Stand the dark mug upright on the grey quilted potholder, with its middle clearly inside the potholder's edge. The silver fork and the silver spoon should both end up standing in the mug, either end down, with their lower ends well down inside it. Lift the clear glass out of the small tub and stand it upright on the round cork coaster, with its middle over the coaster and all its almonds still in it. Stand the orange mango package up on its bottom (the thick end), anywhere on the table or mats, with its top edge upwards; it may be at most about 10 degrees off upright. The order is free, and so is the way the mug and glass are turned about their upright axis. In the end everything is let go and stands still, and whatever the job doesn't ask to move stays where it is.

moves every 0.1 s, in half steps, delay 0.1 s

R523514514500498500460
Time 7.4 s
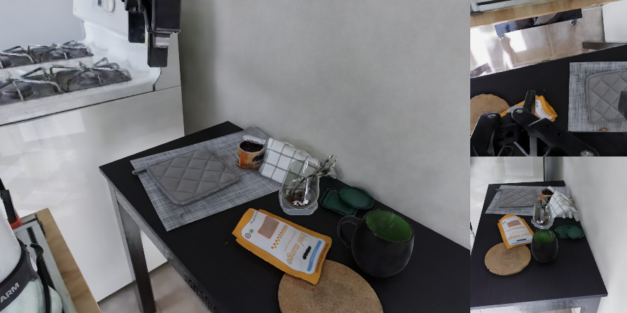C532 R471523351485599502450490586089e380465288

R545528529501496497460
R566540544501494497460
R559538539501494497466
R563540542500492500476
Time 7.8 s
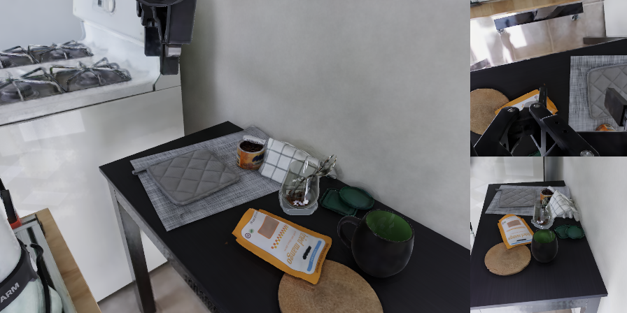C532 R476526354486599503450491586061e383463290

R569538545501490497486
R578538551502490496500
R565528542502492496500
R568528543502492499500
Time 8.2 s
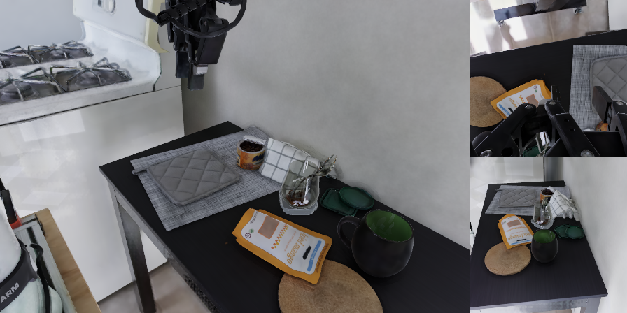C532 R484533360487599502448491585041e391458295

R572530545503490498500
R582532551502490496500
R568526543503492498500
R569528545502492499500
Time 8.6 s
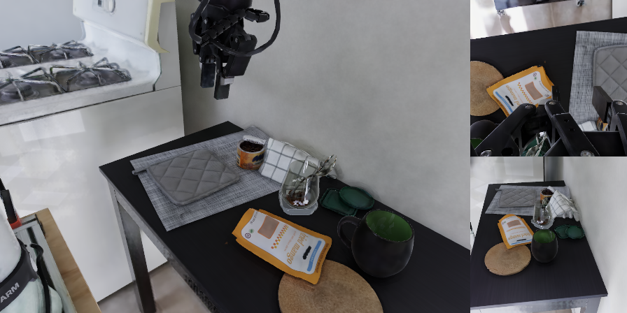C532 R493538365489599503445492583041e399455300

R576530548503492498500
R582534553502490496500
R569528545503492498500
R570532546503492498500
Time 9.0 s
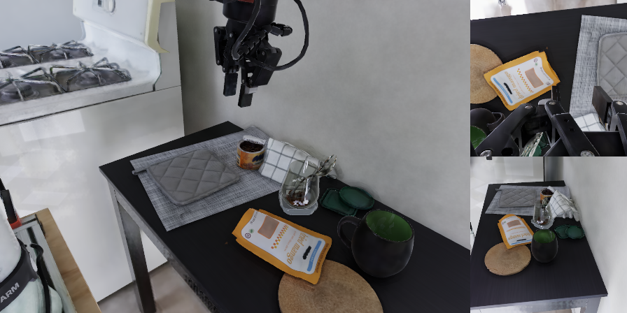C532 R501543371490599502443492582041e408453306

R575532550503492498500
R581536556505490497500
R567528548503492498500
R571530551504492500500
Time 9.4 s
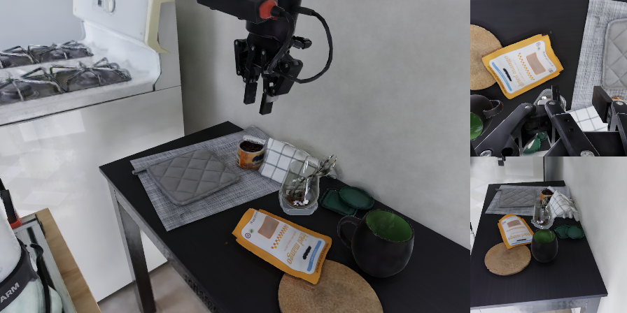C532 R510549376491600502440493580041e417452313

R574532553506492499500
R583536560508492498500
R568530550506494499500
R571532551505494497500
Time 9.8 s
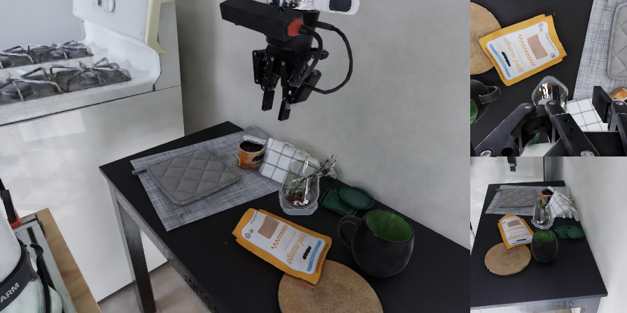C532 R519554382492600502438493578041e426452320

R575532555505492497500
R579534557505492497500
R568528550505492497500
R563528546505494497500
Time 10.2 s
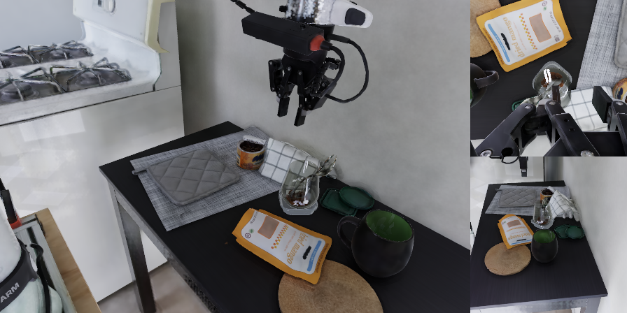C532 R528559388494600502435494576041e434454327

R558524542506494499500
R552518539506494499500
R548514536506494499500
R544512530503496498500
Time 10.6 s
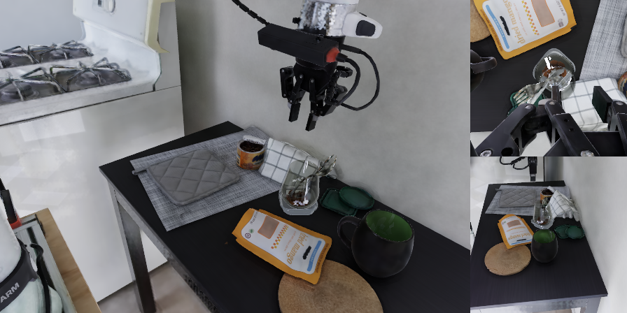C532 R534564392494600503434494575041e441457332

R537508527503496498500
R533506524505496497500
R531504524505496497500
R530504522505496497500
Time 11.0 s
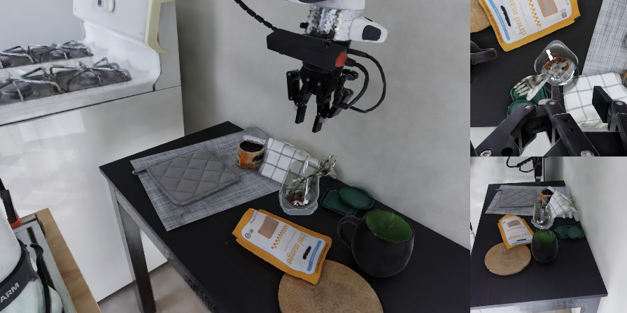C532 R538566395494600503433494574041e444459335

R530504522506496499500
R524504520
R521502515
R517500513
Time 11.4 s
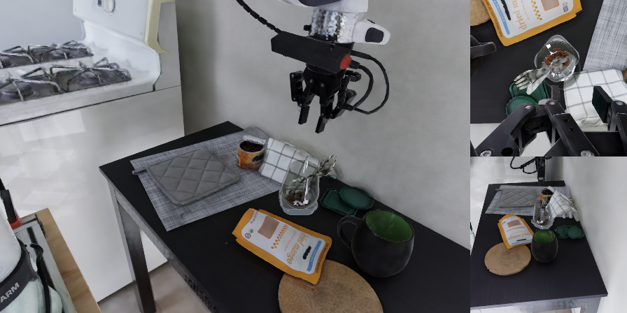C532 R540567396495600503432494573041e446460336

R515496510
R515496510
R512494509
R511496507
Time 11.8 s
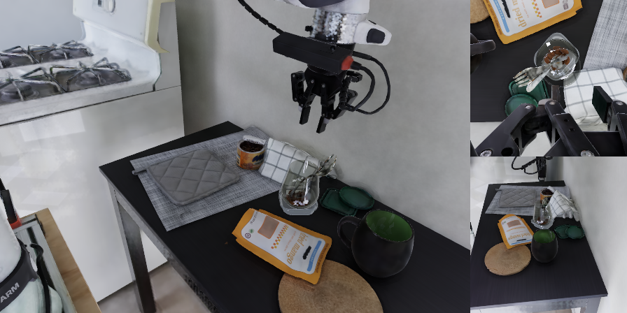C532 R541567397495600504432494573041e446460336

R508498505
R503500505
hold
hold
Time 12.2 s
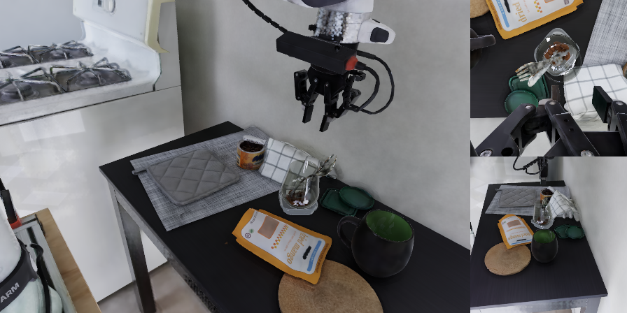C532 R542566397495600505432493573041e447461337

hold
hold
hold
hold
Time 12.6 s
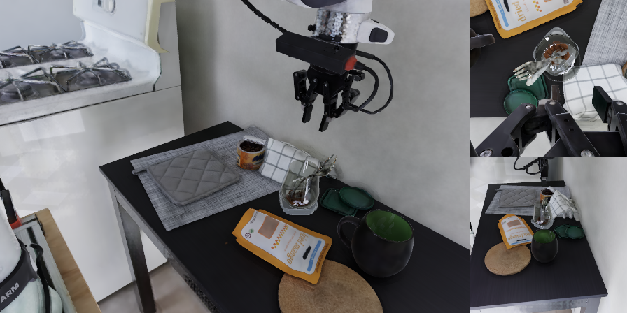C532 R542567398495600505431493572041e447461337

R511508484499486498500
R522516470499470498500
R532522457496458498500
R537528449496452498500
R541530447496448498500
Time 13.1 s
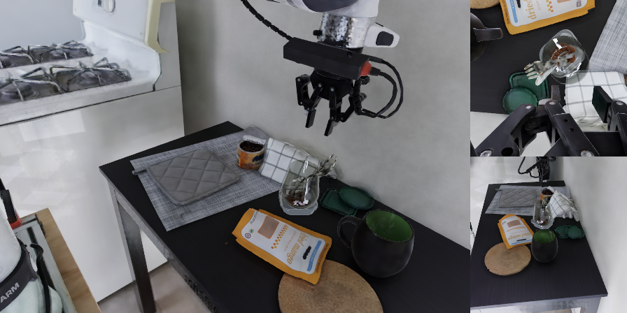C532 R544568394495600505422493562041e448461337

R542532446495446496500
R533542459495458496500
R525546471496472498500
R515546482496482498500
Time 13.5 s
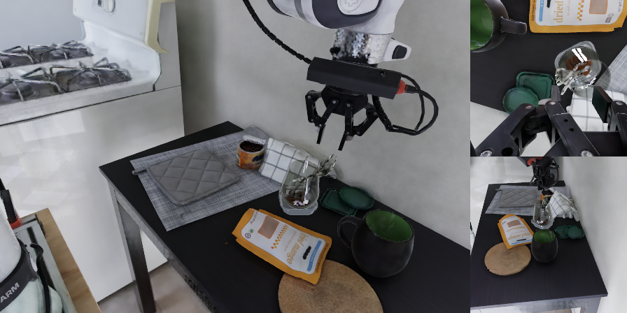C532 R549574388495600503410494542041e452463337

R507532489496488498500
R502526492496492498500
R500522493
R498520492
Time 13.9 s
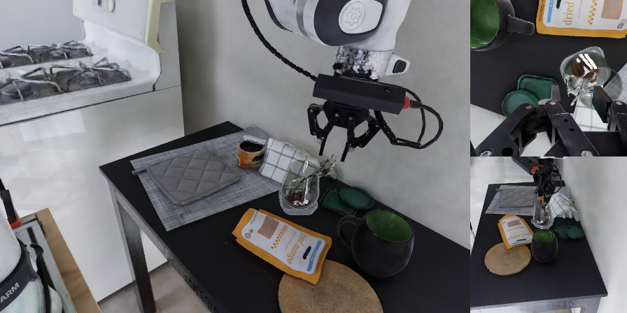C532 R551579387495600503407495537041e454465338

R498522492
R496522493
R495524491
R493522492
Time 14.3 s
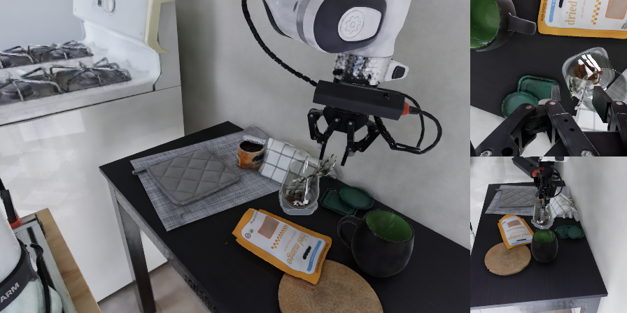C532 R551582387496600502407495537041e455466339

R493516492
R491510494
R491506494
R491504494
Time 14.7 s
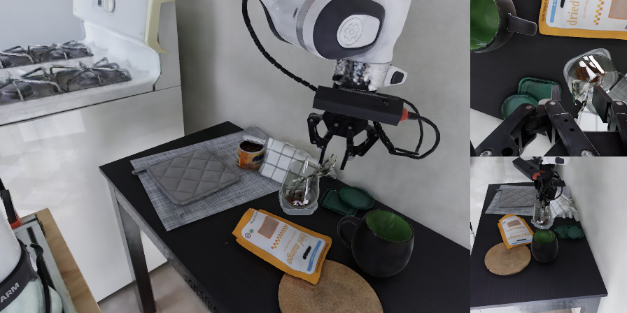C532 R552584387496600502407495537041e456466340

R491504494
R491504494
R490502492
R493500492
R494496494
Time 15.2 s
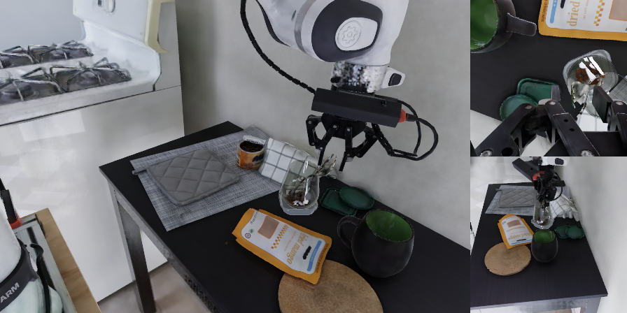C532 R551585387496600501407496536041e456466340

R495492496
R496492498
R496492498
R497496499
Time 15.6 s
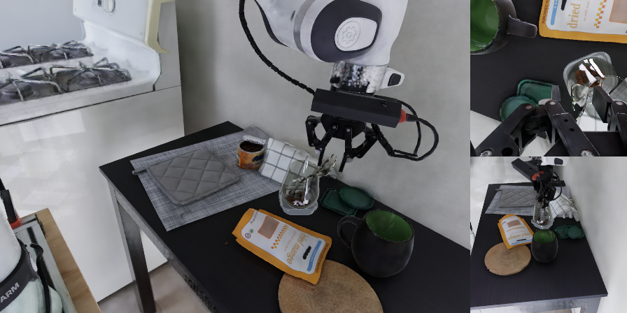C532 R551584386496600501407496536041e456466339

hold
hold
hold
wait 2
R501500502500502500460
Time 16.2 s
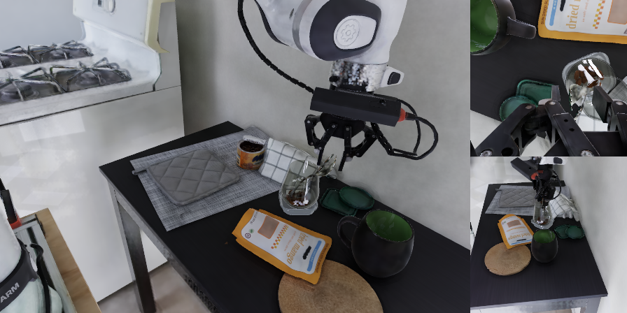C532 R550584386496600501407496536041e455466339

R501500502500502500460
R501500502500502500461
R501500502500502500471
R501500502500502500481
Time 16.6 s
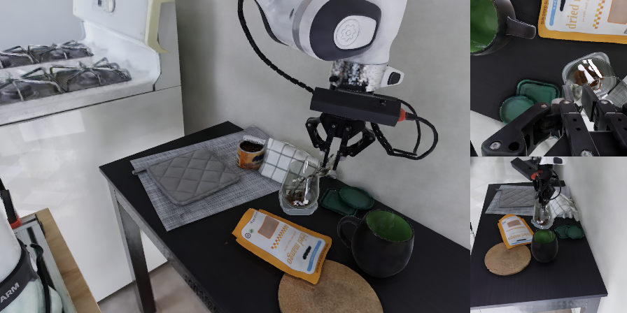C532 R550584386496600501407496536014e455466339

R500500500500502500491
R500502500
hold
hold
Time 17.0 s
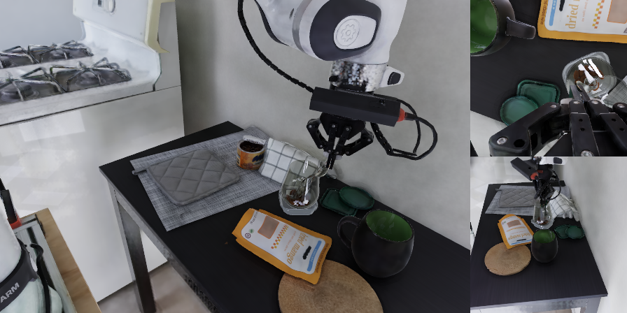C532 R550584386496600501407496537003e455466339

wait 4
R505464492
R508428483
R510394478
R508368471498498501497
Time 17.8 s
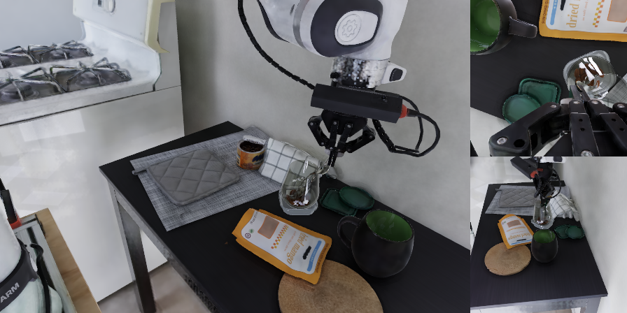C532 R551581385497600502407497537003e454465338

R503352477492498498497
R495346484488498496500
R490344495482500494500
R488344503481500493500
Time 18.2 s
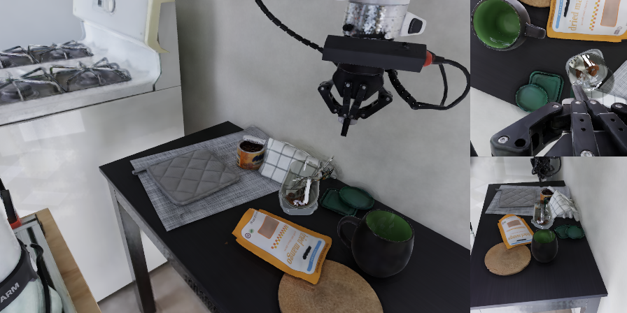C532 R552560383500600499407500537000e448460333

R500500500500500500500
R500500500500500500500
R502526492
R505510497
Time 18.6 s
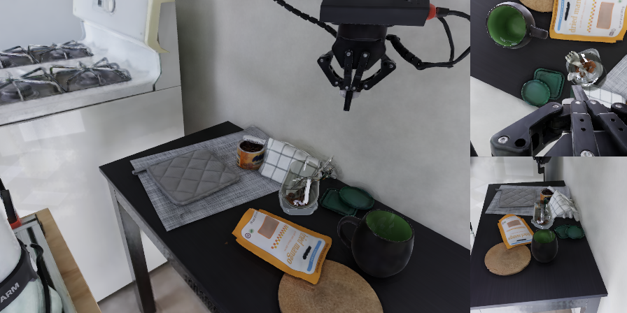C532 R551551383502600496407504537000e444459332

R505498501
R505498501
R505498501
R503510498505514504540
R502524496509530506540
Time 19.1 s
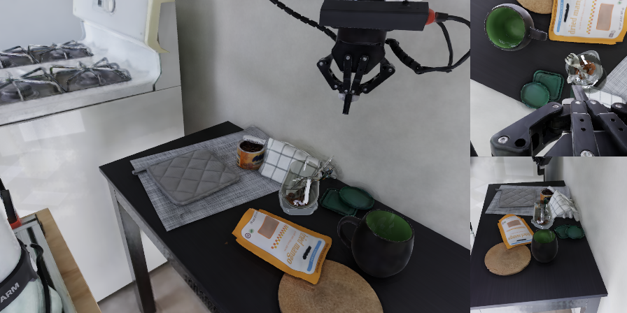C532 R551552383502600495407503537001e445459332

R500538496512542509539
R498546497515548510529
R496550498516550511520
R495550496516552511511
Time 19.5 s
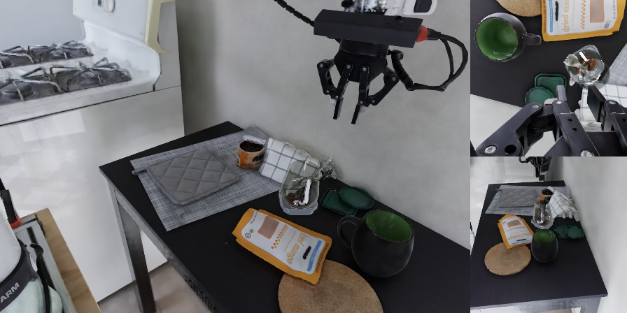C532 R551556381498600500416498555035e446459332

R493548497516552511500
R493548497515552510500
R495548499515552510500
R493548500514552512500
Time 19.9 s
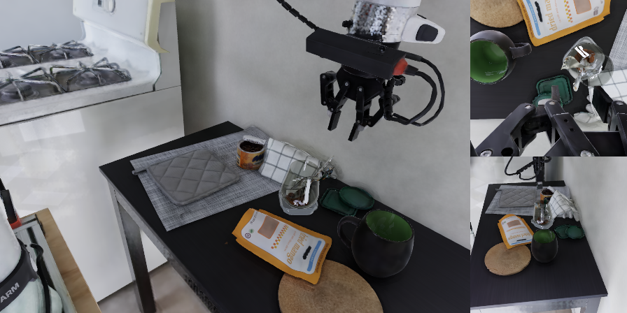C532 R551563380495600508434490574042e448460332

R493554500514550512500
R493560500514550512500
R493564504511538507500
R494562509508526505500
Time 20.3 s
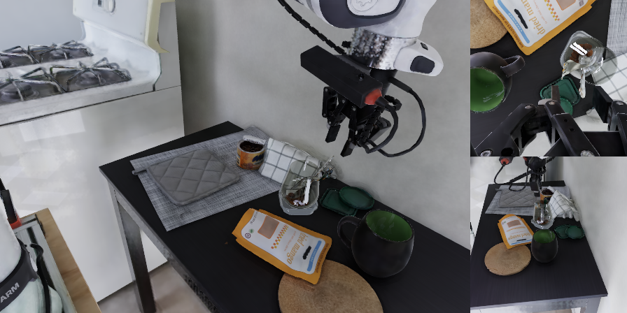C532 R550570379492598516455482587042e449461332

R493554511507516503500
R494536513505510504500
R495528515504506502500
R495524515
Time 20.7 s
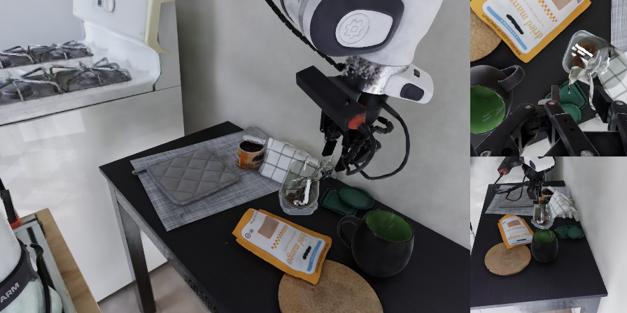C532 R549578379492598518462480590042e451462333

R496524516
R494524518
R494524518
R494526518
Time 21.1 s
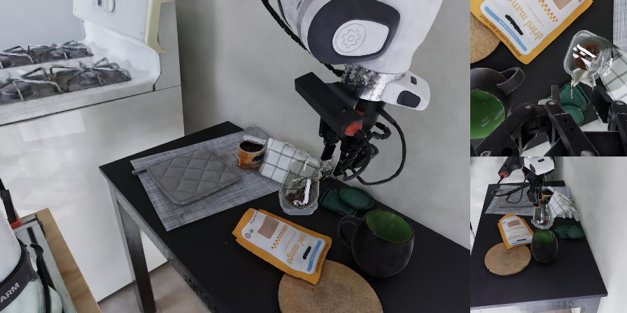C532 R549580380493598518463480591042e452462333

R494524518
R496518516
R496512516
R497508514
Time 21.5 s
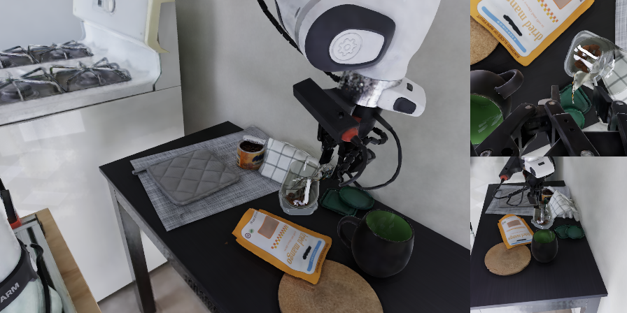C532 R549583380493598518463480591042e453463334

R497506514
R497506514
R497506511
R498504508
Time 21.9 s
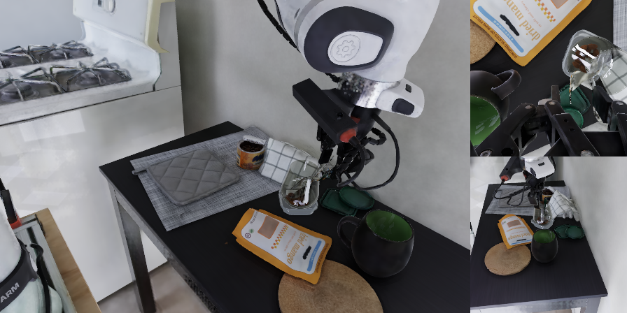C532 R549583381492598519464479591042e453463334

R499502503
hold
hold
hold
R500498500500498500460
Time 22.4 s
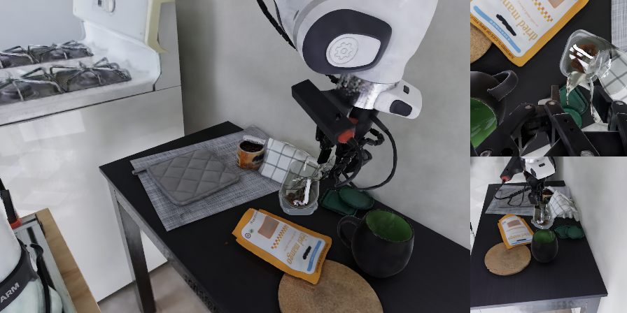C532 R548584382492598520464479591042e453463335

R500498500500498500460
R500498500500498500461
R500498500500498500471
R500498500500500500481
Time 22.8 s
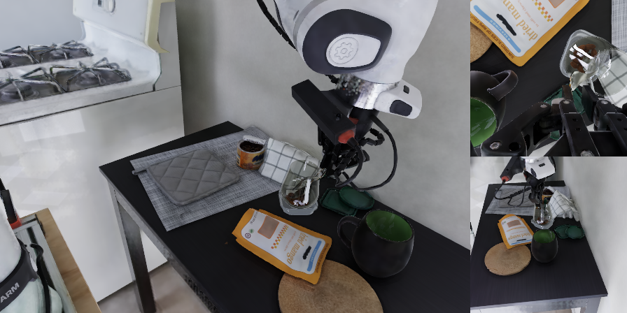C532 R548584382492598520464479591014e453463335

R500498500500500500491
hold
hold
hold
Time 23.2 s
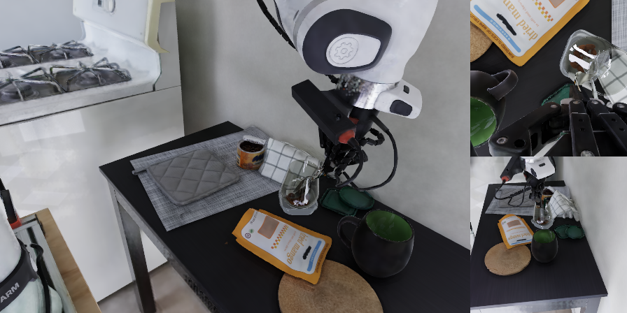C532 R548584382492598520464479591003e453463335

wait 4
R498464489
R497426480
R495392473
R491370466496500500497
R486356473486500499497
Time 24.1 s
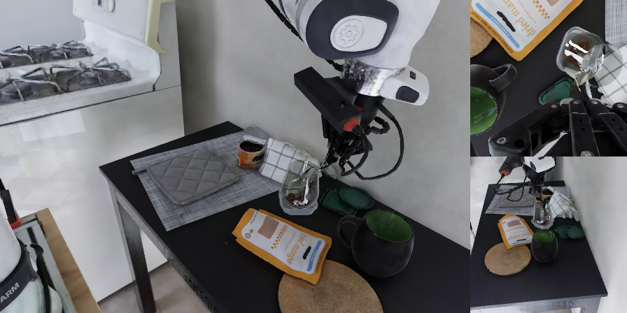C532 R549576382493597521463478590002e450461333

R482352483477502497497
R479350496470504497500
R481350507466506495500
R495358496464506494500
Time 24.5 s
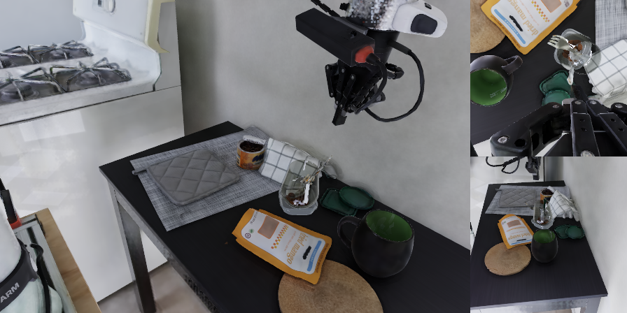C532 R547553381495599514461485591000e443457328

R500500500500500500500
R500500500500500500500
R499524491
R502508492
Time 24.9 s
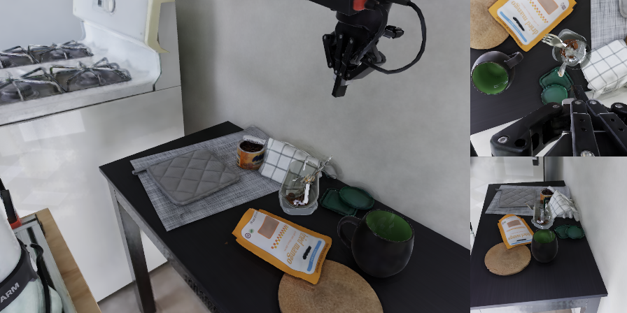C532 R546544383497599510460490591000e440456328

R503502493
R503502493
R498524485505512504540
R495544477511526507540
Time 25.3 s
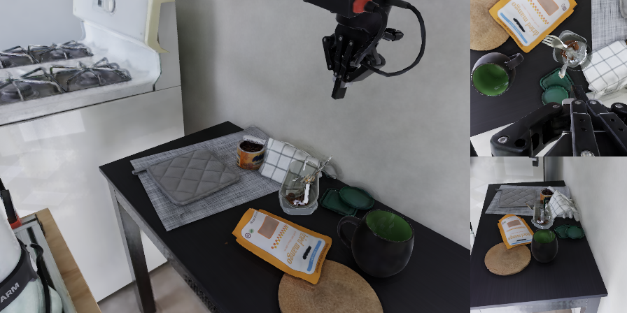C532 R546545383496599510460490591001e440456328

R490564471521536511540
R486574466524544513531
R482576466525546515522
R480574468525548515513
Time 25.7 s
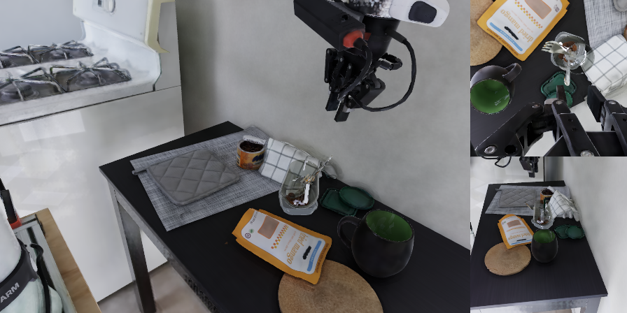C532 R545553379493598519474480594035e441456326

R478572471525548515500
R478570471524548513500
R478570471524548513500
R478570471525548515500
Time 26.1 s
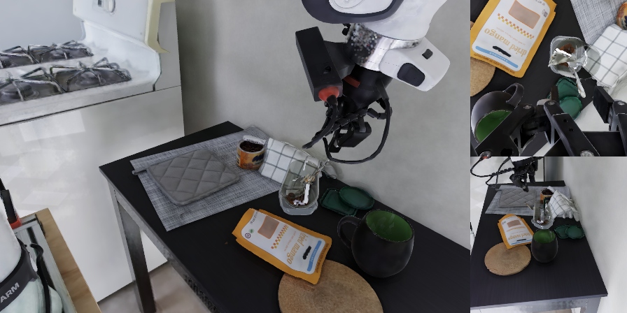C532 R543564374492594533497466594043e441456325

R480570482522542513500
R485570490519534512500
R489568509513522506500
R494566520509514504500
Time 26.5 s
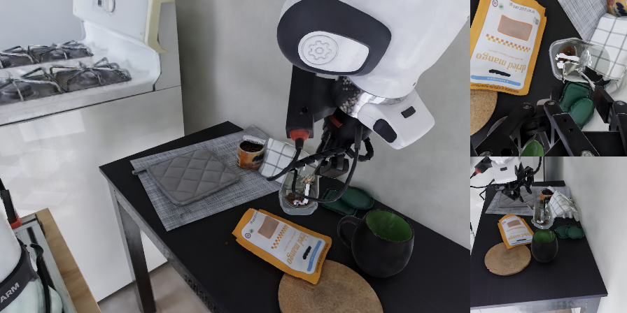C532 R540574372493589545519457588043e442457324

R498560527503508501500
R501552532
R501544532
R501530525
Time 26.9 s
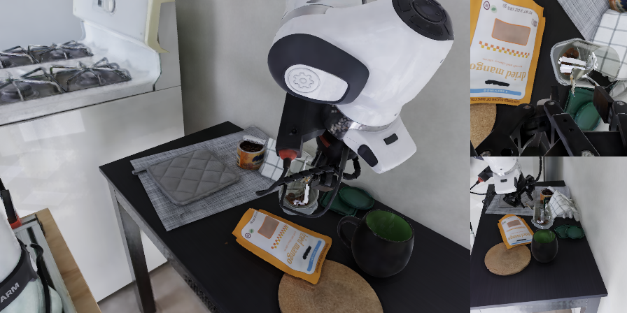C532 R539582374494588547523456587043e446458327

R503524520
R503520517
R504520519
R504522519
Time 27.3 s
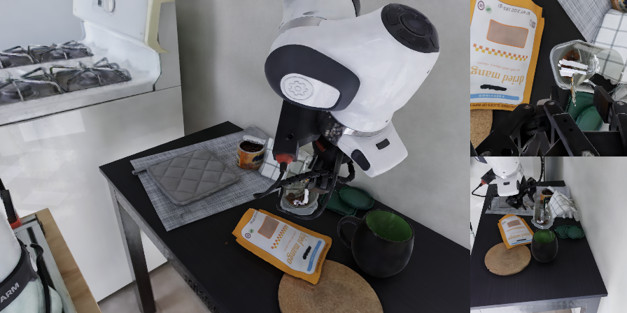C532 R539586377494588547523456587043e447459328

R504524519
R505524520
R506520517
R507514515
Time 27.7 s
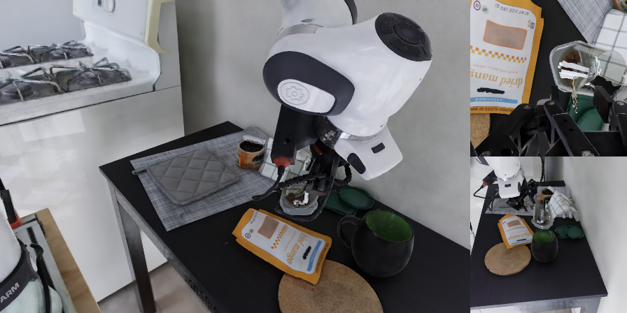C532 R539588378494588547523456587043e449460329

R507510512
R508506509
R508504509
R508504509
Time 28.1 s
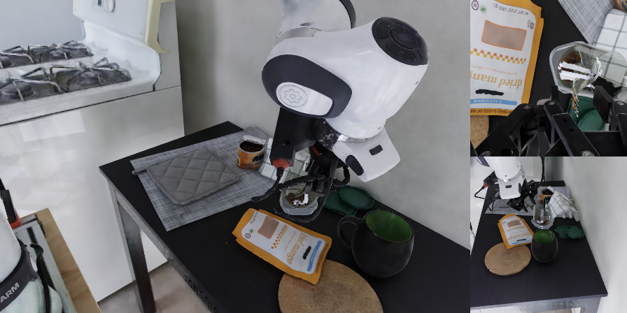C532 R539589379495588547523456587043e449460330

R507504508
R505504504
hold
hold
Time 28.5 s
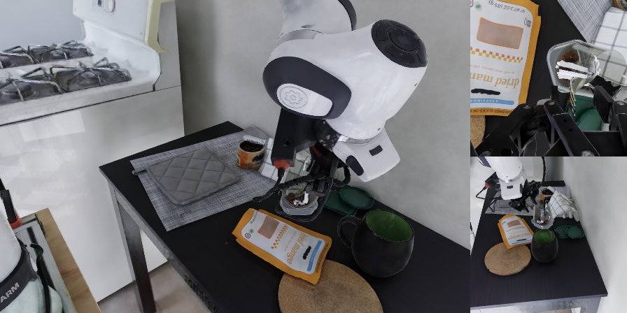C532 R540590380495588547523455586043e450461330

hold
hold
hold
R497498499503500501460
R497498499503500501460
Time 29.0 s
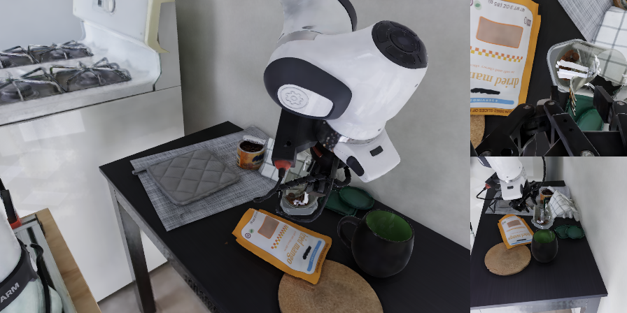C532 R540590380495588547523455586042e450461331

R499498498500500500460
R498498497500500500470
R498500497500500500480
R498500497500500500489
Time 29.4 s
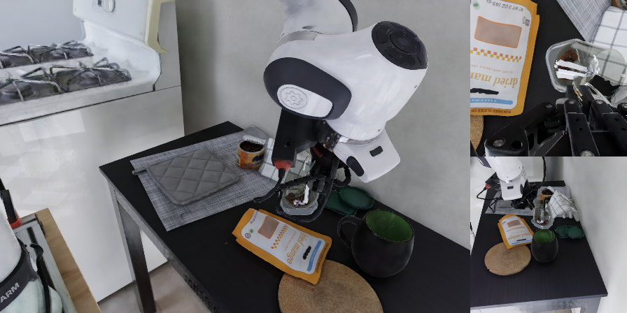C532 R540590380495588548523454586008e450461331

R498500497500500500494
R496500498500500500494
R496500498500500500494
R496500498
R496500498
R496500498
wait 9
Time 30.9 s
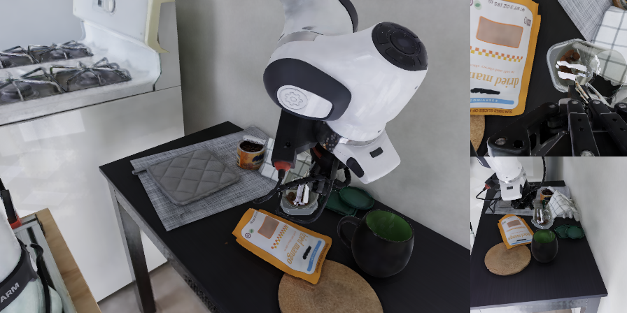C532 R540590380495588548523455586005e450461330

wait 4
R503474498496500500494
R506450494489500502494
R506428491485500502494
R506414491483502503494
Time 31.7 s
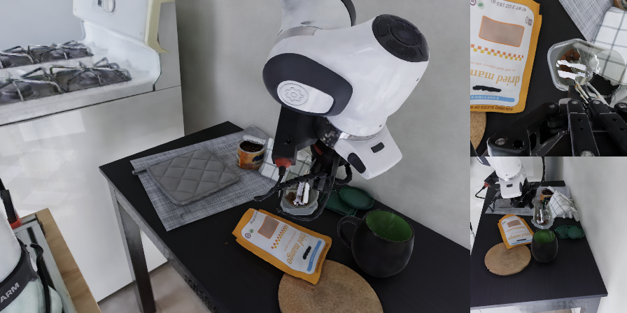C532 R540587379496589546522456587005e448460329

R502400496480502505494
R501394497476502507494
R502386499472504508494
R502378499469504507494
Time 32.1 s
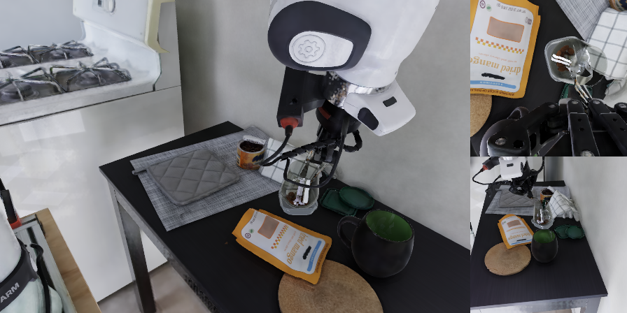C532 R540573378496593537520464591005e442456326

R508382474464506506494
R513388448459506506494
R533424426464506506494
R550458416471508506494
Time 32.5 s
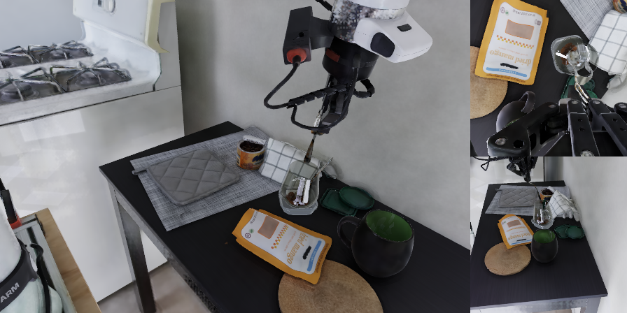C532 R540556375495597523520479596005e436454323

R563484410475508506494
R553500433481508507494
R561510439485506507494
R570516441489504505494
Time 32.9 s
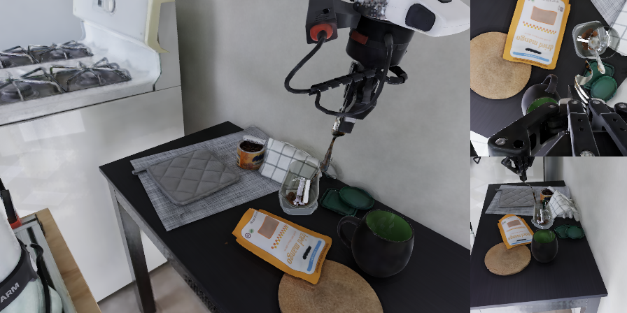C532 R546552365495599515522486597005e437455322

R581520432489502505494
R569516444491500505494
R571516443491500505494
R574516445494500506494
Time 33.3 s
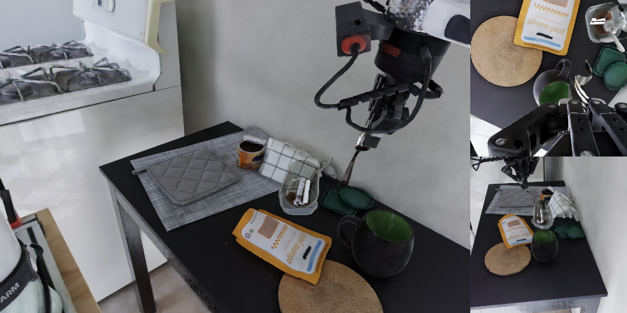C532 R554554356496599513523488596005e443457324

R578514443494500506494
R568512454495500508494
R562512460497500507494
R556512469497500507494
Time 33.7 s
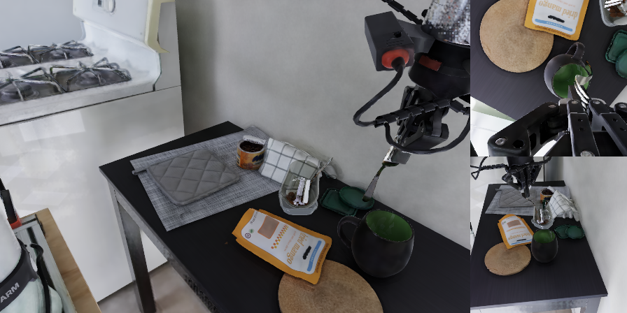C532 R562556349496599512523489597005e449459325

R551510472497500507494
R544510473497500507494
R541508475497500507494
R535508481497500507494
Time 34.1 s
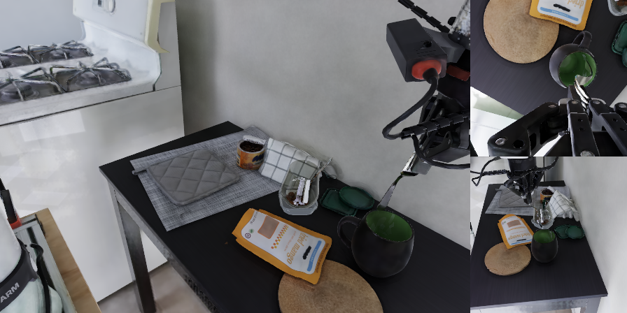C532 R568557344495599512523489597005e454462326

R532506483
R530506484
R528506485
R527506483
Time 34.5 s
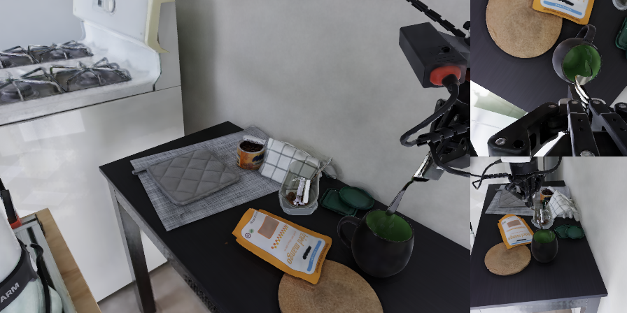C532 R571558342495599512523490597005e457464326

R522504487
R518504491
R515504493
R512502497
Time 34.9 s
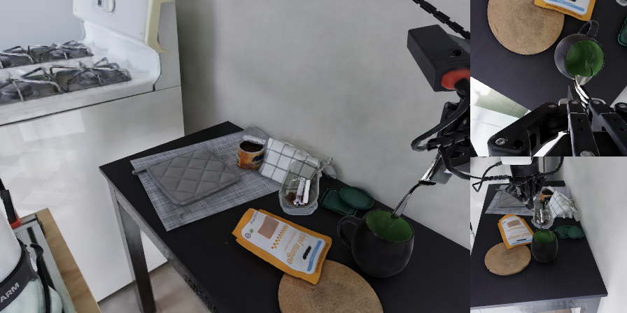C532 R573558341495599512523490597005e459465326

R511502495
R510502497
R512502497
R512502500
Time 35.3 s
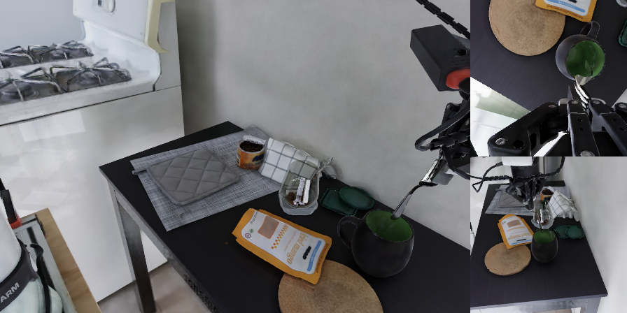C532 R573558340493599511523490597005e460465327

R508500502
hold
hold
R496498500
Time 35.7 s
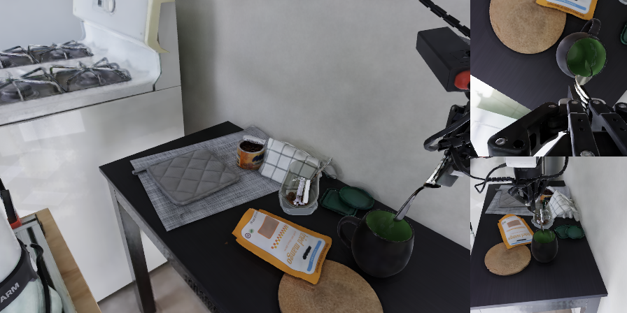C532 R575559340492599511523491597005e462467328

R495498499
R495498499
R495498499
R496498500
R496498500
R496500500
R495528503
R495558508
R497574511
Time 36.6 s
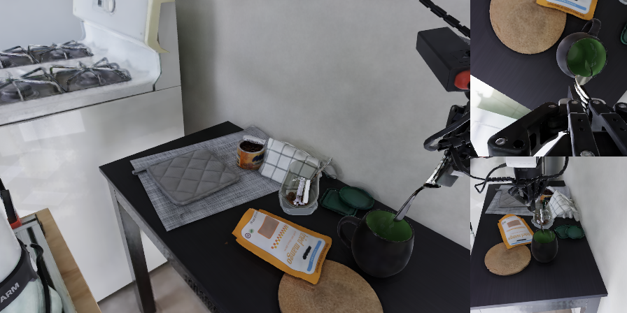C532 R574559340492599511523492597005e462467328

R504594514
R507598515
R508594514
R509570511
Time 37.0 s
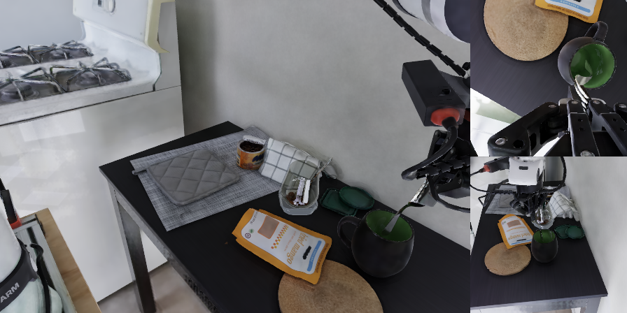C532 R573571342491599510524492597005e464469329

R511558510499498494494
R511548510499498494494
R509544511500498493494
R509542511
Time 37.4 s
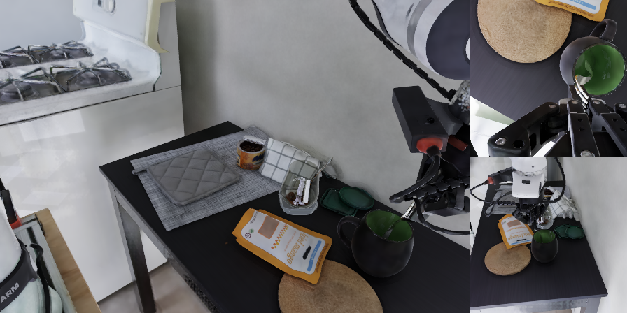C532 R573579342491599510524493597005e466471331

R508540509
R510536508
R510534508
R510532508
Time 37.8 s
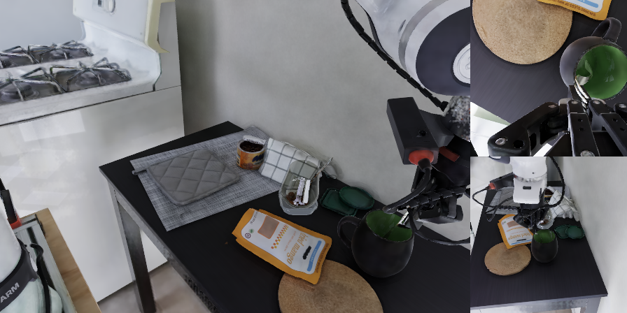C532 R573583343491599509524493597005e467472331

R508532509
R510528508
R510522508
R509516506
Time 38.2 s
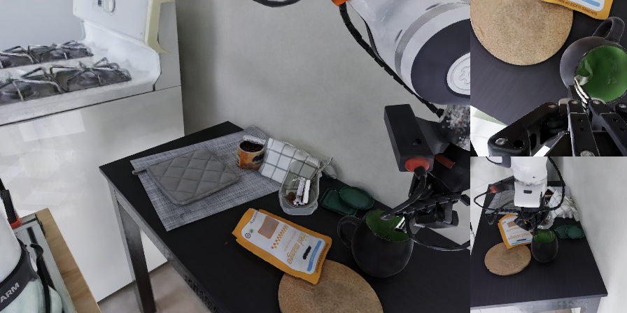C532 R573586343491599509524493597005e468473332

R509514506
R509512506
R508512505
R504508502
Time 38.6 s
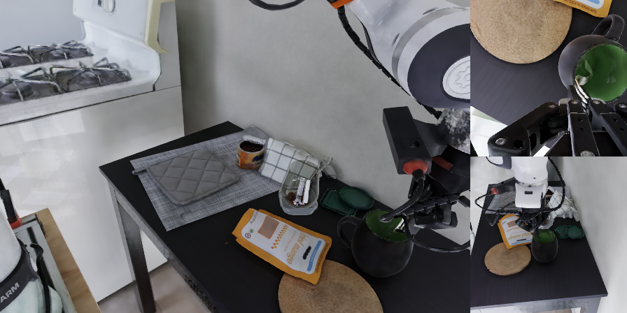C532 R574587344493599510523492597005e468473332

R502504499
hold
hold
hold
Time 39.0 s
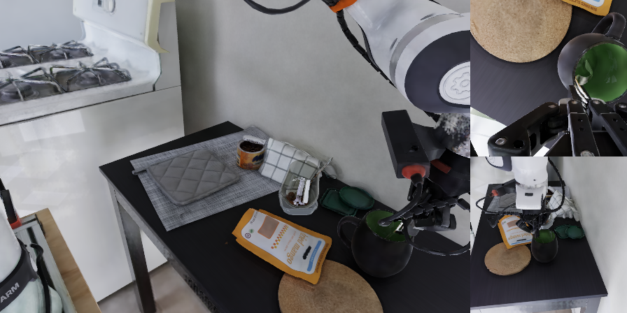C532 R574588344494599510523492597005e469473332

hold
hold
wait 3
R500498500498500501537
R500498500498500501537
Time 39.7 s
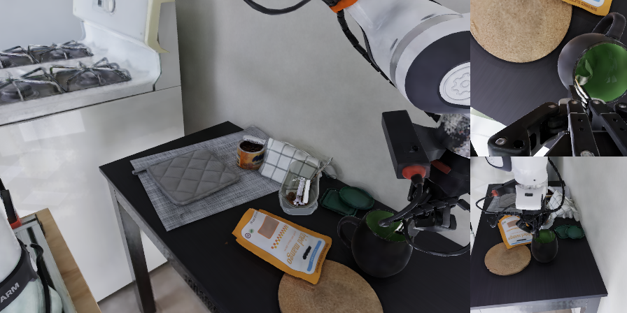C532 R574588344494599510523492597006e469473332

R500498500498500501535
R500498500498500501525
R500498500498500501516
R500498500498500501507
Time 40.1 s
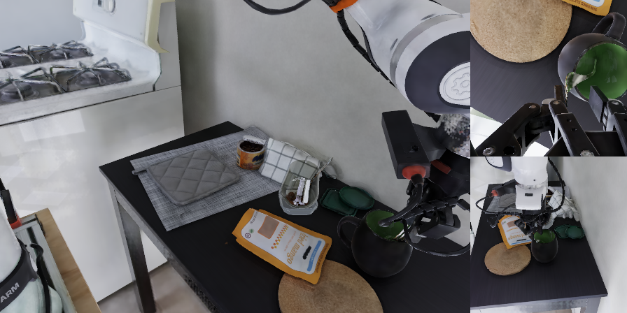C532 R574588344494599510523492597039e469473332

hold
hold
hold
hold
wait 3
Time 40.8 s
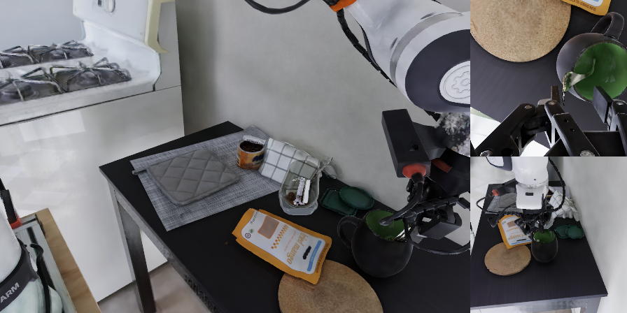C532 R574587345494599510523492597042e469473332

R500456496
R500410496
R494376509500494500500
R485360518502488499500
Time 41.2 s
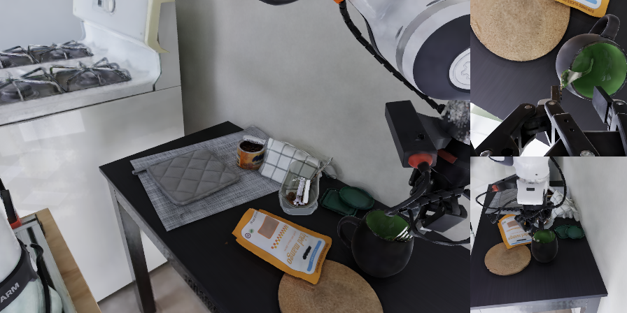C532 R574582345493599509522493597042e467472331

R471396541502476496500
R460440557502464496500
R452480571502452496500
R445506575503448498500
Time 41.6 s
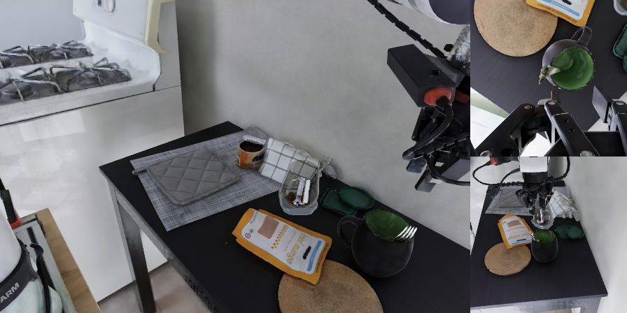C532 R572565351493599509510491599042e461467330

R442514575505446497500
R443512572507444496500
R447506570506444494500
R448504569506444491500
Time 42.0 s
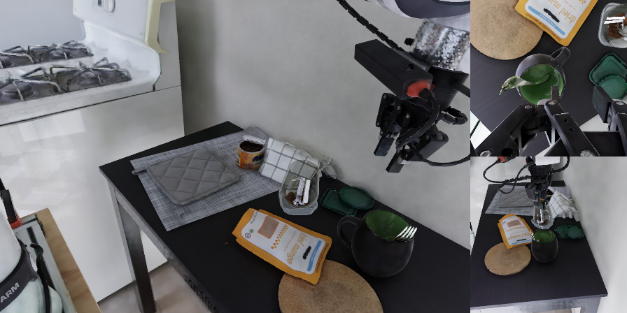C532 R565566364490599509485490598042e459466332

R449504571506446491500
R450504572508446490500
R453506566508448490500
R460506557505454490500
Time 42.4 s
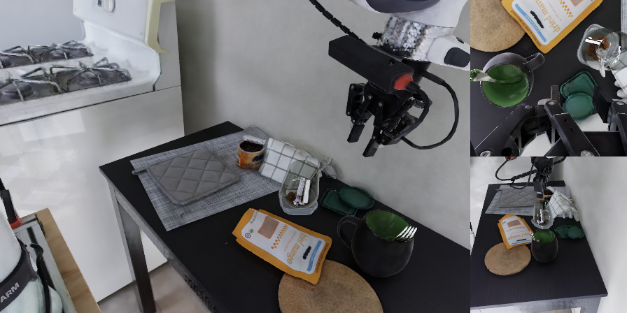C532 R557566376489599509459487590042e456464334

R467506546505460490500
R477504528505472492500
R480504521505476492500
R484504517505478492500
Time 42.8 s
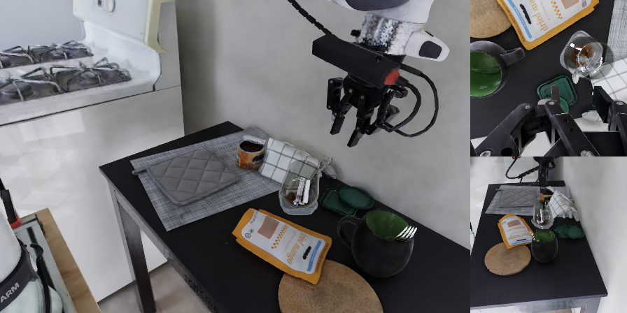C532 R553566384488599508444487582042e454464335

R485504518505480492500
R485504518505482492500
R487504517505482492500
R489504516505484492500
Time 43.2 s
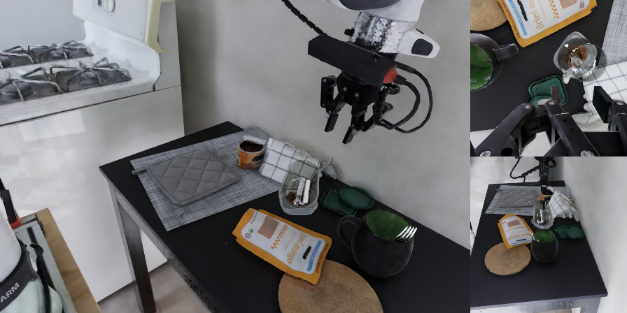C532 R551566387488599508438486577042e453463335

R488504514505484492500
R489504513503484493500
R491504508503488493500
R493504504503492493500
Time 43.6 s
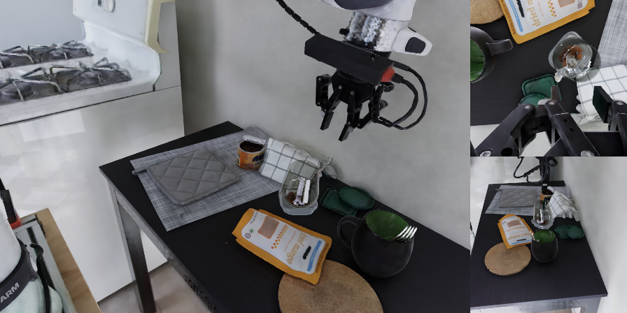C532 R549567389488599508433486573042e453463336

R496504500503494493500
R497504499503494493500
R497502499504494495500
R497502499504496495500
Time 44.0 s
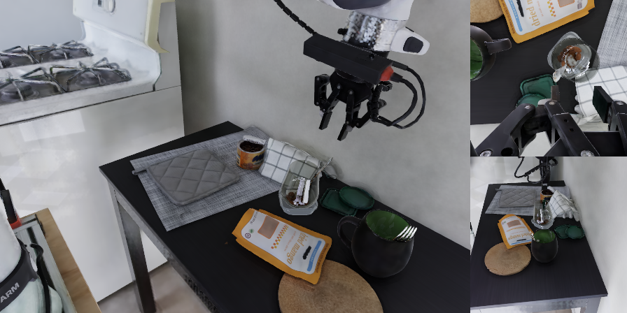C532 R549567389489599508432487572042e453463336

R497502499504496495500
hold
hold
hold
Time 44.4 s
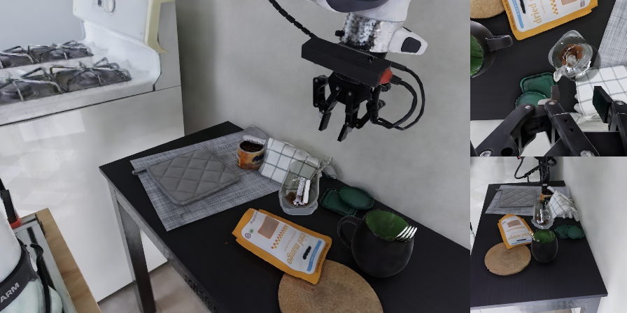C532 R549567389491599509430487571042e452463335

hold
hold
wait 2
R510520494512498512500
R517538490521496523500
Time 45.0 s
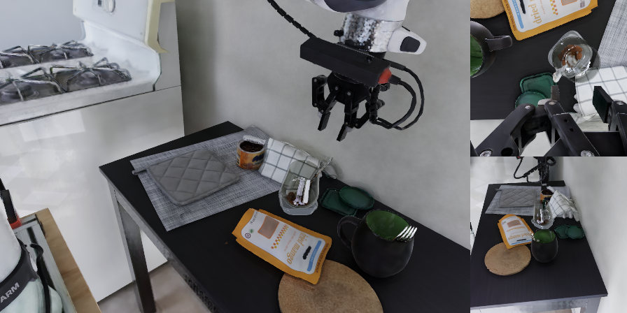C532 R549567389491599509430487570042e452462335

R519558486524494528500
R522570489523492530500
R518554503516494523500
R510548520509496515500
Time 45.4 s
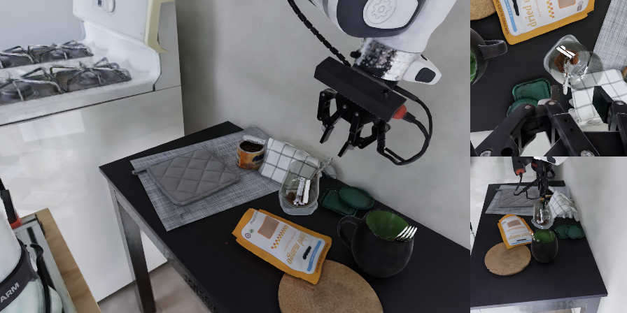C532 R550574385481596520431472566042e457465334

R502540529505496509500
R496534533502496508500
R499522526
R504522521
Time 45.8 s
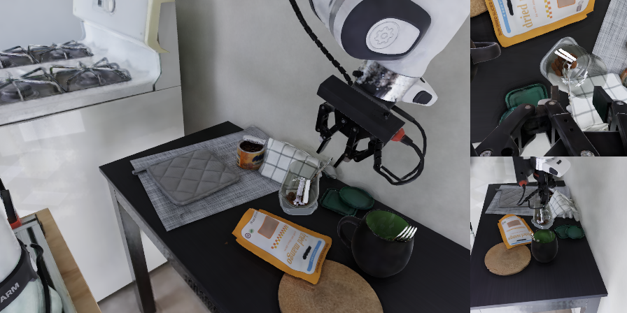C532 R549580387476595522431467564042e461468335

R507522519
R507524519
R507526519
R504528519
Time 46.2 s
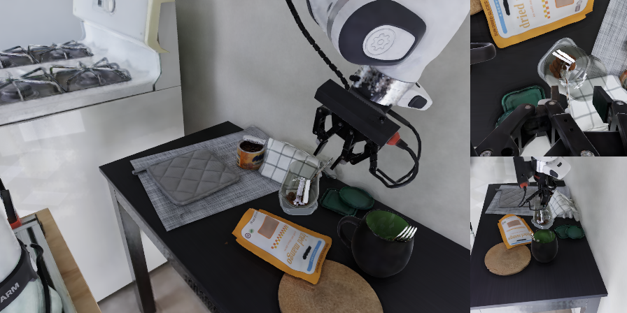C532 R548582388475594522431467564042e462469336

R503528517
R503524517
R502520515
R503514512
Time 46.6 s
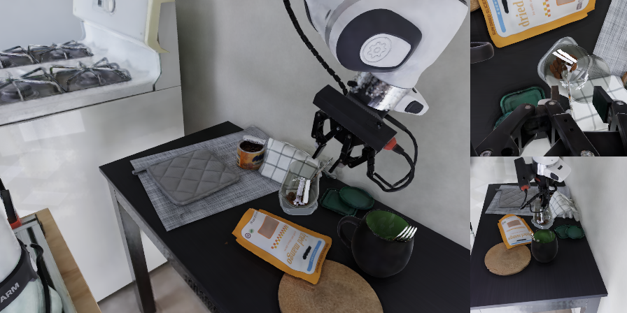C532 R548585389475594522431467564042e463470336

R503512512
R502510511
R502510511
R503508510
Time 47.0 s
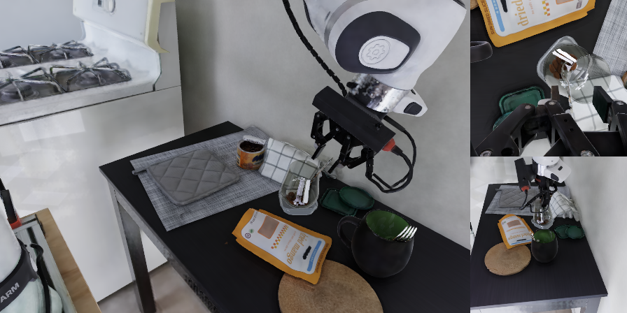C532 R548585389475594522431466564042e463470336

R505506504
R505504501
R506500499
R506498499
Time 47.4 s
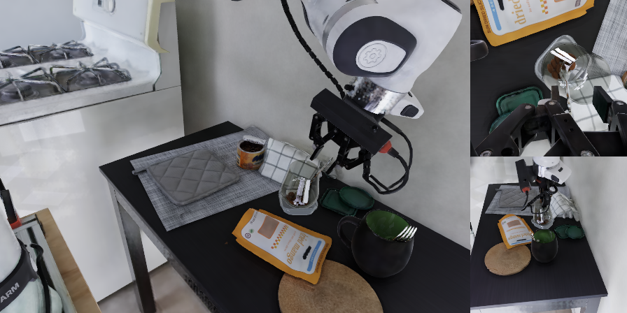C532 R547587390474594523431466564042e463470337

R507496500
R505498501
hold
hold
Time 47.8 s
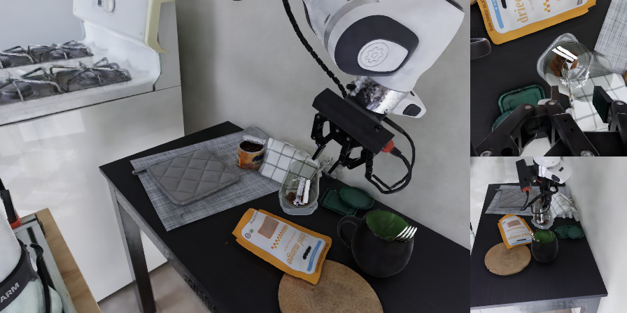C532 R548586390475594523431466564042e464471337

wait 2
R496498498
R496498498
R496498498
R495498499500500500460
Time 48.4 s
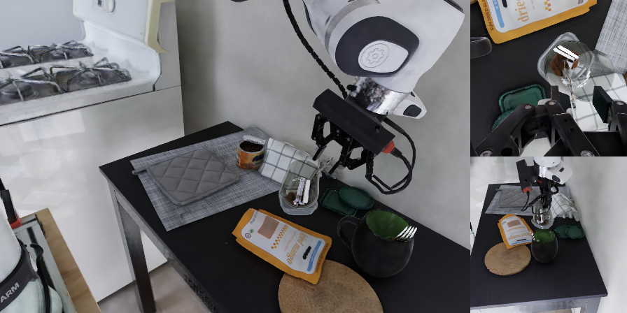C532 R549587390475594523431466564042e464471337

R496498500500500500460
R496498500500500500461
R496498500500500500471
R496498498500500500481
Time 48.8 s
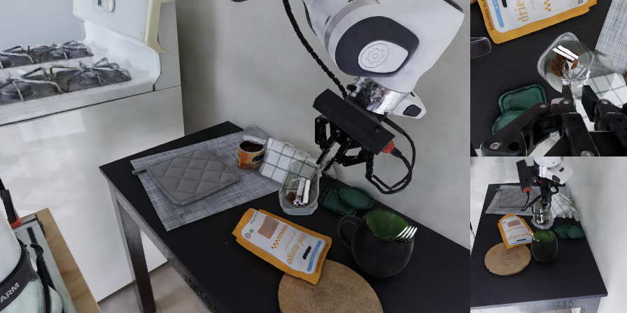C532 R549587390475594523431466564014e464471337

R496498498500500500491
R496498498
R496498498
R496498498
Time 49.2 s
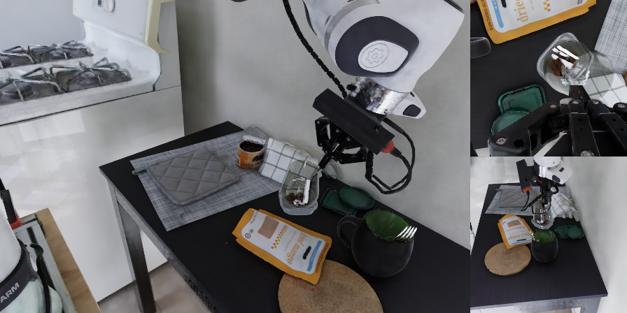C532 R548587390475594523431466564004e464471337

R496498498
R496498498
R496498498
R496498498
R501462495
R505426490
R511394487
R517376485
R519366486
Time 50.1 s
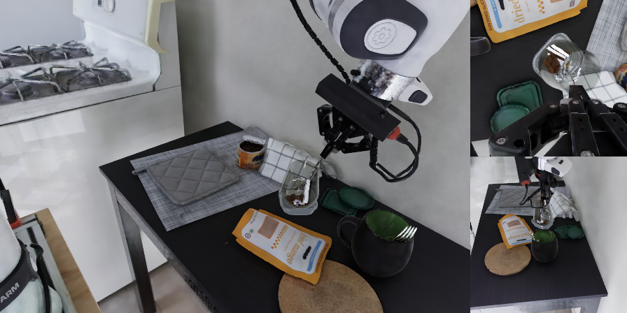C532 R548577390475594524431465563004e461468336

R521364485
R536376467495504499496
R550388448493506500496
R565434430493506500496
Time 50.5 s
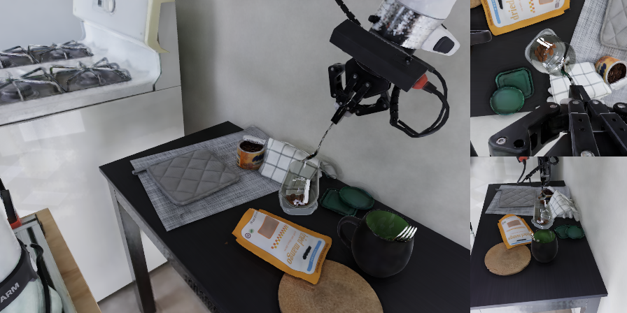C532 R550556387475593525430465561004e456464332

R573476420492506498496
R578508420492504498496
R579526422492500498496
R583532424493498500496
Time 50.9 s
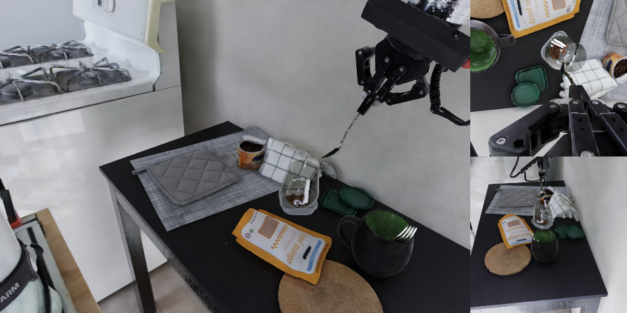C532 R557549376477594526431466564004e458465330

R583532424495498499496
R584530423493498497496
R584526423493498497496
R579524426495498499496
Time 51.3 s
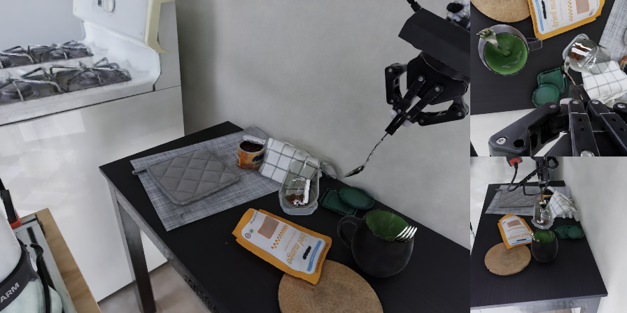C532 R566552365478594525431467564004e464468328

R565520444495498499496
R560520452
R553518461
R550516463
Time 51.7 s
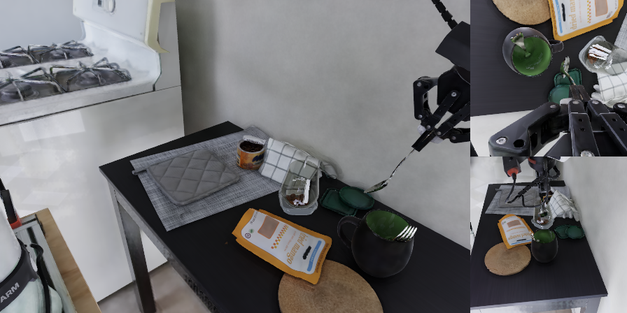C532 R573554356479595525431468565004e469472327

R546516465
R543516467
R539516472495500499496
R537516475
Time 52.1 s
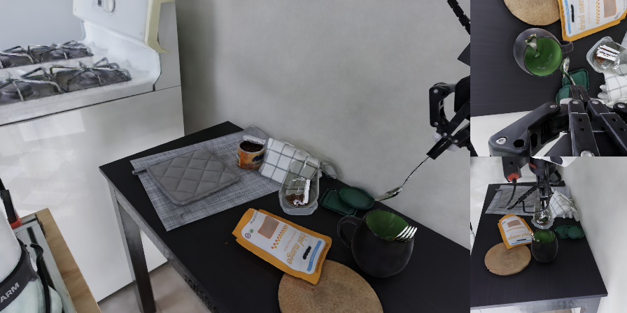C532 R577555352480595525431468565004e472475326

R535514476
R532514476
R532514476
R527514479
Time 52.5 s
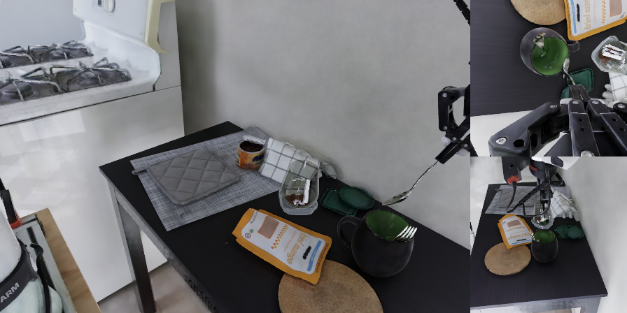C532 R579555350480595525431469565004e473476325

R525514483
R522512487
R519512489
R519512489
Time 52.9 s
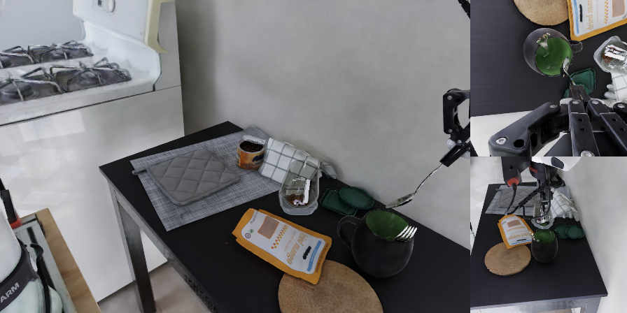C532 R580556349480595525431469565004e474477325

R519512489
R517510490
R515506493
R510500497
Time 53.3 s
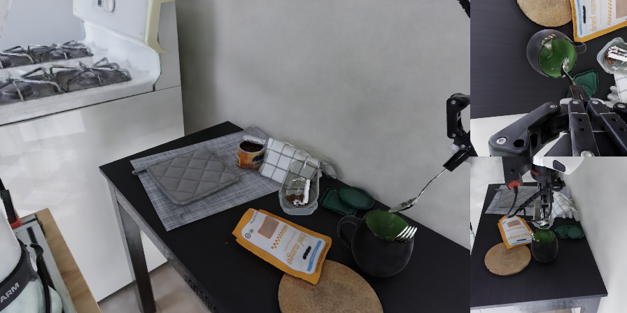C532 R581557348480595523431469565004e476479325

R504496500
R499494503
R498496504
R497498502
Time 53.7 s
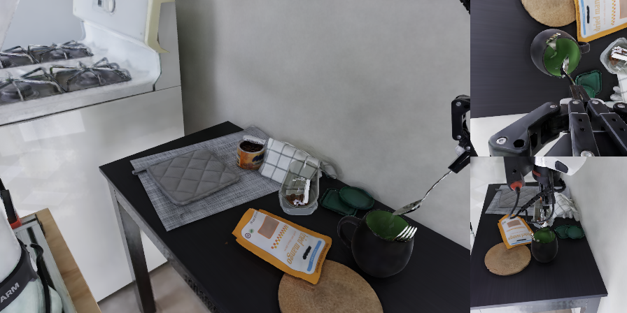C532 R583557348480595522430470565004e477480325

R495500503
R497500502
R496500500
hold
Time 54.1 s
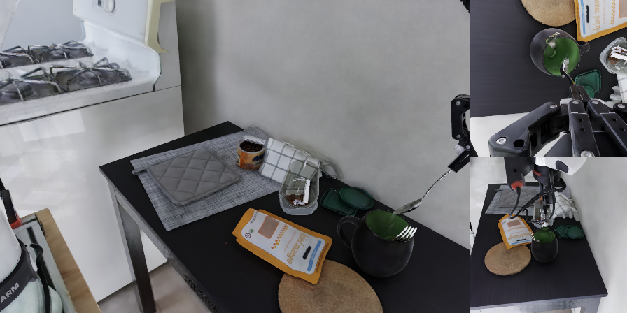C532 R583557348480595522430470565004e477480325

hold
R496500500
R495530503
R492560507
R494570506
R498586508500502496496
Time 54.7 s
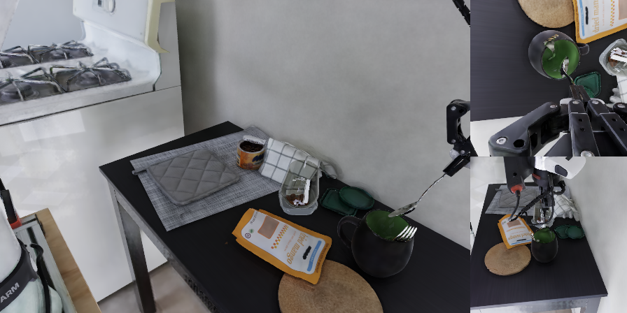C532 R581561348479595523431469565004e477480325

R500588507500500493496
R500584507500500493496
R501560506501498495496
R503548505
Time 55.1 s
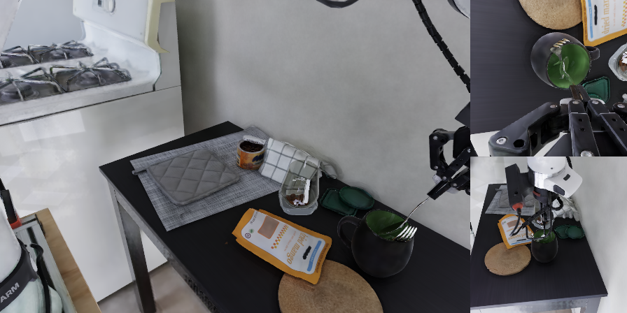C532 R580573349479595523431469566004e477481326

R506542506500498493496
R507542503500498493496
R507542503500498493496
R508538502
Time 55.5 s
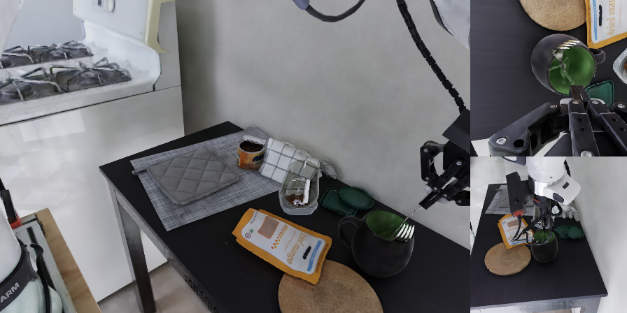C532 R580578350479595522431470566004e478481326

R508534502
R509530504
R509528504
R511528503501500495496
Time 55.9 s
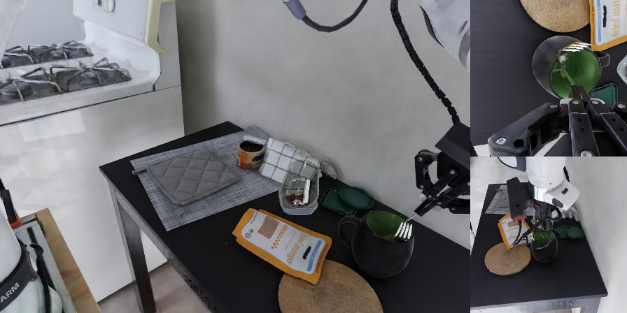C532 R579582350479595522431470566004e478482326

R511524503501500495496
R511518503501500495496
R512514504501500495496
R512510504501500495496
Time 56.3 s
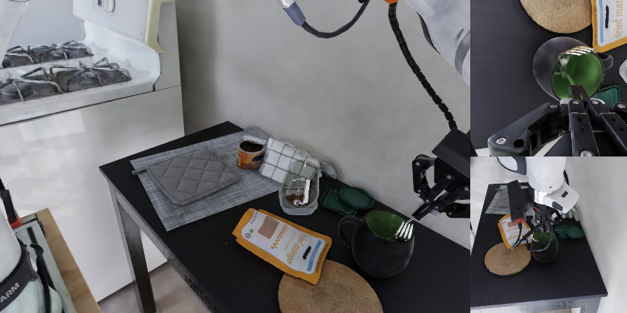C532 R579584350479595522431470566004e479482327

R512510504503500493496
R512510504503500493496
R509510504
R507506503
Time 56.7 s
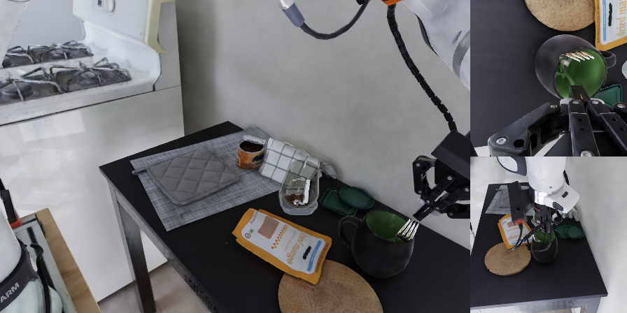C532 R580584350481596522431471566004e479482327

R503502501
hold
hold
hold
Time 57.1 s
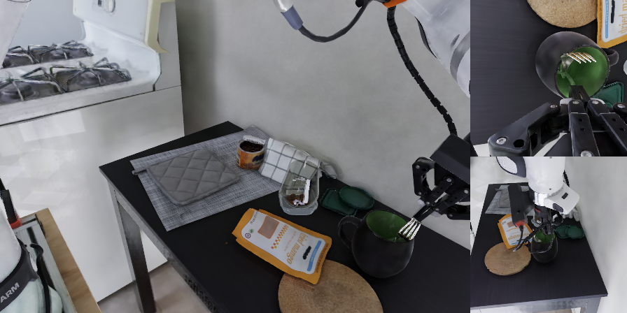C532 R580585350482596523430471565004e479482327

hold
hold
hold
hold
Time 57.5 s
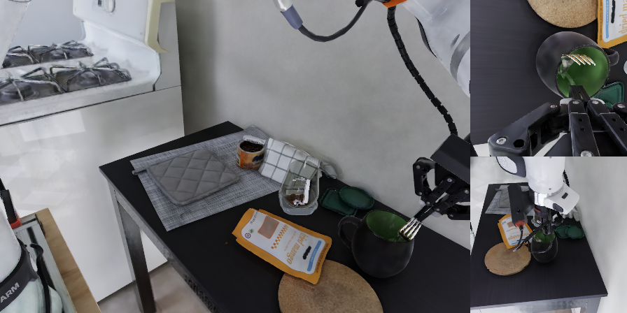C532 R581585350482596523430471565004e479482327

hold
R500500500498500501531
R500500500498500501531
R500500500498500501529
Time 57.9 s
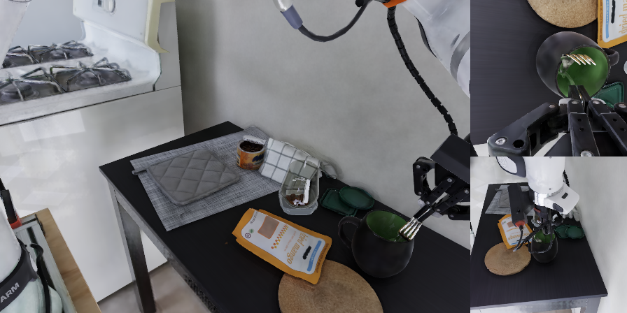C532 R581585350482596523430471565010e479482327

R500500500500500500520
R499500498500500500511
hold
hold
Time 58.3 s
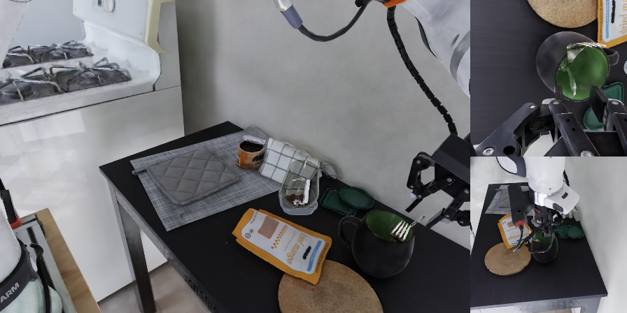C532 R581585350482596523430471565035e479482327

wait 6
R495478508497512499500
R490458515495524499500
R483456526493538500500
R477462535490548499500
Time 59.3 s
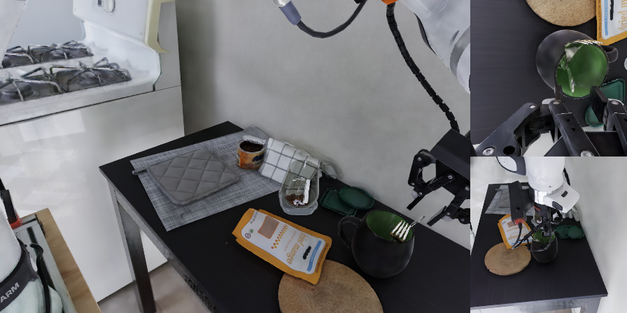C532 R581583351483596523434472569035e477481328

R470474539490552499500
R467486539490554499500
R467490534491552501500
R470492528491548501500
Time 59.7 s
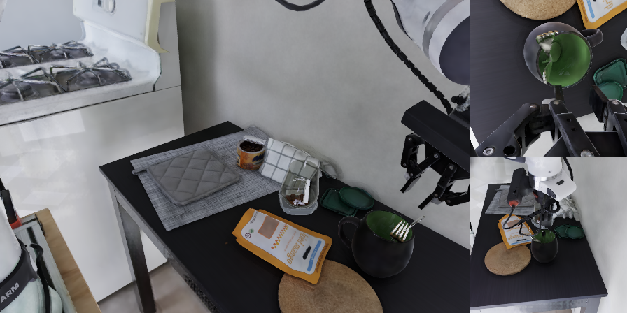C532 R579580357489597521451476584035e472476330

R473490521493542500500
R479492512495530499500
R483492510496526500500
R483492510496526500500
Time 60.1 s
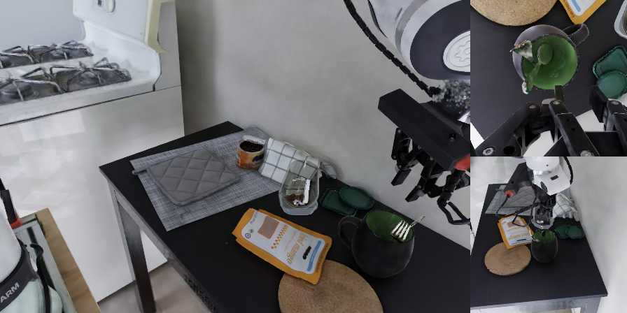C532 R576579360493598520467479592035e468473332

R485492514493528500500
R484490517493528500500
R485492514493522500500
R490492506495514499500
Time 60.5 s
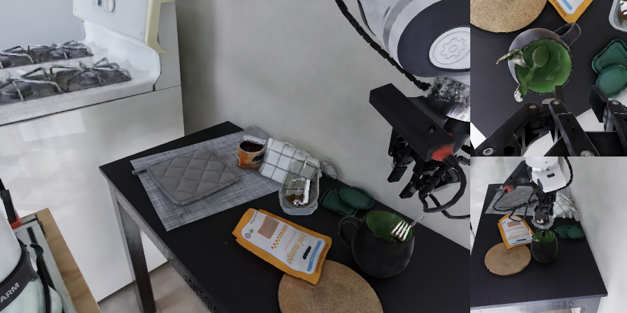C532 R575579362495598520478480595035e467472333

R493494500495510499500
R495494496496506500500
R495494496496506500500
R495494499496504500500
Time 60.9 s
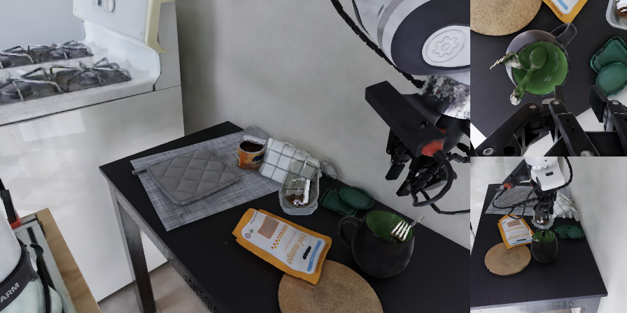C532 R574579363496598519481480596035e465471333

R495494499
R496496500
hold
hold
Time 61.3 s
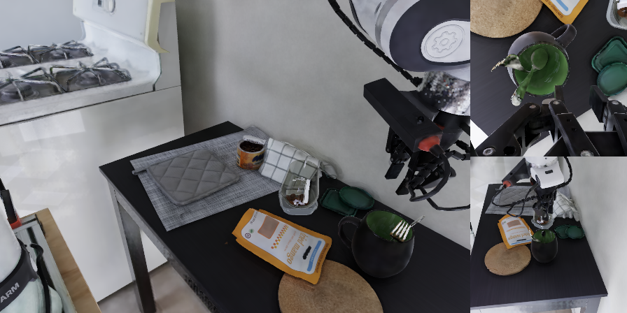C532 R574578363496598518483482597035e465470333

hold
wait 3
R500530507
R498560513
R499586517
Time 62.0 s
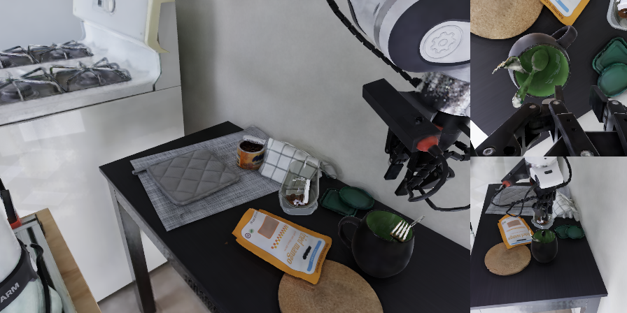C532 R573579363496598517483482597035e465471334

R501576518
R505578520
R507570524
R508566525
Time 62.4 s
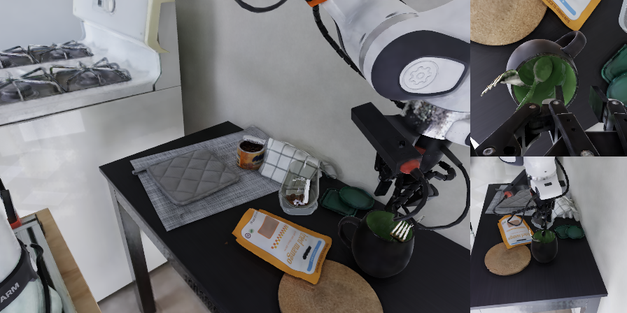C532 R572589363496599515483485597035e467473335

R507554524506500499500
R509548523506500499500
R508542521507500500500
R508538521507500500500
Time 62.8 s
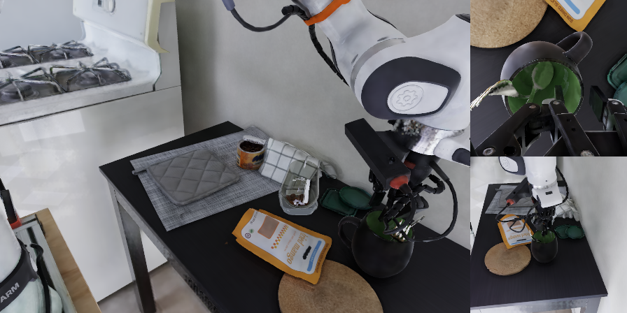C532 R571596364497599514483485597035e469475337

R510536520507500500500
R510534520507500500500
R510532520507500500500
R510530520507498500500
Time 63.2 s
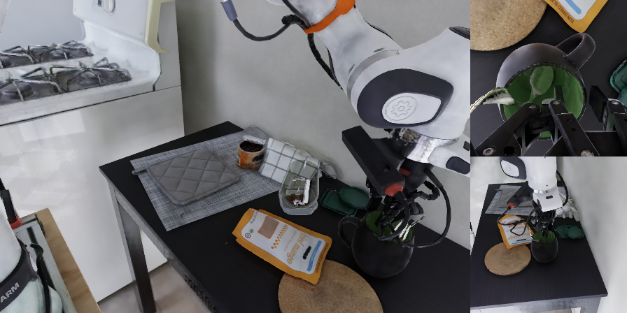C532 R571600365496599514483485598035e471477338

R510530520509498499500
R511524519509498499500
R510520517509498499500
R511516514507498500500
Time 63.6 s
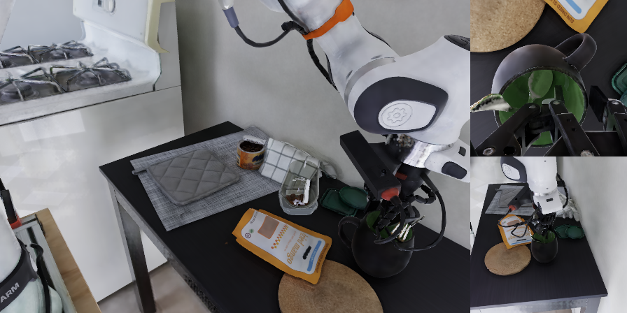C532 R571603366496599514484485598035e471478338

R511512514507498500500
R511512514507498500500
R511512514507498500500
R512510512506498499500
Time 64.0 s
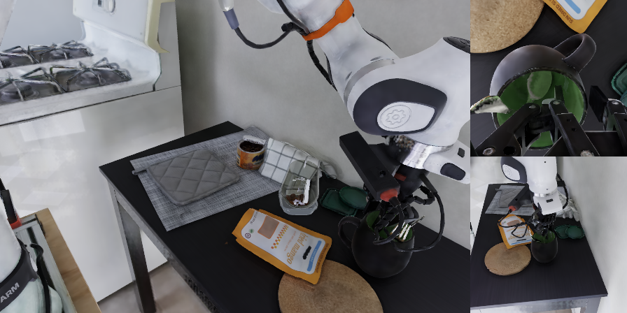C532 R571603366496599515484484597035e472478338

R511508507
R509504504
R507500503
R504498502
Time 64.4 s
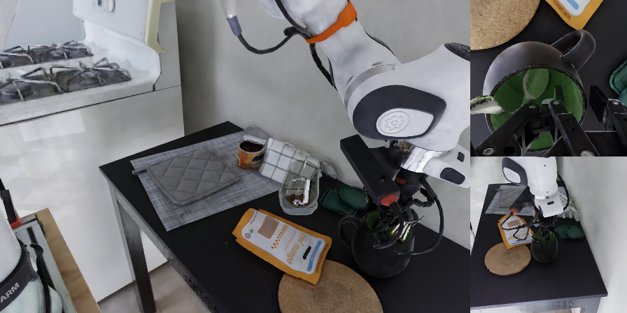C532 R572605367497598517483482597035e473479338

hold
hold
hold
hold
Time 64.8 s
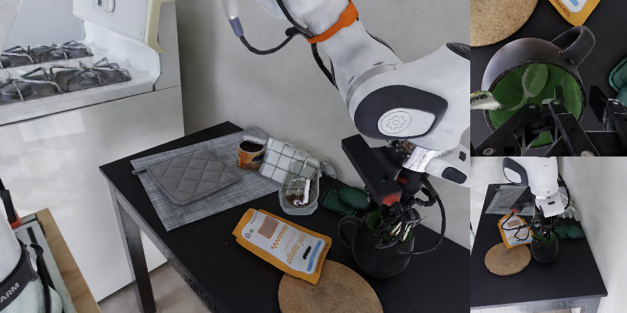C532 R573604368497598518483482597035e473480338

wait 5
R497500499500500500465
R497500499500500500465
R497500499500500500468
R497500499500500500478
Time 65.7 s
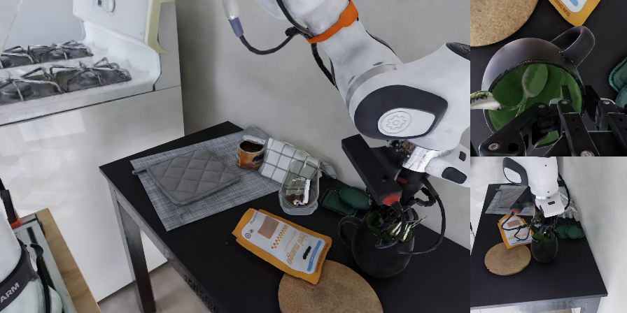C532 R573604368497598518483482597017e473480338

R497500499500500500488
R496500498500500500492
R496500498500500500492
R496500498500500500492
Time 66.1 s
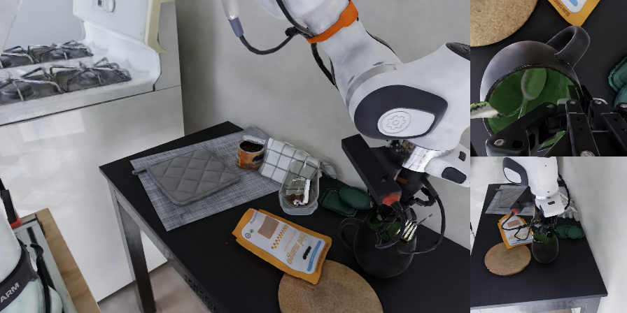C532 R573604368497598518483482597008e473479338

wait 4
R496466498
R496434498
R496400498
R499370498
R500354496
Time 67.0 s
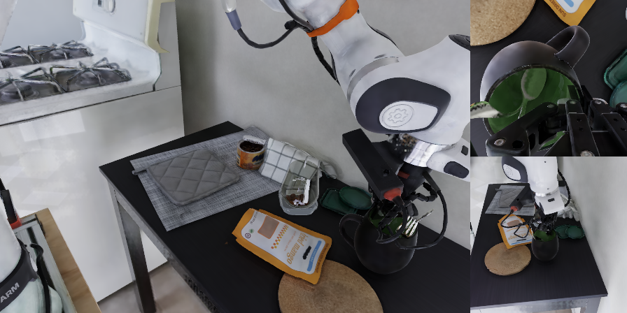C532 R572600368497598519483481597008e471478337

R498352492
R499390491494502501492
R500428493494504501492
R504460495492504502492
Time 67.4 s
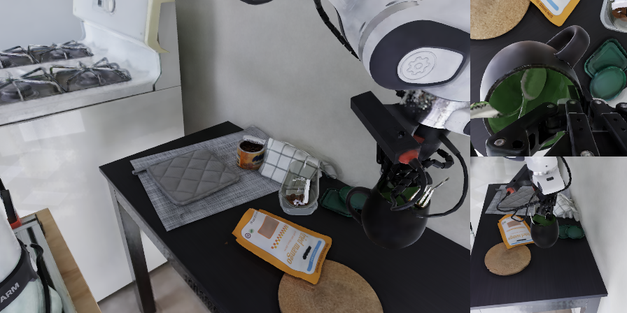C532 R572583368497598521481479596008e466471334

R506476494492504502492
R508480493491504501492
R510480494491504501492
R511480498493504500492
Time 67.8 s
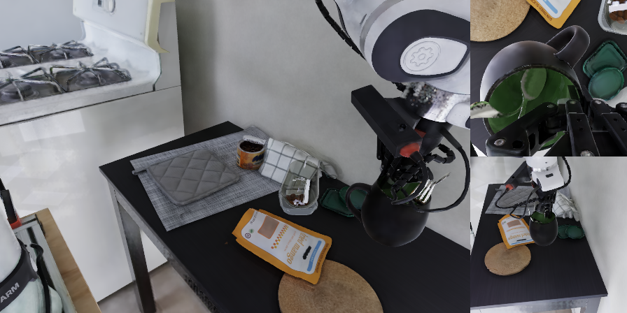C532 R571582368496598520482480596008e465471334

R510482501
R507488500
R503496498
hold
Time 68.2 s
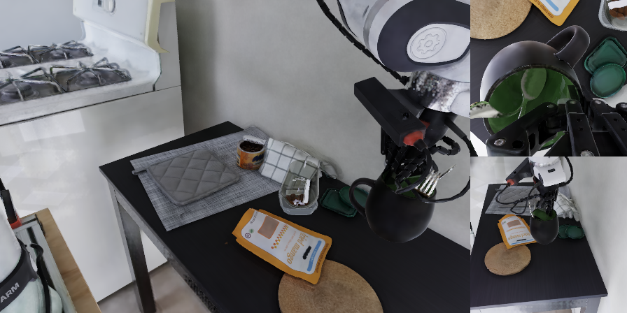C532 R572579368497598517483482597008e464471335

hold
hold
hold
hold
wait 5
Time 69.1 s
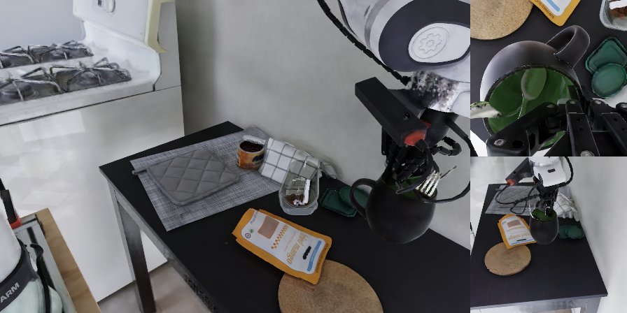C532 R572579367497598517483483597008e464470335

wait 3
R471498506502492499492
R441498510502486499492
R412498513502482499492
R416492511502482499492
R407488509502482496492
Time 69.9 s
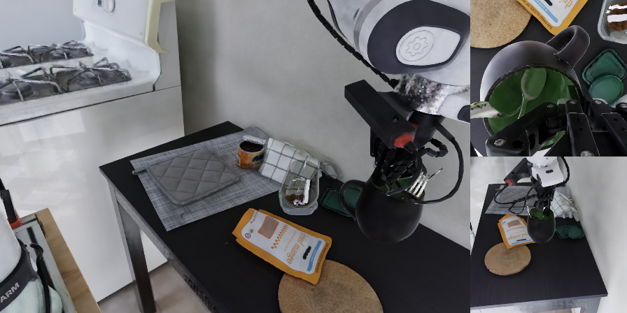C532 R566581369494598516479483596008e462469335

R404486507504480495492
R394486506503478493492
R409488504503482493492
R406488508503482493492
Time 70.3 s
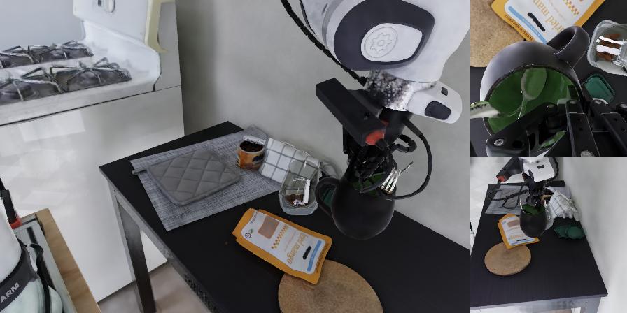C532 R554581371492598516471483594008e455464333

R403488510504480495492
R397488511504478495492
R414488508503482493492
R412488513503482493492
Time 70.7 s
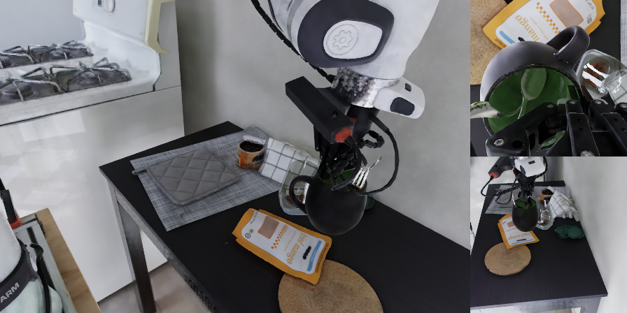C532 R542581373490598515464482592008e448460330

R411490519503480493492
R403490526503478493492
R419490521503482493492
R421490527505482492492
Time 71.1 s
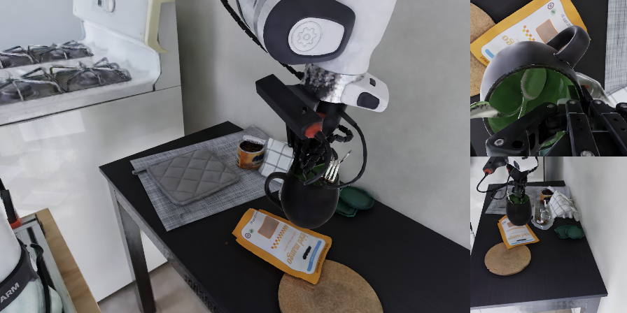C532 R530581376489598514456482588008e441457328

R421492532505482492492
R415494537503480493492
R428494532503484493492
R432494539503484493492
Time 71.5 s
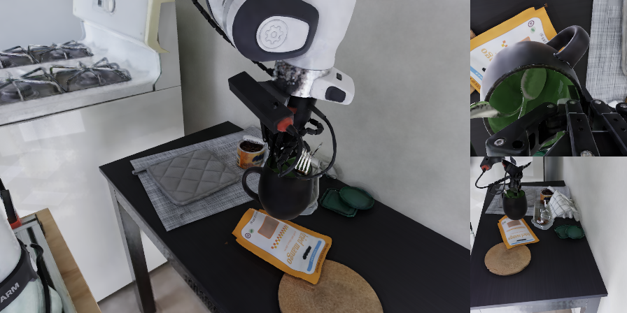C532 R518581382488598514449482584008e435455326

R433494543503486493492
R429494553503484493492
R440494544503488493492
R440494548503490493492
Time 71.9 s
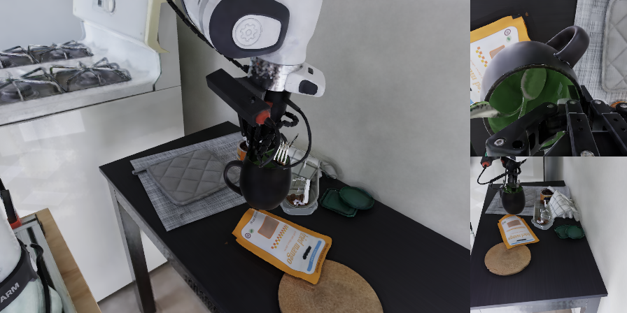C532 R508582389487598513442482579008e432454326

R438496552504492495492
R433496559504490495492
R444496550504492495492
R441496552504492495492
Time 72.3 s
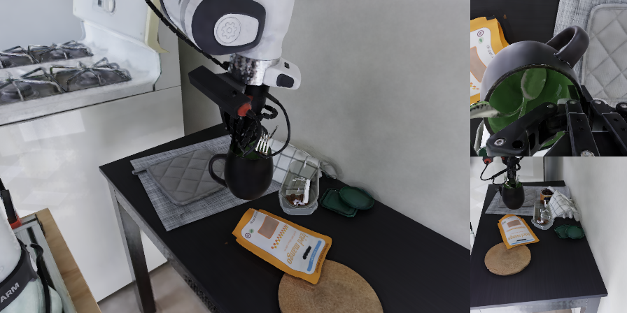C532 R499583396486598511436482575008e430454327

R438496556505492497492
R432496562505492497492
R443496553505494497492
R440498555505494497492
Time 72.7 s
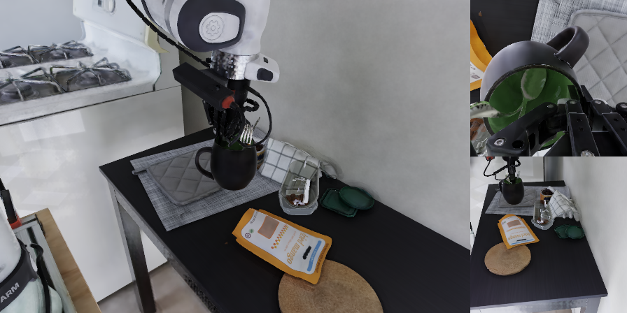C532 R490583404486598510431483570008e428453328

R439500558505494497492
R432500565506492499492
R444502555506494499492
R443504560506494499492
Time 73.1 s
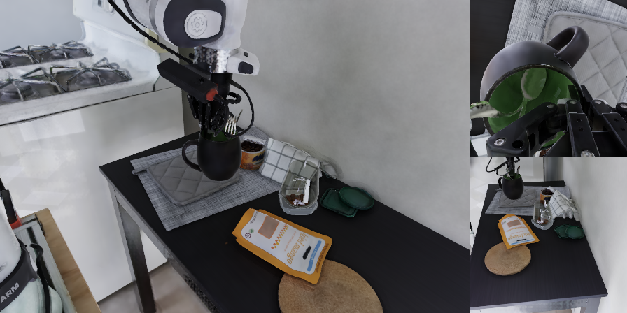C532 R481583412486599509426483565008e427454330

R442508563506494499492
R436512572504492500492
R447510563504496500492
R451524562505496501492
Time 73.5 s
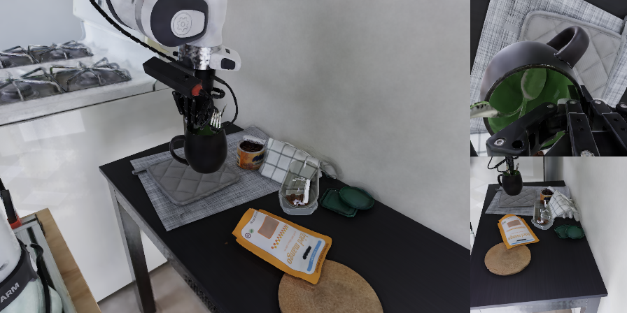C532 R472585419486599509422484561008e426454332

R458538563505496501492
R460546562505496501492
R468540555
R478542544
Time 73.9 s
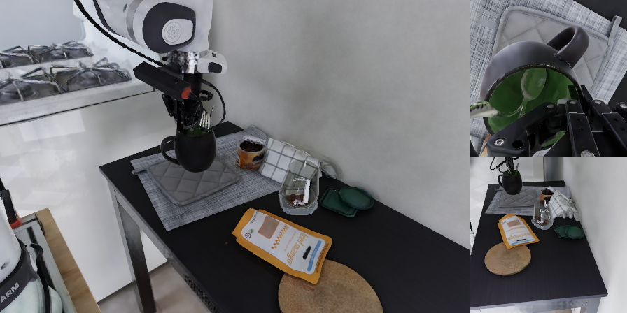C532 R465589426486599508419484557008e428455336

R490538534504502502492
R495536526
R497532525
R496526524
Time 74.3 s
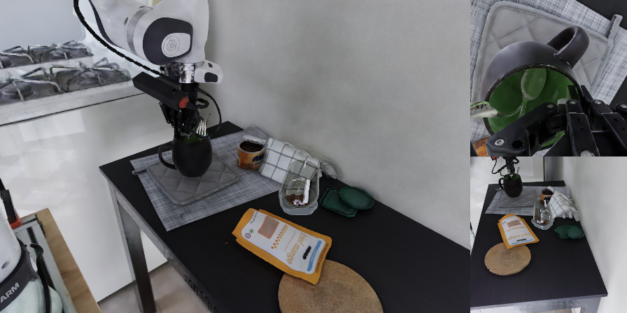C532 R463596428485599508419483556008e430457341

R496522524
R496518524
R496518521
R496518521
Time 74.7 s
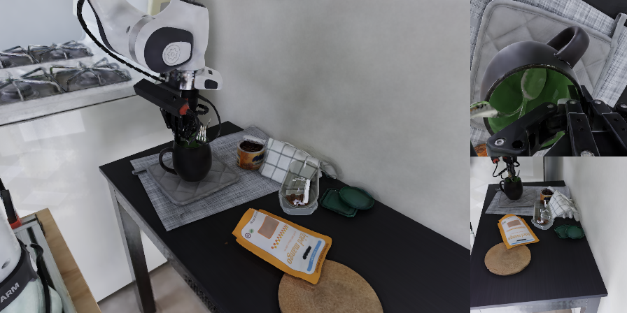C532 R463599429485599508419483556008e432458344

R496514521
R496508521
R498502520
R497502518
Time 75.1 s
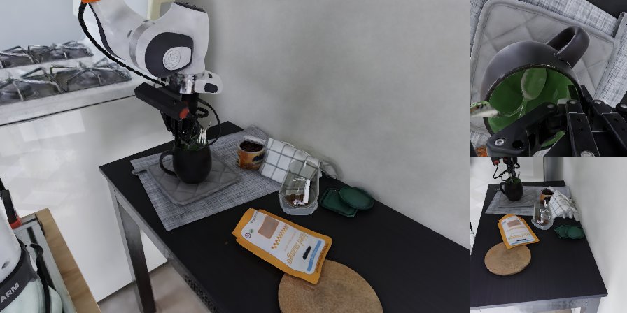C532 R463601429485599508419483556008e433459345

R497502518
R496502516
R497502511
R497502507
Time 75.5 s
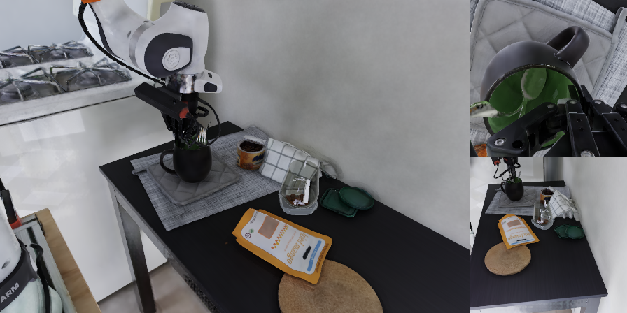C532 R462601431485598509420482557008e433459345

hold
hold
hold
hold
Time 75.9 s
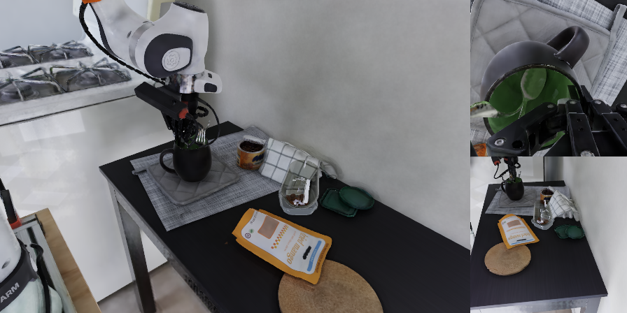C532 R462601431485598510420482557008e434459346

R499500498500498500527
R499500498500498500527
R499500498500498500526
R501502495500498500516
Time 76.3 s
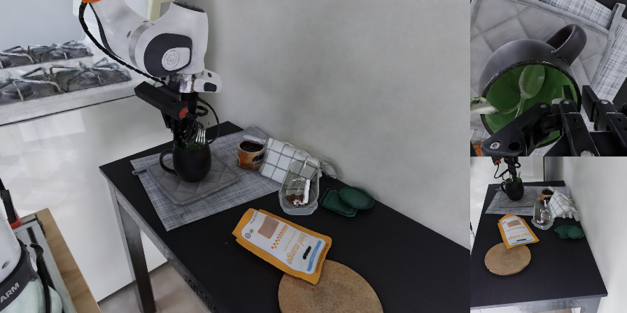C532 R462601432485598511420482557023e434459346

R502504492500498500507
R502504492
R502504492
R502504492
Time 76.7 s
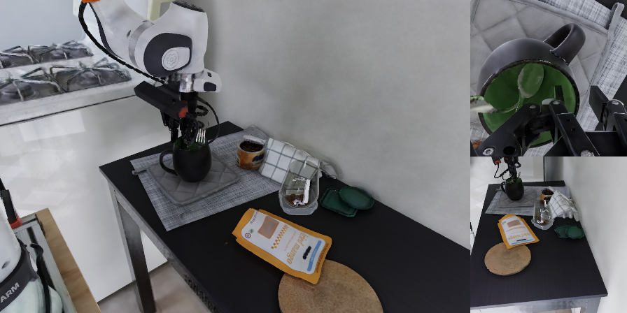C532 R462601432485598511420482557035e434459346

R502504492
R502502492
R501500495
hold
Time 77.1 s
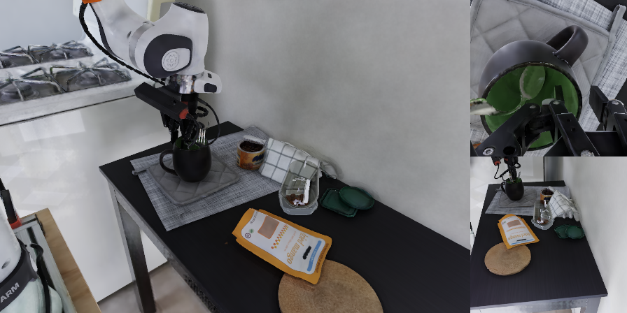C532 R462602431485598510419482556035e434459346

R504452495
R509404492
R509360492
R504330491
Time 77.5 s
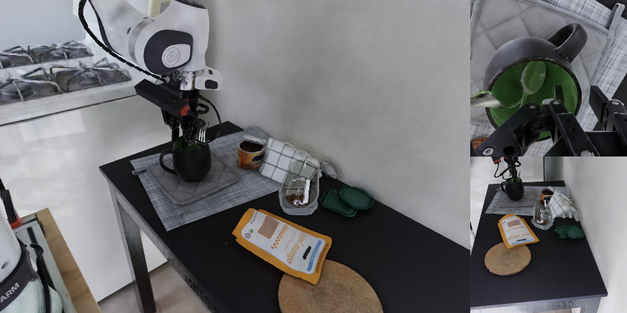C532 R463597432485598511419481556035e432458343

R515328475
R528338457
R547390439
R561434428
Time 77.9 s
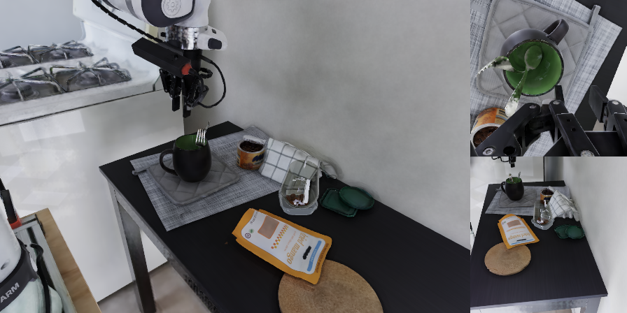C532 R466574430485598513419481556035e424453331

R567470422494500501500
R549490438494500501500
R548498436493500500500
R548498433493498500500
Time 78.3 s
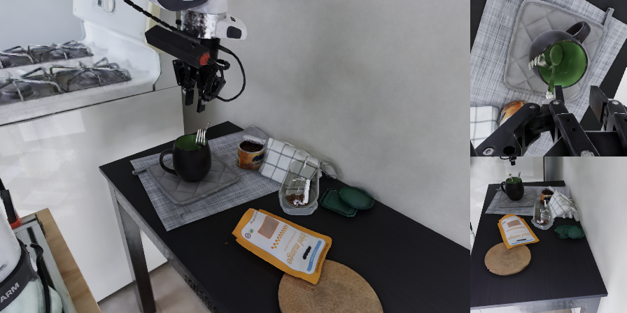C532 R476569421485598513420480557035e422452326

R557496424493498500500
R547492434493498500500
R549494430493496500500
R551498429495496499500
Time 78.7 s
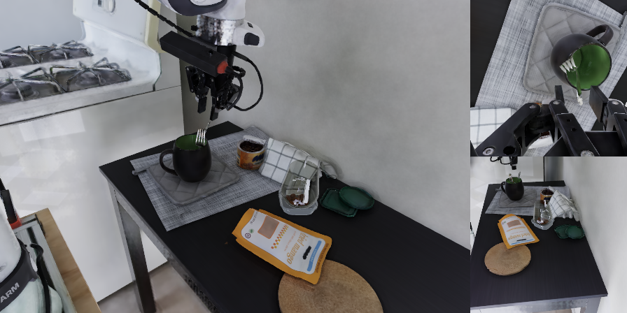C532 R485570414485598513420480557035e423452325

R558502423495496499500
R547500434493496500500
R548506433494496501500
R551510434494494501500
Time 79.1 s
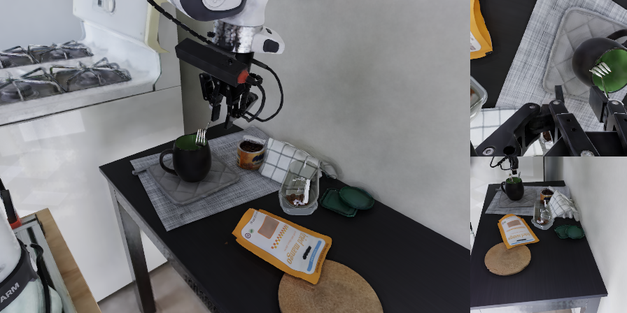C532 R493571405485598514420480556035e425452324

R560518429494494501500
R548516440492494502500
R551520441492494502500
R555522441492494502500
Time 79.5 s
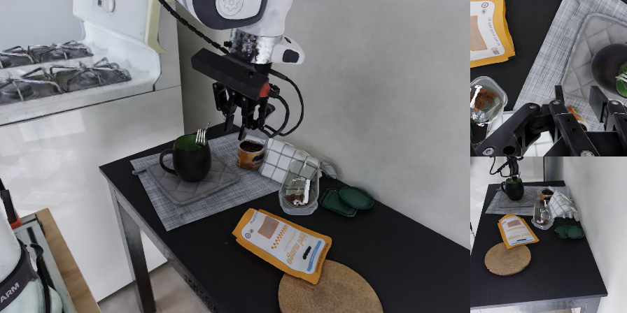C532 R501573397484598514419479555035e427453323

R567522436494492501500
R559516450494494501500
R565518449494494501500
R568520450494494501500
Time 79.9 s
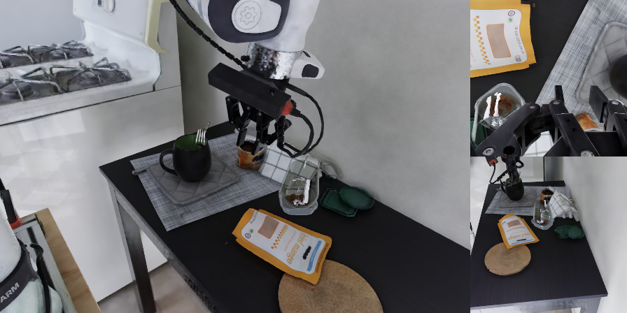C532 R508577388483598514418479553035e430453324

R574524441495494503500
R563518453495494503500
R564520452495494503500
R566520451495494503500
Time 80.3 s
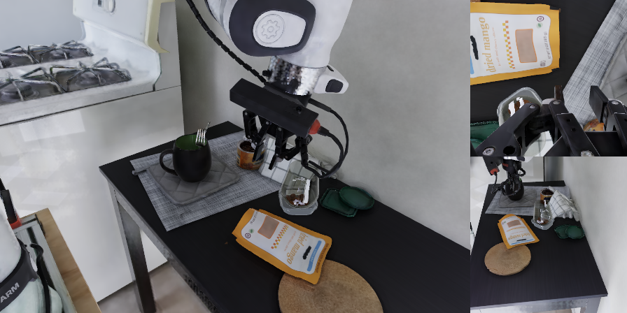C532 R516580381483598513417479551035e435455326

R573522444496494505500
R561516454496496505500
R563518453496496505500
R563518453497494507500
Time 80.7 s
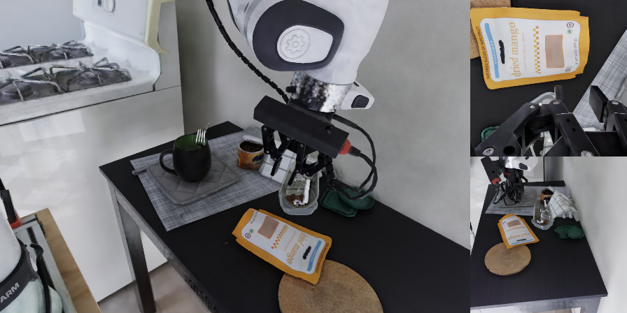C532 R525584373483598513416479549035e441456327

R568520447497494507500
R557516459498496508500
R560518456498496508500
R564520454498496508500
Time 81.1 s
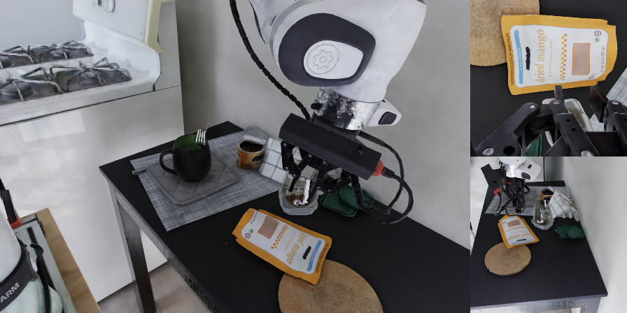C532 R533587365482598512415479548035e447459329

R571522447500494507500
R557518459500496507500
R555528460500496507500
R555538460498496508500
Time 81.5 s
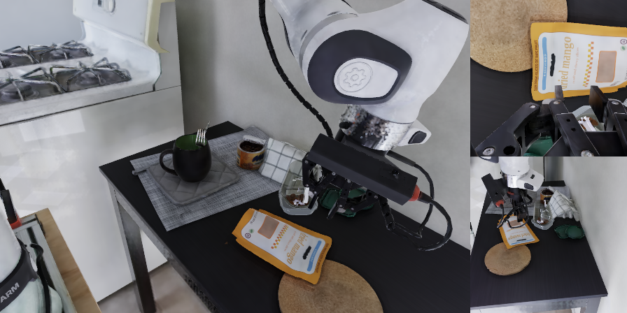C532 R541591357481597512414478546035e454463330

R557544459498496508500
R548536466498496508500
R532540480499498505500
R516540492
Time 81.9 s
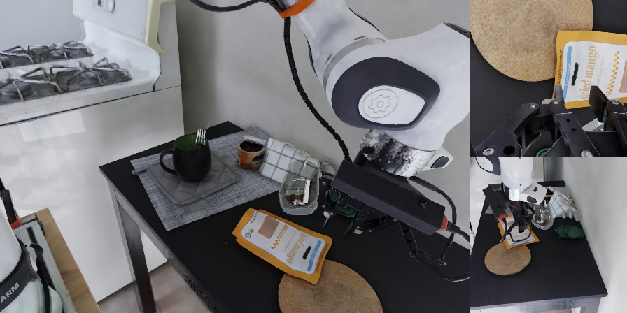C532 R548597351480597512413477544035e461467331

R509540499
R508536502
R511530503
R512526504
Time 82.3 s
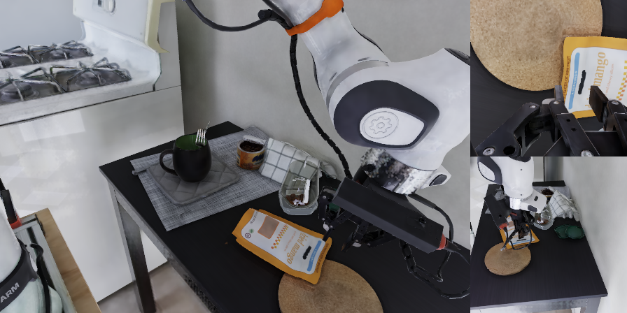C532 R548603350478597511414475544035e465470332

R512522504
R512520504
R511518507
R511518507
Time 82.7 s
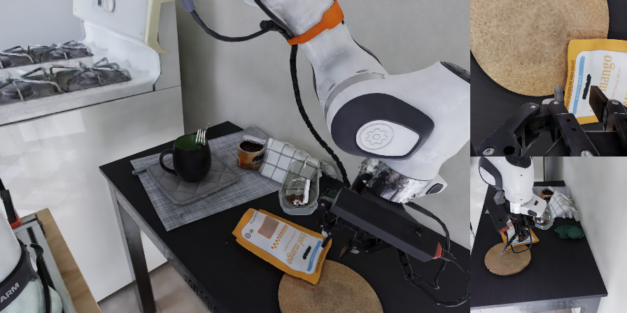C532 R548607350478597511414475544035e466471332

R511514507
R511508507
R511504507
R511500507
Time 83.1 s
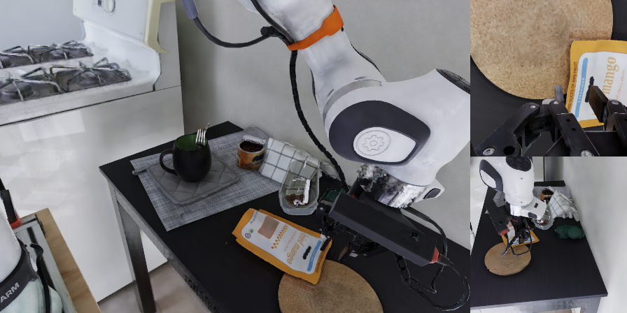C532 R547609350478597511414475544035e467472333

R511500507
R510500505
R507502503
hold
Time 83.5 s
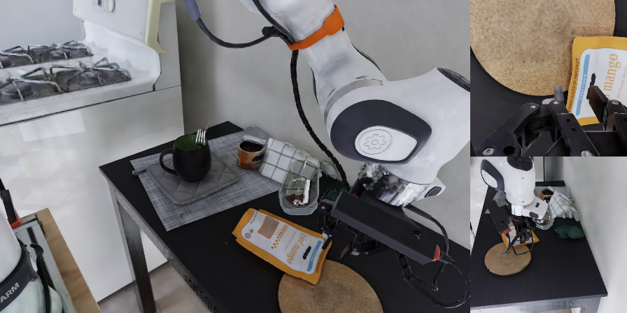C532 R549609351479597511413476544035e468473333

hold
hold
hold
R498496501
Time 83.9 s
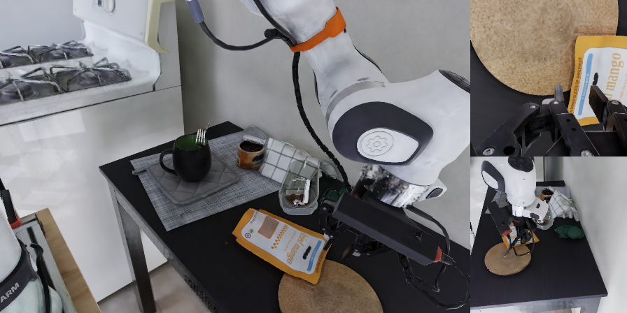C532 R549609351479597511413476544035e468473333

R498496501
R497496499
R496498500
R496498500
R496498500
R486516504
R476530507
R473538509
R476544507
R483542506
R488538503
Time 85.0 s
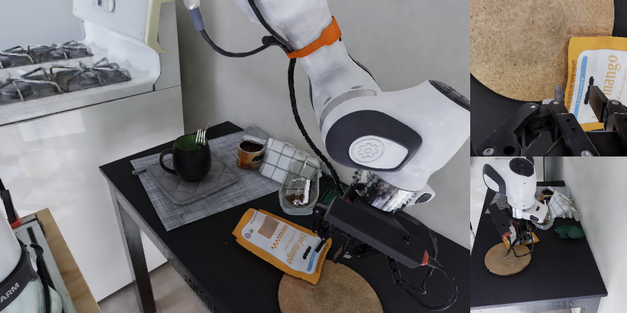C532 R546613352476596511414474544035e469474334

R491532501
R496522500
R496520500
R496520500
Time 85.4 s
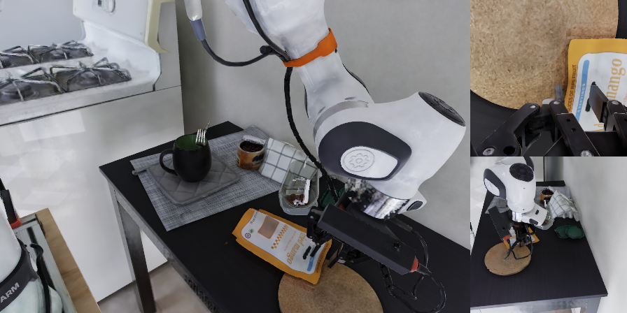C532 R545617353476596511414473544035e470476335

R496520500
R497518499
R499516498
R499514498
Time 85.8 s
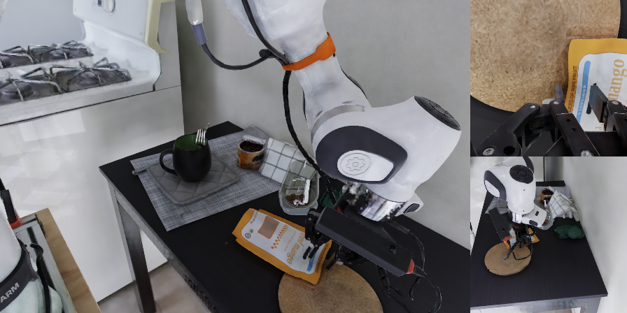C532 R544619353476596511414473544035e471476335

R501512497
R501512497
R501512497
R501512497
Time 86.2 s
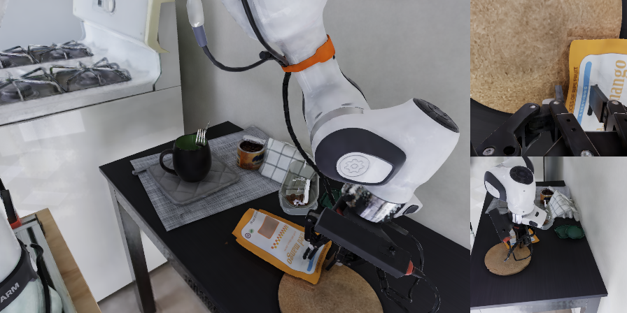C532 R544620353476596511414474544035e471477335

R501510497
R501510497
R501508497
R498508497
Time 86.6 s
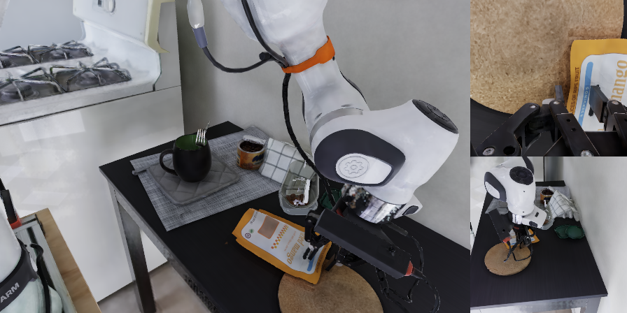C532 R544620353476597511414474545035e471477335

R496508498
R495508496
R495506496
R495506496
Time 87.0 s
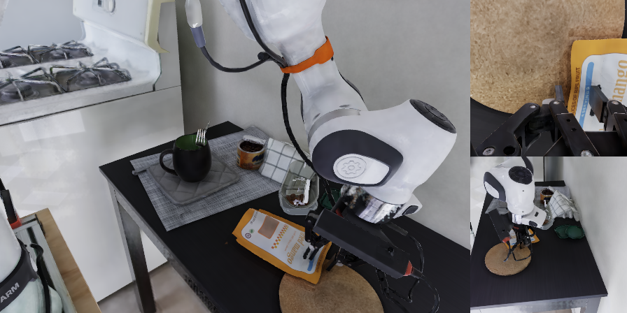C532 R544620353478597511414475545035e471477335

R495506496
R495506496
R495506496
R495506496
R495506496500496500465
R495506496500496500465
R493506497500496500468
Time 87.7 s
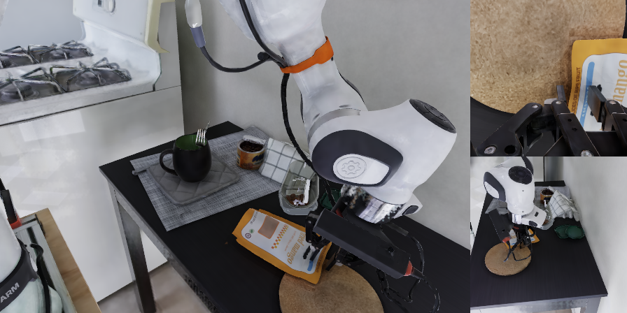C532 R545620353478597511414475545026e471476335

R495506499500496500478
R497504499501498502487
R497504499501498502491
R496504500501498502491
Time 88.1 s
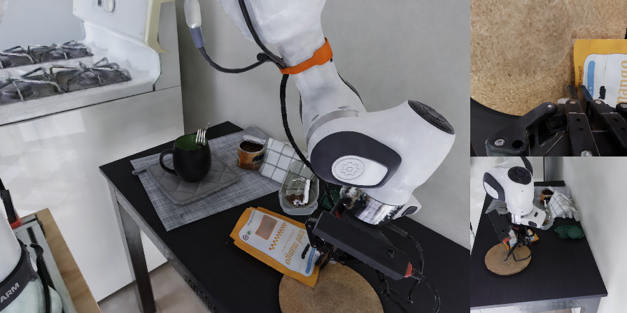C532 R545620353478597511414476544008e471476335

R496504500501498502492
R496504500
R496504500
R496504500
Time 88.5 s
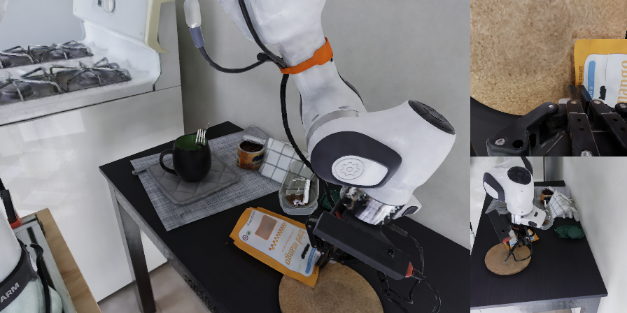C532 R545620353478597511413476544007e471476335

R496504500
R492466495496500493493
R490428492491500485493
R486390488485500476493
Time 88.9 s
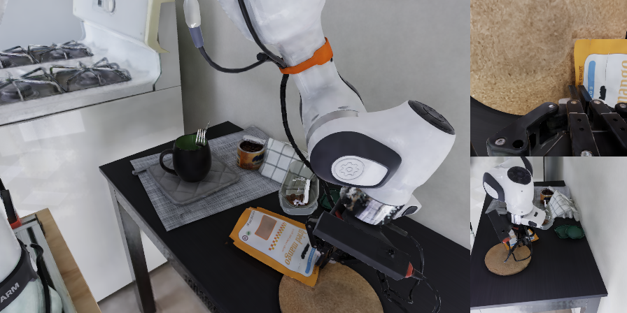C532 R544620353479597511413476543007e470475335

R482356485481502469493
R469334491479504461493
R454326497477504455493
R455368499485506464493
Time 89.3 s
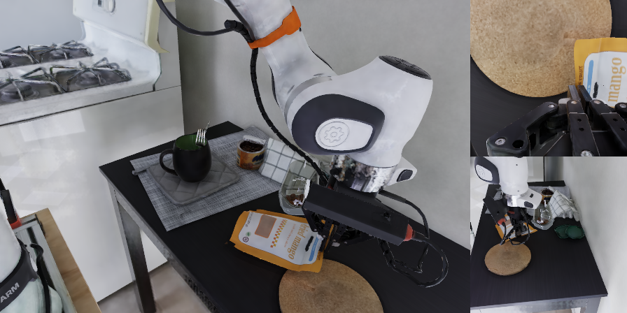C532 R544606352493600502410493543007e459466333

R437382512488506465493
R429392515487506463493
R424402521486506462493
R415410530489506462493
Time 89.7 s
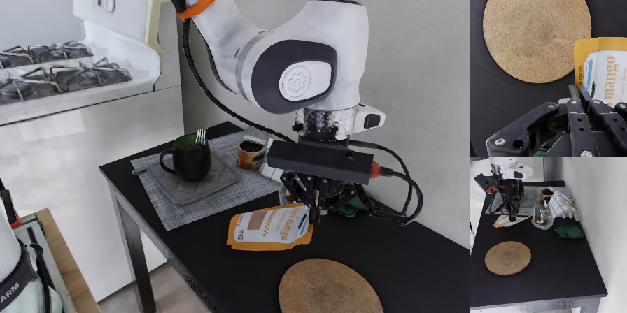C532 R536591354509599492410512541007e441457326

R427426526495506468493
R428436527496506470493
R428442527494508471493
R447454521497508476493
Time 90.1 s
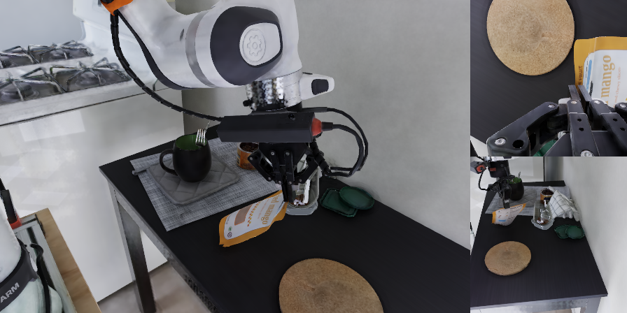C532 R525584359523596487412526540007e428453319

R444458520495508477493
R447462516495508480493
R459466509494508483493
R460470508495508484493
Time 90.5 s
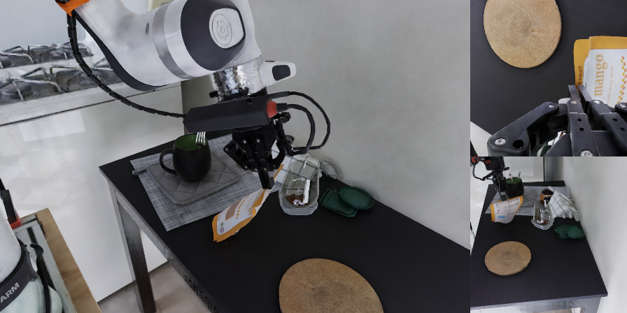C532 R515581364531594485414534539006e421452315

R465472505496508486493
R467474504497508488493
R473474502495508489493
R479474501495508489493
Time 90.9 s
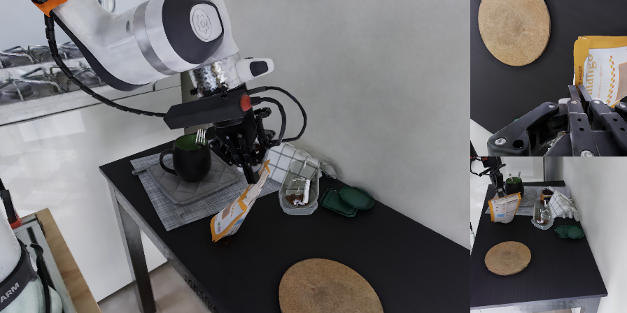C532 R509581367533593484416537539006e417452314

R486474499497508490493
R489476497497508490493
R491476496497508490493
R489478497497508490493
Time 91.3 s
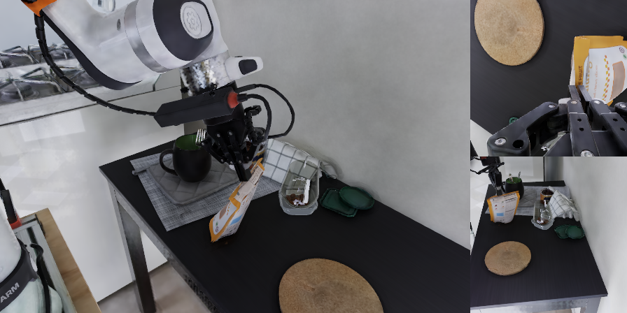C532 R506581369534593484416538539006e415452313

R489478497497506490493
R492476495498506489493
R499476491499508491493
R504474491499508491493
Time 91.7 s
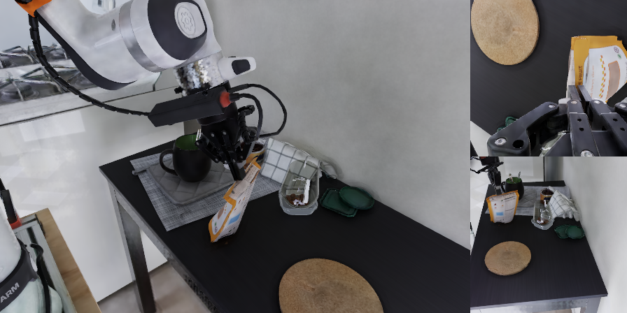C532 R503582370534592483416538538006e414452313

R505474490498508492493
R508476490498508492493
R508476490498508492493
R508478493498506492493
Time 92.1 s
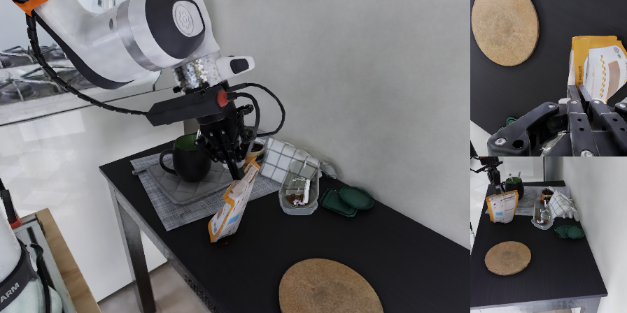C532 R503581369535592483417539539006e413452313

R507482496499504494493
R505490497
R504496500
hold
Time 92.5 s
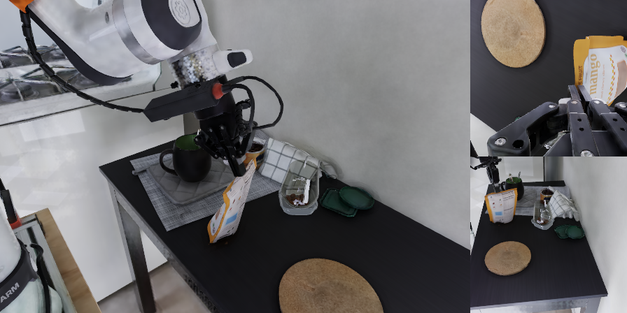C532 R503578368537591481419542541006e412452311

R504502502
R502502503
R502502503
R502502503
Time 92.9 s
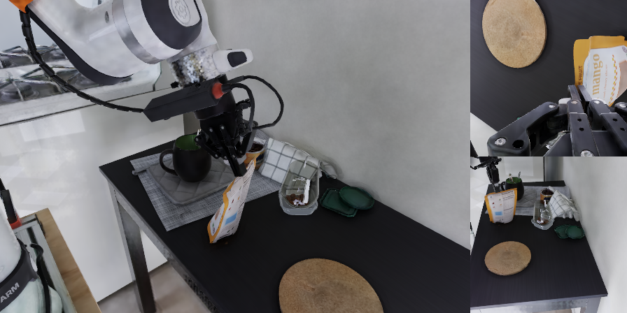C532 R504578368537591481419542541006e412452311

R502502503
R502502503
R502502503
R502502503
R502502503
R491502508498498497494
R484502512498498492494
R476502515497500490494
R476504510496502493494
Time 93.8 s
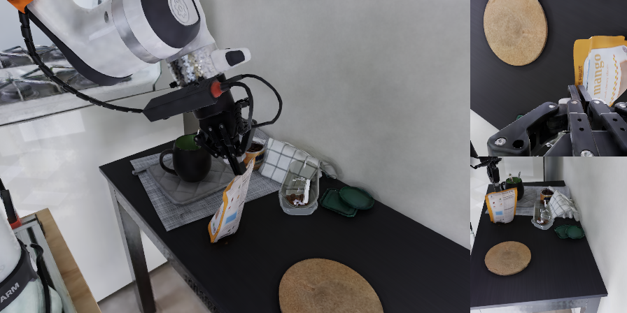C532 R503578369539590481419544540006e412452311

R475504506496502493494
R475504501494502494494
R474504499493502492494
R471504499493502492494
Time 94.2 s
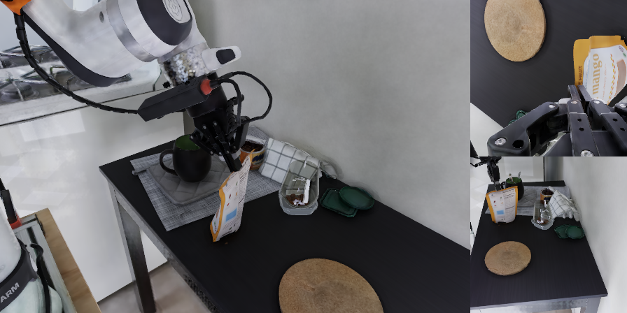C532 R501578372542588480421547539006e411452311

R471504499493502492494
R476504496494502494494
R483502492495502496494
R488502488
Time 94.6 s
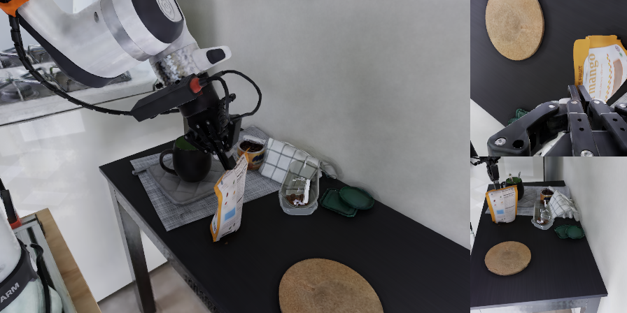C532 R499578374545587479422549539006e411452312

R490500487
R490500487
R490500487
R492500486
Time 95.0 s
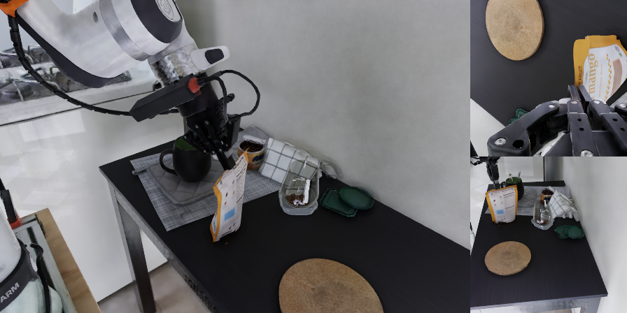C532 R498578374545587479422550539006e410452312

R493500485
R497500488
R498500489
R501498495
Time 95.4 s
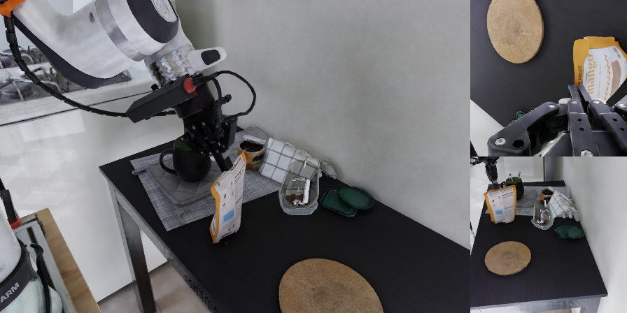C532 R497579372545586477423551538006e410452312

hold
hold
hold
hold
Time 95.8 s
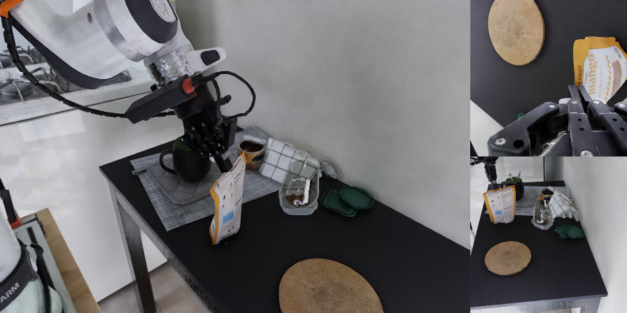C532 R497578372545586477423551539006e409452311

hold
R502500503500498500540
R501500502500500500540
R501500502500500500540
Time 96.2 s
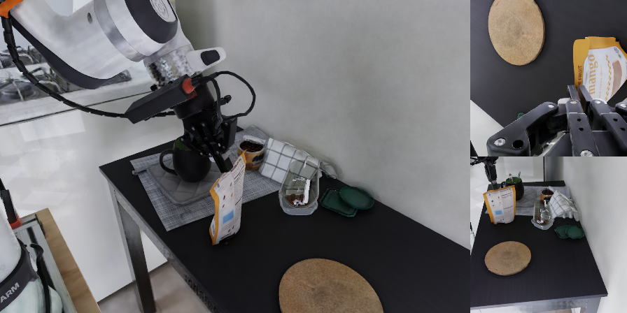C532 R497578372546586477423551539012e409452311

R501500502500500500540
R501500502500500500540
R501500502500500500540
R501500502500500500540
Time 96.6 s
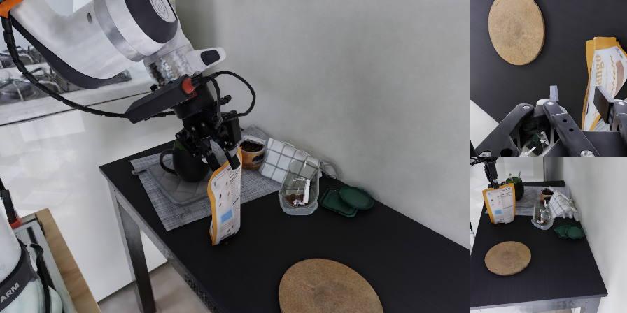C532 R497578372546586477423551539049e409452311

R501500502500500500535
R501500502500500500526
R501500502500500500516
R501500502500500500507
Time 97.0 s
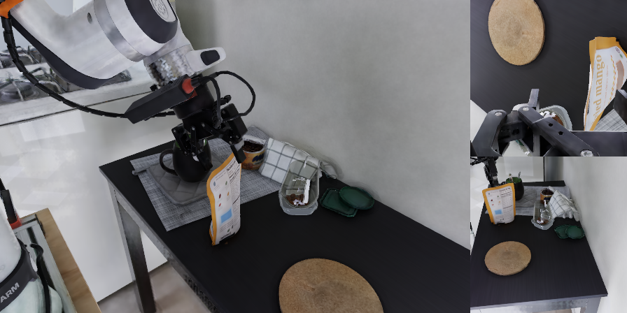C532 R497578372546586477423551539085e409452311

hold
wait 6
R518460510
R533422520
R556426531
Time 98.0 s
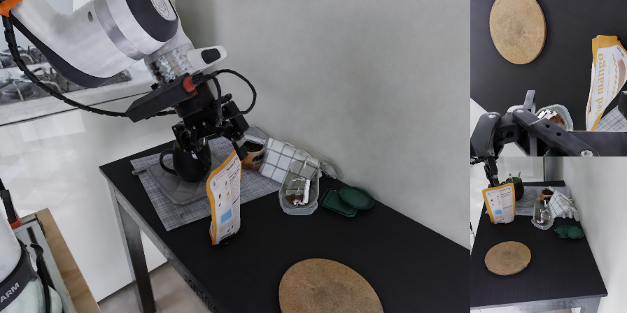C532 R498576372546586477424552539089e409452312

R568446538
R576478540501500506500
R561502531501500509500
R568520536502502515500
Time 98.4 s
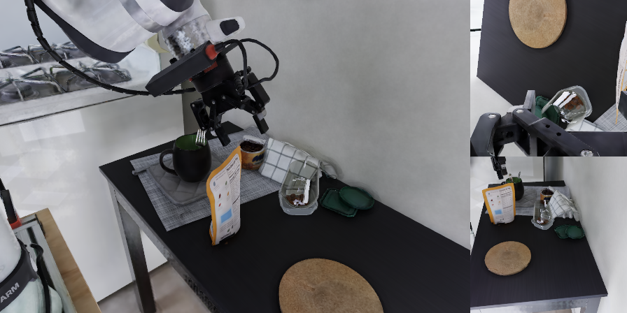C532 R508567377549584478425553539089e411452313

R574530541507502519500
R584534550510502524500
R571530544510500520500
R572540545513502525500
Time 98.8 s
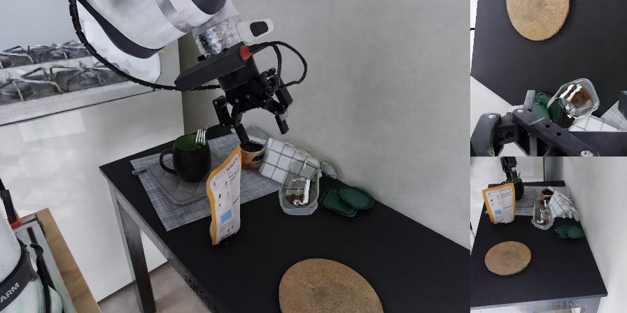C532 R517569382543588478422548541089e420452320

R572548550519504531500
R568546547520504532500
R575548546521504534500
R574548544520502532500
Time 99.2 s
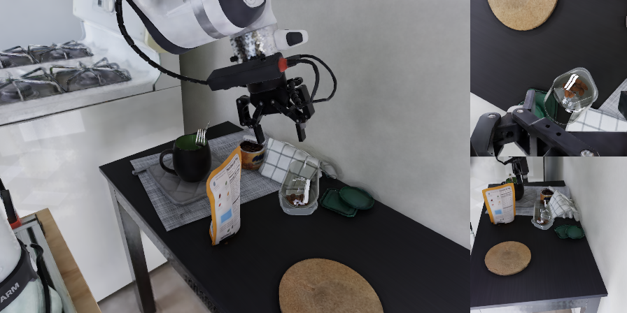C532 R526574387529594483418533547089e431454327

R568546543520502530500
R553536533515502521500
R545530529511502519500
R536524525510500517500
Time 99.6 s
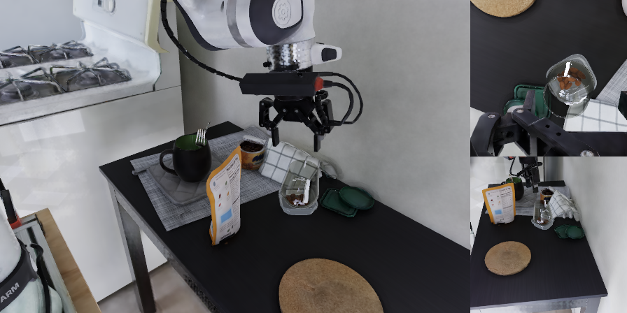C532 R534580391516598491416518551089e441458333

R531520521510500517500
R528516518509500515500
R525514515508500514500
R521512515507500512500
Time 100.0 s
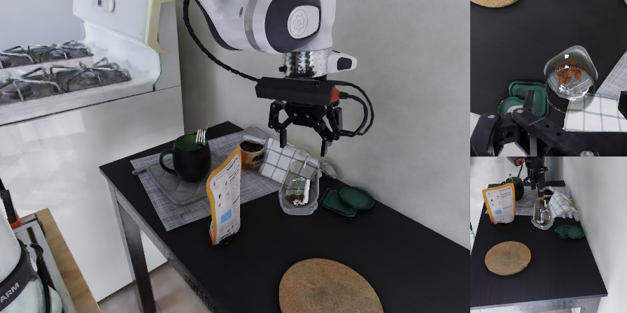C532 R538583393509599495415510552089e446460336

R519512516507500512500
R517512516507500512500
R516510514507500512500
R512506512506500510500
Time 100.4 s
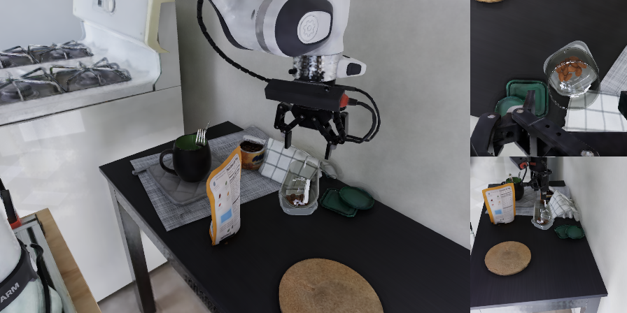C532 R540585395505600497415505553089e449462338

R509504511504500507500
R503502510503498505500
R501500509
R500500507
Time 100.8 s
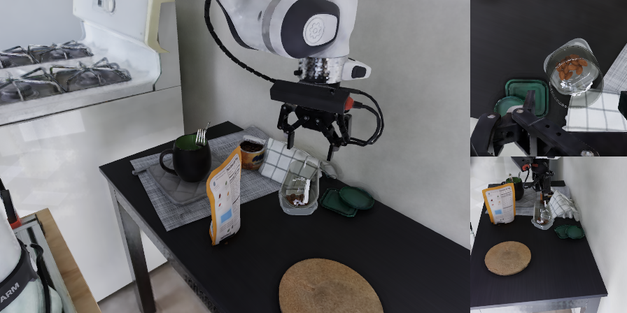C532 R541585395503600498416503553089e451463339

R501500506
R502500503
hold
hold
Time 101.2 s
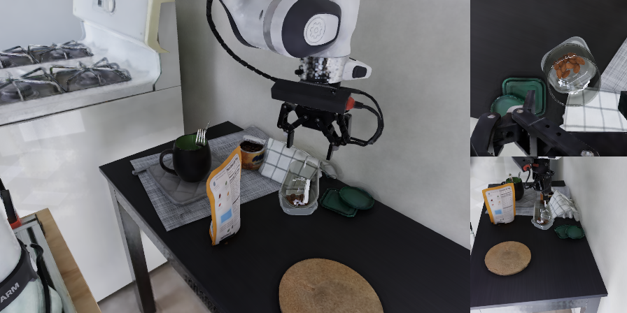C532 R541585396501600499415502553089e452464339

hold
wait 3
R498520501
R496542505
R496560505
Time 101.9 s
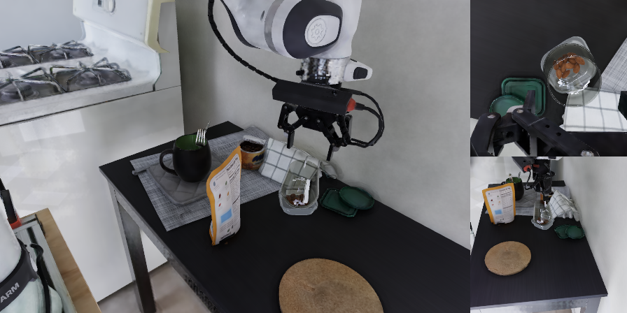C532 R541586396500600499415501553089e452464339

R500568507
R501564509
R501554509
R501542509
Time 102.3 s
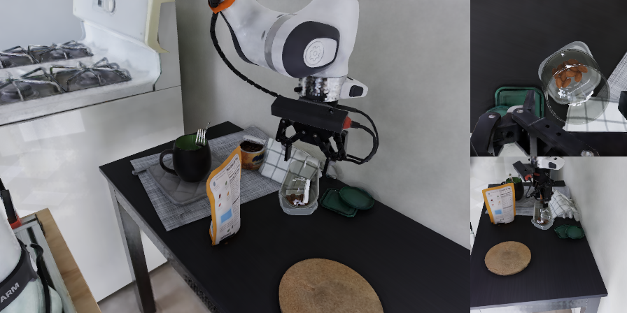C532 R541595396499600498415500552089e456467342

R500530507504502495500
R500524507504502495500
R500522507504502495500
R500522504503500493500
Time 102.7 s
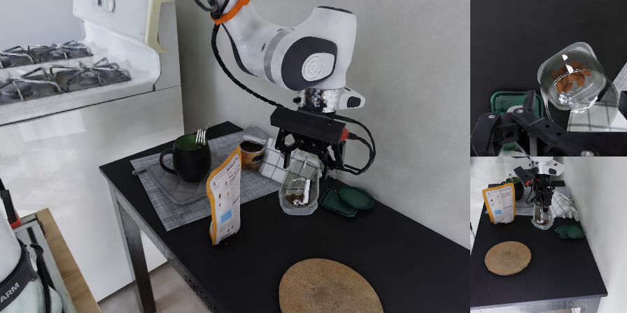C532 R541600396499600498415500553089e458469343

R500522504
R498520504
R498514504
R498510504
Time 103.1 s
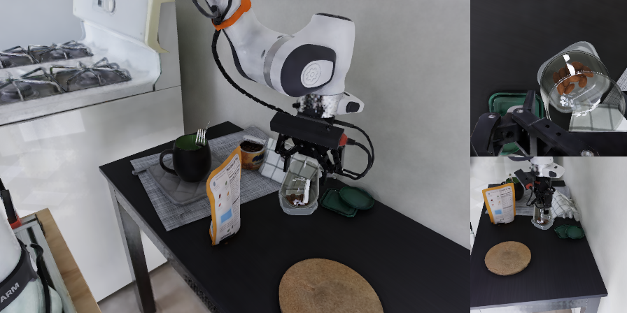C532 R541603396499600498415500553089e459470344

R498506504
R498504504
R498502504
R498502504
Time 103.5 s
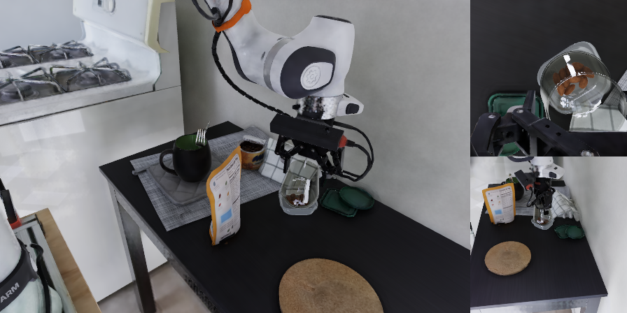C532 R541603396499600499415500553089e459470344

R496502500
R495502499
R495498499
R496496498
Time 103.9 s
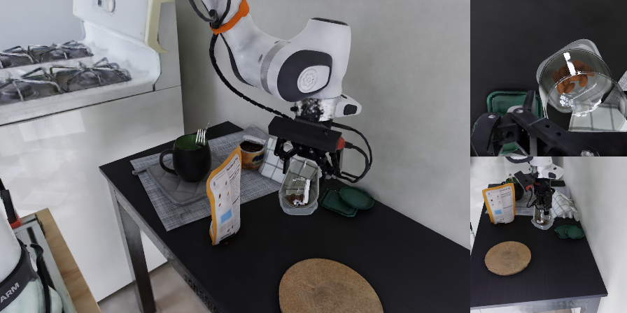C532 R541604397501600500415501552089e459470344

R498494497
R500492496
R500492496
R500494496
R500496496
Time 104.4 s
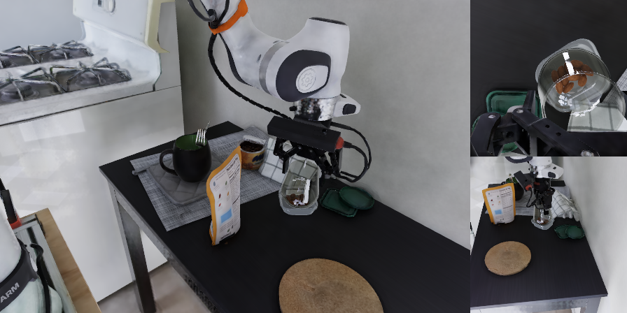C532 R541604397501600500415501552089e459470344

R500500496
hold
hold
hold
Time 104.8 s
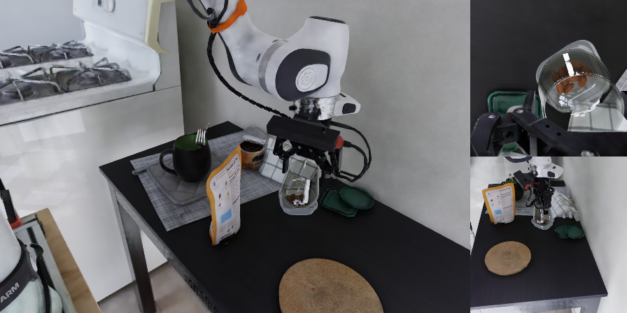C532 R541603397502600500415501553089e459470344

hold
hold
R500500500499500503460
R500500500499500503460
R500500500499500503460
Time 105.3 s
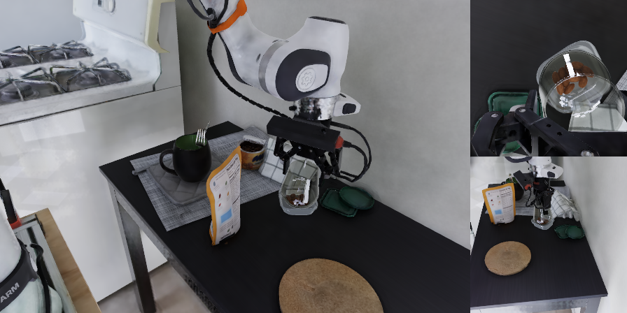C532 R541603397502600500415502553082e459470344

R500500500499500503460
R500500500499500503460
R500500500499500503460
hold
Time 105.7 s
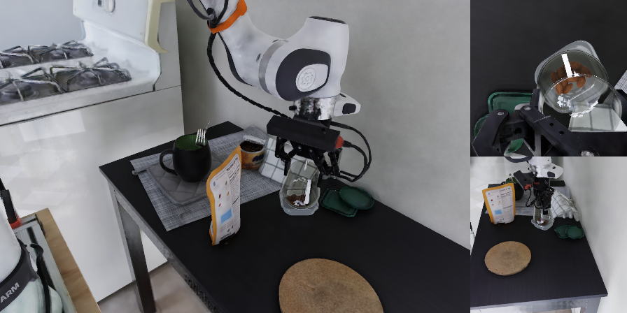C532 R541603396501600499415501553079e459470344

hold
R504500502
R505500504
R505476504
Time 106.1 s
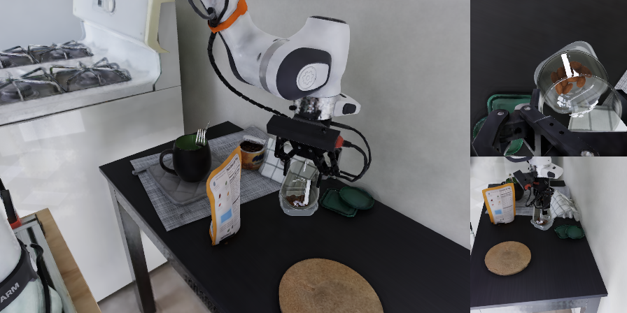C532 R540603396500600499415501553079e458470344

R505450504
R505428504
R502410503
R498428501
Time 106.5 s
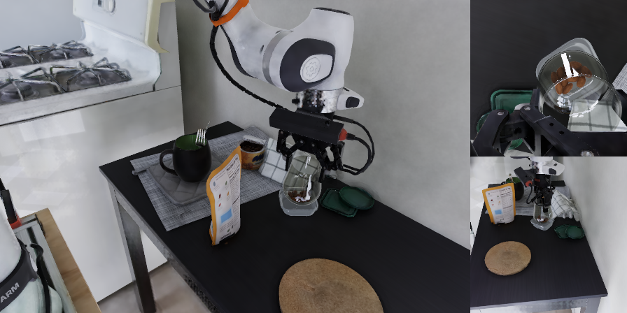C532 R541599397500600498415501553079e457469343

R496452500
R495476499
R495490499
R495496499
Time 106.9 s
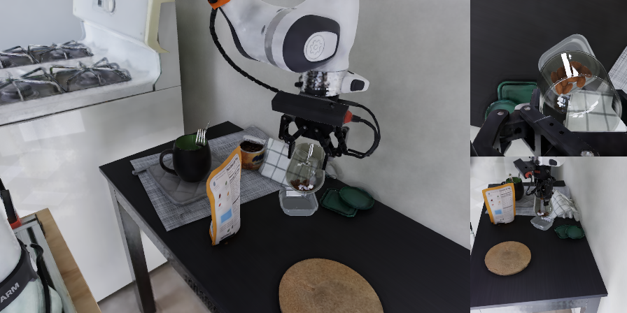C532 R542592397500600499415501553079e455466341

R495496499
R495496499
R495496499
R495496499
R496496500
R497498502
R498498501
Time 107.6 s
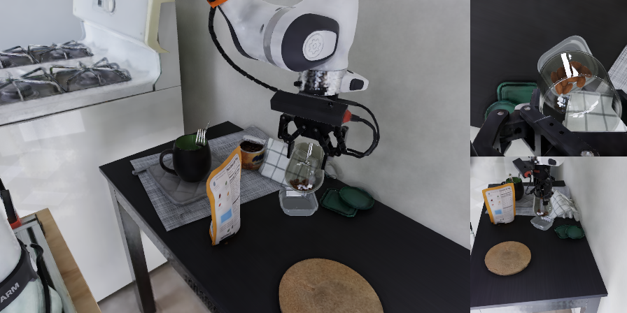C532 R541591396500600499415501553079e454466341

hold
hold
R502502503
R502502503
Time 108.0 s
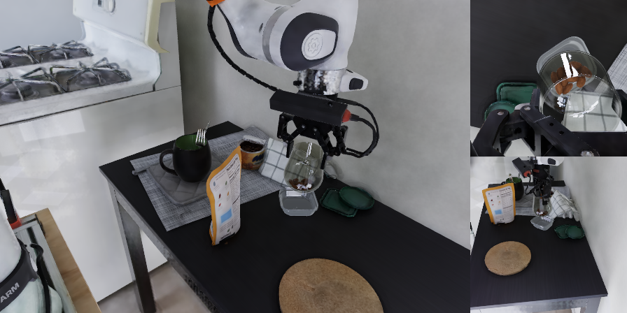C532 R540591396500600499415501553079e454465341

R504502502
R504502502
R504502502
R502502503
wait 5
R505502469
R508502439
R508502413
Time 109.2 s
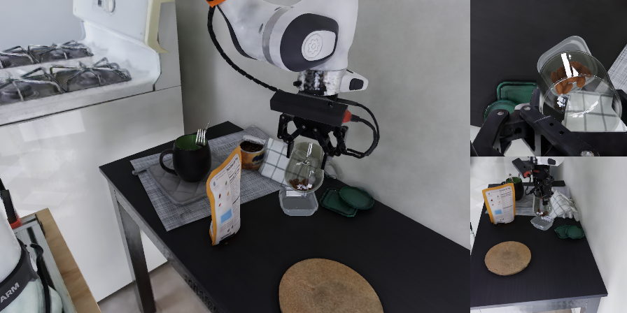C532 R541591395500600499415501553079e454465340

R505496424
R501490420
R500486418
R498486408
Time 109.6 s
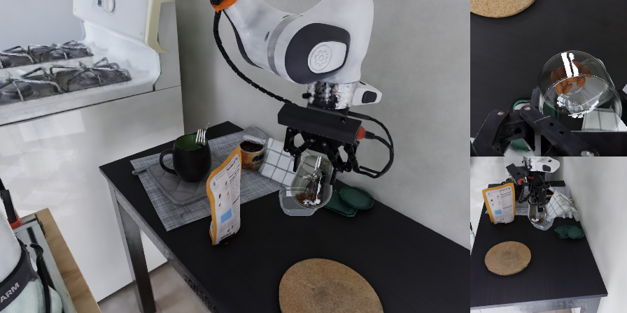C532 R543593384500600499415500553079e454464336

R497488425
R497488422
R498490419
R501490408
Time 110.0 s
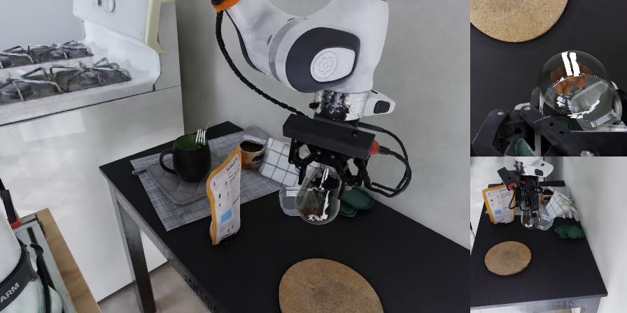C532 R544592372500600499415500553079e452462332

R499490426
R500488423
R501488420
R502488410
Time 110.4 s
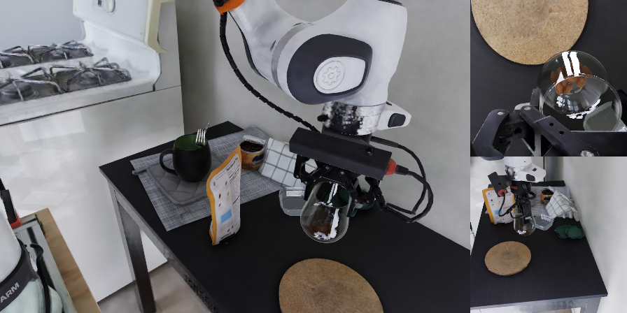C532 R545592360500600499415500553079e451461329

R500490427
R501492425
R500494423
R502496415
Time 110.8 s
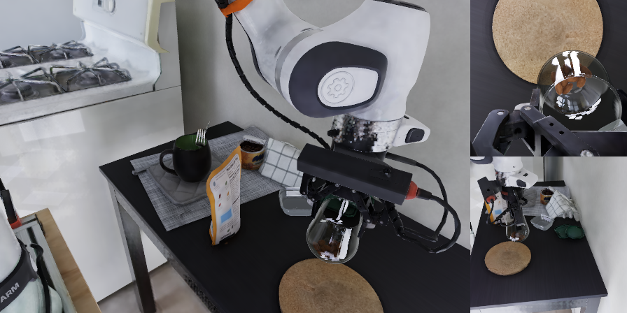C532 R546592348500600499415500553079e450460326

R502496433
R502512445
R499524461
R499534468
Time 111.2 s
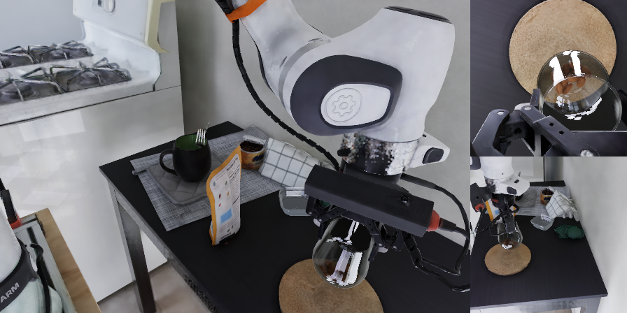C532 R546594337500600499415500553079e451460324

R502530476
R506532482
R508532490
R508530493
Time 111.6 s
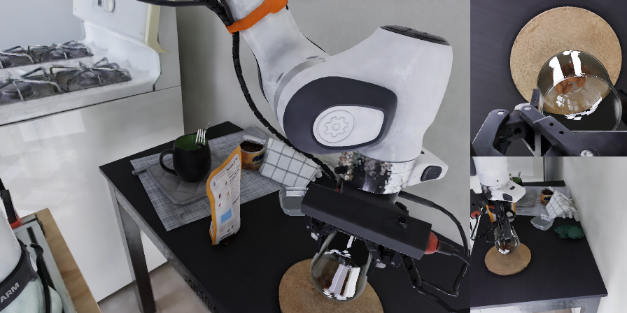C532 R546598334500600500415500553079e452461323

R509528495
R507526496
R507524496
R507524496
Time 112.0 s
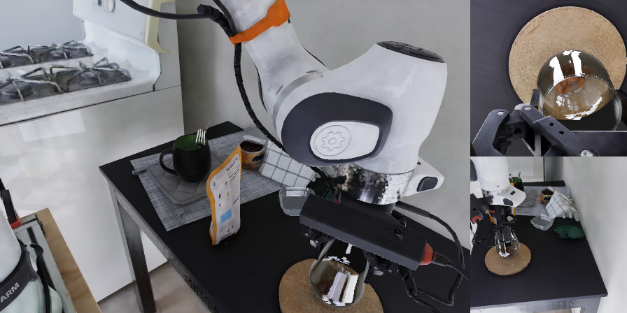C532 R546602334500600500415500553079e455462324

R507522496
R507518496
R507512496
R507508496
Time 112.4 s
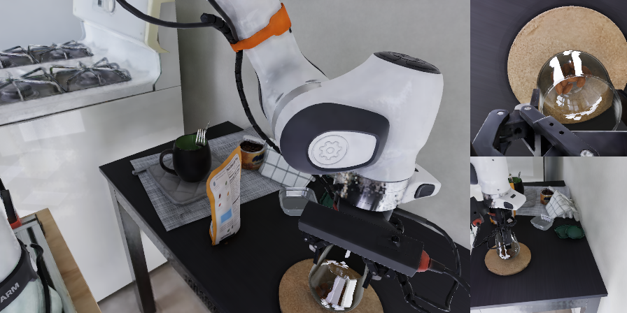C532 R546604334500600500415500553079e456463324

R507508496
R507508496
R507508496
R505508497
R505508497
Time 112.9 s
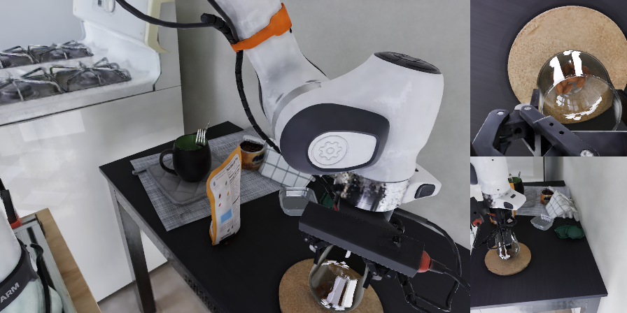C532 R546604334501600500415501553079e456463324

R505508497
R505508497
R503508498
R502508499
R502508499
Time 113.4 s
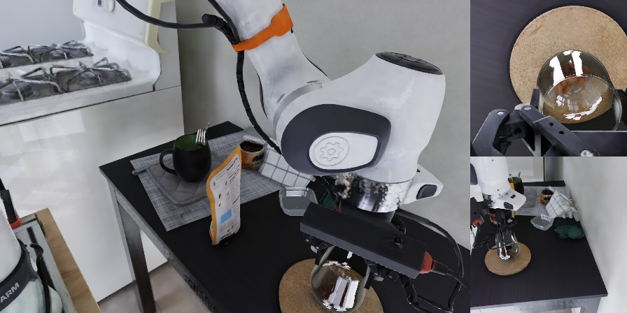C532 R546604333501600500415501553079e456463324

R500508500
R500508500
R500508500
R500508500
R500508500
R500508500
R500508500500500500514
R500508500500500500510
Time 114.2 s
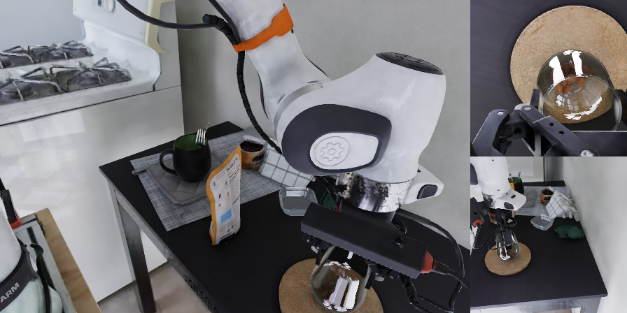C532 R547604333501600500415501553079e457463325

R500508500500500500510
R498504501500500500505
R499494503
R501484506
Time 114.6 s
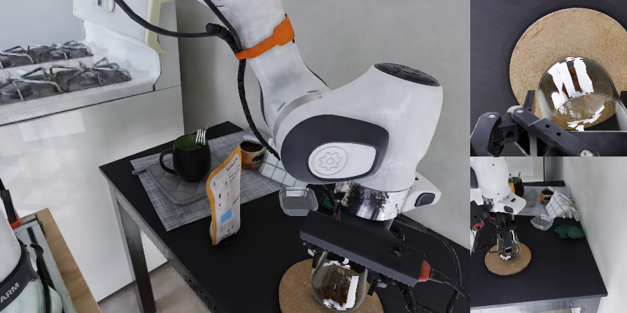C532 R546607333501600499415501553089e458464325

R500482507
R498484504
R495488503
R491490501
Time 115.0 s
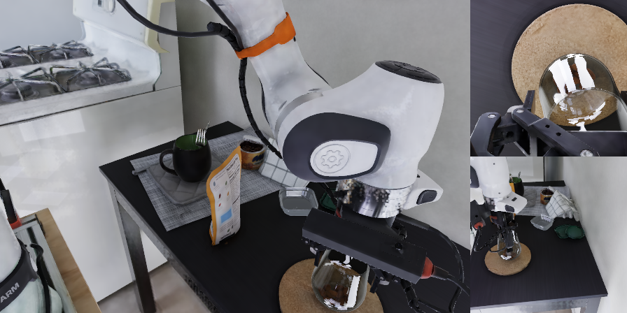C532 R548606333501600499415502553089e458464325

R490492499
R488458500
R487426498
R490394499
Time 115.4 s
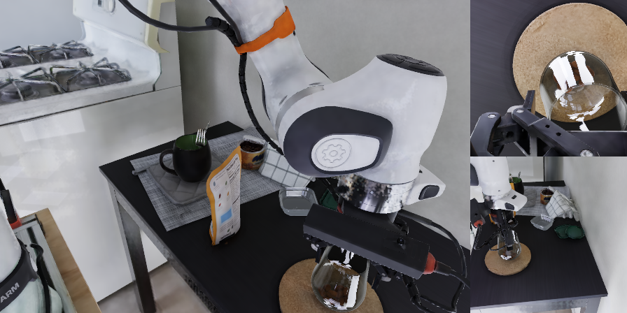C532 R548603334502600500415501553089e456463324

R491376496
R494372494
R495374491
R495416489494502501500
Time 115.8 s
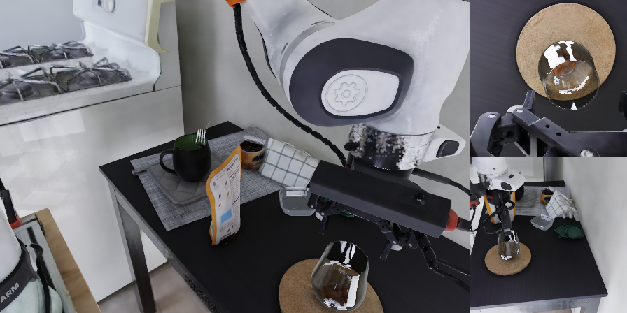C532 R547585335501600502415500552089e446458321

R497456488494502501500
R500490488492504502500
R502506487491504501500
R504510488491504501500
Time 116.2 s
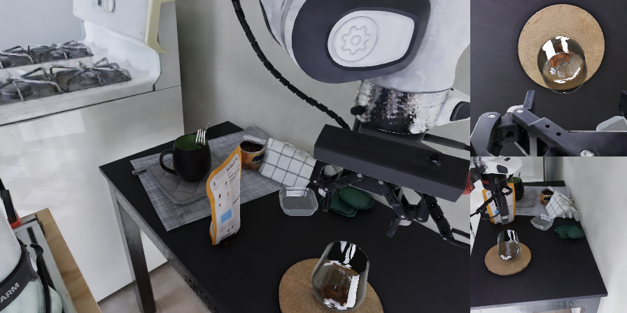C532 R546576335502600503414500552089e440455319

R504510488491504501500
R504510491494504501500
R504510495
R505506497
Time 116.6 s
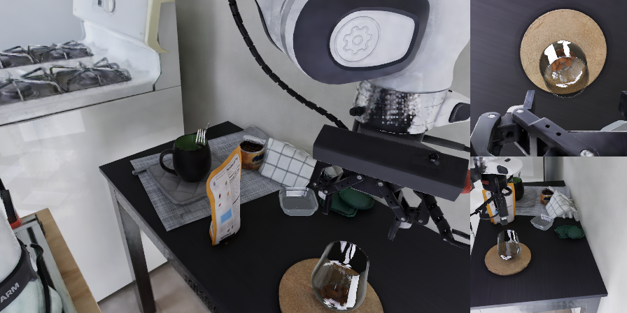C532 R546577334501600500415501553089e440455320

R506502499
R507498500
R507496500
R504498500
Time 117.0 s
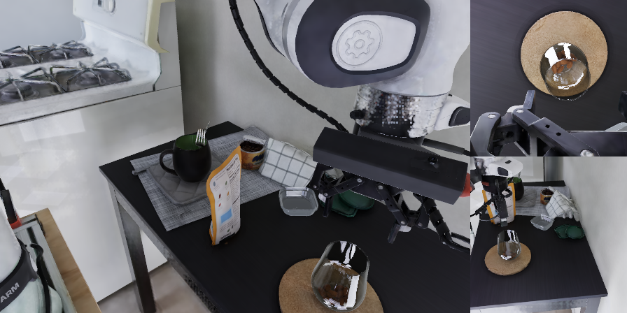C532 R546578333501600500415501553089e441456320

hold
hold
hold
hold
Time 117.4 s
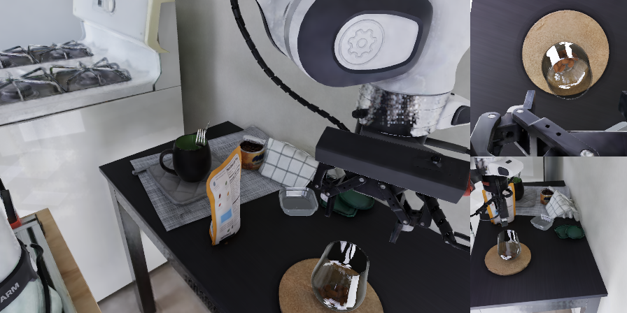C532 R547577333501600500415501553089e441456320

hold
hold
hold
hold
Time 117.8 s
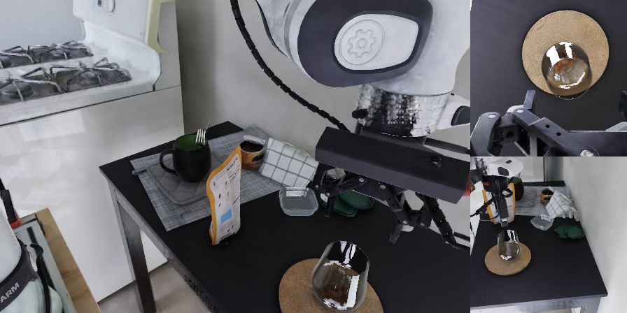C532 R547577333501600500415501553089e441456320

hold
hold
hold
hold
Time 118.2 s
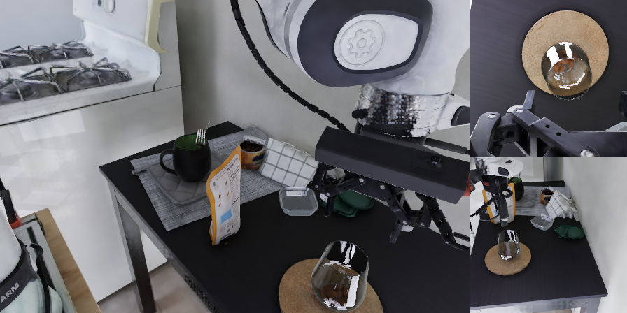C532 R547577333501600500415501553089e441456320

hold
hold
hold
hold
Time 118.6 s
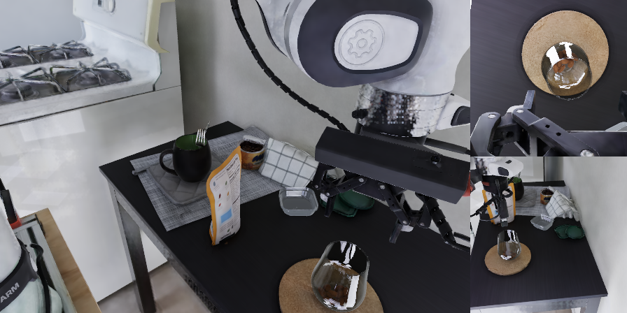C532 R547577333501600500415501553089e441456320

done
